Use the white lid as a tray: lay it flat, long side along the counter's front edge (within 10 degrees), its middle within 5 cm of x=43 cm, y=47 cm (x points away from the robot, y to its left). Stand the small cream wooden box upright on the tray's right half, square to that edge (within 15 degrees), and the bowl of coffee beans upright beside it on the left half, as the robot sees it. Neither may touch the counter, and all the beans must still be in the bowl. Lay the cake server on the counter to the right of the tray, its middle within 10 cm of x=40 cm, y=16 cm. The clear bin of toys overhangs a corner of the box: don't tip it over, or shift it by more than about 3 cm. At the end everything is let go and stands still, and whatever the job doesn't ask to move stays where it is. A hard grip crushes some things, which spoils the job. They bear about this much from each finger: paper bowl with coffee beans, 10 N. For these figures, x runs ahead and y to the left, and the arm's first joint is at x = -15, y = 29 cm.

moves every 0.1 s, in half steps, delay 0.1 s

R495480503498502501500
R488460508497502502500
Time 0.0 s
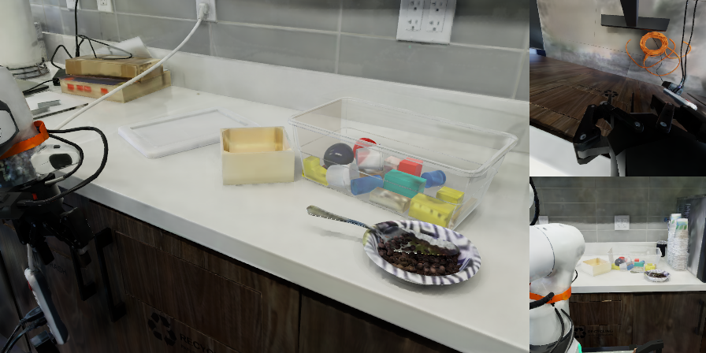C527 R415626408522597493410523536088e374463369

R477422513492506503500
R464390518488508508500
R450358522487510509500
R443342523486512512500
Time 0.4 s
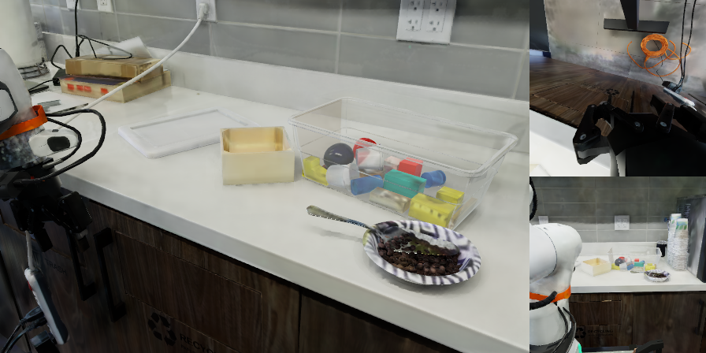C527 R414618410523597489410526536088e373458363

R443334520486514515500
R445334516486516515500
R467342533486518512500
R486350551488520511500
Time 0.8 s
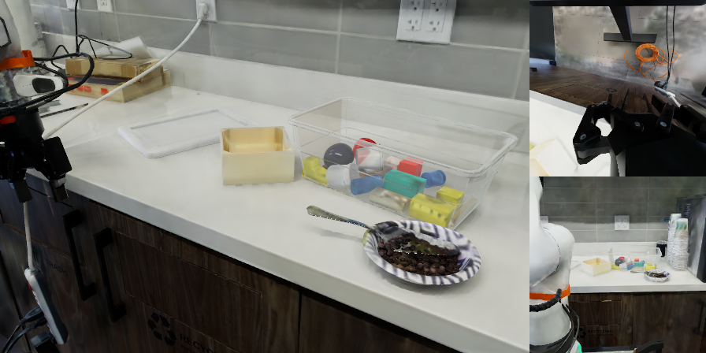C527 R406596415518596481411524539088e380448347

R514384566492518506500
R535416575493518500500
R543446577493518497500
R537472557493512497500
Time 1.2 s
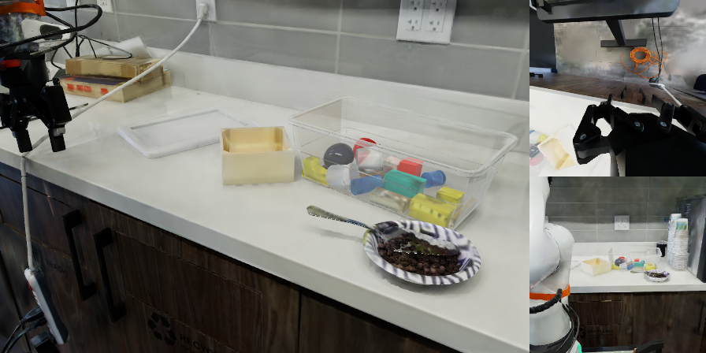C527 R407578424512597477414522546088e386445343

R542480561493510497500
R545484566493510497500
R551478577493510497500
R542482564493508497500
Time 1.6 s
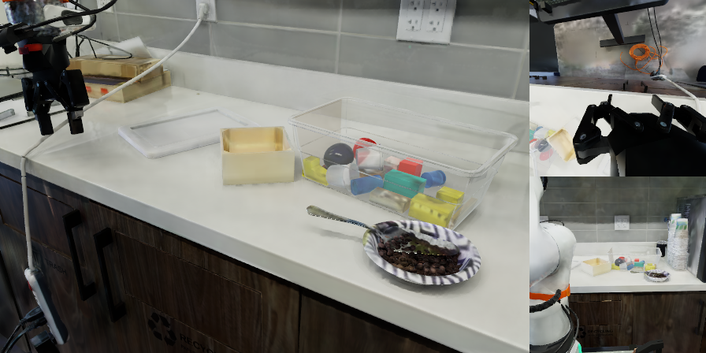C527 R412575432512596476417523551088e382448348

R543480565496508498500
R544478567499508498500
R549472575501508502500
R539476560499506503500
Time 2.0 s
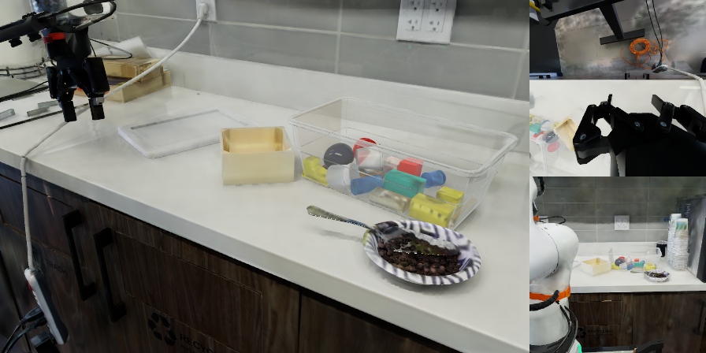C527 R420571442513596476421524556088e378452356

R544472560504506502500
R546470563508508504500
R551466570512508504500
R539472556509506506500
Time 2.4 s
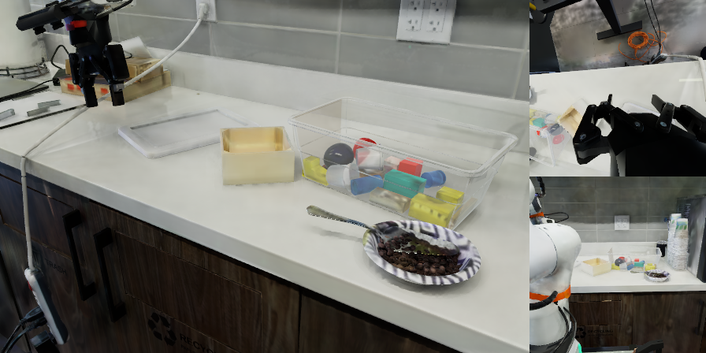C527 R427567451512597480424522561088e378456361

R541470556511506505500
R544468560511506505500
R551462567513506505500
R541470556511504505500
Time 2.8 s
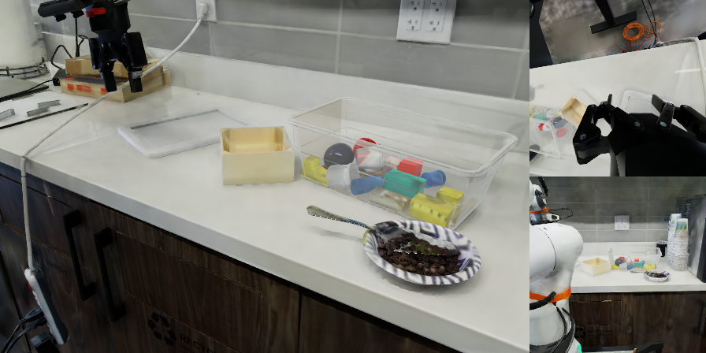C527 R434563459511599486426517565088e381457364

R544470557512504504500
R546468560512506504500
R548466566515506504500
R552464568515506504500
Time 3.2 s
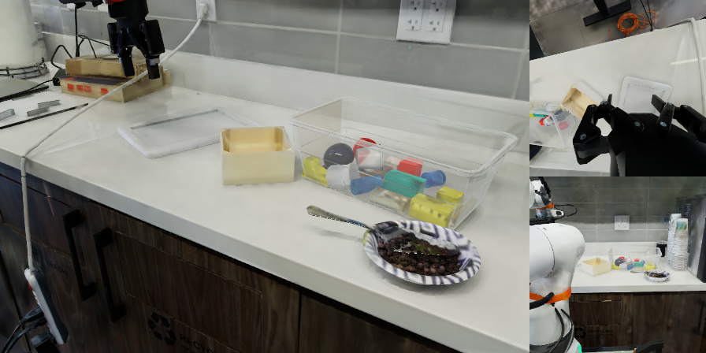C527 R441558467510599493429512569088e383459367

R550468565514504503500
R544472560512504504500
R528484544507502503500
R522486538505500504500
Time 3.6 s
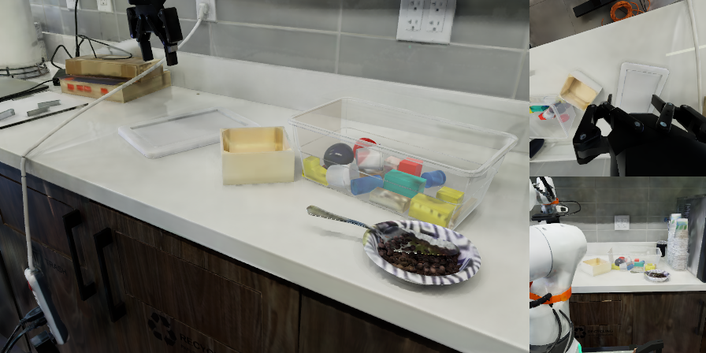C527 R448553474509600500431506572088e386461370

R518488534505500504500
R516488530505500504500
R515488526503500505500
R513490523
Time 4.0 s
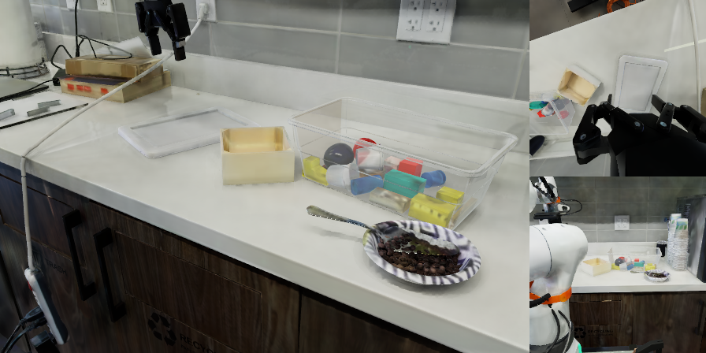C527 R452551478510599504433504574088e388463372

R510490522503498505500
R510492522
R509492520503498505500
R508492519
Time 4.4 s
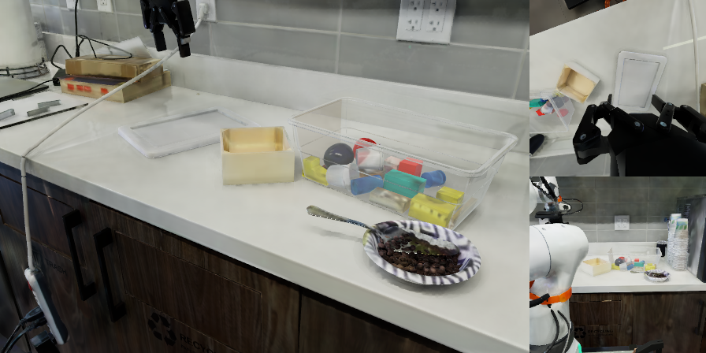C527 R454549481510599506433502574088e389464373

R506494515
R504496512
R500498510
R497498507
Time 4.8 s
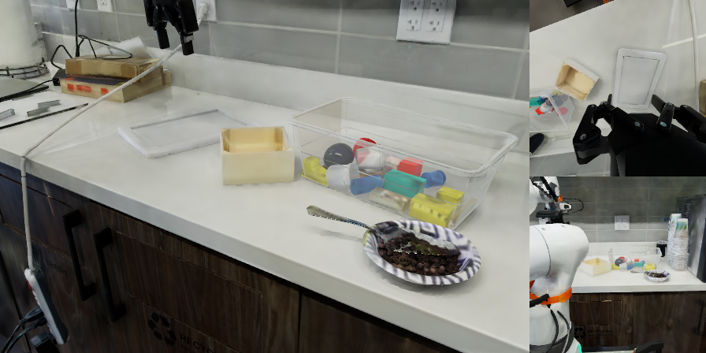C527 R455549482510599507434501575088e390465374

R497500507
R499498506
hold
hold
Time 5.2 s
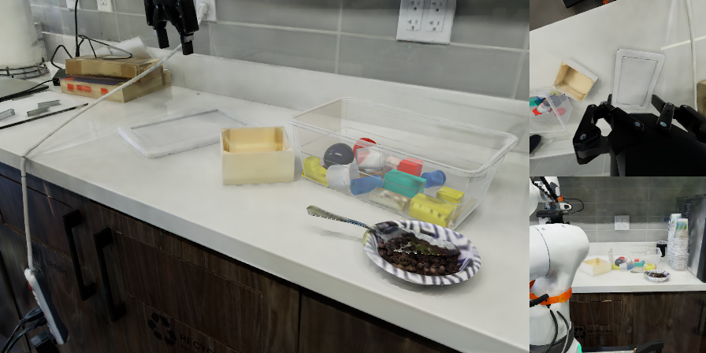C527 R455549483508599507433501574088e390466375

hold
hold
hold
hold
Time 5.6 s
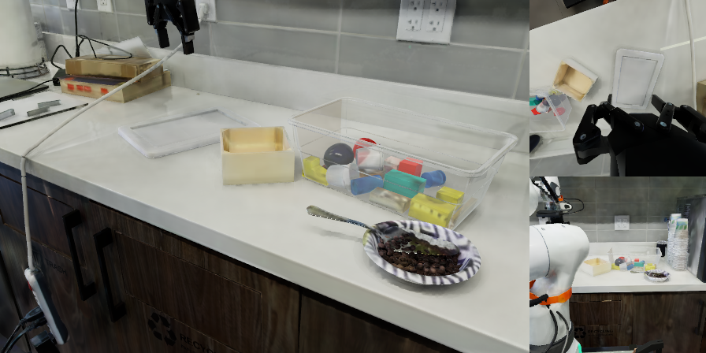C527 R455549483508599507432500574088e391466375

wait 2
R511520498498504501464
R519540496498506504464
R534564496496510505467
R544580497495512506477
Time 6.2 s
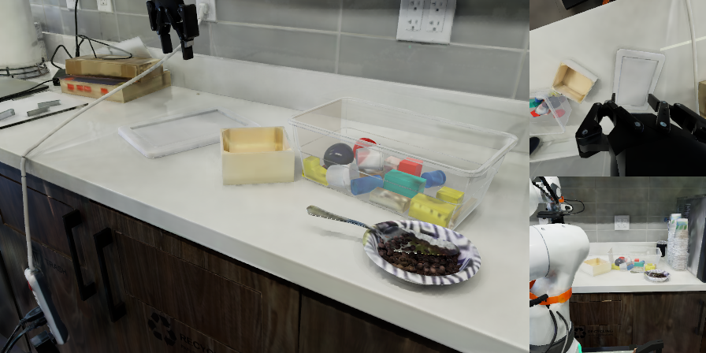C527 R456550483507600506433500574075e391467376

R546580500495510506487
R546582503493510505500
R545584505495510506500
R541582506495512506500
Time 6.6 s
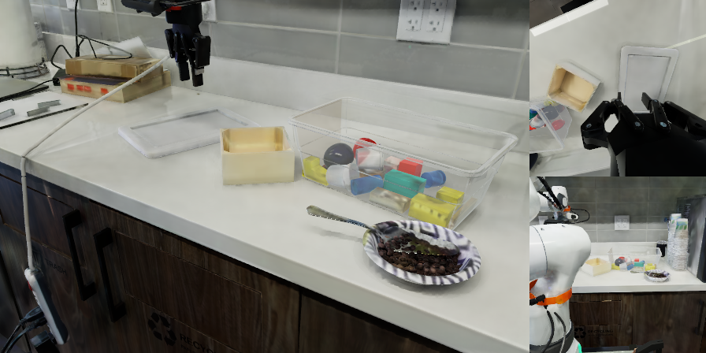C527 R462564481503600502438500579052e396473381

R533584506495508503500
R527580508497506502500
R518570509
R512558511
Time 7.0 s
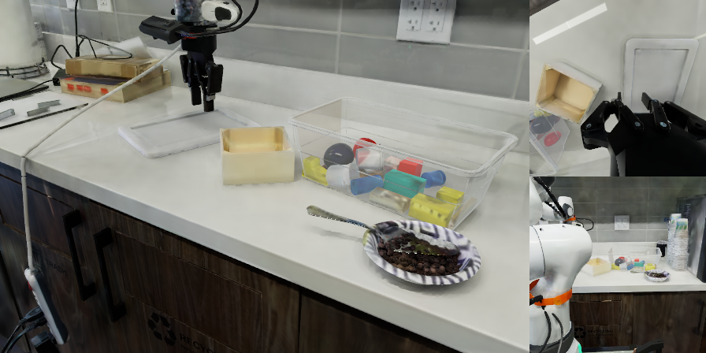C527 R467577480499600499442500581052e400481385

R509546513
R509536513
R509528513504500495500
R509520513504500495500
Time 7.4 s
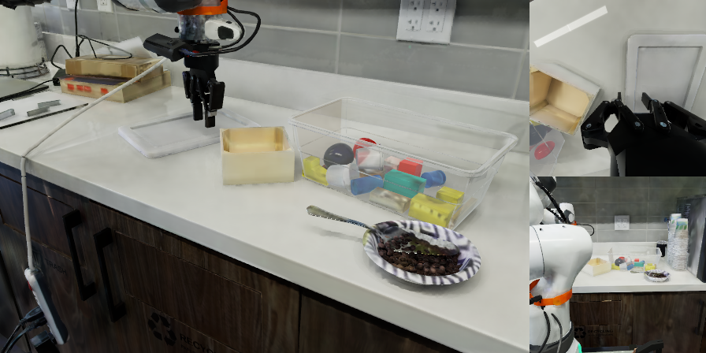C527 R467585480498600497442501582052e401485387

R509518513507500495500
R511518512507500495500
R511518512507500495500
R511520509505500497500
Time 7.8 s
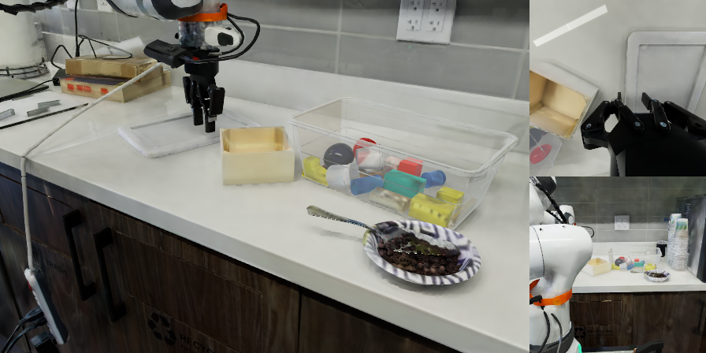C527 R467587480498600498442501581052e401486388

R510516508505500497500
R508510509505500497500
R510504510504500495500
R510502510504500495500
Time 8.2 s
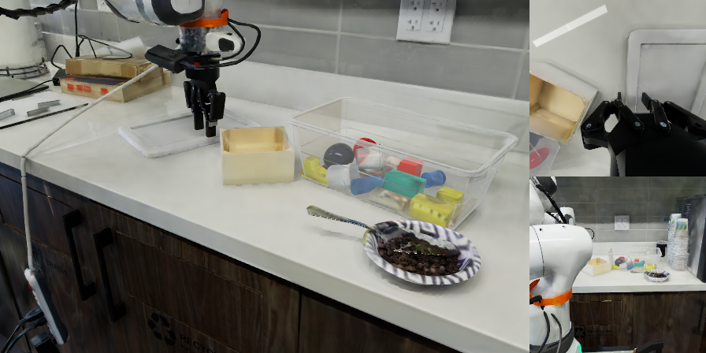C527 R467590480498600497442501582052e402487389

R510500510504500495500
R510500510504500495500
R507500507
R505502504
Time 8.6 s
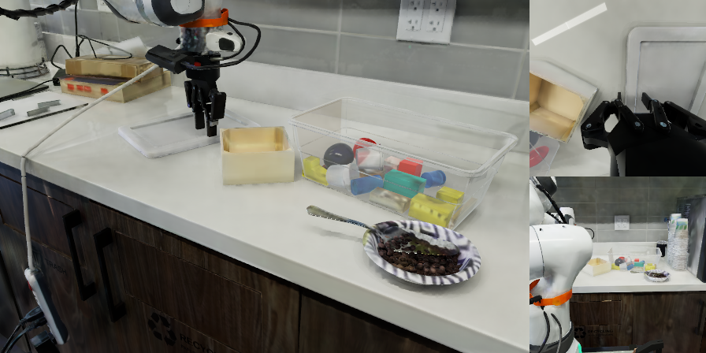C527 R468590481499600498442501581052e402487389

hold
hold
hold
hold
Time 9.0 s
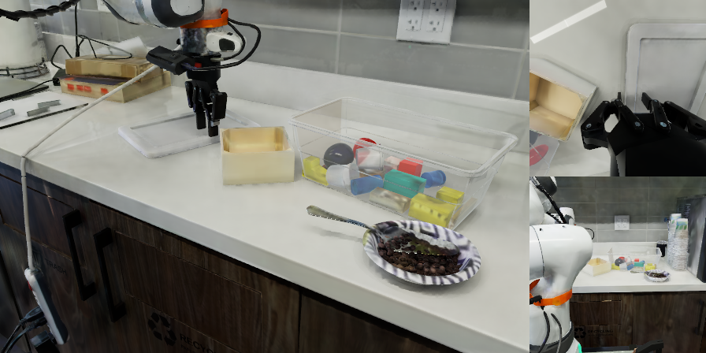C527 R468590482500600499442500581052e401488389

hold
R499504498
R499510498
R499514498
R501518497
R501520497
R501516497
R501514497
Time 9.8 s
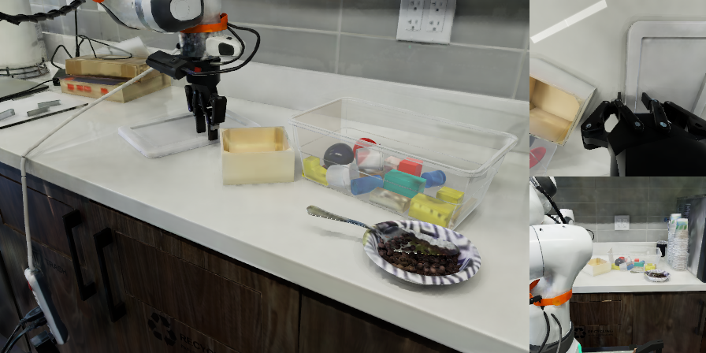C527 R468592482500600499442501581052e401489389

R499514498
R499516498
R499518498
R500500500
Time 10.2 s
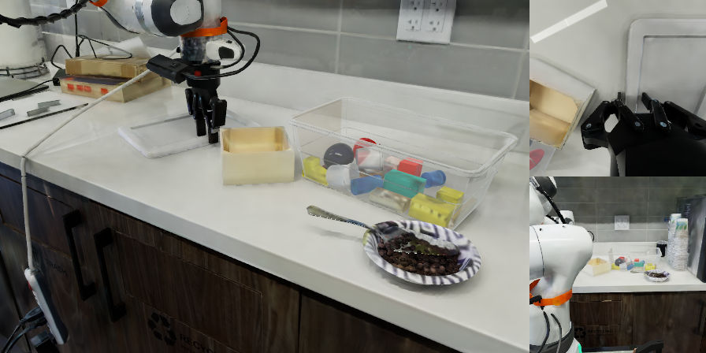C527 R468594482501600499442501581052e402489390

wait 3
R500498500
R500494500
R500496500500500500460
R500496500500500500460
R497496499500500500460
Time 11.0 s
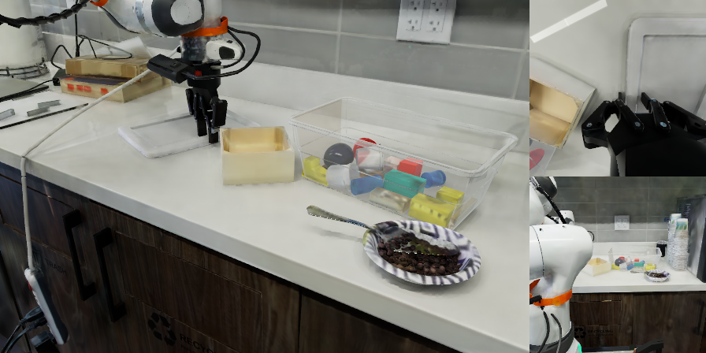C527 R469594482501600499442501581044e402489390

R498498497498500501461
R498500494498500501471
R498500494498500501475
R498500494498500501475
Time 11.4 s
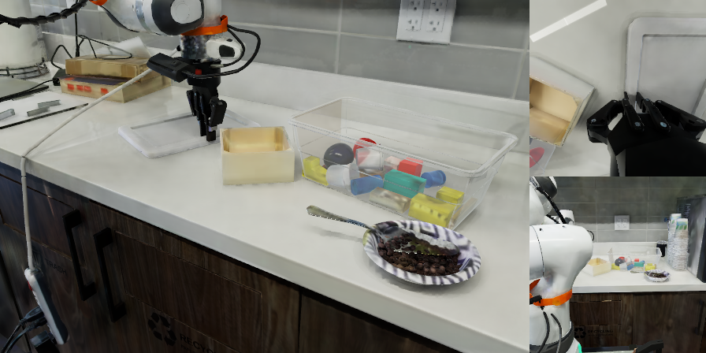C527 R469593482501600500442501581025e402489390

R497500495498500501475
R497500495
R497500495
R497500495
R497500495
R497500495
R497500495
R497500495
R497500495
R497500495
R499500496
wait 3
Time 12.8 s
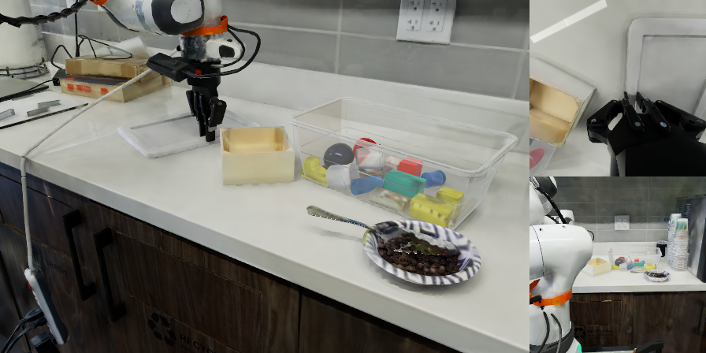C527 R468593482500600499442501581025e402489389

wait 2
R496494498
R492486496500504500490
R471484483500512500490
R451482471502522499490
R429480461502530499490
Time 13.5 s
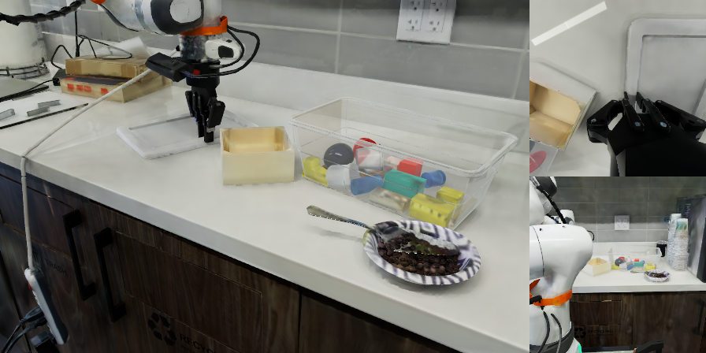C527 R467593480499600498444501583025e401487389

R419480456504534495490
R433480463505530494490
R436480459505534494490
R437480458507538493490
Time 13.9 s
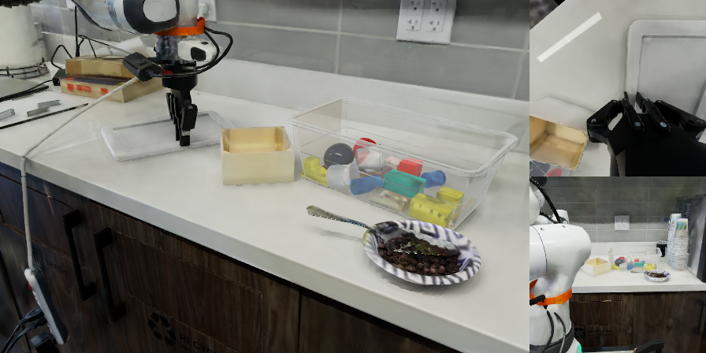C527 R454593473498600496455503590025e393480385

R452482465507534493490
R448480463508536494490
R444480461510540493490
R454480469510536493490
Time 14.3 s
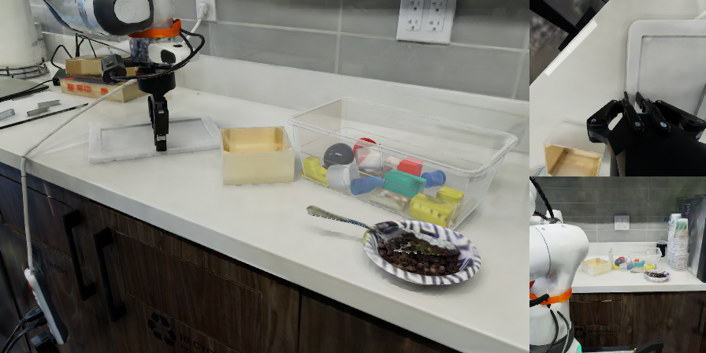C527 R444593466498600495470504595025e385474381

R447480466510540493490
R445478463510546493490
R459478472511540495490
R457478469511544495490
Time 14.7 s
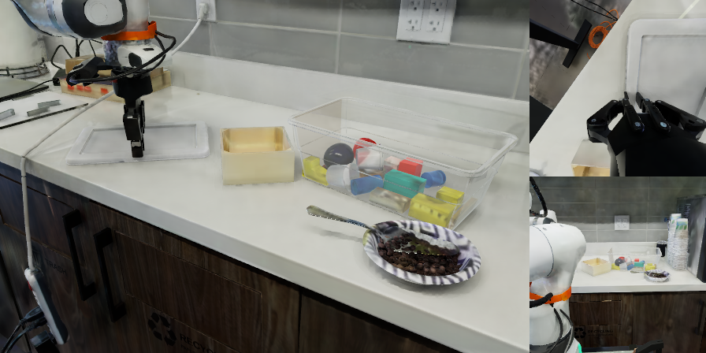C527 R434593458498600494488506599025e379468375

R456478467513548494490
R455478463513554494490
R453478460513558494490
R458478464514558495490
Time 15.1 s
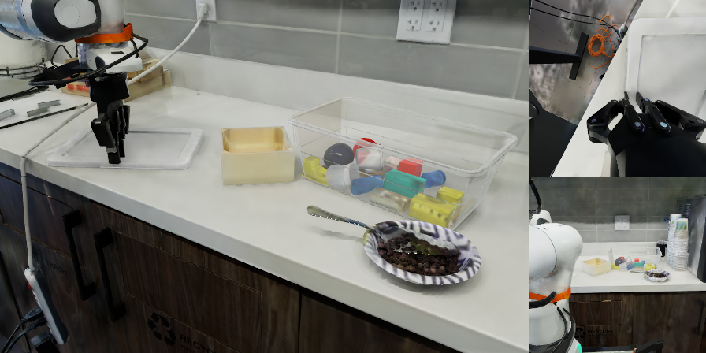C527 R426593450499600493509507599025e374463369

R468478468514556495490
R485476486515544497490
R494478492515540497490
R499478498515540497490
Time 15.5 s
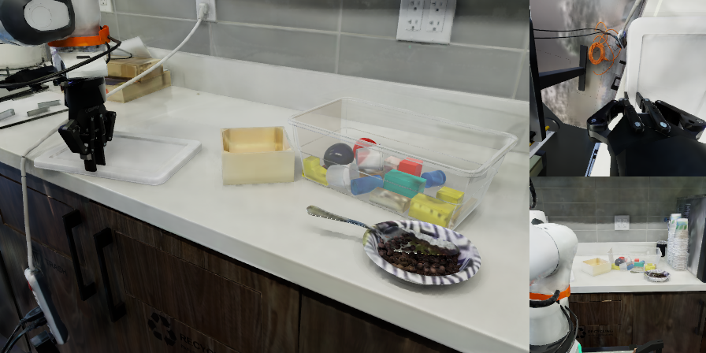C527 R419593442500600493531507595024e371459363

R503478505515532497490
R504478509515532497490
R506478513515530497490
R510478518515526497490
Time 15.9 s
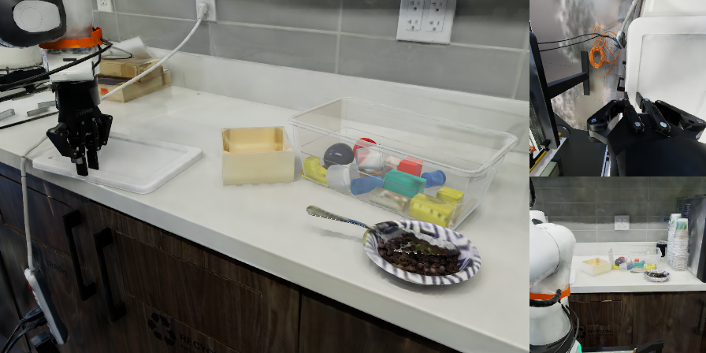C527 R417593438499600493542507591024e370457360

R512480521515522497490
R513484523514520495490
R514490527514518495490
R515496529514514495490
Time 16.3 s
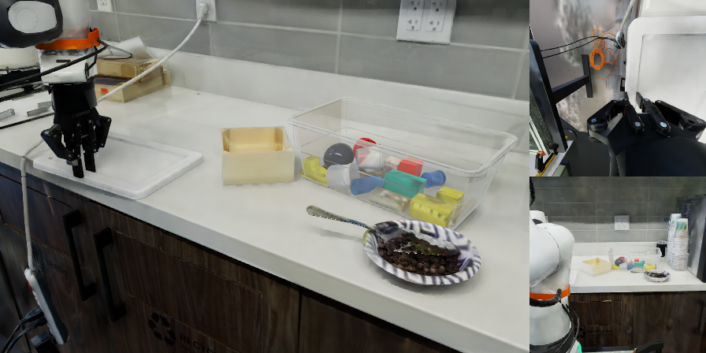C527 R416593436499600493549507587024e370456359

R515500529514512495490
R515500529514512495490
R515500529514512495490
R515500529514510495490
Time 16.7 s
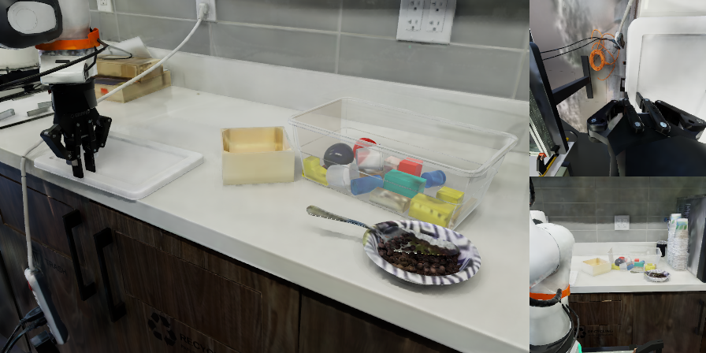C527 R416593436498600494550506586024e370456359

R515500529514510495490
R514500527511510495490
R514500527511510495490
R514500527511510495490
R514500527511510495490
R514500527511510495522
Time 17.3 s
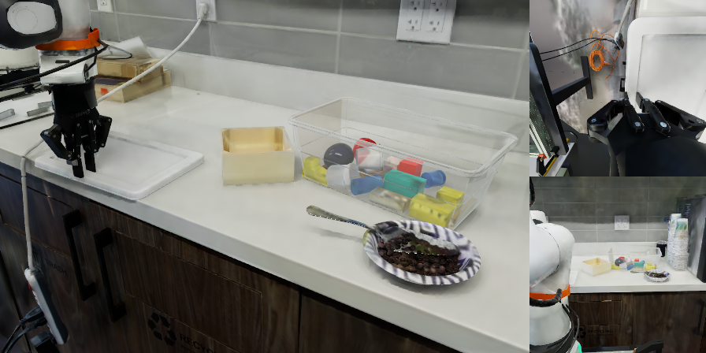C527 R417593436498600494551506586024e370456359

R514500527511510495522
R514500527511510495522
R518498529511508495514
R518496529513508494505
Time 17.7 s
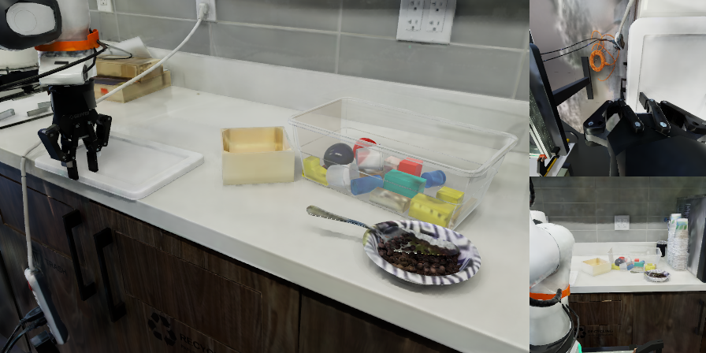C527 R416593436498600494551506586044e370456359

R519496531513508494500
R517496527511506495500
R513494523507504495500
R509494516
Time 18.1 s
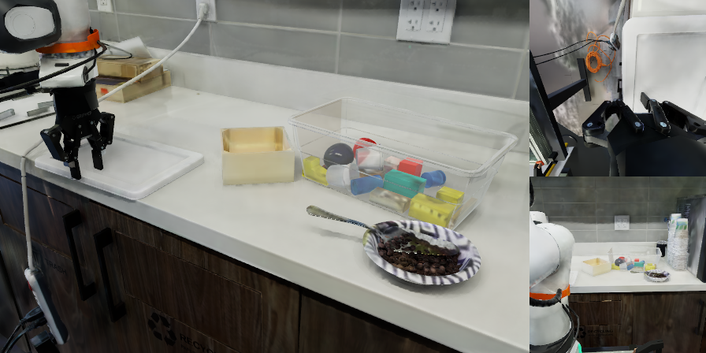C527 R417594438499600498553502584046e370456359

R504494512
R501492509
R500494507
R501474504
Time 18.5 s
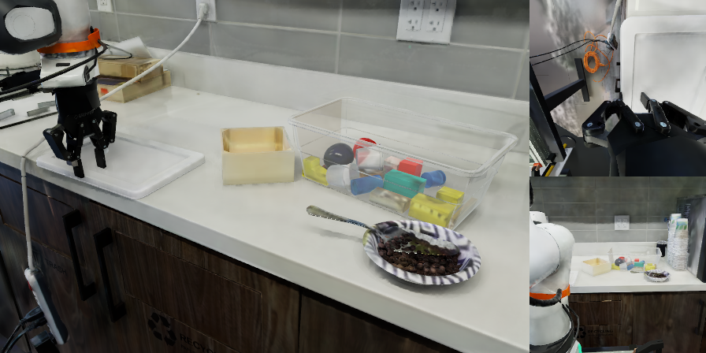C527 R418594439500600500554500584046e369457359

R501454502
R502420499
R500392493
R522388497496490508500
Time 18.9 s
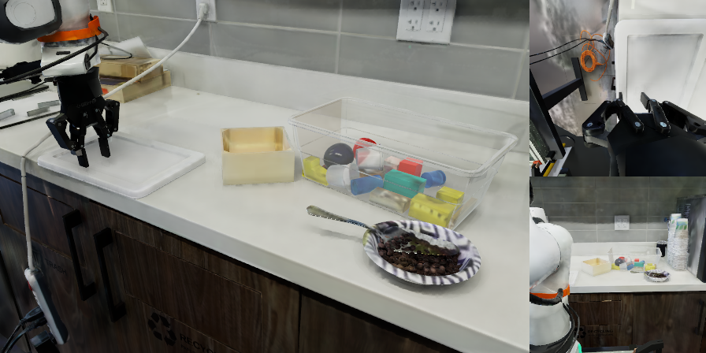C527 R421587442504600501555497584046e369456357

R546396503495482511500
R571428504495476511500
R585456507494470509500
R591478508493466507500
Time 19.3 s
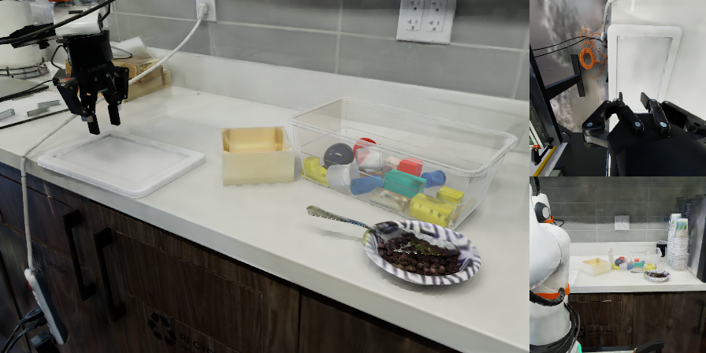C527 R428574445503600502550496587046e373452353

R560490502492472506500
R561496507492472503500
R562500513492470503500
R576504518492468503500
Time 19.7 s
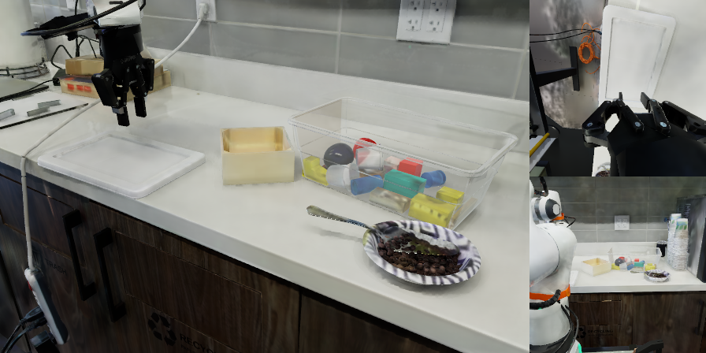C527 R440571447502600503539497592046e379453357

R560504512492474503500
R566504515492474503500
R569504518493472505500
R579504523493470505500
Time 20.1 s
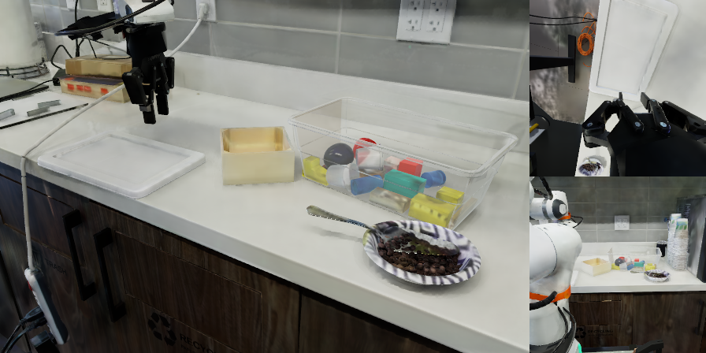C527 R451571450503600502529497596046e382456363

R562504516493476505500
R565504516493476505500
R568504521495472506500
R579502526495468506500
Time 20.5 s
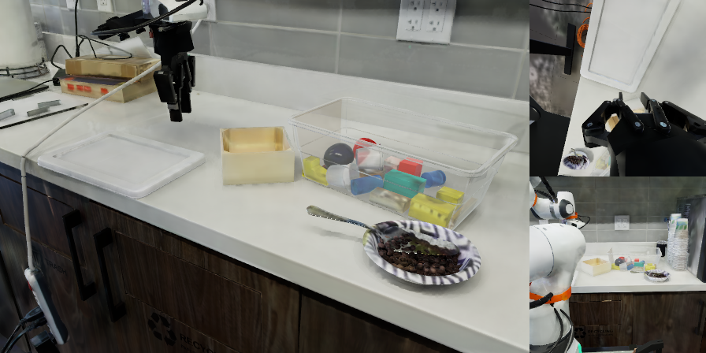C527 R461571453503600501519498598046e386460369

R561502518495476506500
R566504518495476506500
R568504521496474505500
R566502522496472505500
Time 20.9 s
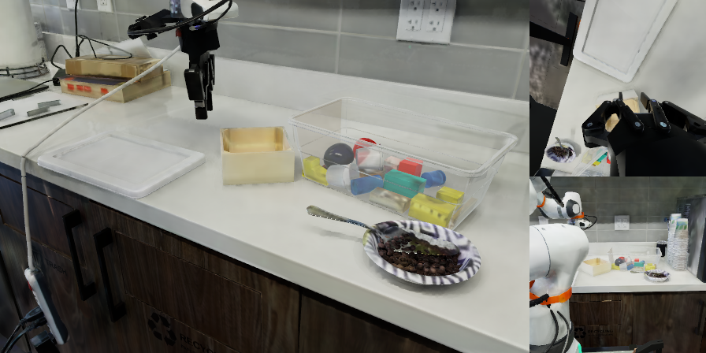C527 R472571457502600501508499600046e392465374

R570502520496474505500
R564502519495474506500
R556502517495476506500
R538502513496482505500
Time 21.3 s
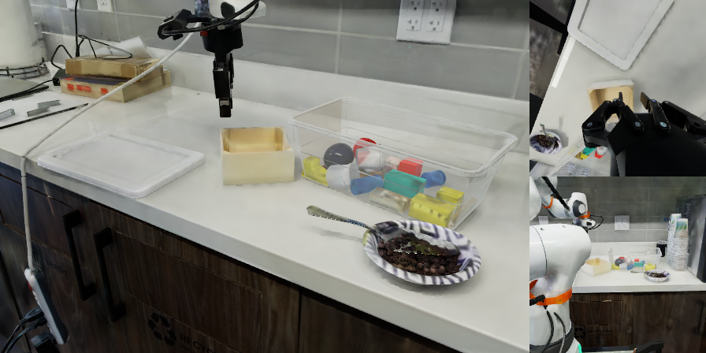C527 R482571460502600501498499600046e398470378

R531502510496484505500
R525502507496486505500
R523500506496486505500
R522500504496488505500
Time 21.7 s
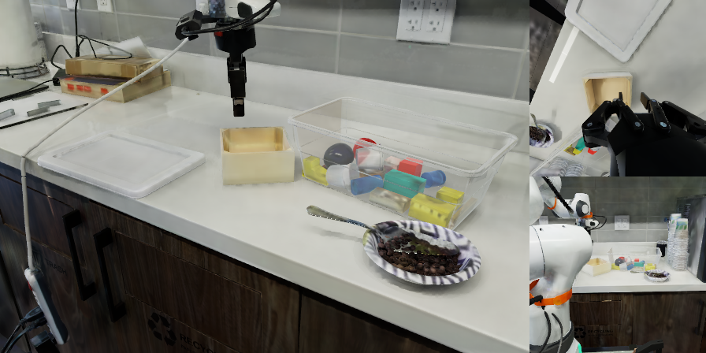C527 R488571462503600501492499600046e402474380

R520498501497488507500
R517498500497488507500
R517498500497488507500
R517498500497488507500
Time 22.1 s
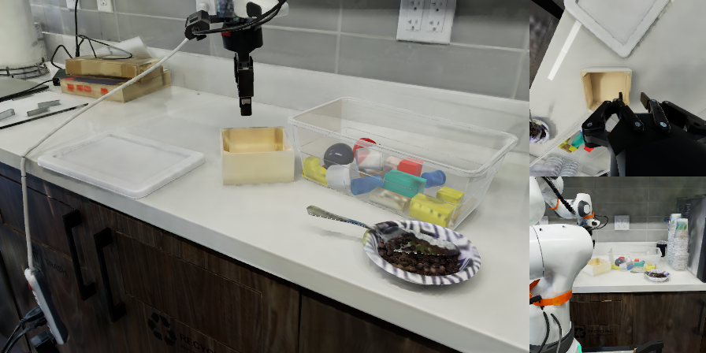C527 R490571463503600501490499599046e405476381

R513500498496490505500
R508500497496492505500
R502500496496494505500
R498500494497494507500
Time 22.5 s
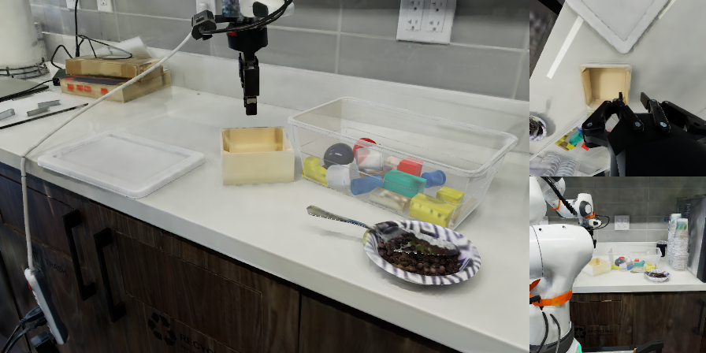C527 R493571464503600501487500599046e407477382

R500498493497494507500
R499498491497494507500
R502498492498496504500
R502498496
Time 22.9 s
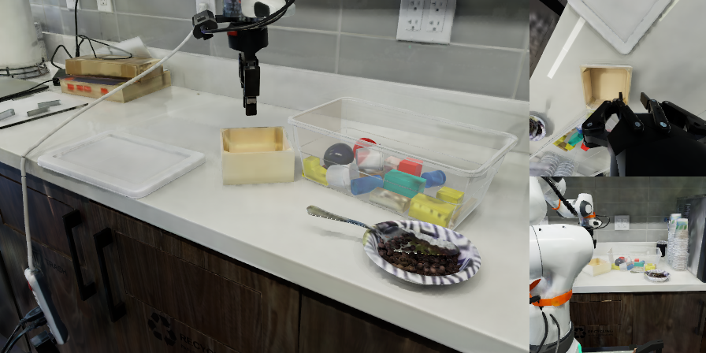C527 R493571463501600500486500599046e407478382

hold
hold
hold
hold
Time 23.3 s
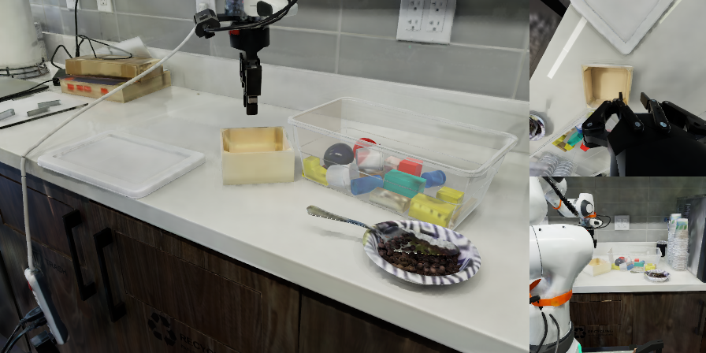C527 R493571463500600500485500599046e408478382

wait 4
R502518499
R502534499500502500500
R503552501500504500500
R504562502
R506550505502506499500
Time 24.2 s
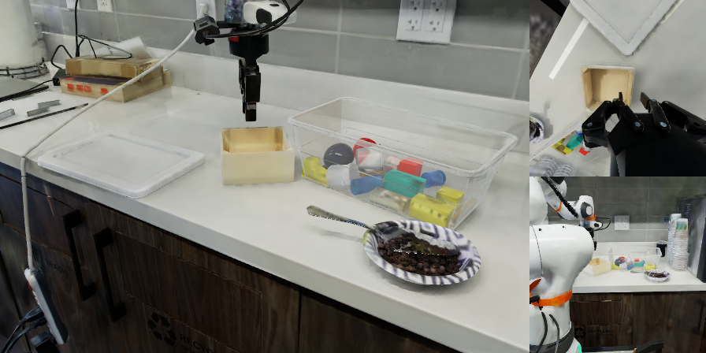C527 R492575462499600498485502599046e408479383

R507544507503506498500
R507534510505506497500
R506530513506506498500
R506522513506506498500
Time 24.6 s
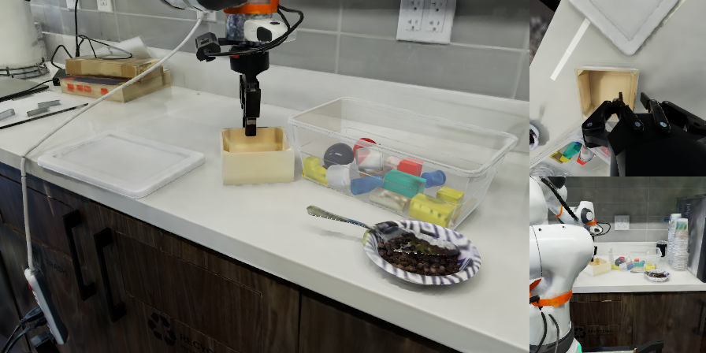C527 R492582462499600497486503599046e409482385

R508520512505506497500
R510518510507506495500
R508518512507506495500
R507516510505506497500
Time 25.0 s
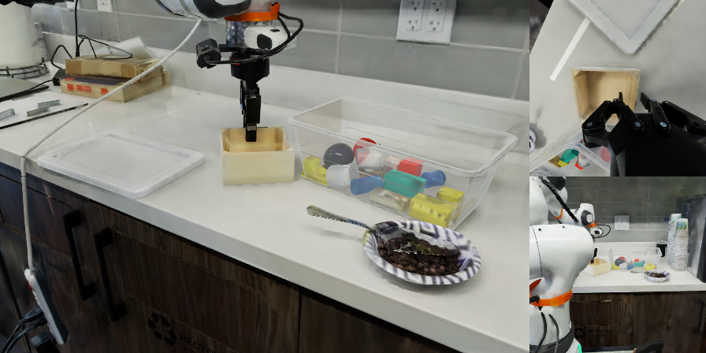C527 R492585462499600497486503599046e409484385

R506512508505506497500
R506508508505506497500
R505504511506506498500
R504502509506506498500
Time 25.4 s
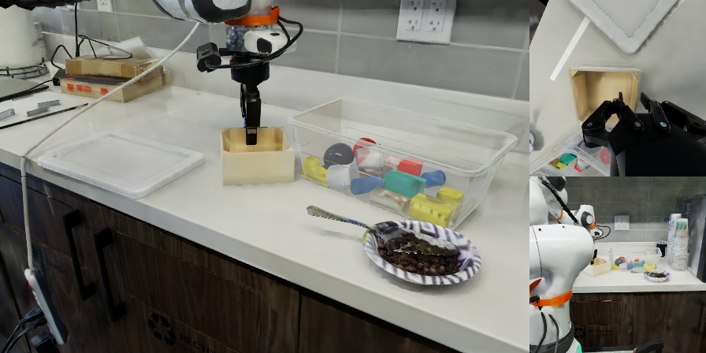C527 R492586462499600497486503599046e409484386

R504502509506506498460
R505502507503506498460
R502502503503504498460
R500502500502502499467
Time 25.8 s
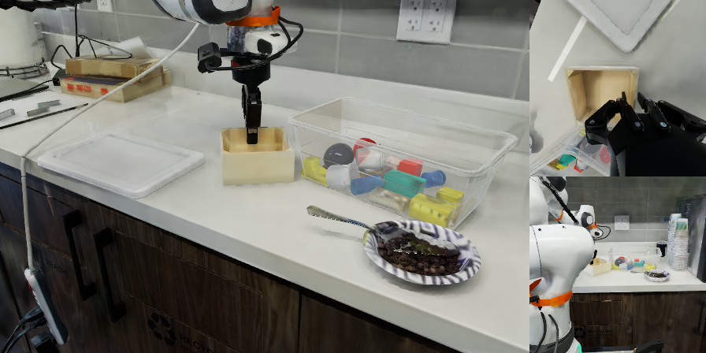C527 R493587463500600499488501599029e410484386

R499502498500502500477
R498500497500500500486
R498500497500500500495
R498500497500500500495
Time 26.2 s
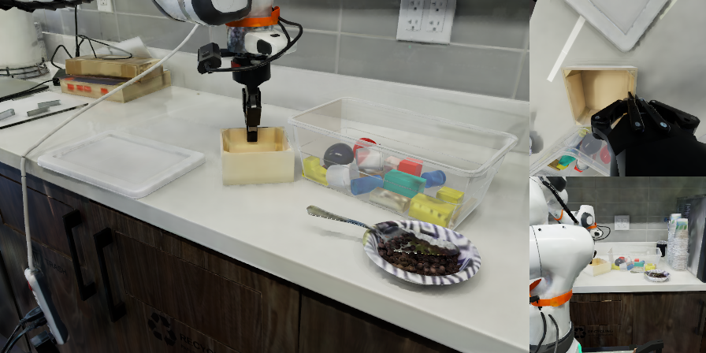C527 R493587464500600499489501599006e409484386

R498500497500500500495
R498500497
R498500497
R498500497
R498500497
R491498497
R486498497
R486498497
R489498498
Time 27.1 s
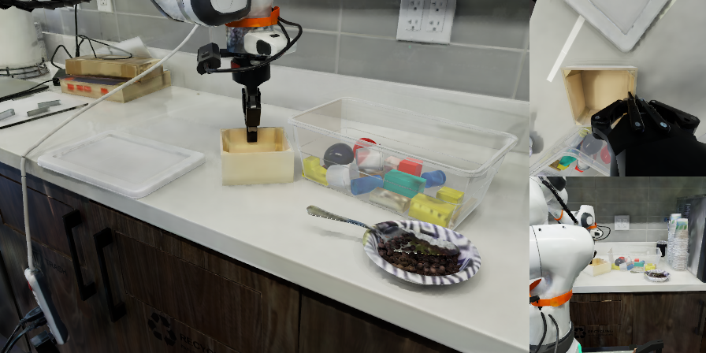C527 R493587463501600500489500599006e409484385

R492498498
R493498497
R494498499
R494498499
R496498498
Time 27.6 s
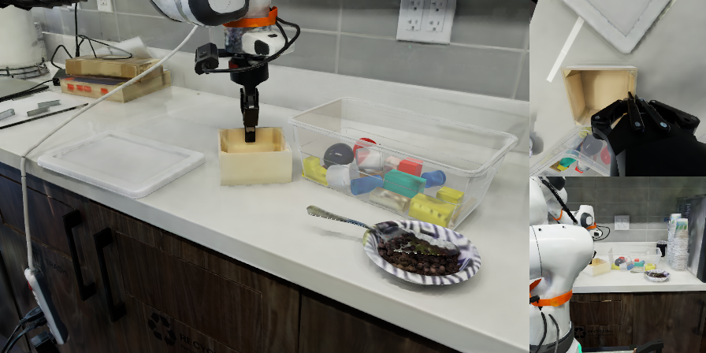C527 R492587463500600500489500599006e409483385

R496498498
hold
hold
hold
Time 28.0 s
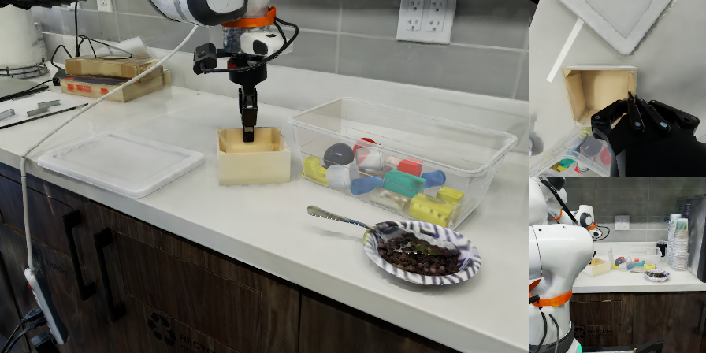C527 R492587463500600500489500599006e408483385

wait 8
R496482498
R489466498
R476450497
R466440497500498500495
R445440491500492500495
R430444487499488503495
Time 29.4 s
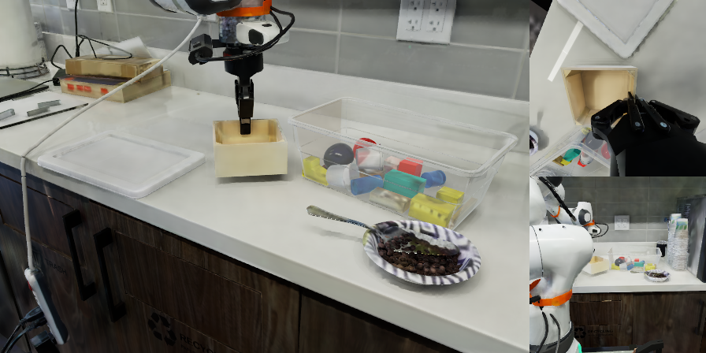C527 R489581463501600499488501599006e406480384

R414460481499476503495
R404474477499464503495
R426484481501468502495
R429492481504464499495
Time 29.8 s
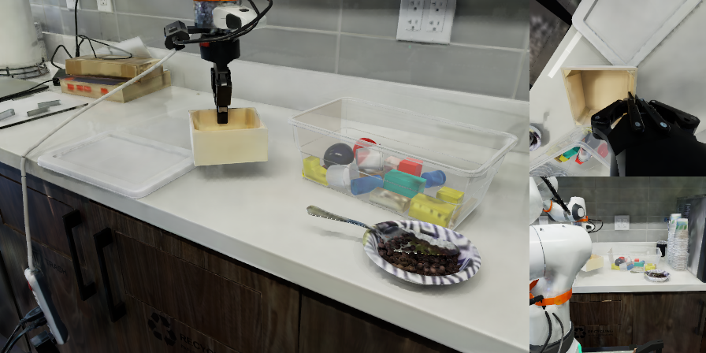C527 R477576461499600498478502598006e399472380

R430494483505458497495
R441494485505462497495
R432492486506460498495
R425490486506456498495
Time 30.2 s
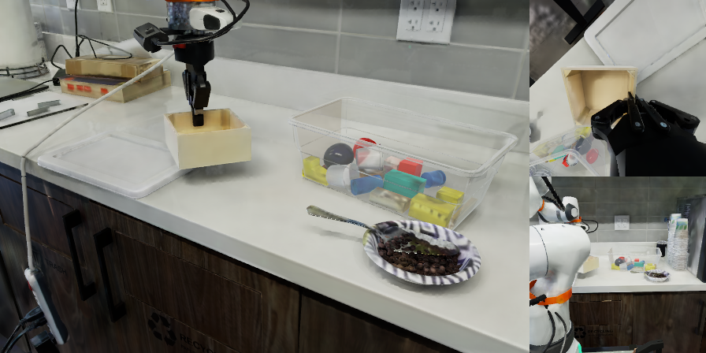C527 R466577458499600496462503593006e394467375

R437490490506460498495
R430490490509458499495
R424490492509456499495
R435490494509462499495
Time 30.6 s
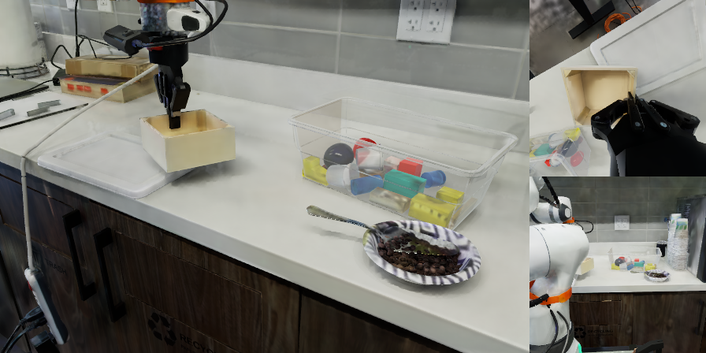C527 R454577456499600496446503584006e390462370

R429488493509460499495
R427486492509456499495
R446486499509464499495
R448486499509466499495
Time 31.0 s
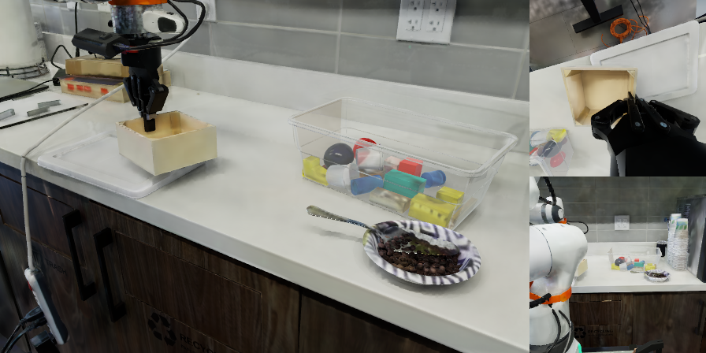C527 R443578453499600496431503573006e388457365

R454486500509468499495
R466486504508474497495
R473490507508476497495
R478492510509476499495
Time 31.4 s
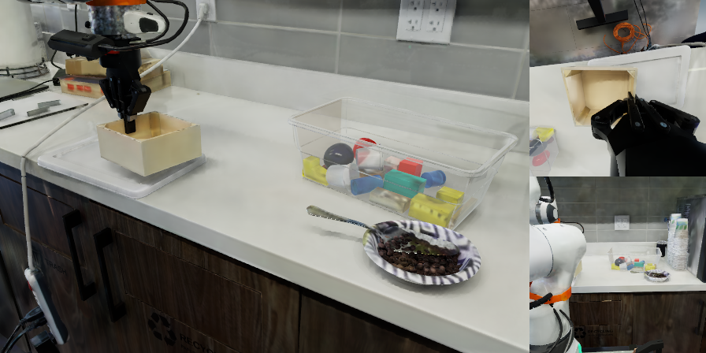C527 R434578451499600496422502563006e387454361

R488500511509480499495
R496506512508486497495
R503508515509490496495
R507504517509494496495
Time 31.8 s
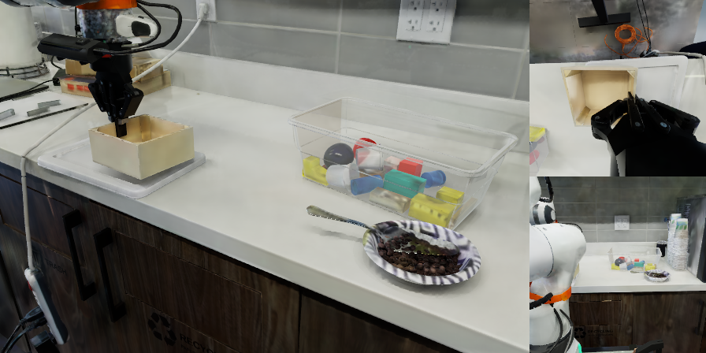C527 R431579450499600496418502557006e386453360

R511504519509494496495
R512506521508494497495
R514508524508496497495
R515510526508496497495
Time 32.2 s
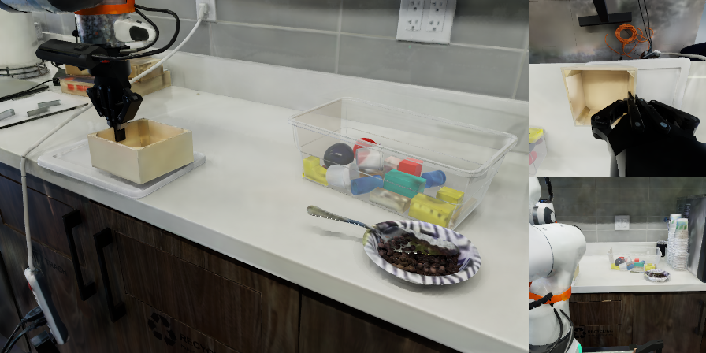C527 R431581449499600496418502557006e386453360

R518508526508496497495
R518506526509496499495
R517504527509496499495
R517502527509498499495
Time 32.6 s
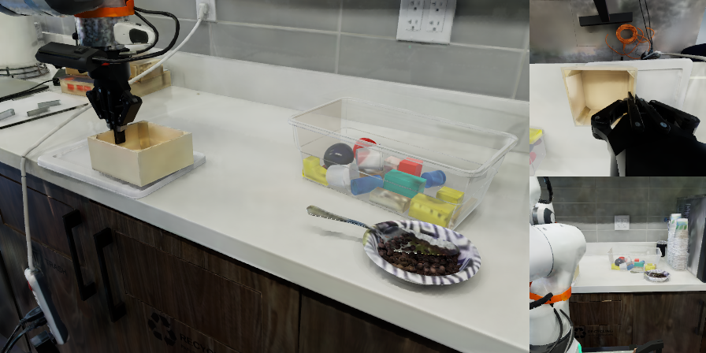C527 R430582449500600495417502556006e386454360

R515500529509498499495
R515500529509498499495
R513500525507498500495
R511500519
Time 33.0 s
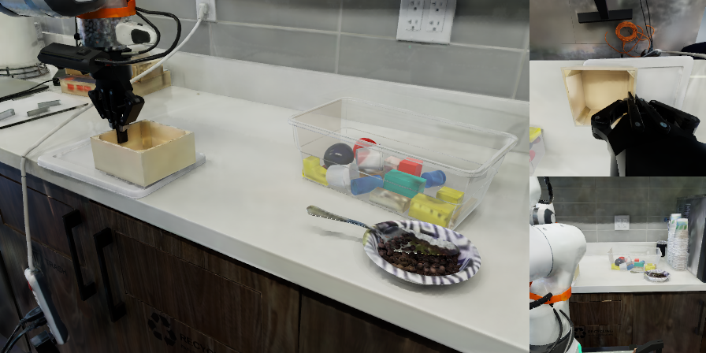C527 R431582450500600498417501556006e387454360

R507500514
R502498511
R499500506
hold
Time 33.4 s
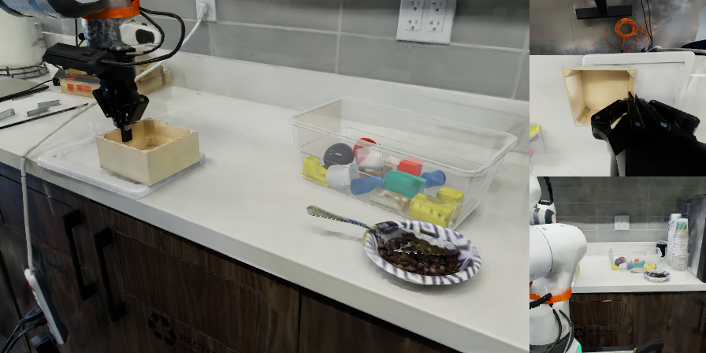C527 R433582452500600500417500555006e387455361

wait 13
R499506498497500495495
R497516499494500492495
R497518499494500492495
R499520498494500492495
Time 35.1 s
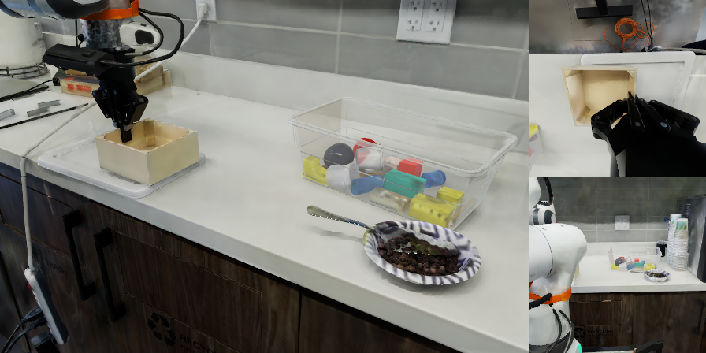C527 R432583452500600499416501555006e386455362

R503514501497502492529
R506510501497502492529
R506510501498502494526
R506508501498502494517
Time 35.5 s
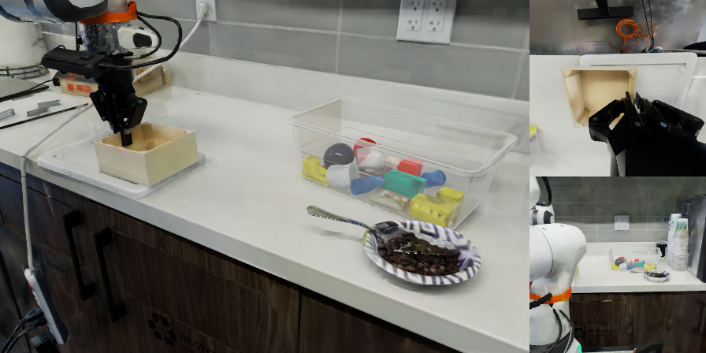C527 R432584452501600498416502554021e386456363

R504506502498502494508
R504506502498502494500
R504506502498502494500
R505504504498500494500
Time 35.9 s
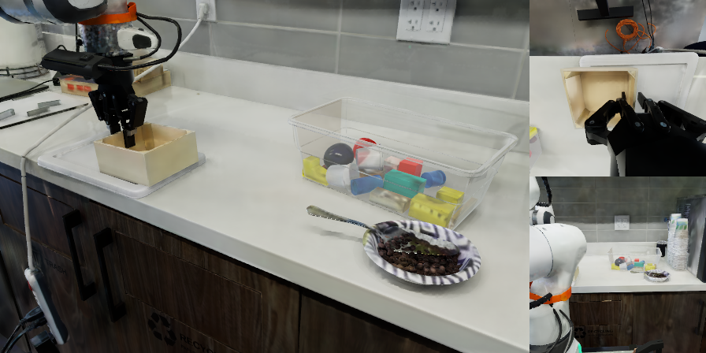C527 R431585452501600498417502555034e386456363

R507502503
R506500501
R503498501
hold
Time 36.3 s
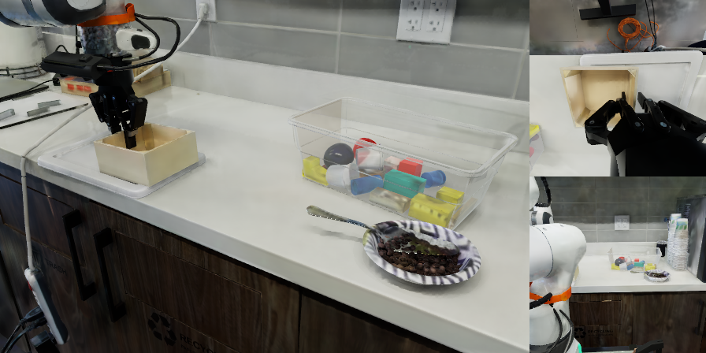C527 R432585452504600497417505555034e385457364

R500476500
R500456500
R499418496
R498388487
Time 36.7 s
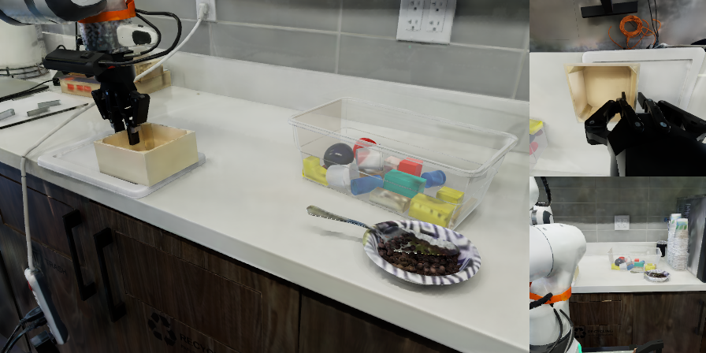C527 R434583454506600498417507555034e385456363

R512394465499486506500
R529414446501474504500
R545450428501464504500
R550480414498456504500
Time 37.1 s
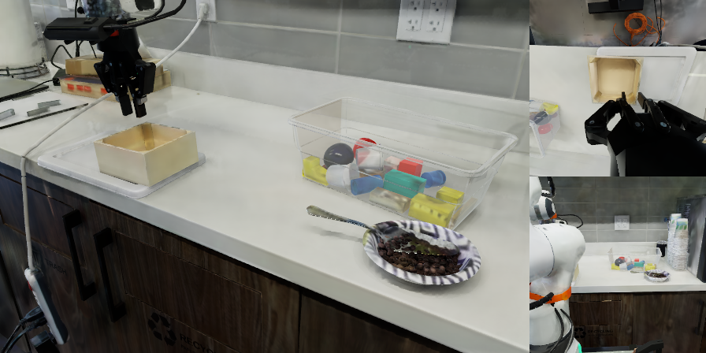C527 R439569453510599499414509550034e388451356

R538496425499460506500
R542502430502458503500
R547502434504456502500
R538502442504460502500
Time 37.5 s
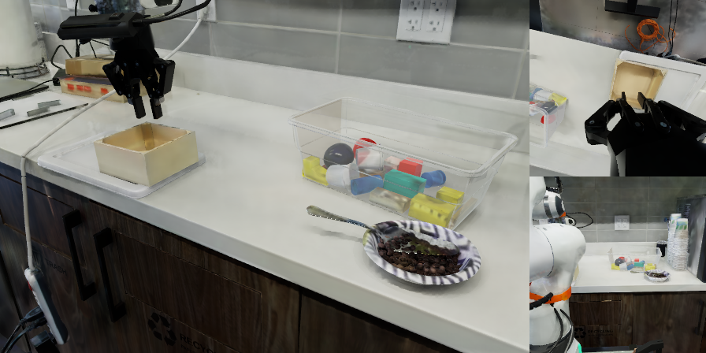C527 R449568443512599499407512534034e392448350

R543500439505460504500
R547498438504456502500
R539498444505460504500
R544498440504458502500
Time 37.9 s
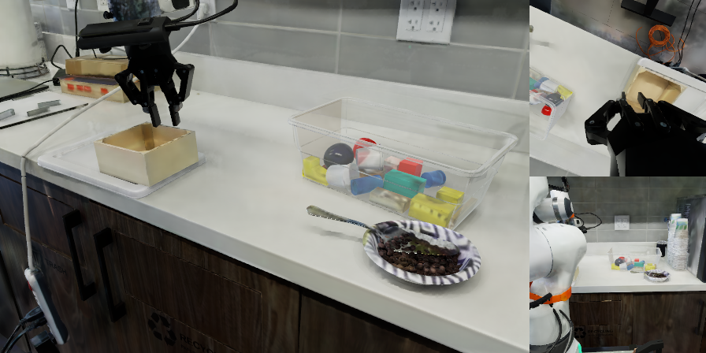C527 R458569436514599501402514517034e396446346

R547498438506456501500
R539498447506460501500
R543498443507460503500
R547498441506456501500
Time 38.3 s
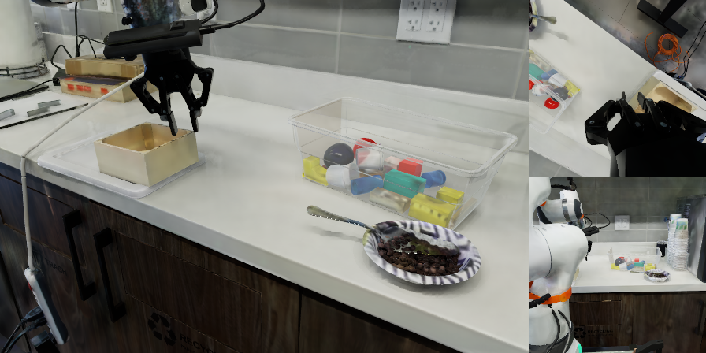C527 R468569428516599504401516499034e399445342

R540498448506460501500
R545500445506458501500
R548500443507456500500
R541500450506462501500
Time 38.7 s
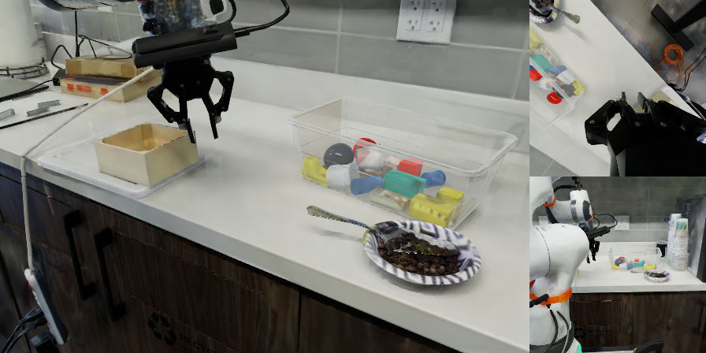C527 R477570421517598507403518481034e402444339

R544500448508460502500
R547500448508458502500
R537500455508462502500
R544500450508462502500
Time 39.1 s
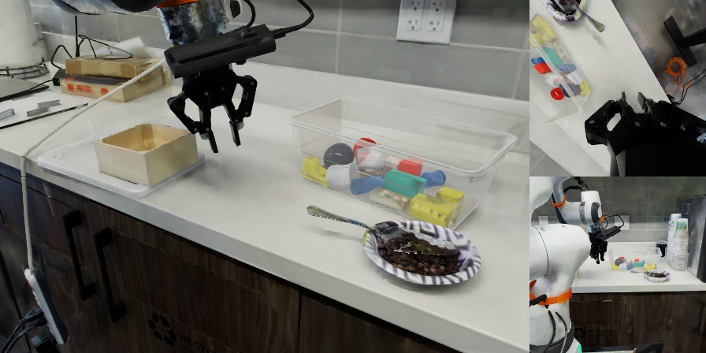C527 R485570414518598509408520466034e404444337

R548500450508458502500
R541500457508462502500
R550502453508462497500
R558504450507458495500
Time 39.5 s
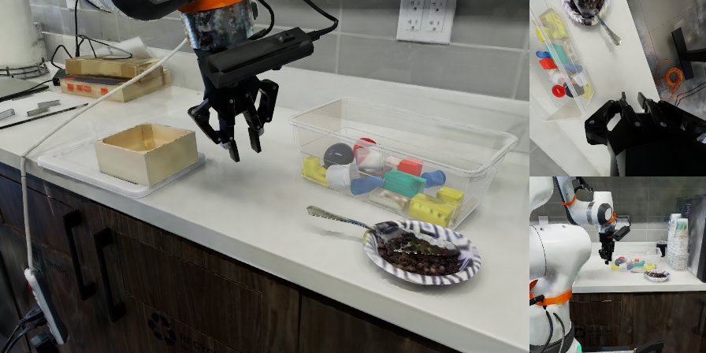C527 R493570407516598514416521450034e405444336

R551506458507464495500
R556506454507462495500
R563504457505460494500
R555504464504464495500
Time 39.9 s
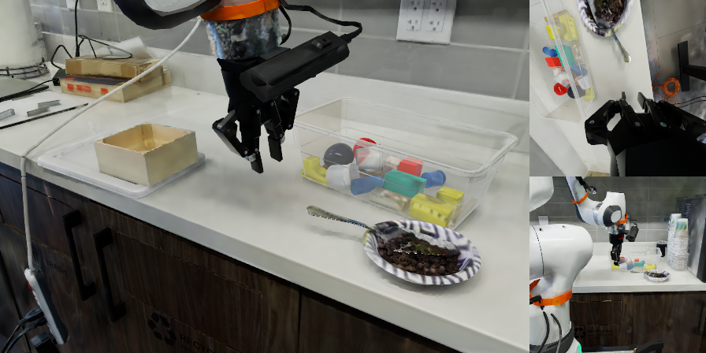C527 R502570398515597519428524435034e408445336

R560504461504462495500
R562506460503458498500
R549506469504464499500
R549504469504464499500
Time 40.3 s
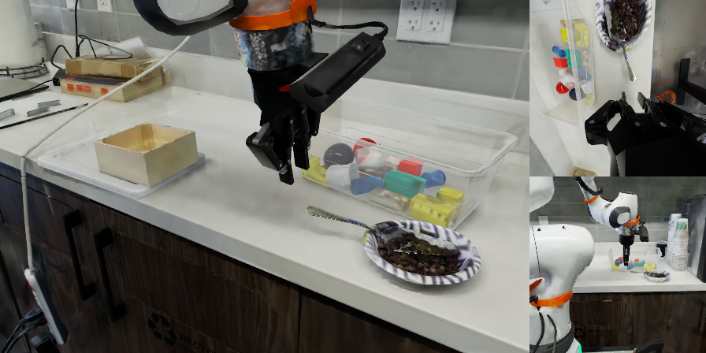C527 R512571390516596522441527424034e410446339

R545504474506466501500
R536504482506470501500
R534504486506472501500
R529504490506474501500
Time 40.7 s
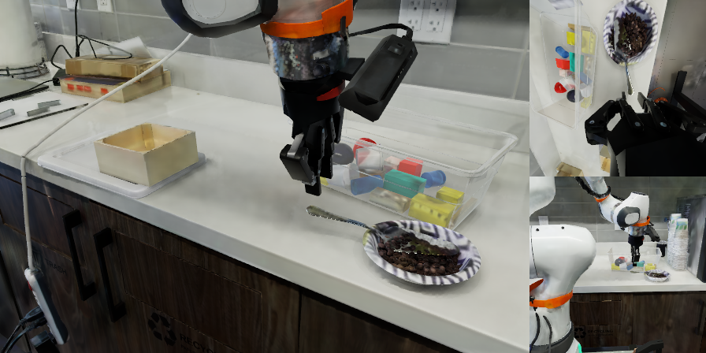C527 R519571384515596523453528416034e414448341

R524504493507476503500e530508494
R518502497507482503500e528506488
R513500498508484504500
R511498498508484504500
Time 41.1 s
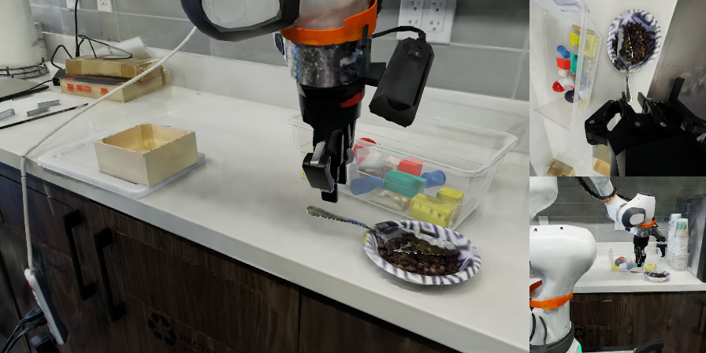C527 R524572382514596524460528413034e417449341

R509496499507484503500
R506498501507486503500
R506498498505486504500
R507496495504486502500
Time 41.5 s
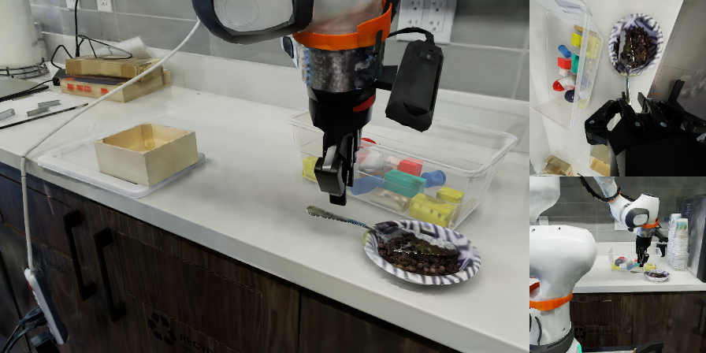C527 R526573381513596526464529411034e420449340

R505494497506488501500
R499492498506490501500
R496488501506492501500
R495486503506492501500
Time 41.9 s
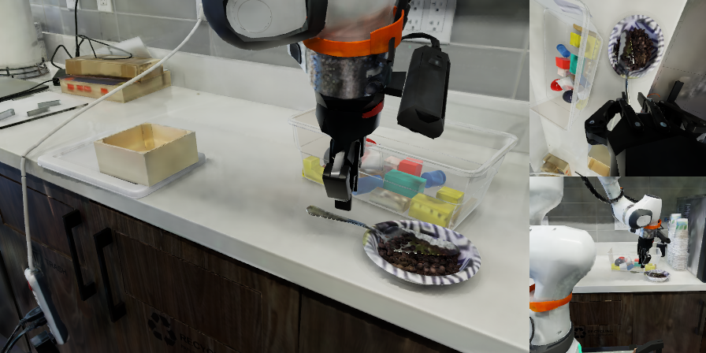C527 R527574379511596526466529411034e423450337

R493486505504492499500
R493486505504494499500
R491486501503494501500
R493490500
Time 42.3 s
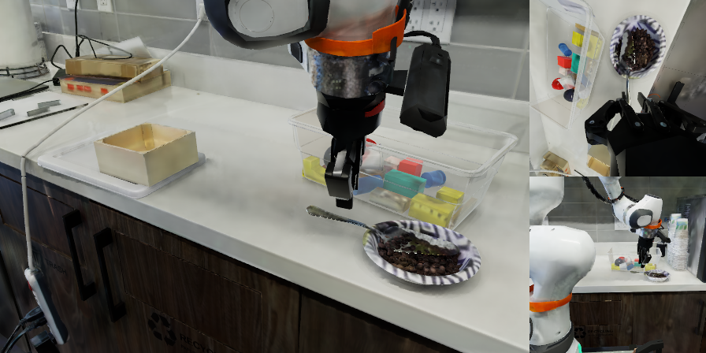C527 R528573380511595528468530410034e423450336

R492494498
R491500497
R492502498
R493504497
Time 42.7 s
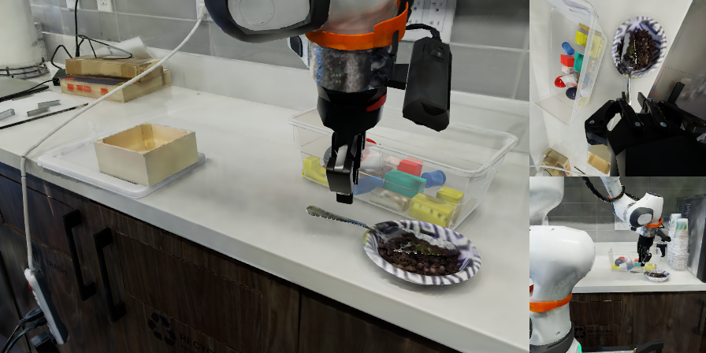C527 R527571380511595529469531410034e423449335

R494504499
hold
hold
hold
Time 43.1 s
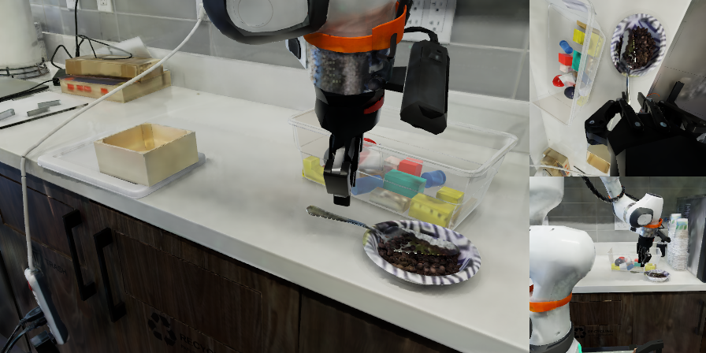C527 R526572380510595529469530410034e423449335

hold
R503514505
R505530511500498500500
R509546513500496500500e543518488
R515556511499494498500e554522487
R522550504
R525550505
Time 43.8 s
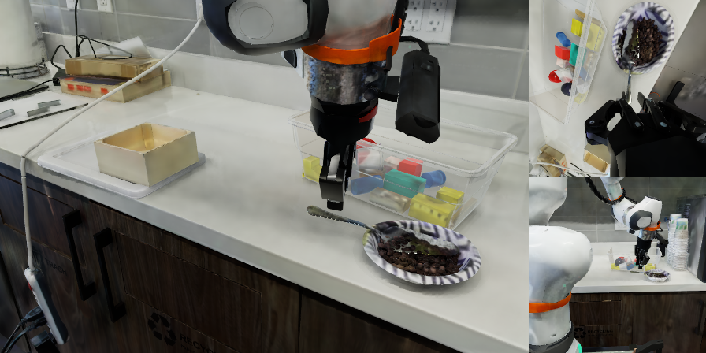C527 R525576382507595529472530409034e426450333

R527546511501500497500
R527544515
R529540514
R531538510499500496500
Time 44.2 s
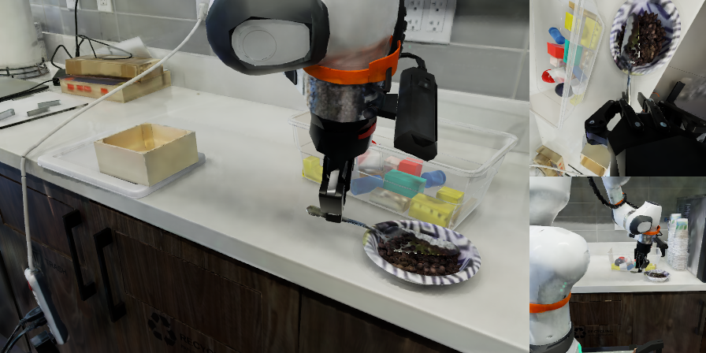C527 R525580383507595529473530408034e429452332

R531536510e545524491
R530536511499498496500e544524487
R530536511
R530530508
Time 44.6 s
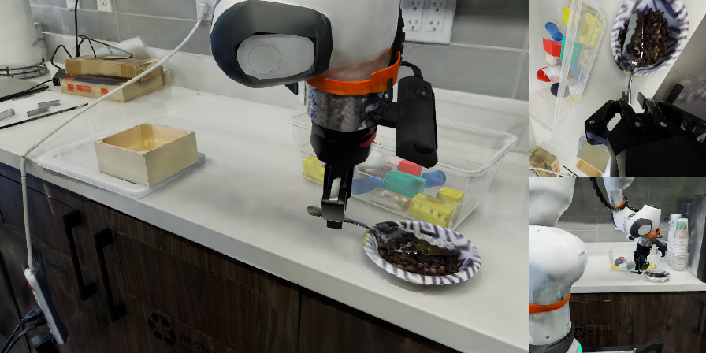C527 R525583383506596529477529407034e432453331

R528524510503506498500
R525518512503506498466
R524516510502506496466
R524516510501506497469
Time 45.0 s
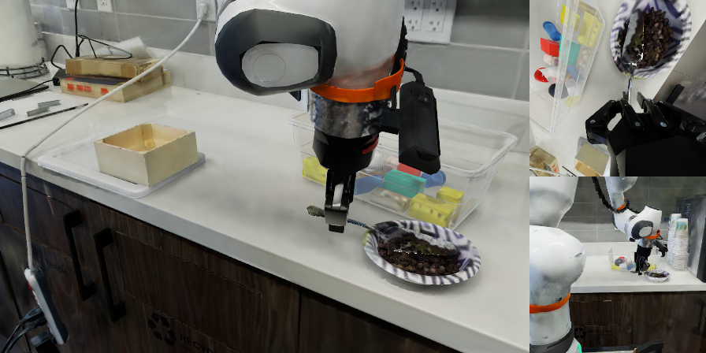C527 R526585383506595529477530407026e434454330

R523516509501506497479
R519516506502506499488
R513514505500504500489
R507512503501504502489
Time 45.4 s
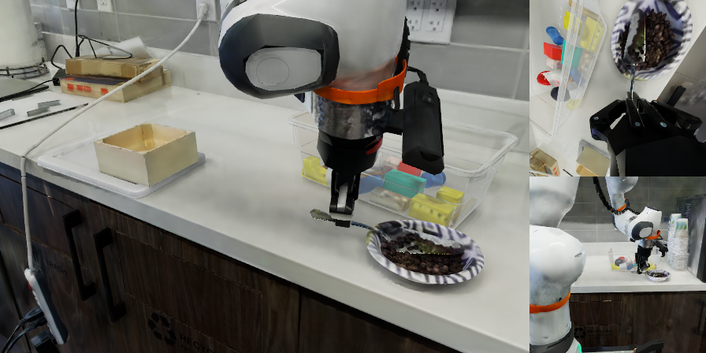C527 R528585384508595529476530408011e435455330

R503510501
R500506500
R499504498
hold
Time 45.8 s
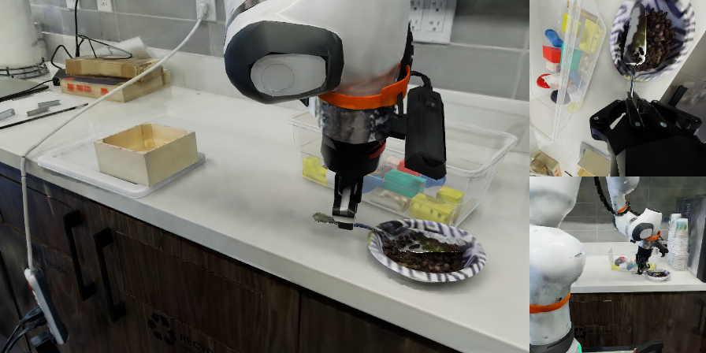C527 R529586385508595530475531408011e436456331

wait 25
R495484496
R494470492
R495456489
R496442488
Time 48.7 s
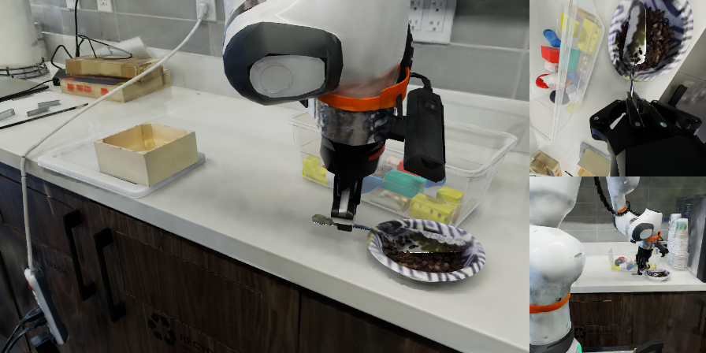C527 R529586384508595530474531408011e436455330

R492434491e463472472
R487430495e460470470
R468444510493498500490
R450458522488500501490
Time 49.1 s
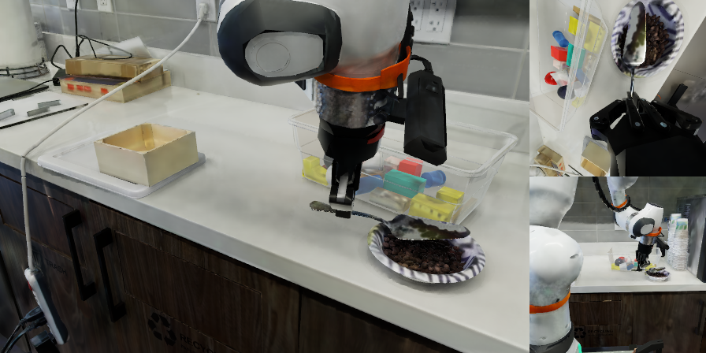C527 R527580383508595531474532409011e433453328

R435474543484500501490
R425484554484500501490
R433486551484500501490
R436488552486500500490
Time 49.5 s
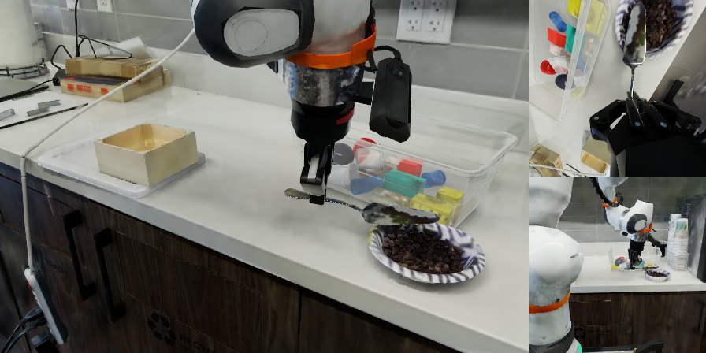C527 R517579390505596526475526407011e428450329

R439486549484500499490
R446486545486502497490
R443486547484502499490
R440486551484502499490
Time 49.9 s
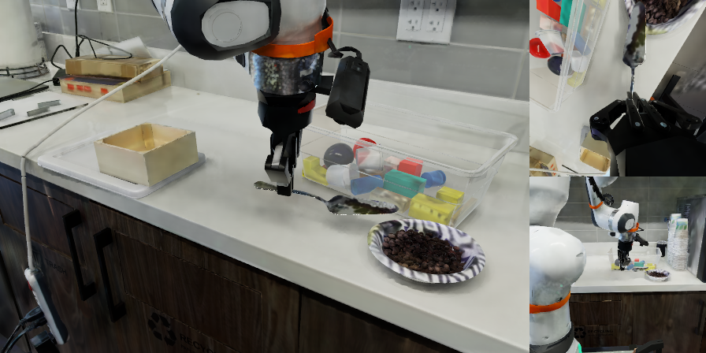C527 R507580398503598520475520405011e424449332

R445486547486500497490
R443486551486500497490
R440486551484502499490
R452484543487502499490
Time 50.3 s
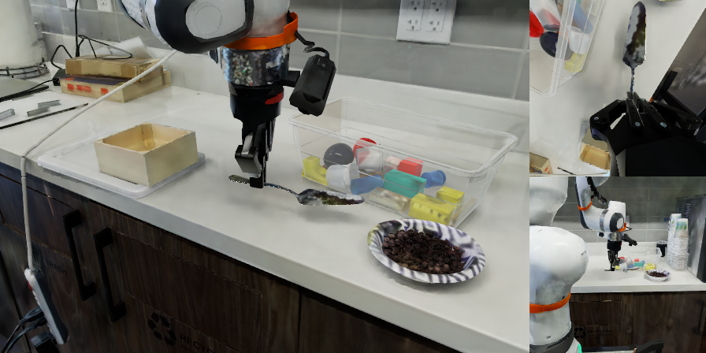C527 R496581405502599515475514404011e422449334

R453484545487502499490
R456484545486502497490
R462492541486500497490
R470496540488500496490
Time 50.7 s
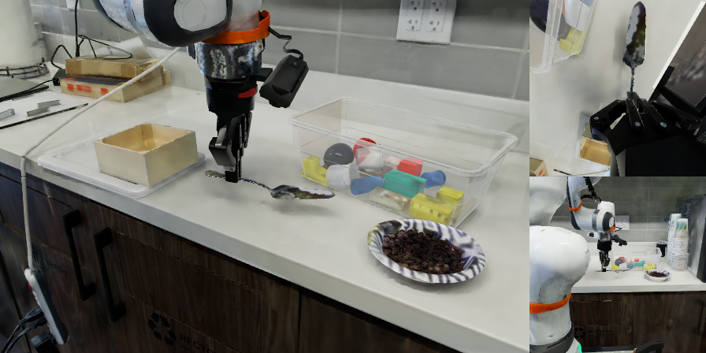C527 R486582412499600509475509404011e420449337

R484506533492500496490
R497516527494502495490
R508514519497502495490
R516518516
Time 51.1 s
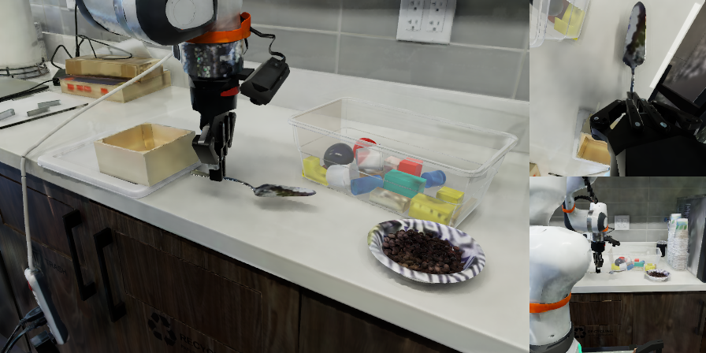C527 R480584415499600505475505403011e420449339

R521518517
R524516517500502493490
R525512519500502493490
R526512521502500492490
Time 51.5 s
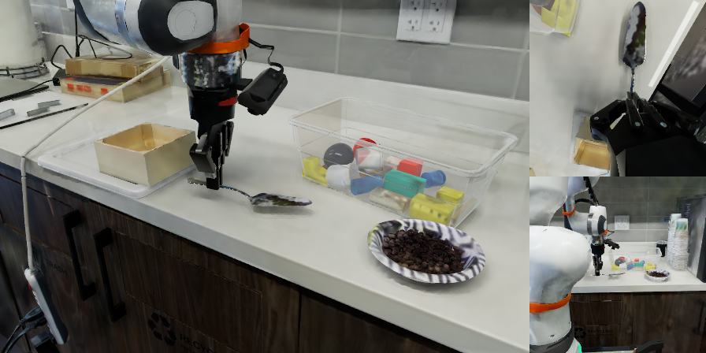C527 R479587414498600504475504403011e421450340

R528510522502500492490
R528512522502500492490
R528512522502500492490
R528506522502502492490
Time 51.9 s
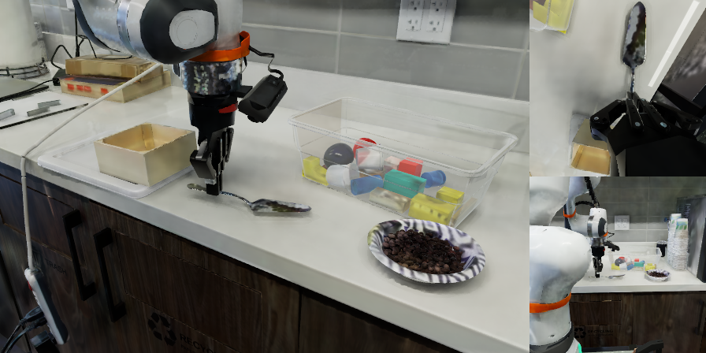C527 R479590414497600504475503403011e423451341

R528502522502502492490
R528496522502502492490
R528494522502500492490
R528494522502500492490
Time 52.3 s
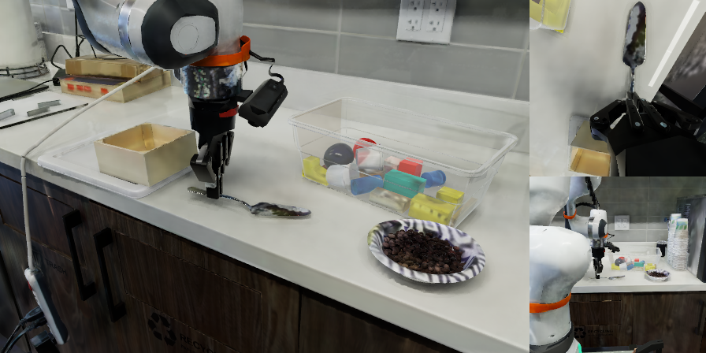C527 R479592414497600504474503403011e424451341

R528494522502500492490
R524496520502500492490
R515498514
R507500507
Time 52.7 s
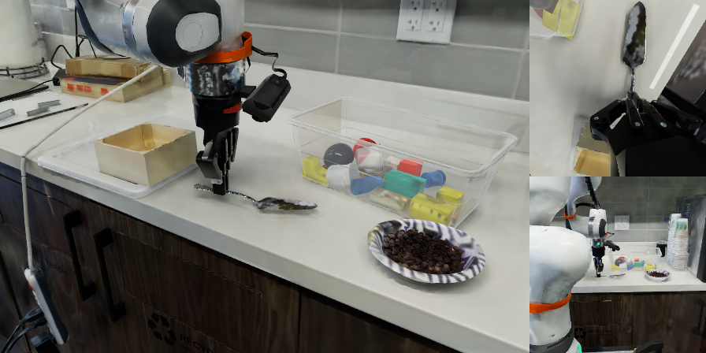C527 R482591416501600505475505403011e424452342

hold
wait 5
R499506498
R499512498
R499512498500500500519
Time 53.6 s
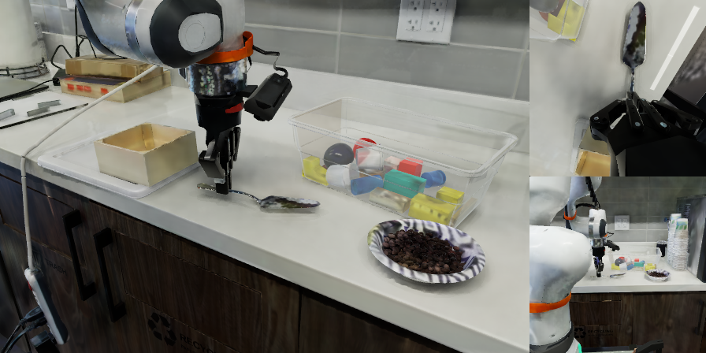C527 R483591417502600505475505403011e425452342

R499510498500500500519
R497506499500500500518
R497504499498500501510
R496502498
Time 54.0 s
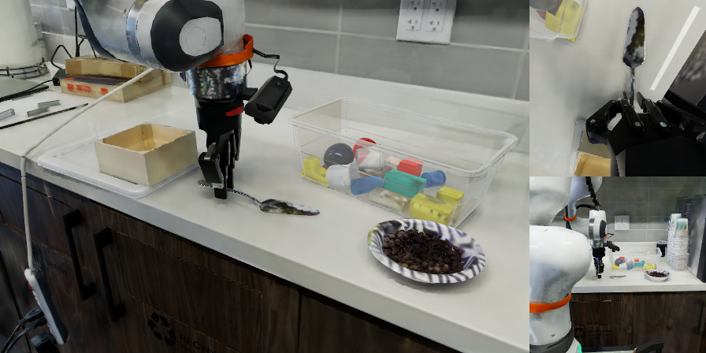C527 R483592417502600505475505403029e425453343

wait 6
R499478498
R499456498
R508424490500502500500
R515398483502506499500
R518410473509518492500
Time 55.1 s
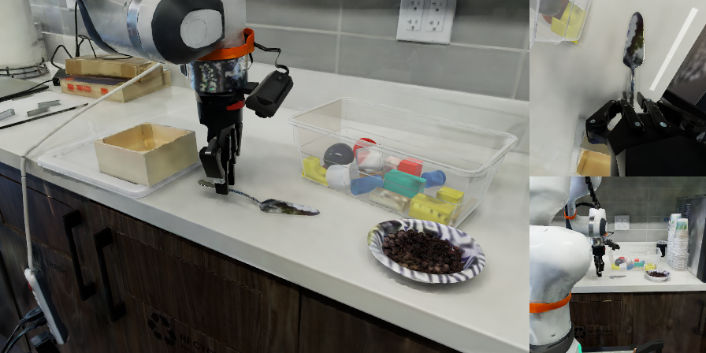C527 R484588417502600504474505403030e424452342

R521434466513528486500
R521466456516536481500
R525488451518542478500
R531500447519542475500
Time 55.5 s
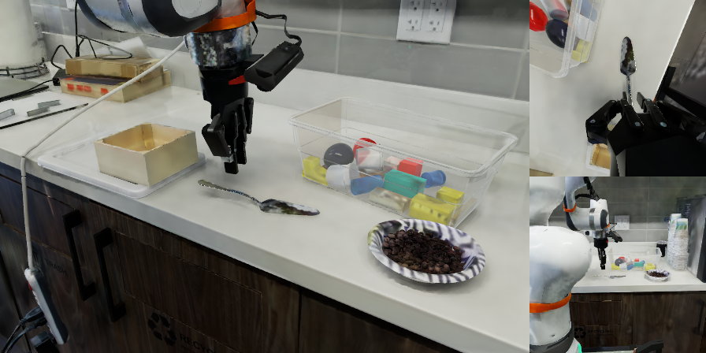C527 R488579415509599508465510407030e418448338

R535504445519542475500
R536504446519542475500
R535502449521542474500
R533500453521542474500
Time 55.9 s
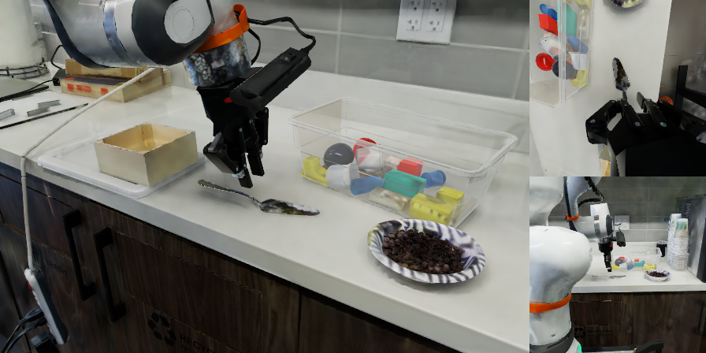C527 R496581406526596512446525420030e417447336

R530498460520540476500
R518498473517530483500
R518498480517528486500
R514500488515522490500
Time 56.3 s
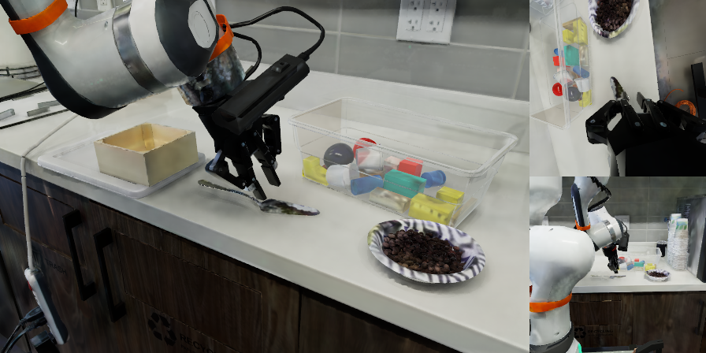C527 R502582399540591513436538433030e418447335

R521504488514524488500
R524504493512520489500
R529506492514522488500
R528506495513518491500
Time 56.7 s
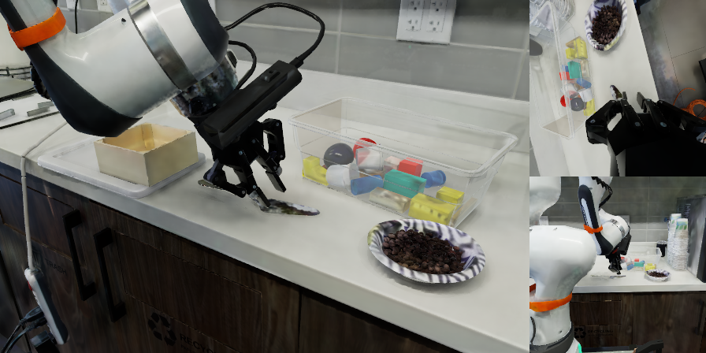C527 R504582395548587512431545443030e418448336

R532508490515524487500
R528506495512518489500
R534508486514526485500
R545508477515532480500
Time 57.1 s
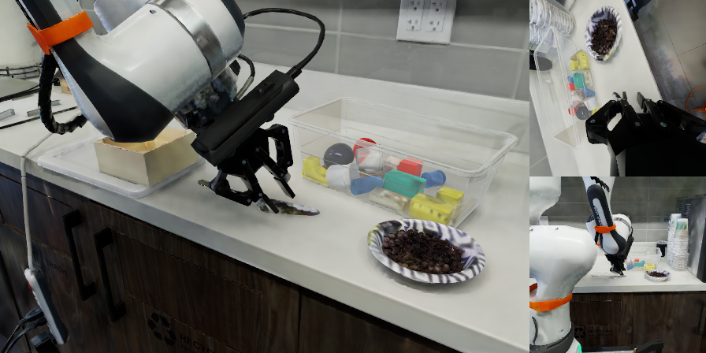C527 R507583392554583511429553454030e419449339

R552510469517538476500
R554510470519542475500e510512525
R553510471519542475500e510512525
R552512469517540476500
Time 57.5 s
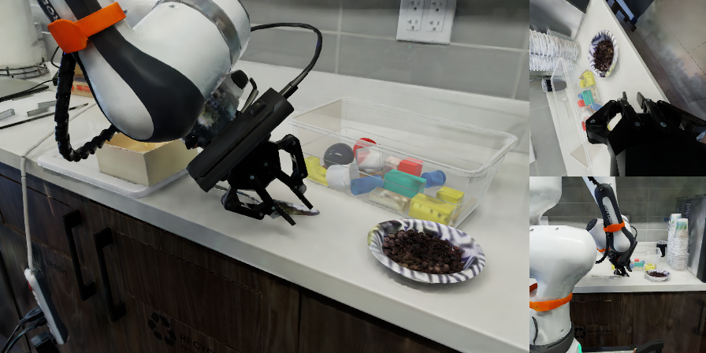C527 R514584386565576506428564472030e420450341

R535508481512528482500
R531508481511526485500
R529506482511524485500
R526506485508520487500
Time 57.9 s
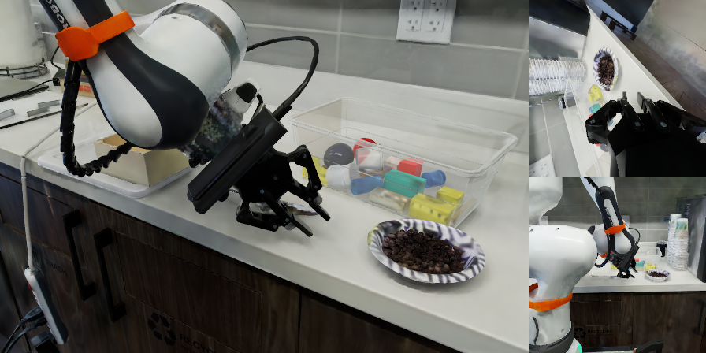C527 R520585381573569499432572489030e421451343

R523508487506518488500
R519508489506516488500
R518506490505514489500
R512506496504510492500
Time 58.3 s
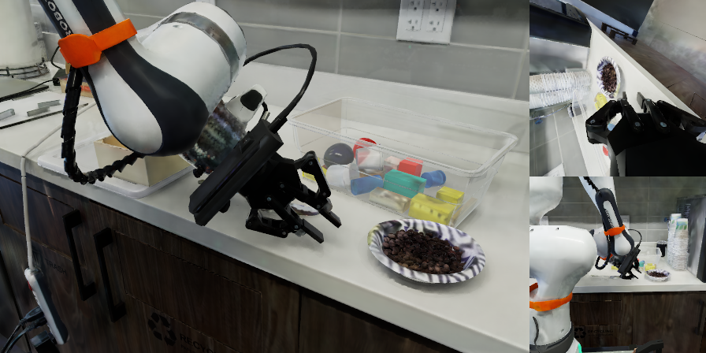C527 R523586379576565495435576498030e422452345

R512506496504510492500
R514506495504510492500
R511506495503508493500
R509506496501508494500
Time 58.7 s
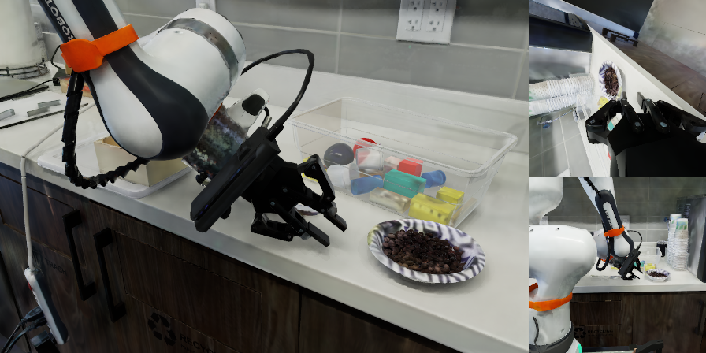C527 R525586377578562492438579504030e423453346

R508506497502508496500
R507506500502506496500
R503506501
R501506502
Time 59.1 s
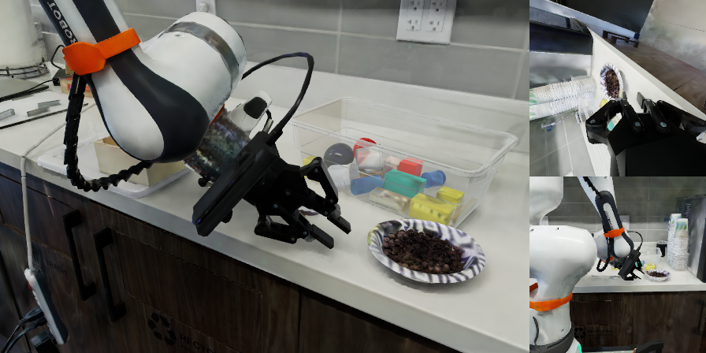C527 R526586376579561491440580507030e423453346

R499504503
R499504503
R499504503
R501504502
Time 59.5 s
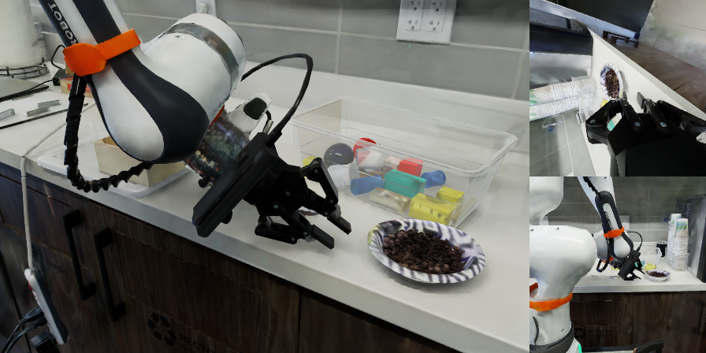C527 R526587376579560491440580507030e423454347

hold
hold
R502502496
R501500494
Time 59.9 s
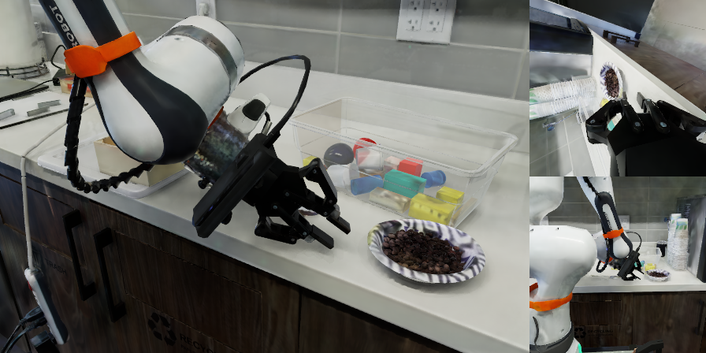C527 R526587377580560491441580507030e423454347

hold
hold
hold
hold
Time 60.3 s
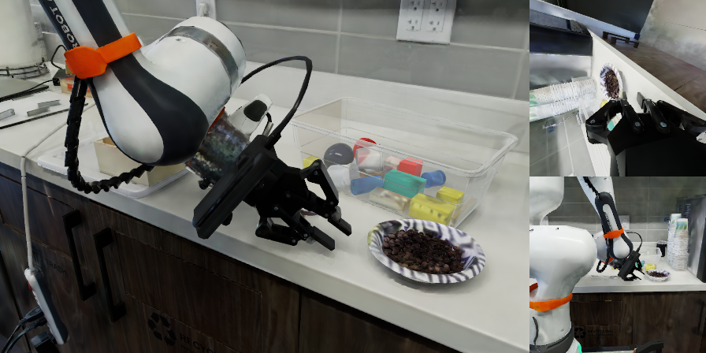C527 R526587376580560490441580508030e424454347

hold
R512502499
R528504498
R538508495
R544514497
R542520498
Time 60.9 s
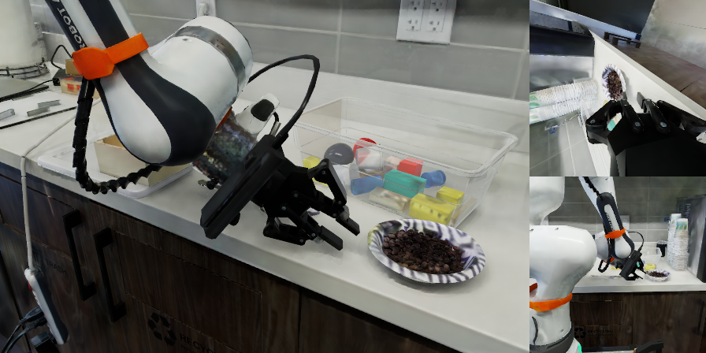C527 R530587375580559489442581509030e425455347

R542522500498496504500
R538522503499494506500
R538522503499494506500
R537518504499492506500
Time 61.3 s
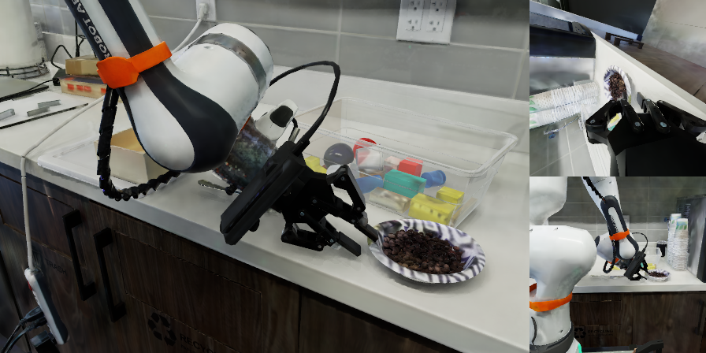C527 R535588374580558487442581509030e428457349

R534516503498492504500
R525512505498492504500
R516510506498492504500
R509508506499492506490
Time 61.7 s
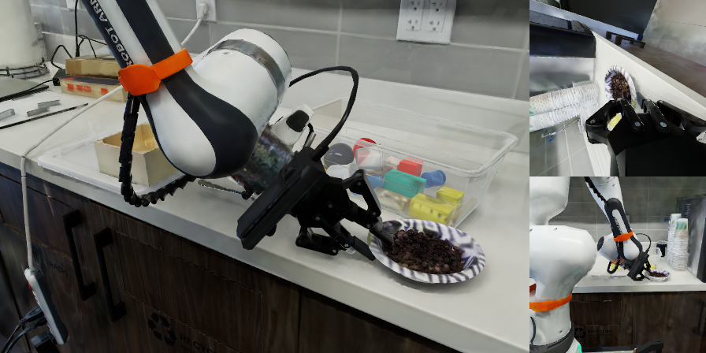C527 R540590374580559487442581510030e431460350

R503506505499492506490
R501506504498492504492
R499506503498492504500
R499506503498492504500
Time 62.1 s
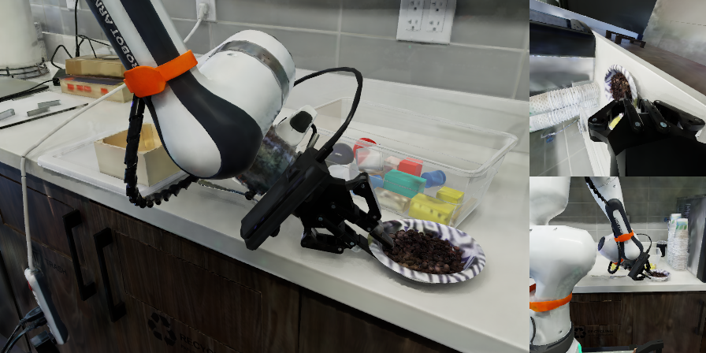C527 R541590374580559488442581509020e432461351

R501504502499494503500
hold
hold
hold
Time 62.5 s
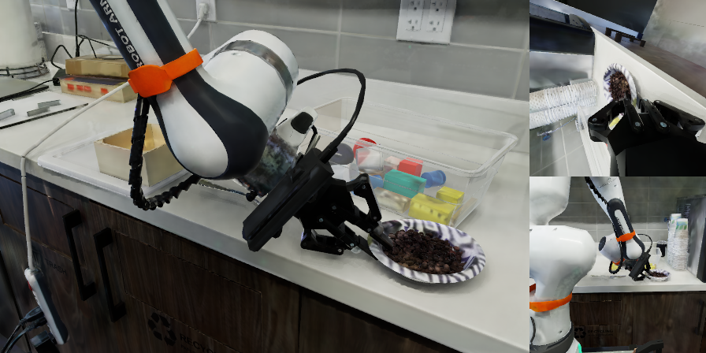C527 R541591374579560489440580507020e432461351

hold
R501504502
R506508501
R507510500
R510512500
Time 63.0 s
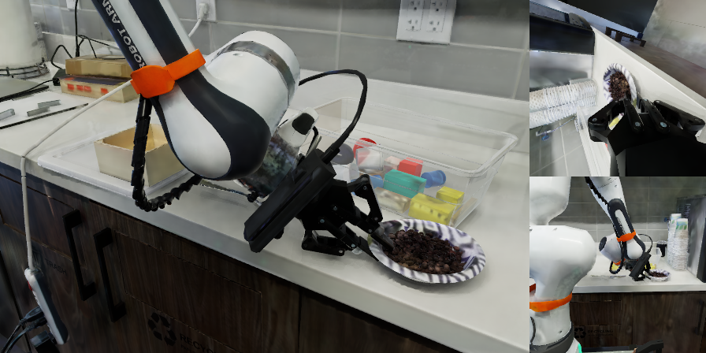C527 R541591374579560490440580506020e432461351

R512510499
R514508500
R514506500
R513508498
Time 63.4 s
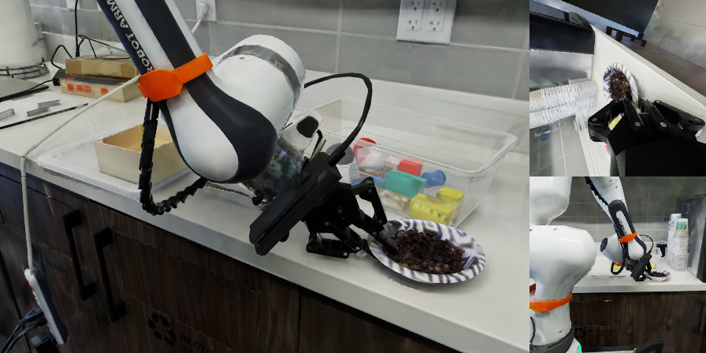C527 R543592374579560490440580506020e434462352

R509508499
R506508498
R502508499
R500508500
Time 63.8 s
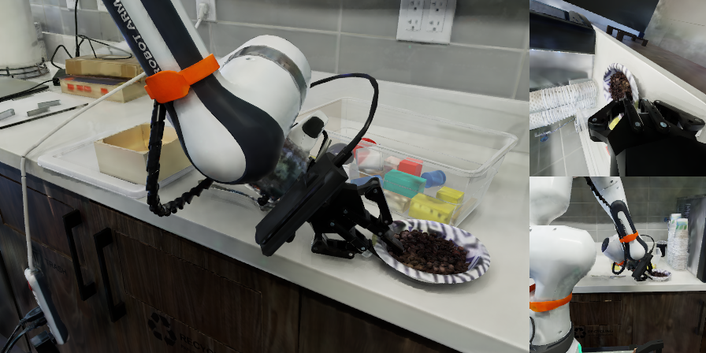C527 R545592374580560490441580506020e434463352

R499508498
R499508498
R497508499
R497506499
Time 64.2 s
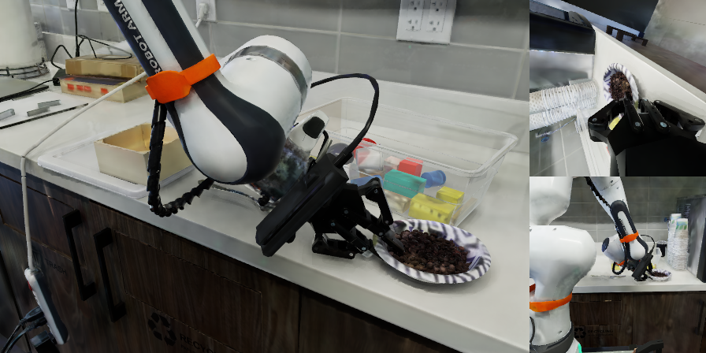C527 R545592374580560490441580507020e435463352

R497506499
R497506499
R497504499498500501492
R497500499498500501492
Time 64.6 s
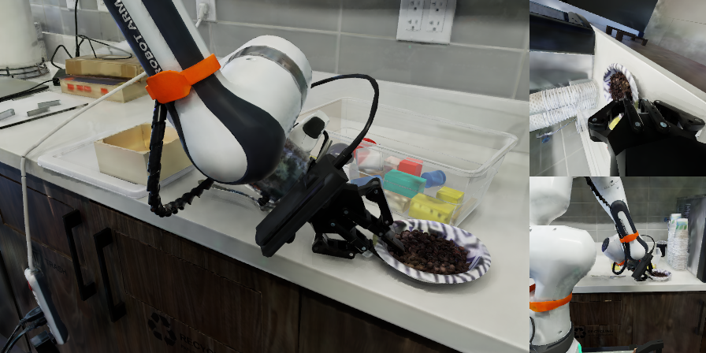C527 R545592374580560490441580507019e435463352

R497500499498500501495
R500496500
R500496500
R500496500
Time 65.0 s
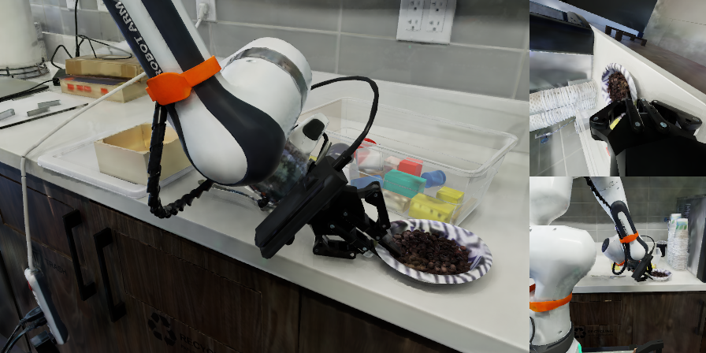C527 R545593374579560490440580507012e435463352

R500496500
R500496500
R500496500
R500496500
R500496500
R500496500
R500496500
R500496500
R500496500
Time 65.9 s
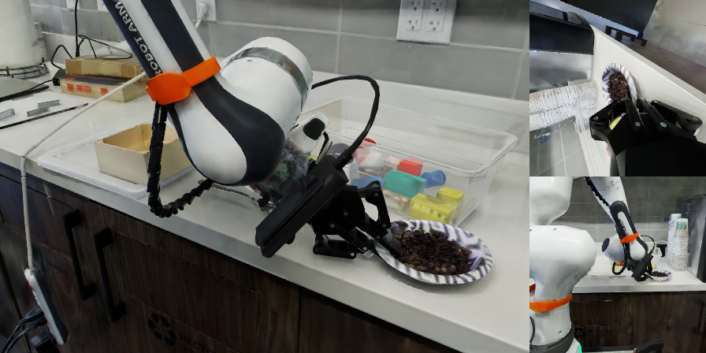C527 R545593374579560490440580507013e435463352

R500496500
R500496500
R500496500
R500496500
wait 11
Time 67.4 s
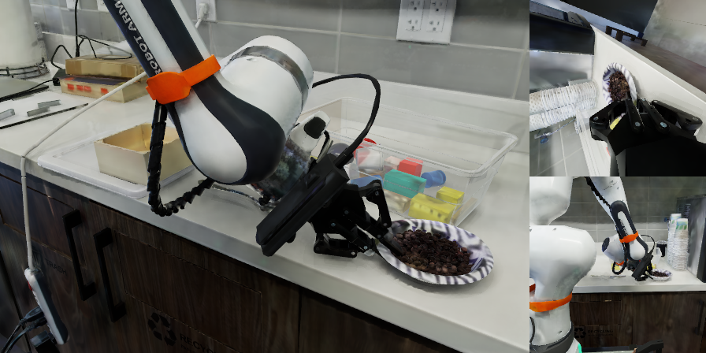C527 R545592374579560489440580507013e435463352

hold
R497488499
R494476499
R493466500
R490460500
R482460503
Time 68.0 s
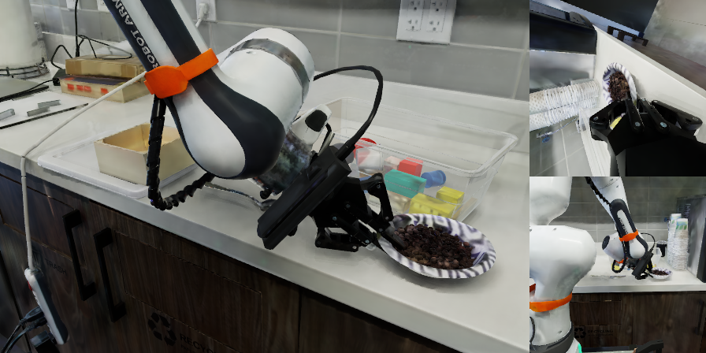C527 R545589374579560490440580507013e433462351

R475462503500498500500
R461470510500494500500
R451474514500492500500
R440478522500490500500
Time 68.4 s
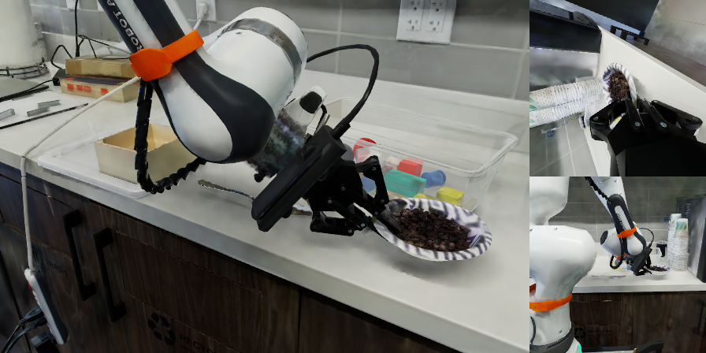C527 R543584376579560491440580507013e431459349

R432480528499488498500
R423478533499484498500
R417476538499482496500
R415472539498480494500
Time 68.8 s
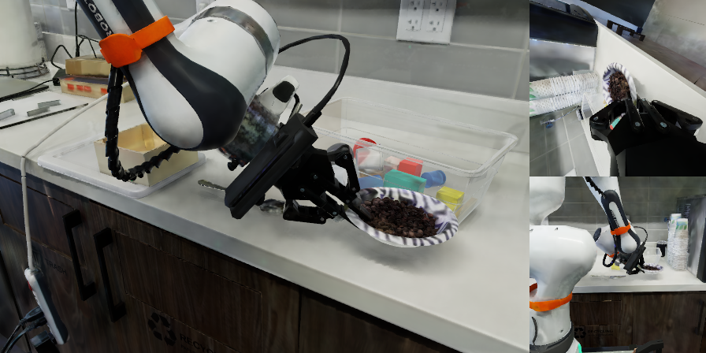C527 R534583380578562495438578504013e426455347

R414468540499480491500
R433470529499484491500
R433468529499486491500
R431468531499484491500
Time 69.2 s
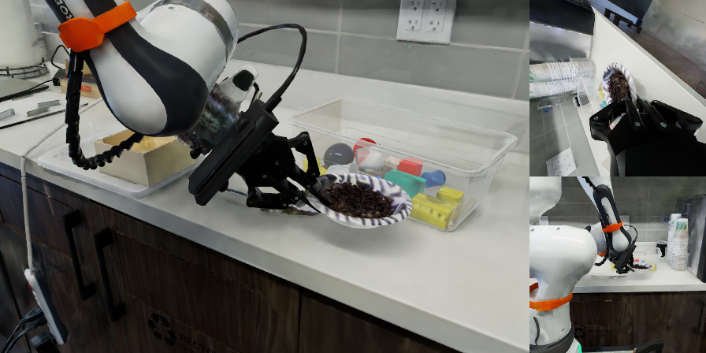C527 R520580388577563503437577498013e419450343

R442470525499486491500
R437468529499486491500
R434468531498484489500
R445470526498486489500
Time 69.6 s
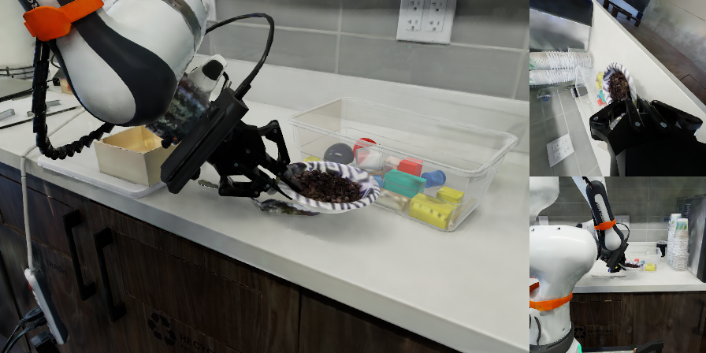C527 R510578393577564509437577494013e414447339

R437470529499486488500
R434468531500486490500
R443472527500488490500
R440468529500486490500
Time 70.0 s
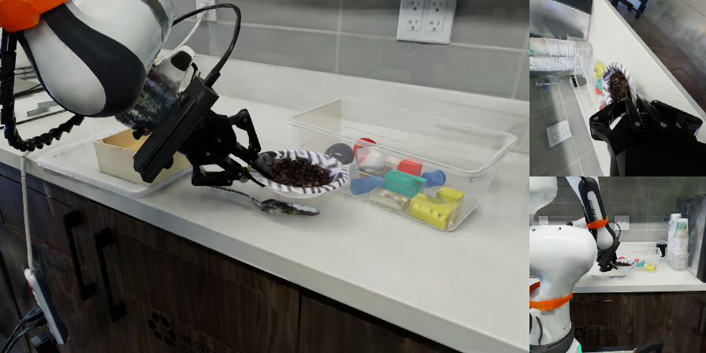C527 R500576399576563515438577489013e410445336

R436468530499486491500
R447470525499488491500
R442470528499488491500
R437470532500488490500
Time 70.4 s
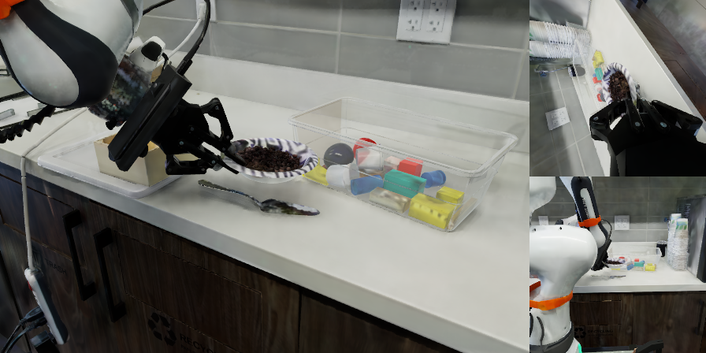C527 R490573405575563521439578484013e406443332

R445474526500490490500
R440474529500490490500
R437474532500488493500
R447476529500490493500
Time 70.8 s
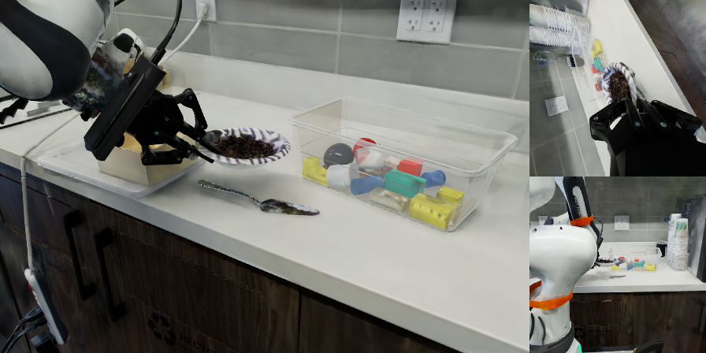C527 R479571410573563526441578479013e402442329

R444476531502490492500
R439478535500488490500
R448482531500490490500
R443484534500490490500
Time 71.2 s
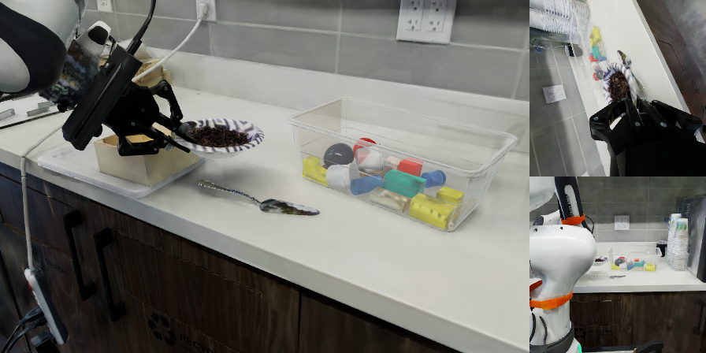C527 R471570415571563531442578476013e400441327

R441484538502488492500
R449486532502490492500
R446486537502488492500
R442488540502488492500
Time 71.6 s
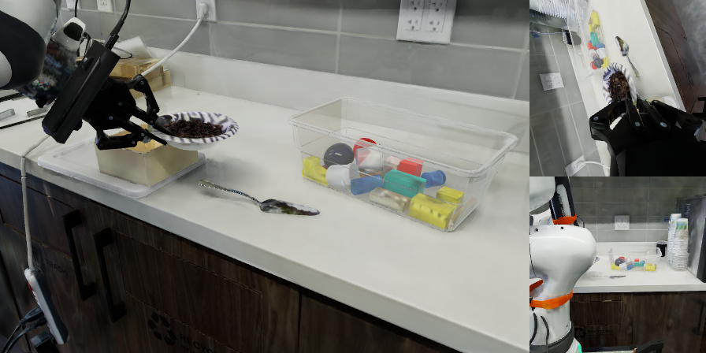C527 R460569421569563537444578472013e398441327

R451488534502490492500
R447488539502490492500
R443490544502488492500
R452490540502490492500
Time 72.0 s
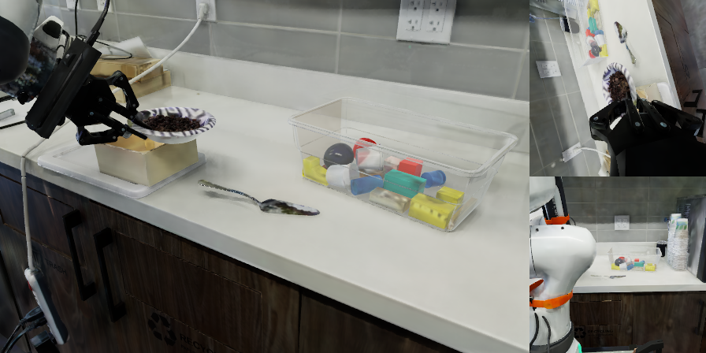C527 R449569428566563542447578467013e396441328

R447490546502490492500
R443490551502488492500
R453492547503490493500
R447494554503488493500
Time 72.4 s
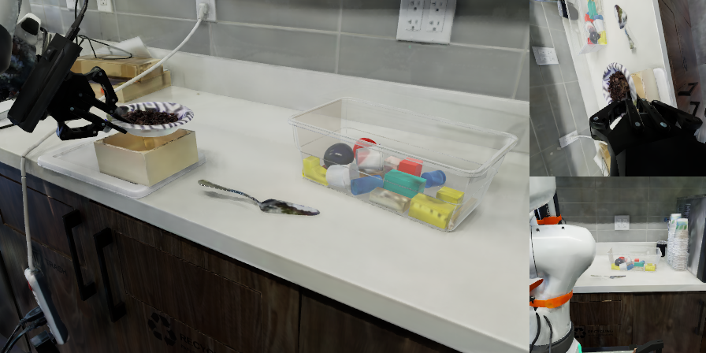C527 R441568432563562546449578464013e395441328

R442498557501488494500
R451500553501490494500
R445504557501490494500
R440504561501488494500
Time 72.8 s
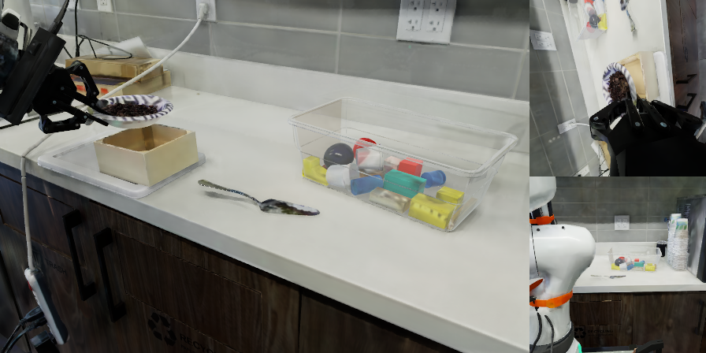C527 R430567439559562552452578460013e393441330

R450506554501490494500
R445506557501490494500
R440506561501488494500
R451506556501490494500
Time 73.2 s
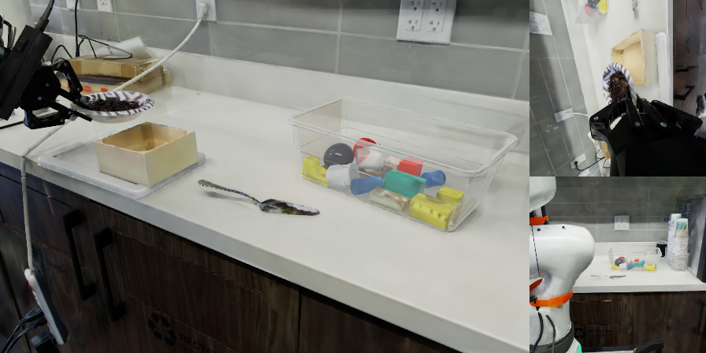C527 R420567445555562556455578457013e392442333

R446506559501490494500
R440508561501488494500
R440518561501486494500
R440528558501486494500
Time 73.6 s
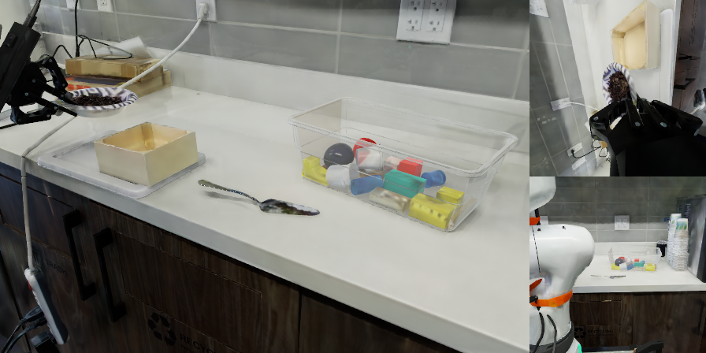C527 R411567451551562560459578453013e391443336

R461546546502490496500
R478560539504496495500
R496568529504498495500
R504566524507500495500
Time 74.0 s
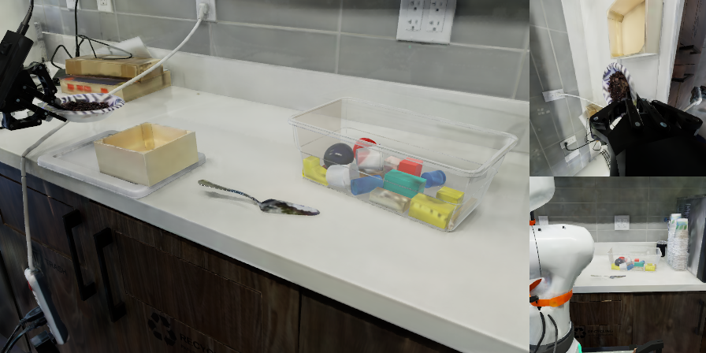C527 R405572455548563561462578450013e391445342

R503554522508502497500e492526559
R502544520509502499500e489522551
R502534520509500499500
R505528521511500498500
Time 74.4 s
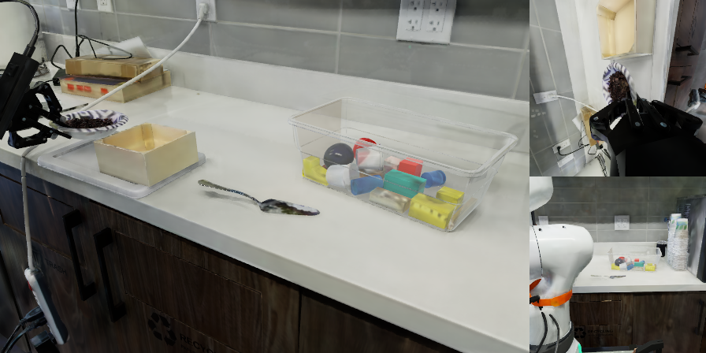C527 R405580455548563560463577449013e391447349

R506526520509502499500
R506520520509502499500
R505518521509500499500
R504518519511500498500
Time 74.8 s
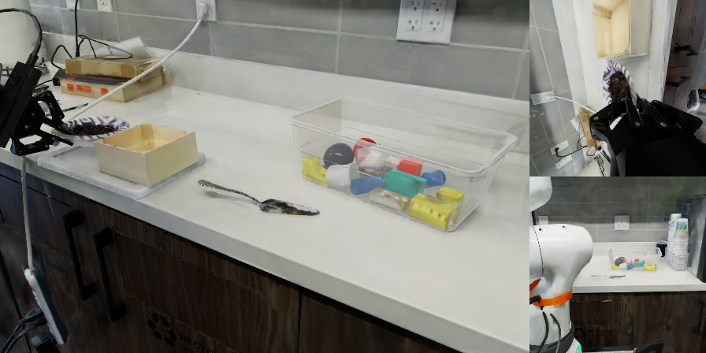C527 R406583454548563560463577449013e390449351

R505522518511500498500
R505522518509502499500
R503516518509502499500
R502510520509500499500
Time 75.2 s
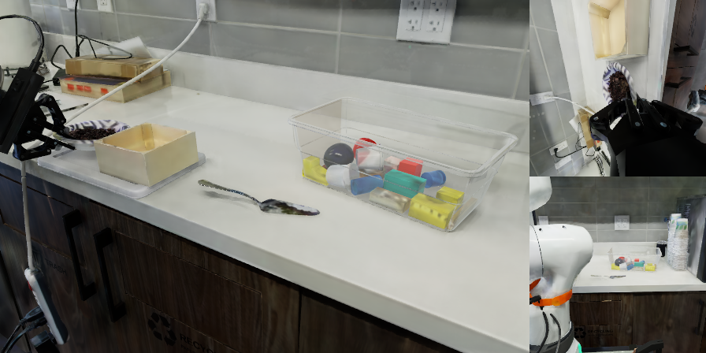C527 R406585454549563560463577449013e390449353

R500506522509500499500
R500504522509500499500
R502504520509500499500
R501506516509502499500
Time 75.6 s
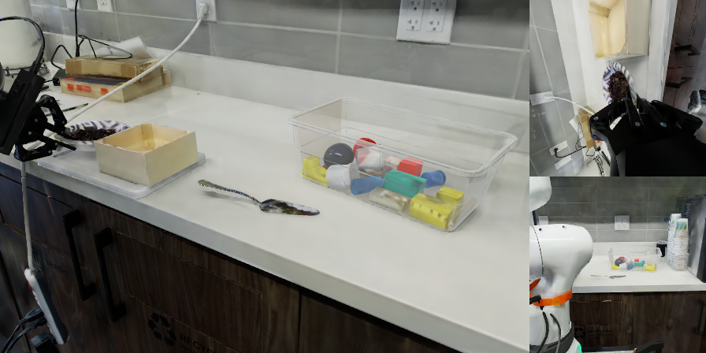C527 R406586455549563561463578449013e390450354

R500506510
R499504506
hold
hold
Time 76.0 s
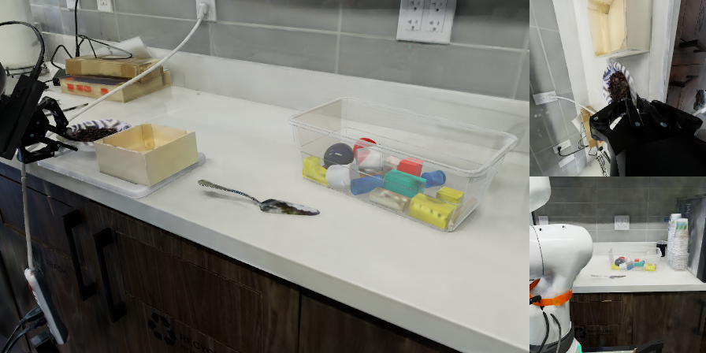C527 R406587457549560563463580452013e390451356

hold
R501498497
R501498497
R501498497
R501498497
R501498497
R501498497
R501498497
R501498497
R501498497
R501498497
R501498497
R501498497
R501498497
R501498497
R507500493
R512502489
R513508491
R510512493
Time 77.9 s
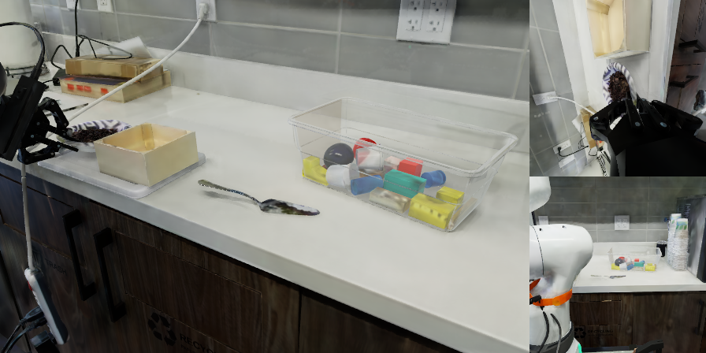C527 R407587456550560563463580452013e390451356

R506516498
R503520501
R502520503
R502518503
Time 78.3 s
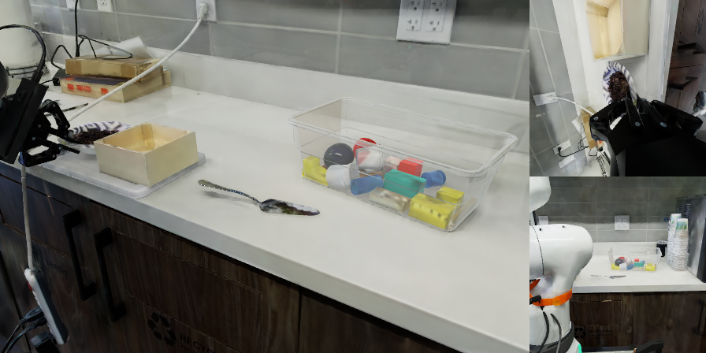C527 R408588455550560563463580453013e390451356

R501516504498500501511
R501516504498500501511
R501514504498500501508
R501514504
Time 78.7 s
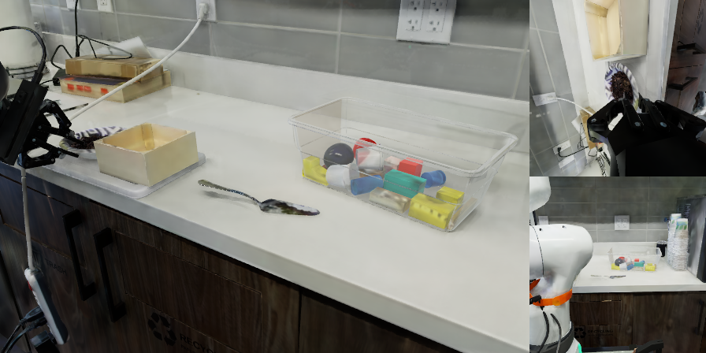C527 R408588455550560563463580453024e390451356

R501514504
R500510507
R500508507
R500504507
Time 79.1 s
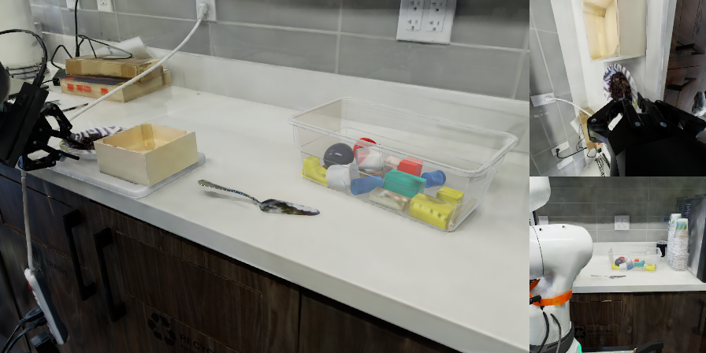C527 R408590455550560562463580452024e390452357

R498502504
hold
R492494491
R486488483
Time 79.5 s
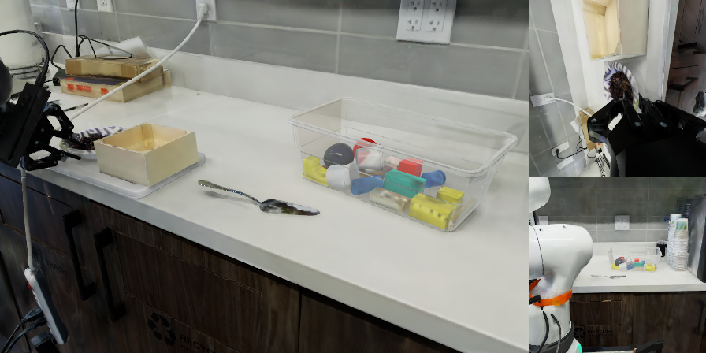C527 R408590456550560563463580452024e390452358

R481480476
R481474469
R481468462
R482462456
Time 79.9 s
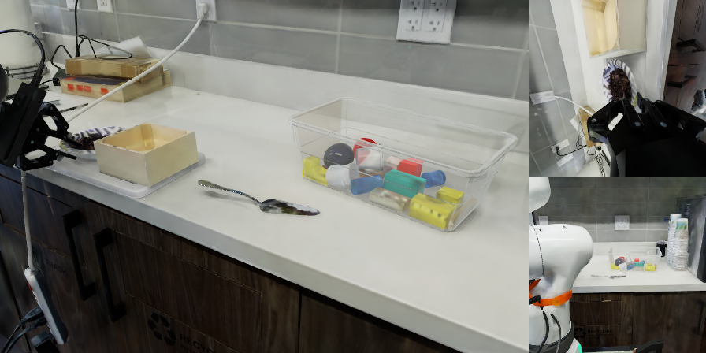C527 R406589456548560563464580452024e390452357

R481456455
R483452454
R480438453
R480424450
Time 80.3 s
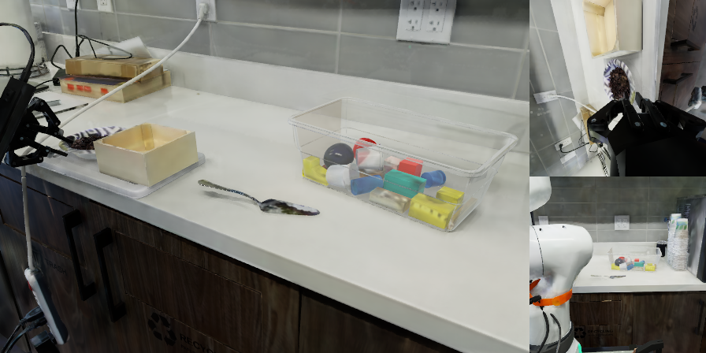C527 R403586453548560563462580453024e389449352

R478416450
R478414450
R480424450
R483436454
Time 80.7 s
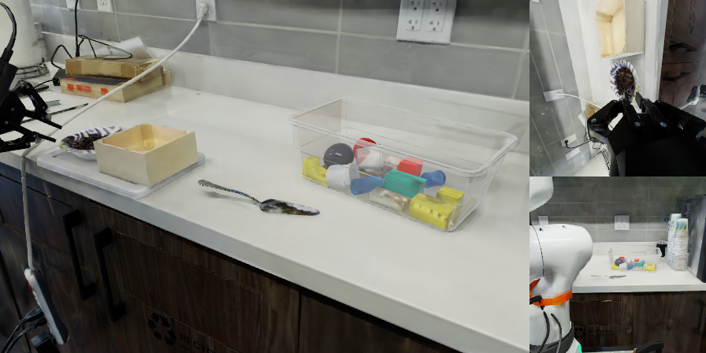C527 R401578450549559563463580454024e389446345

R487456460
R491472465
R492484471
R493490476
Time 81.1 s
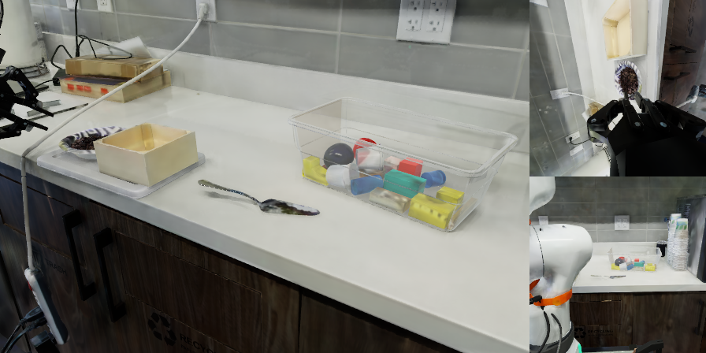C527 R400571447550559564463581454024e389443337

R492492478
R491492480
R493492483
R496492488
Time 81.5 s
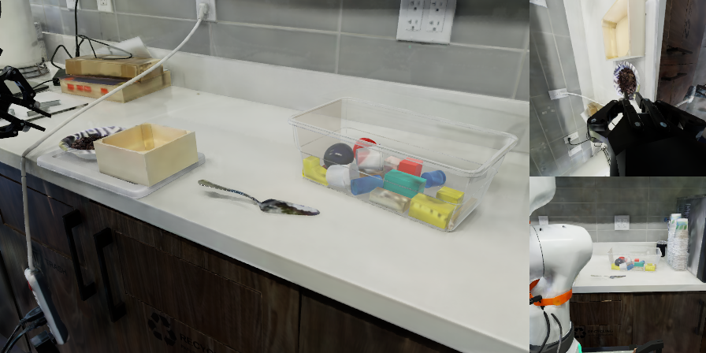C527 R399571446550560563463580453024e389443335

R502494492
R502498496
hold
R501504502
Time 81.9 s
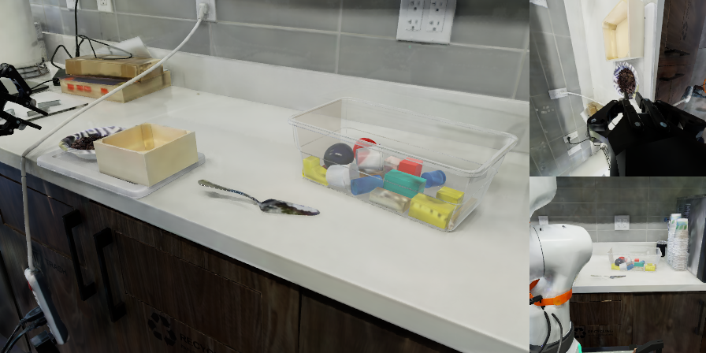C527 R398569444549560563463580452024e389442333

R499504503
R499504503
R499504503
R499504503
R499504503
R499504503
R499504503
R499504503
R499504503
R501502504
R501500504
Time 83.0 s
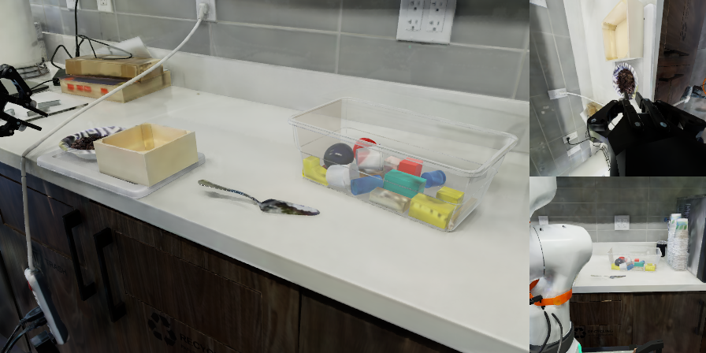C527 R399570443549561562463579452024e389442333

R499498506
R499498506
R501498504
hold
hold
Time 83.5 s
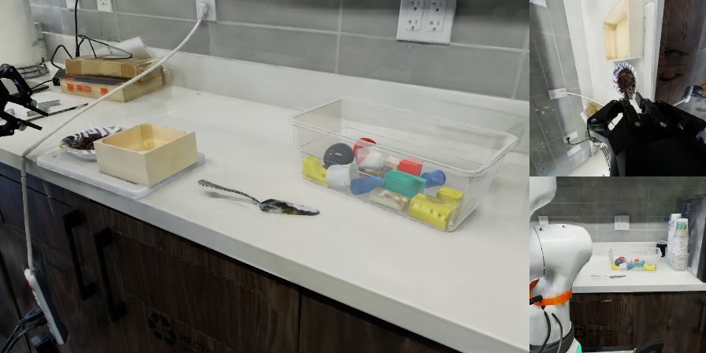C527 R398570444549561562463580452024e389442333

hold
hold
hold
hold
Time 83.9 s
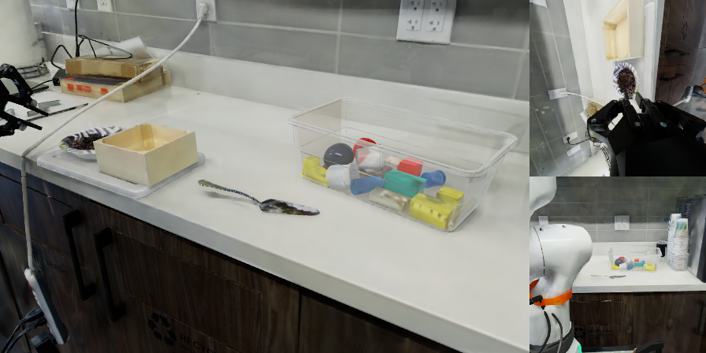C527 R398570444549561562463580452024e389442333

hold
hold
hold
hold
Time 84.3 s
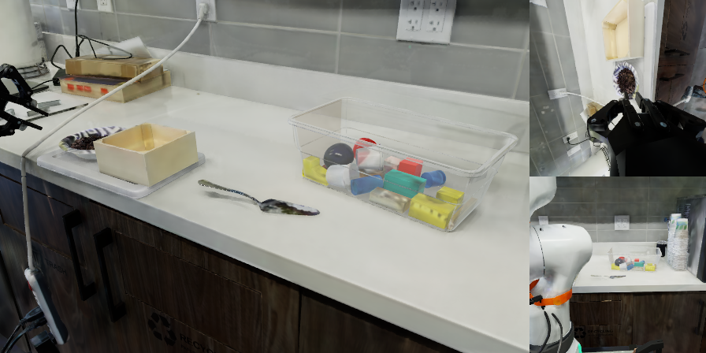C527 R399570444549561562463580452024e389442333

hold
hold
hold
hold
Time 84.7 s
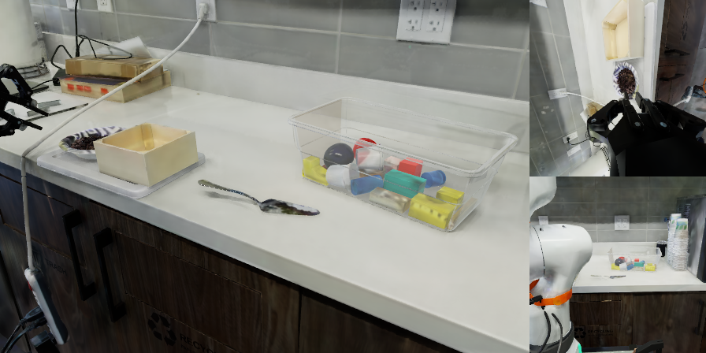C527 R399570444549561562463580452024e389442333

done
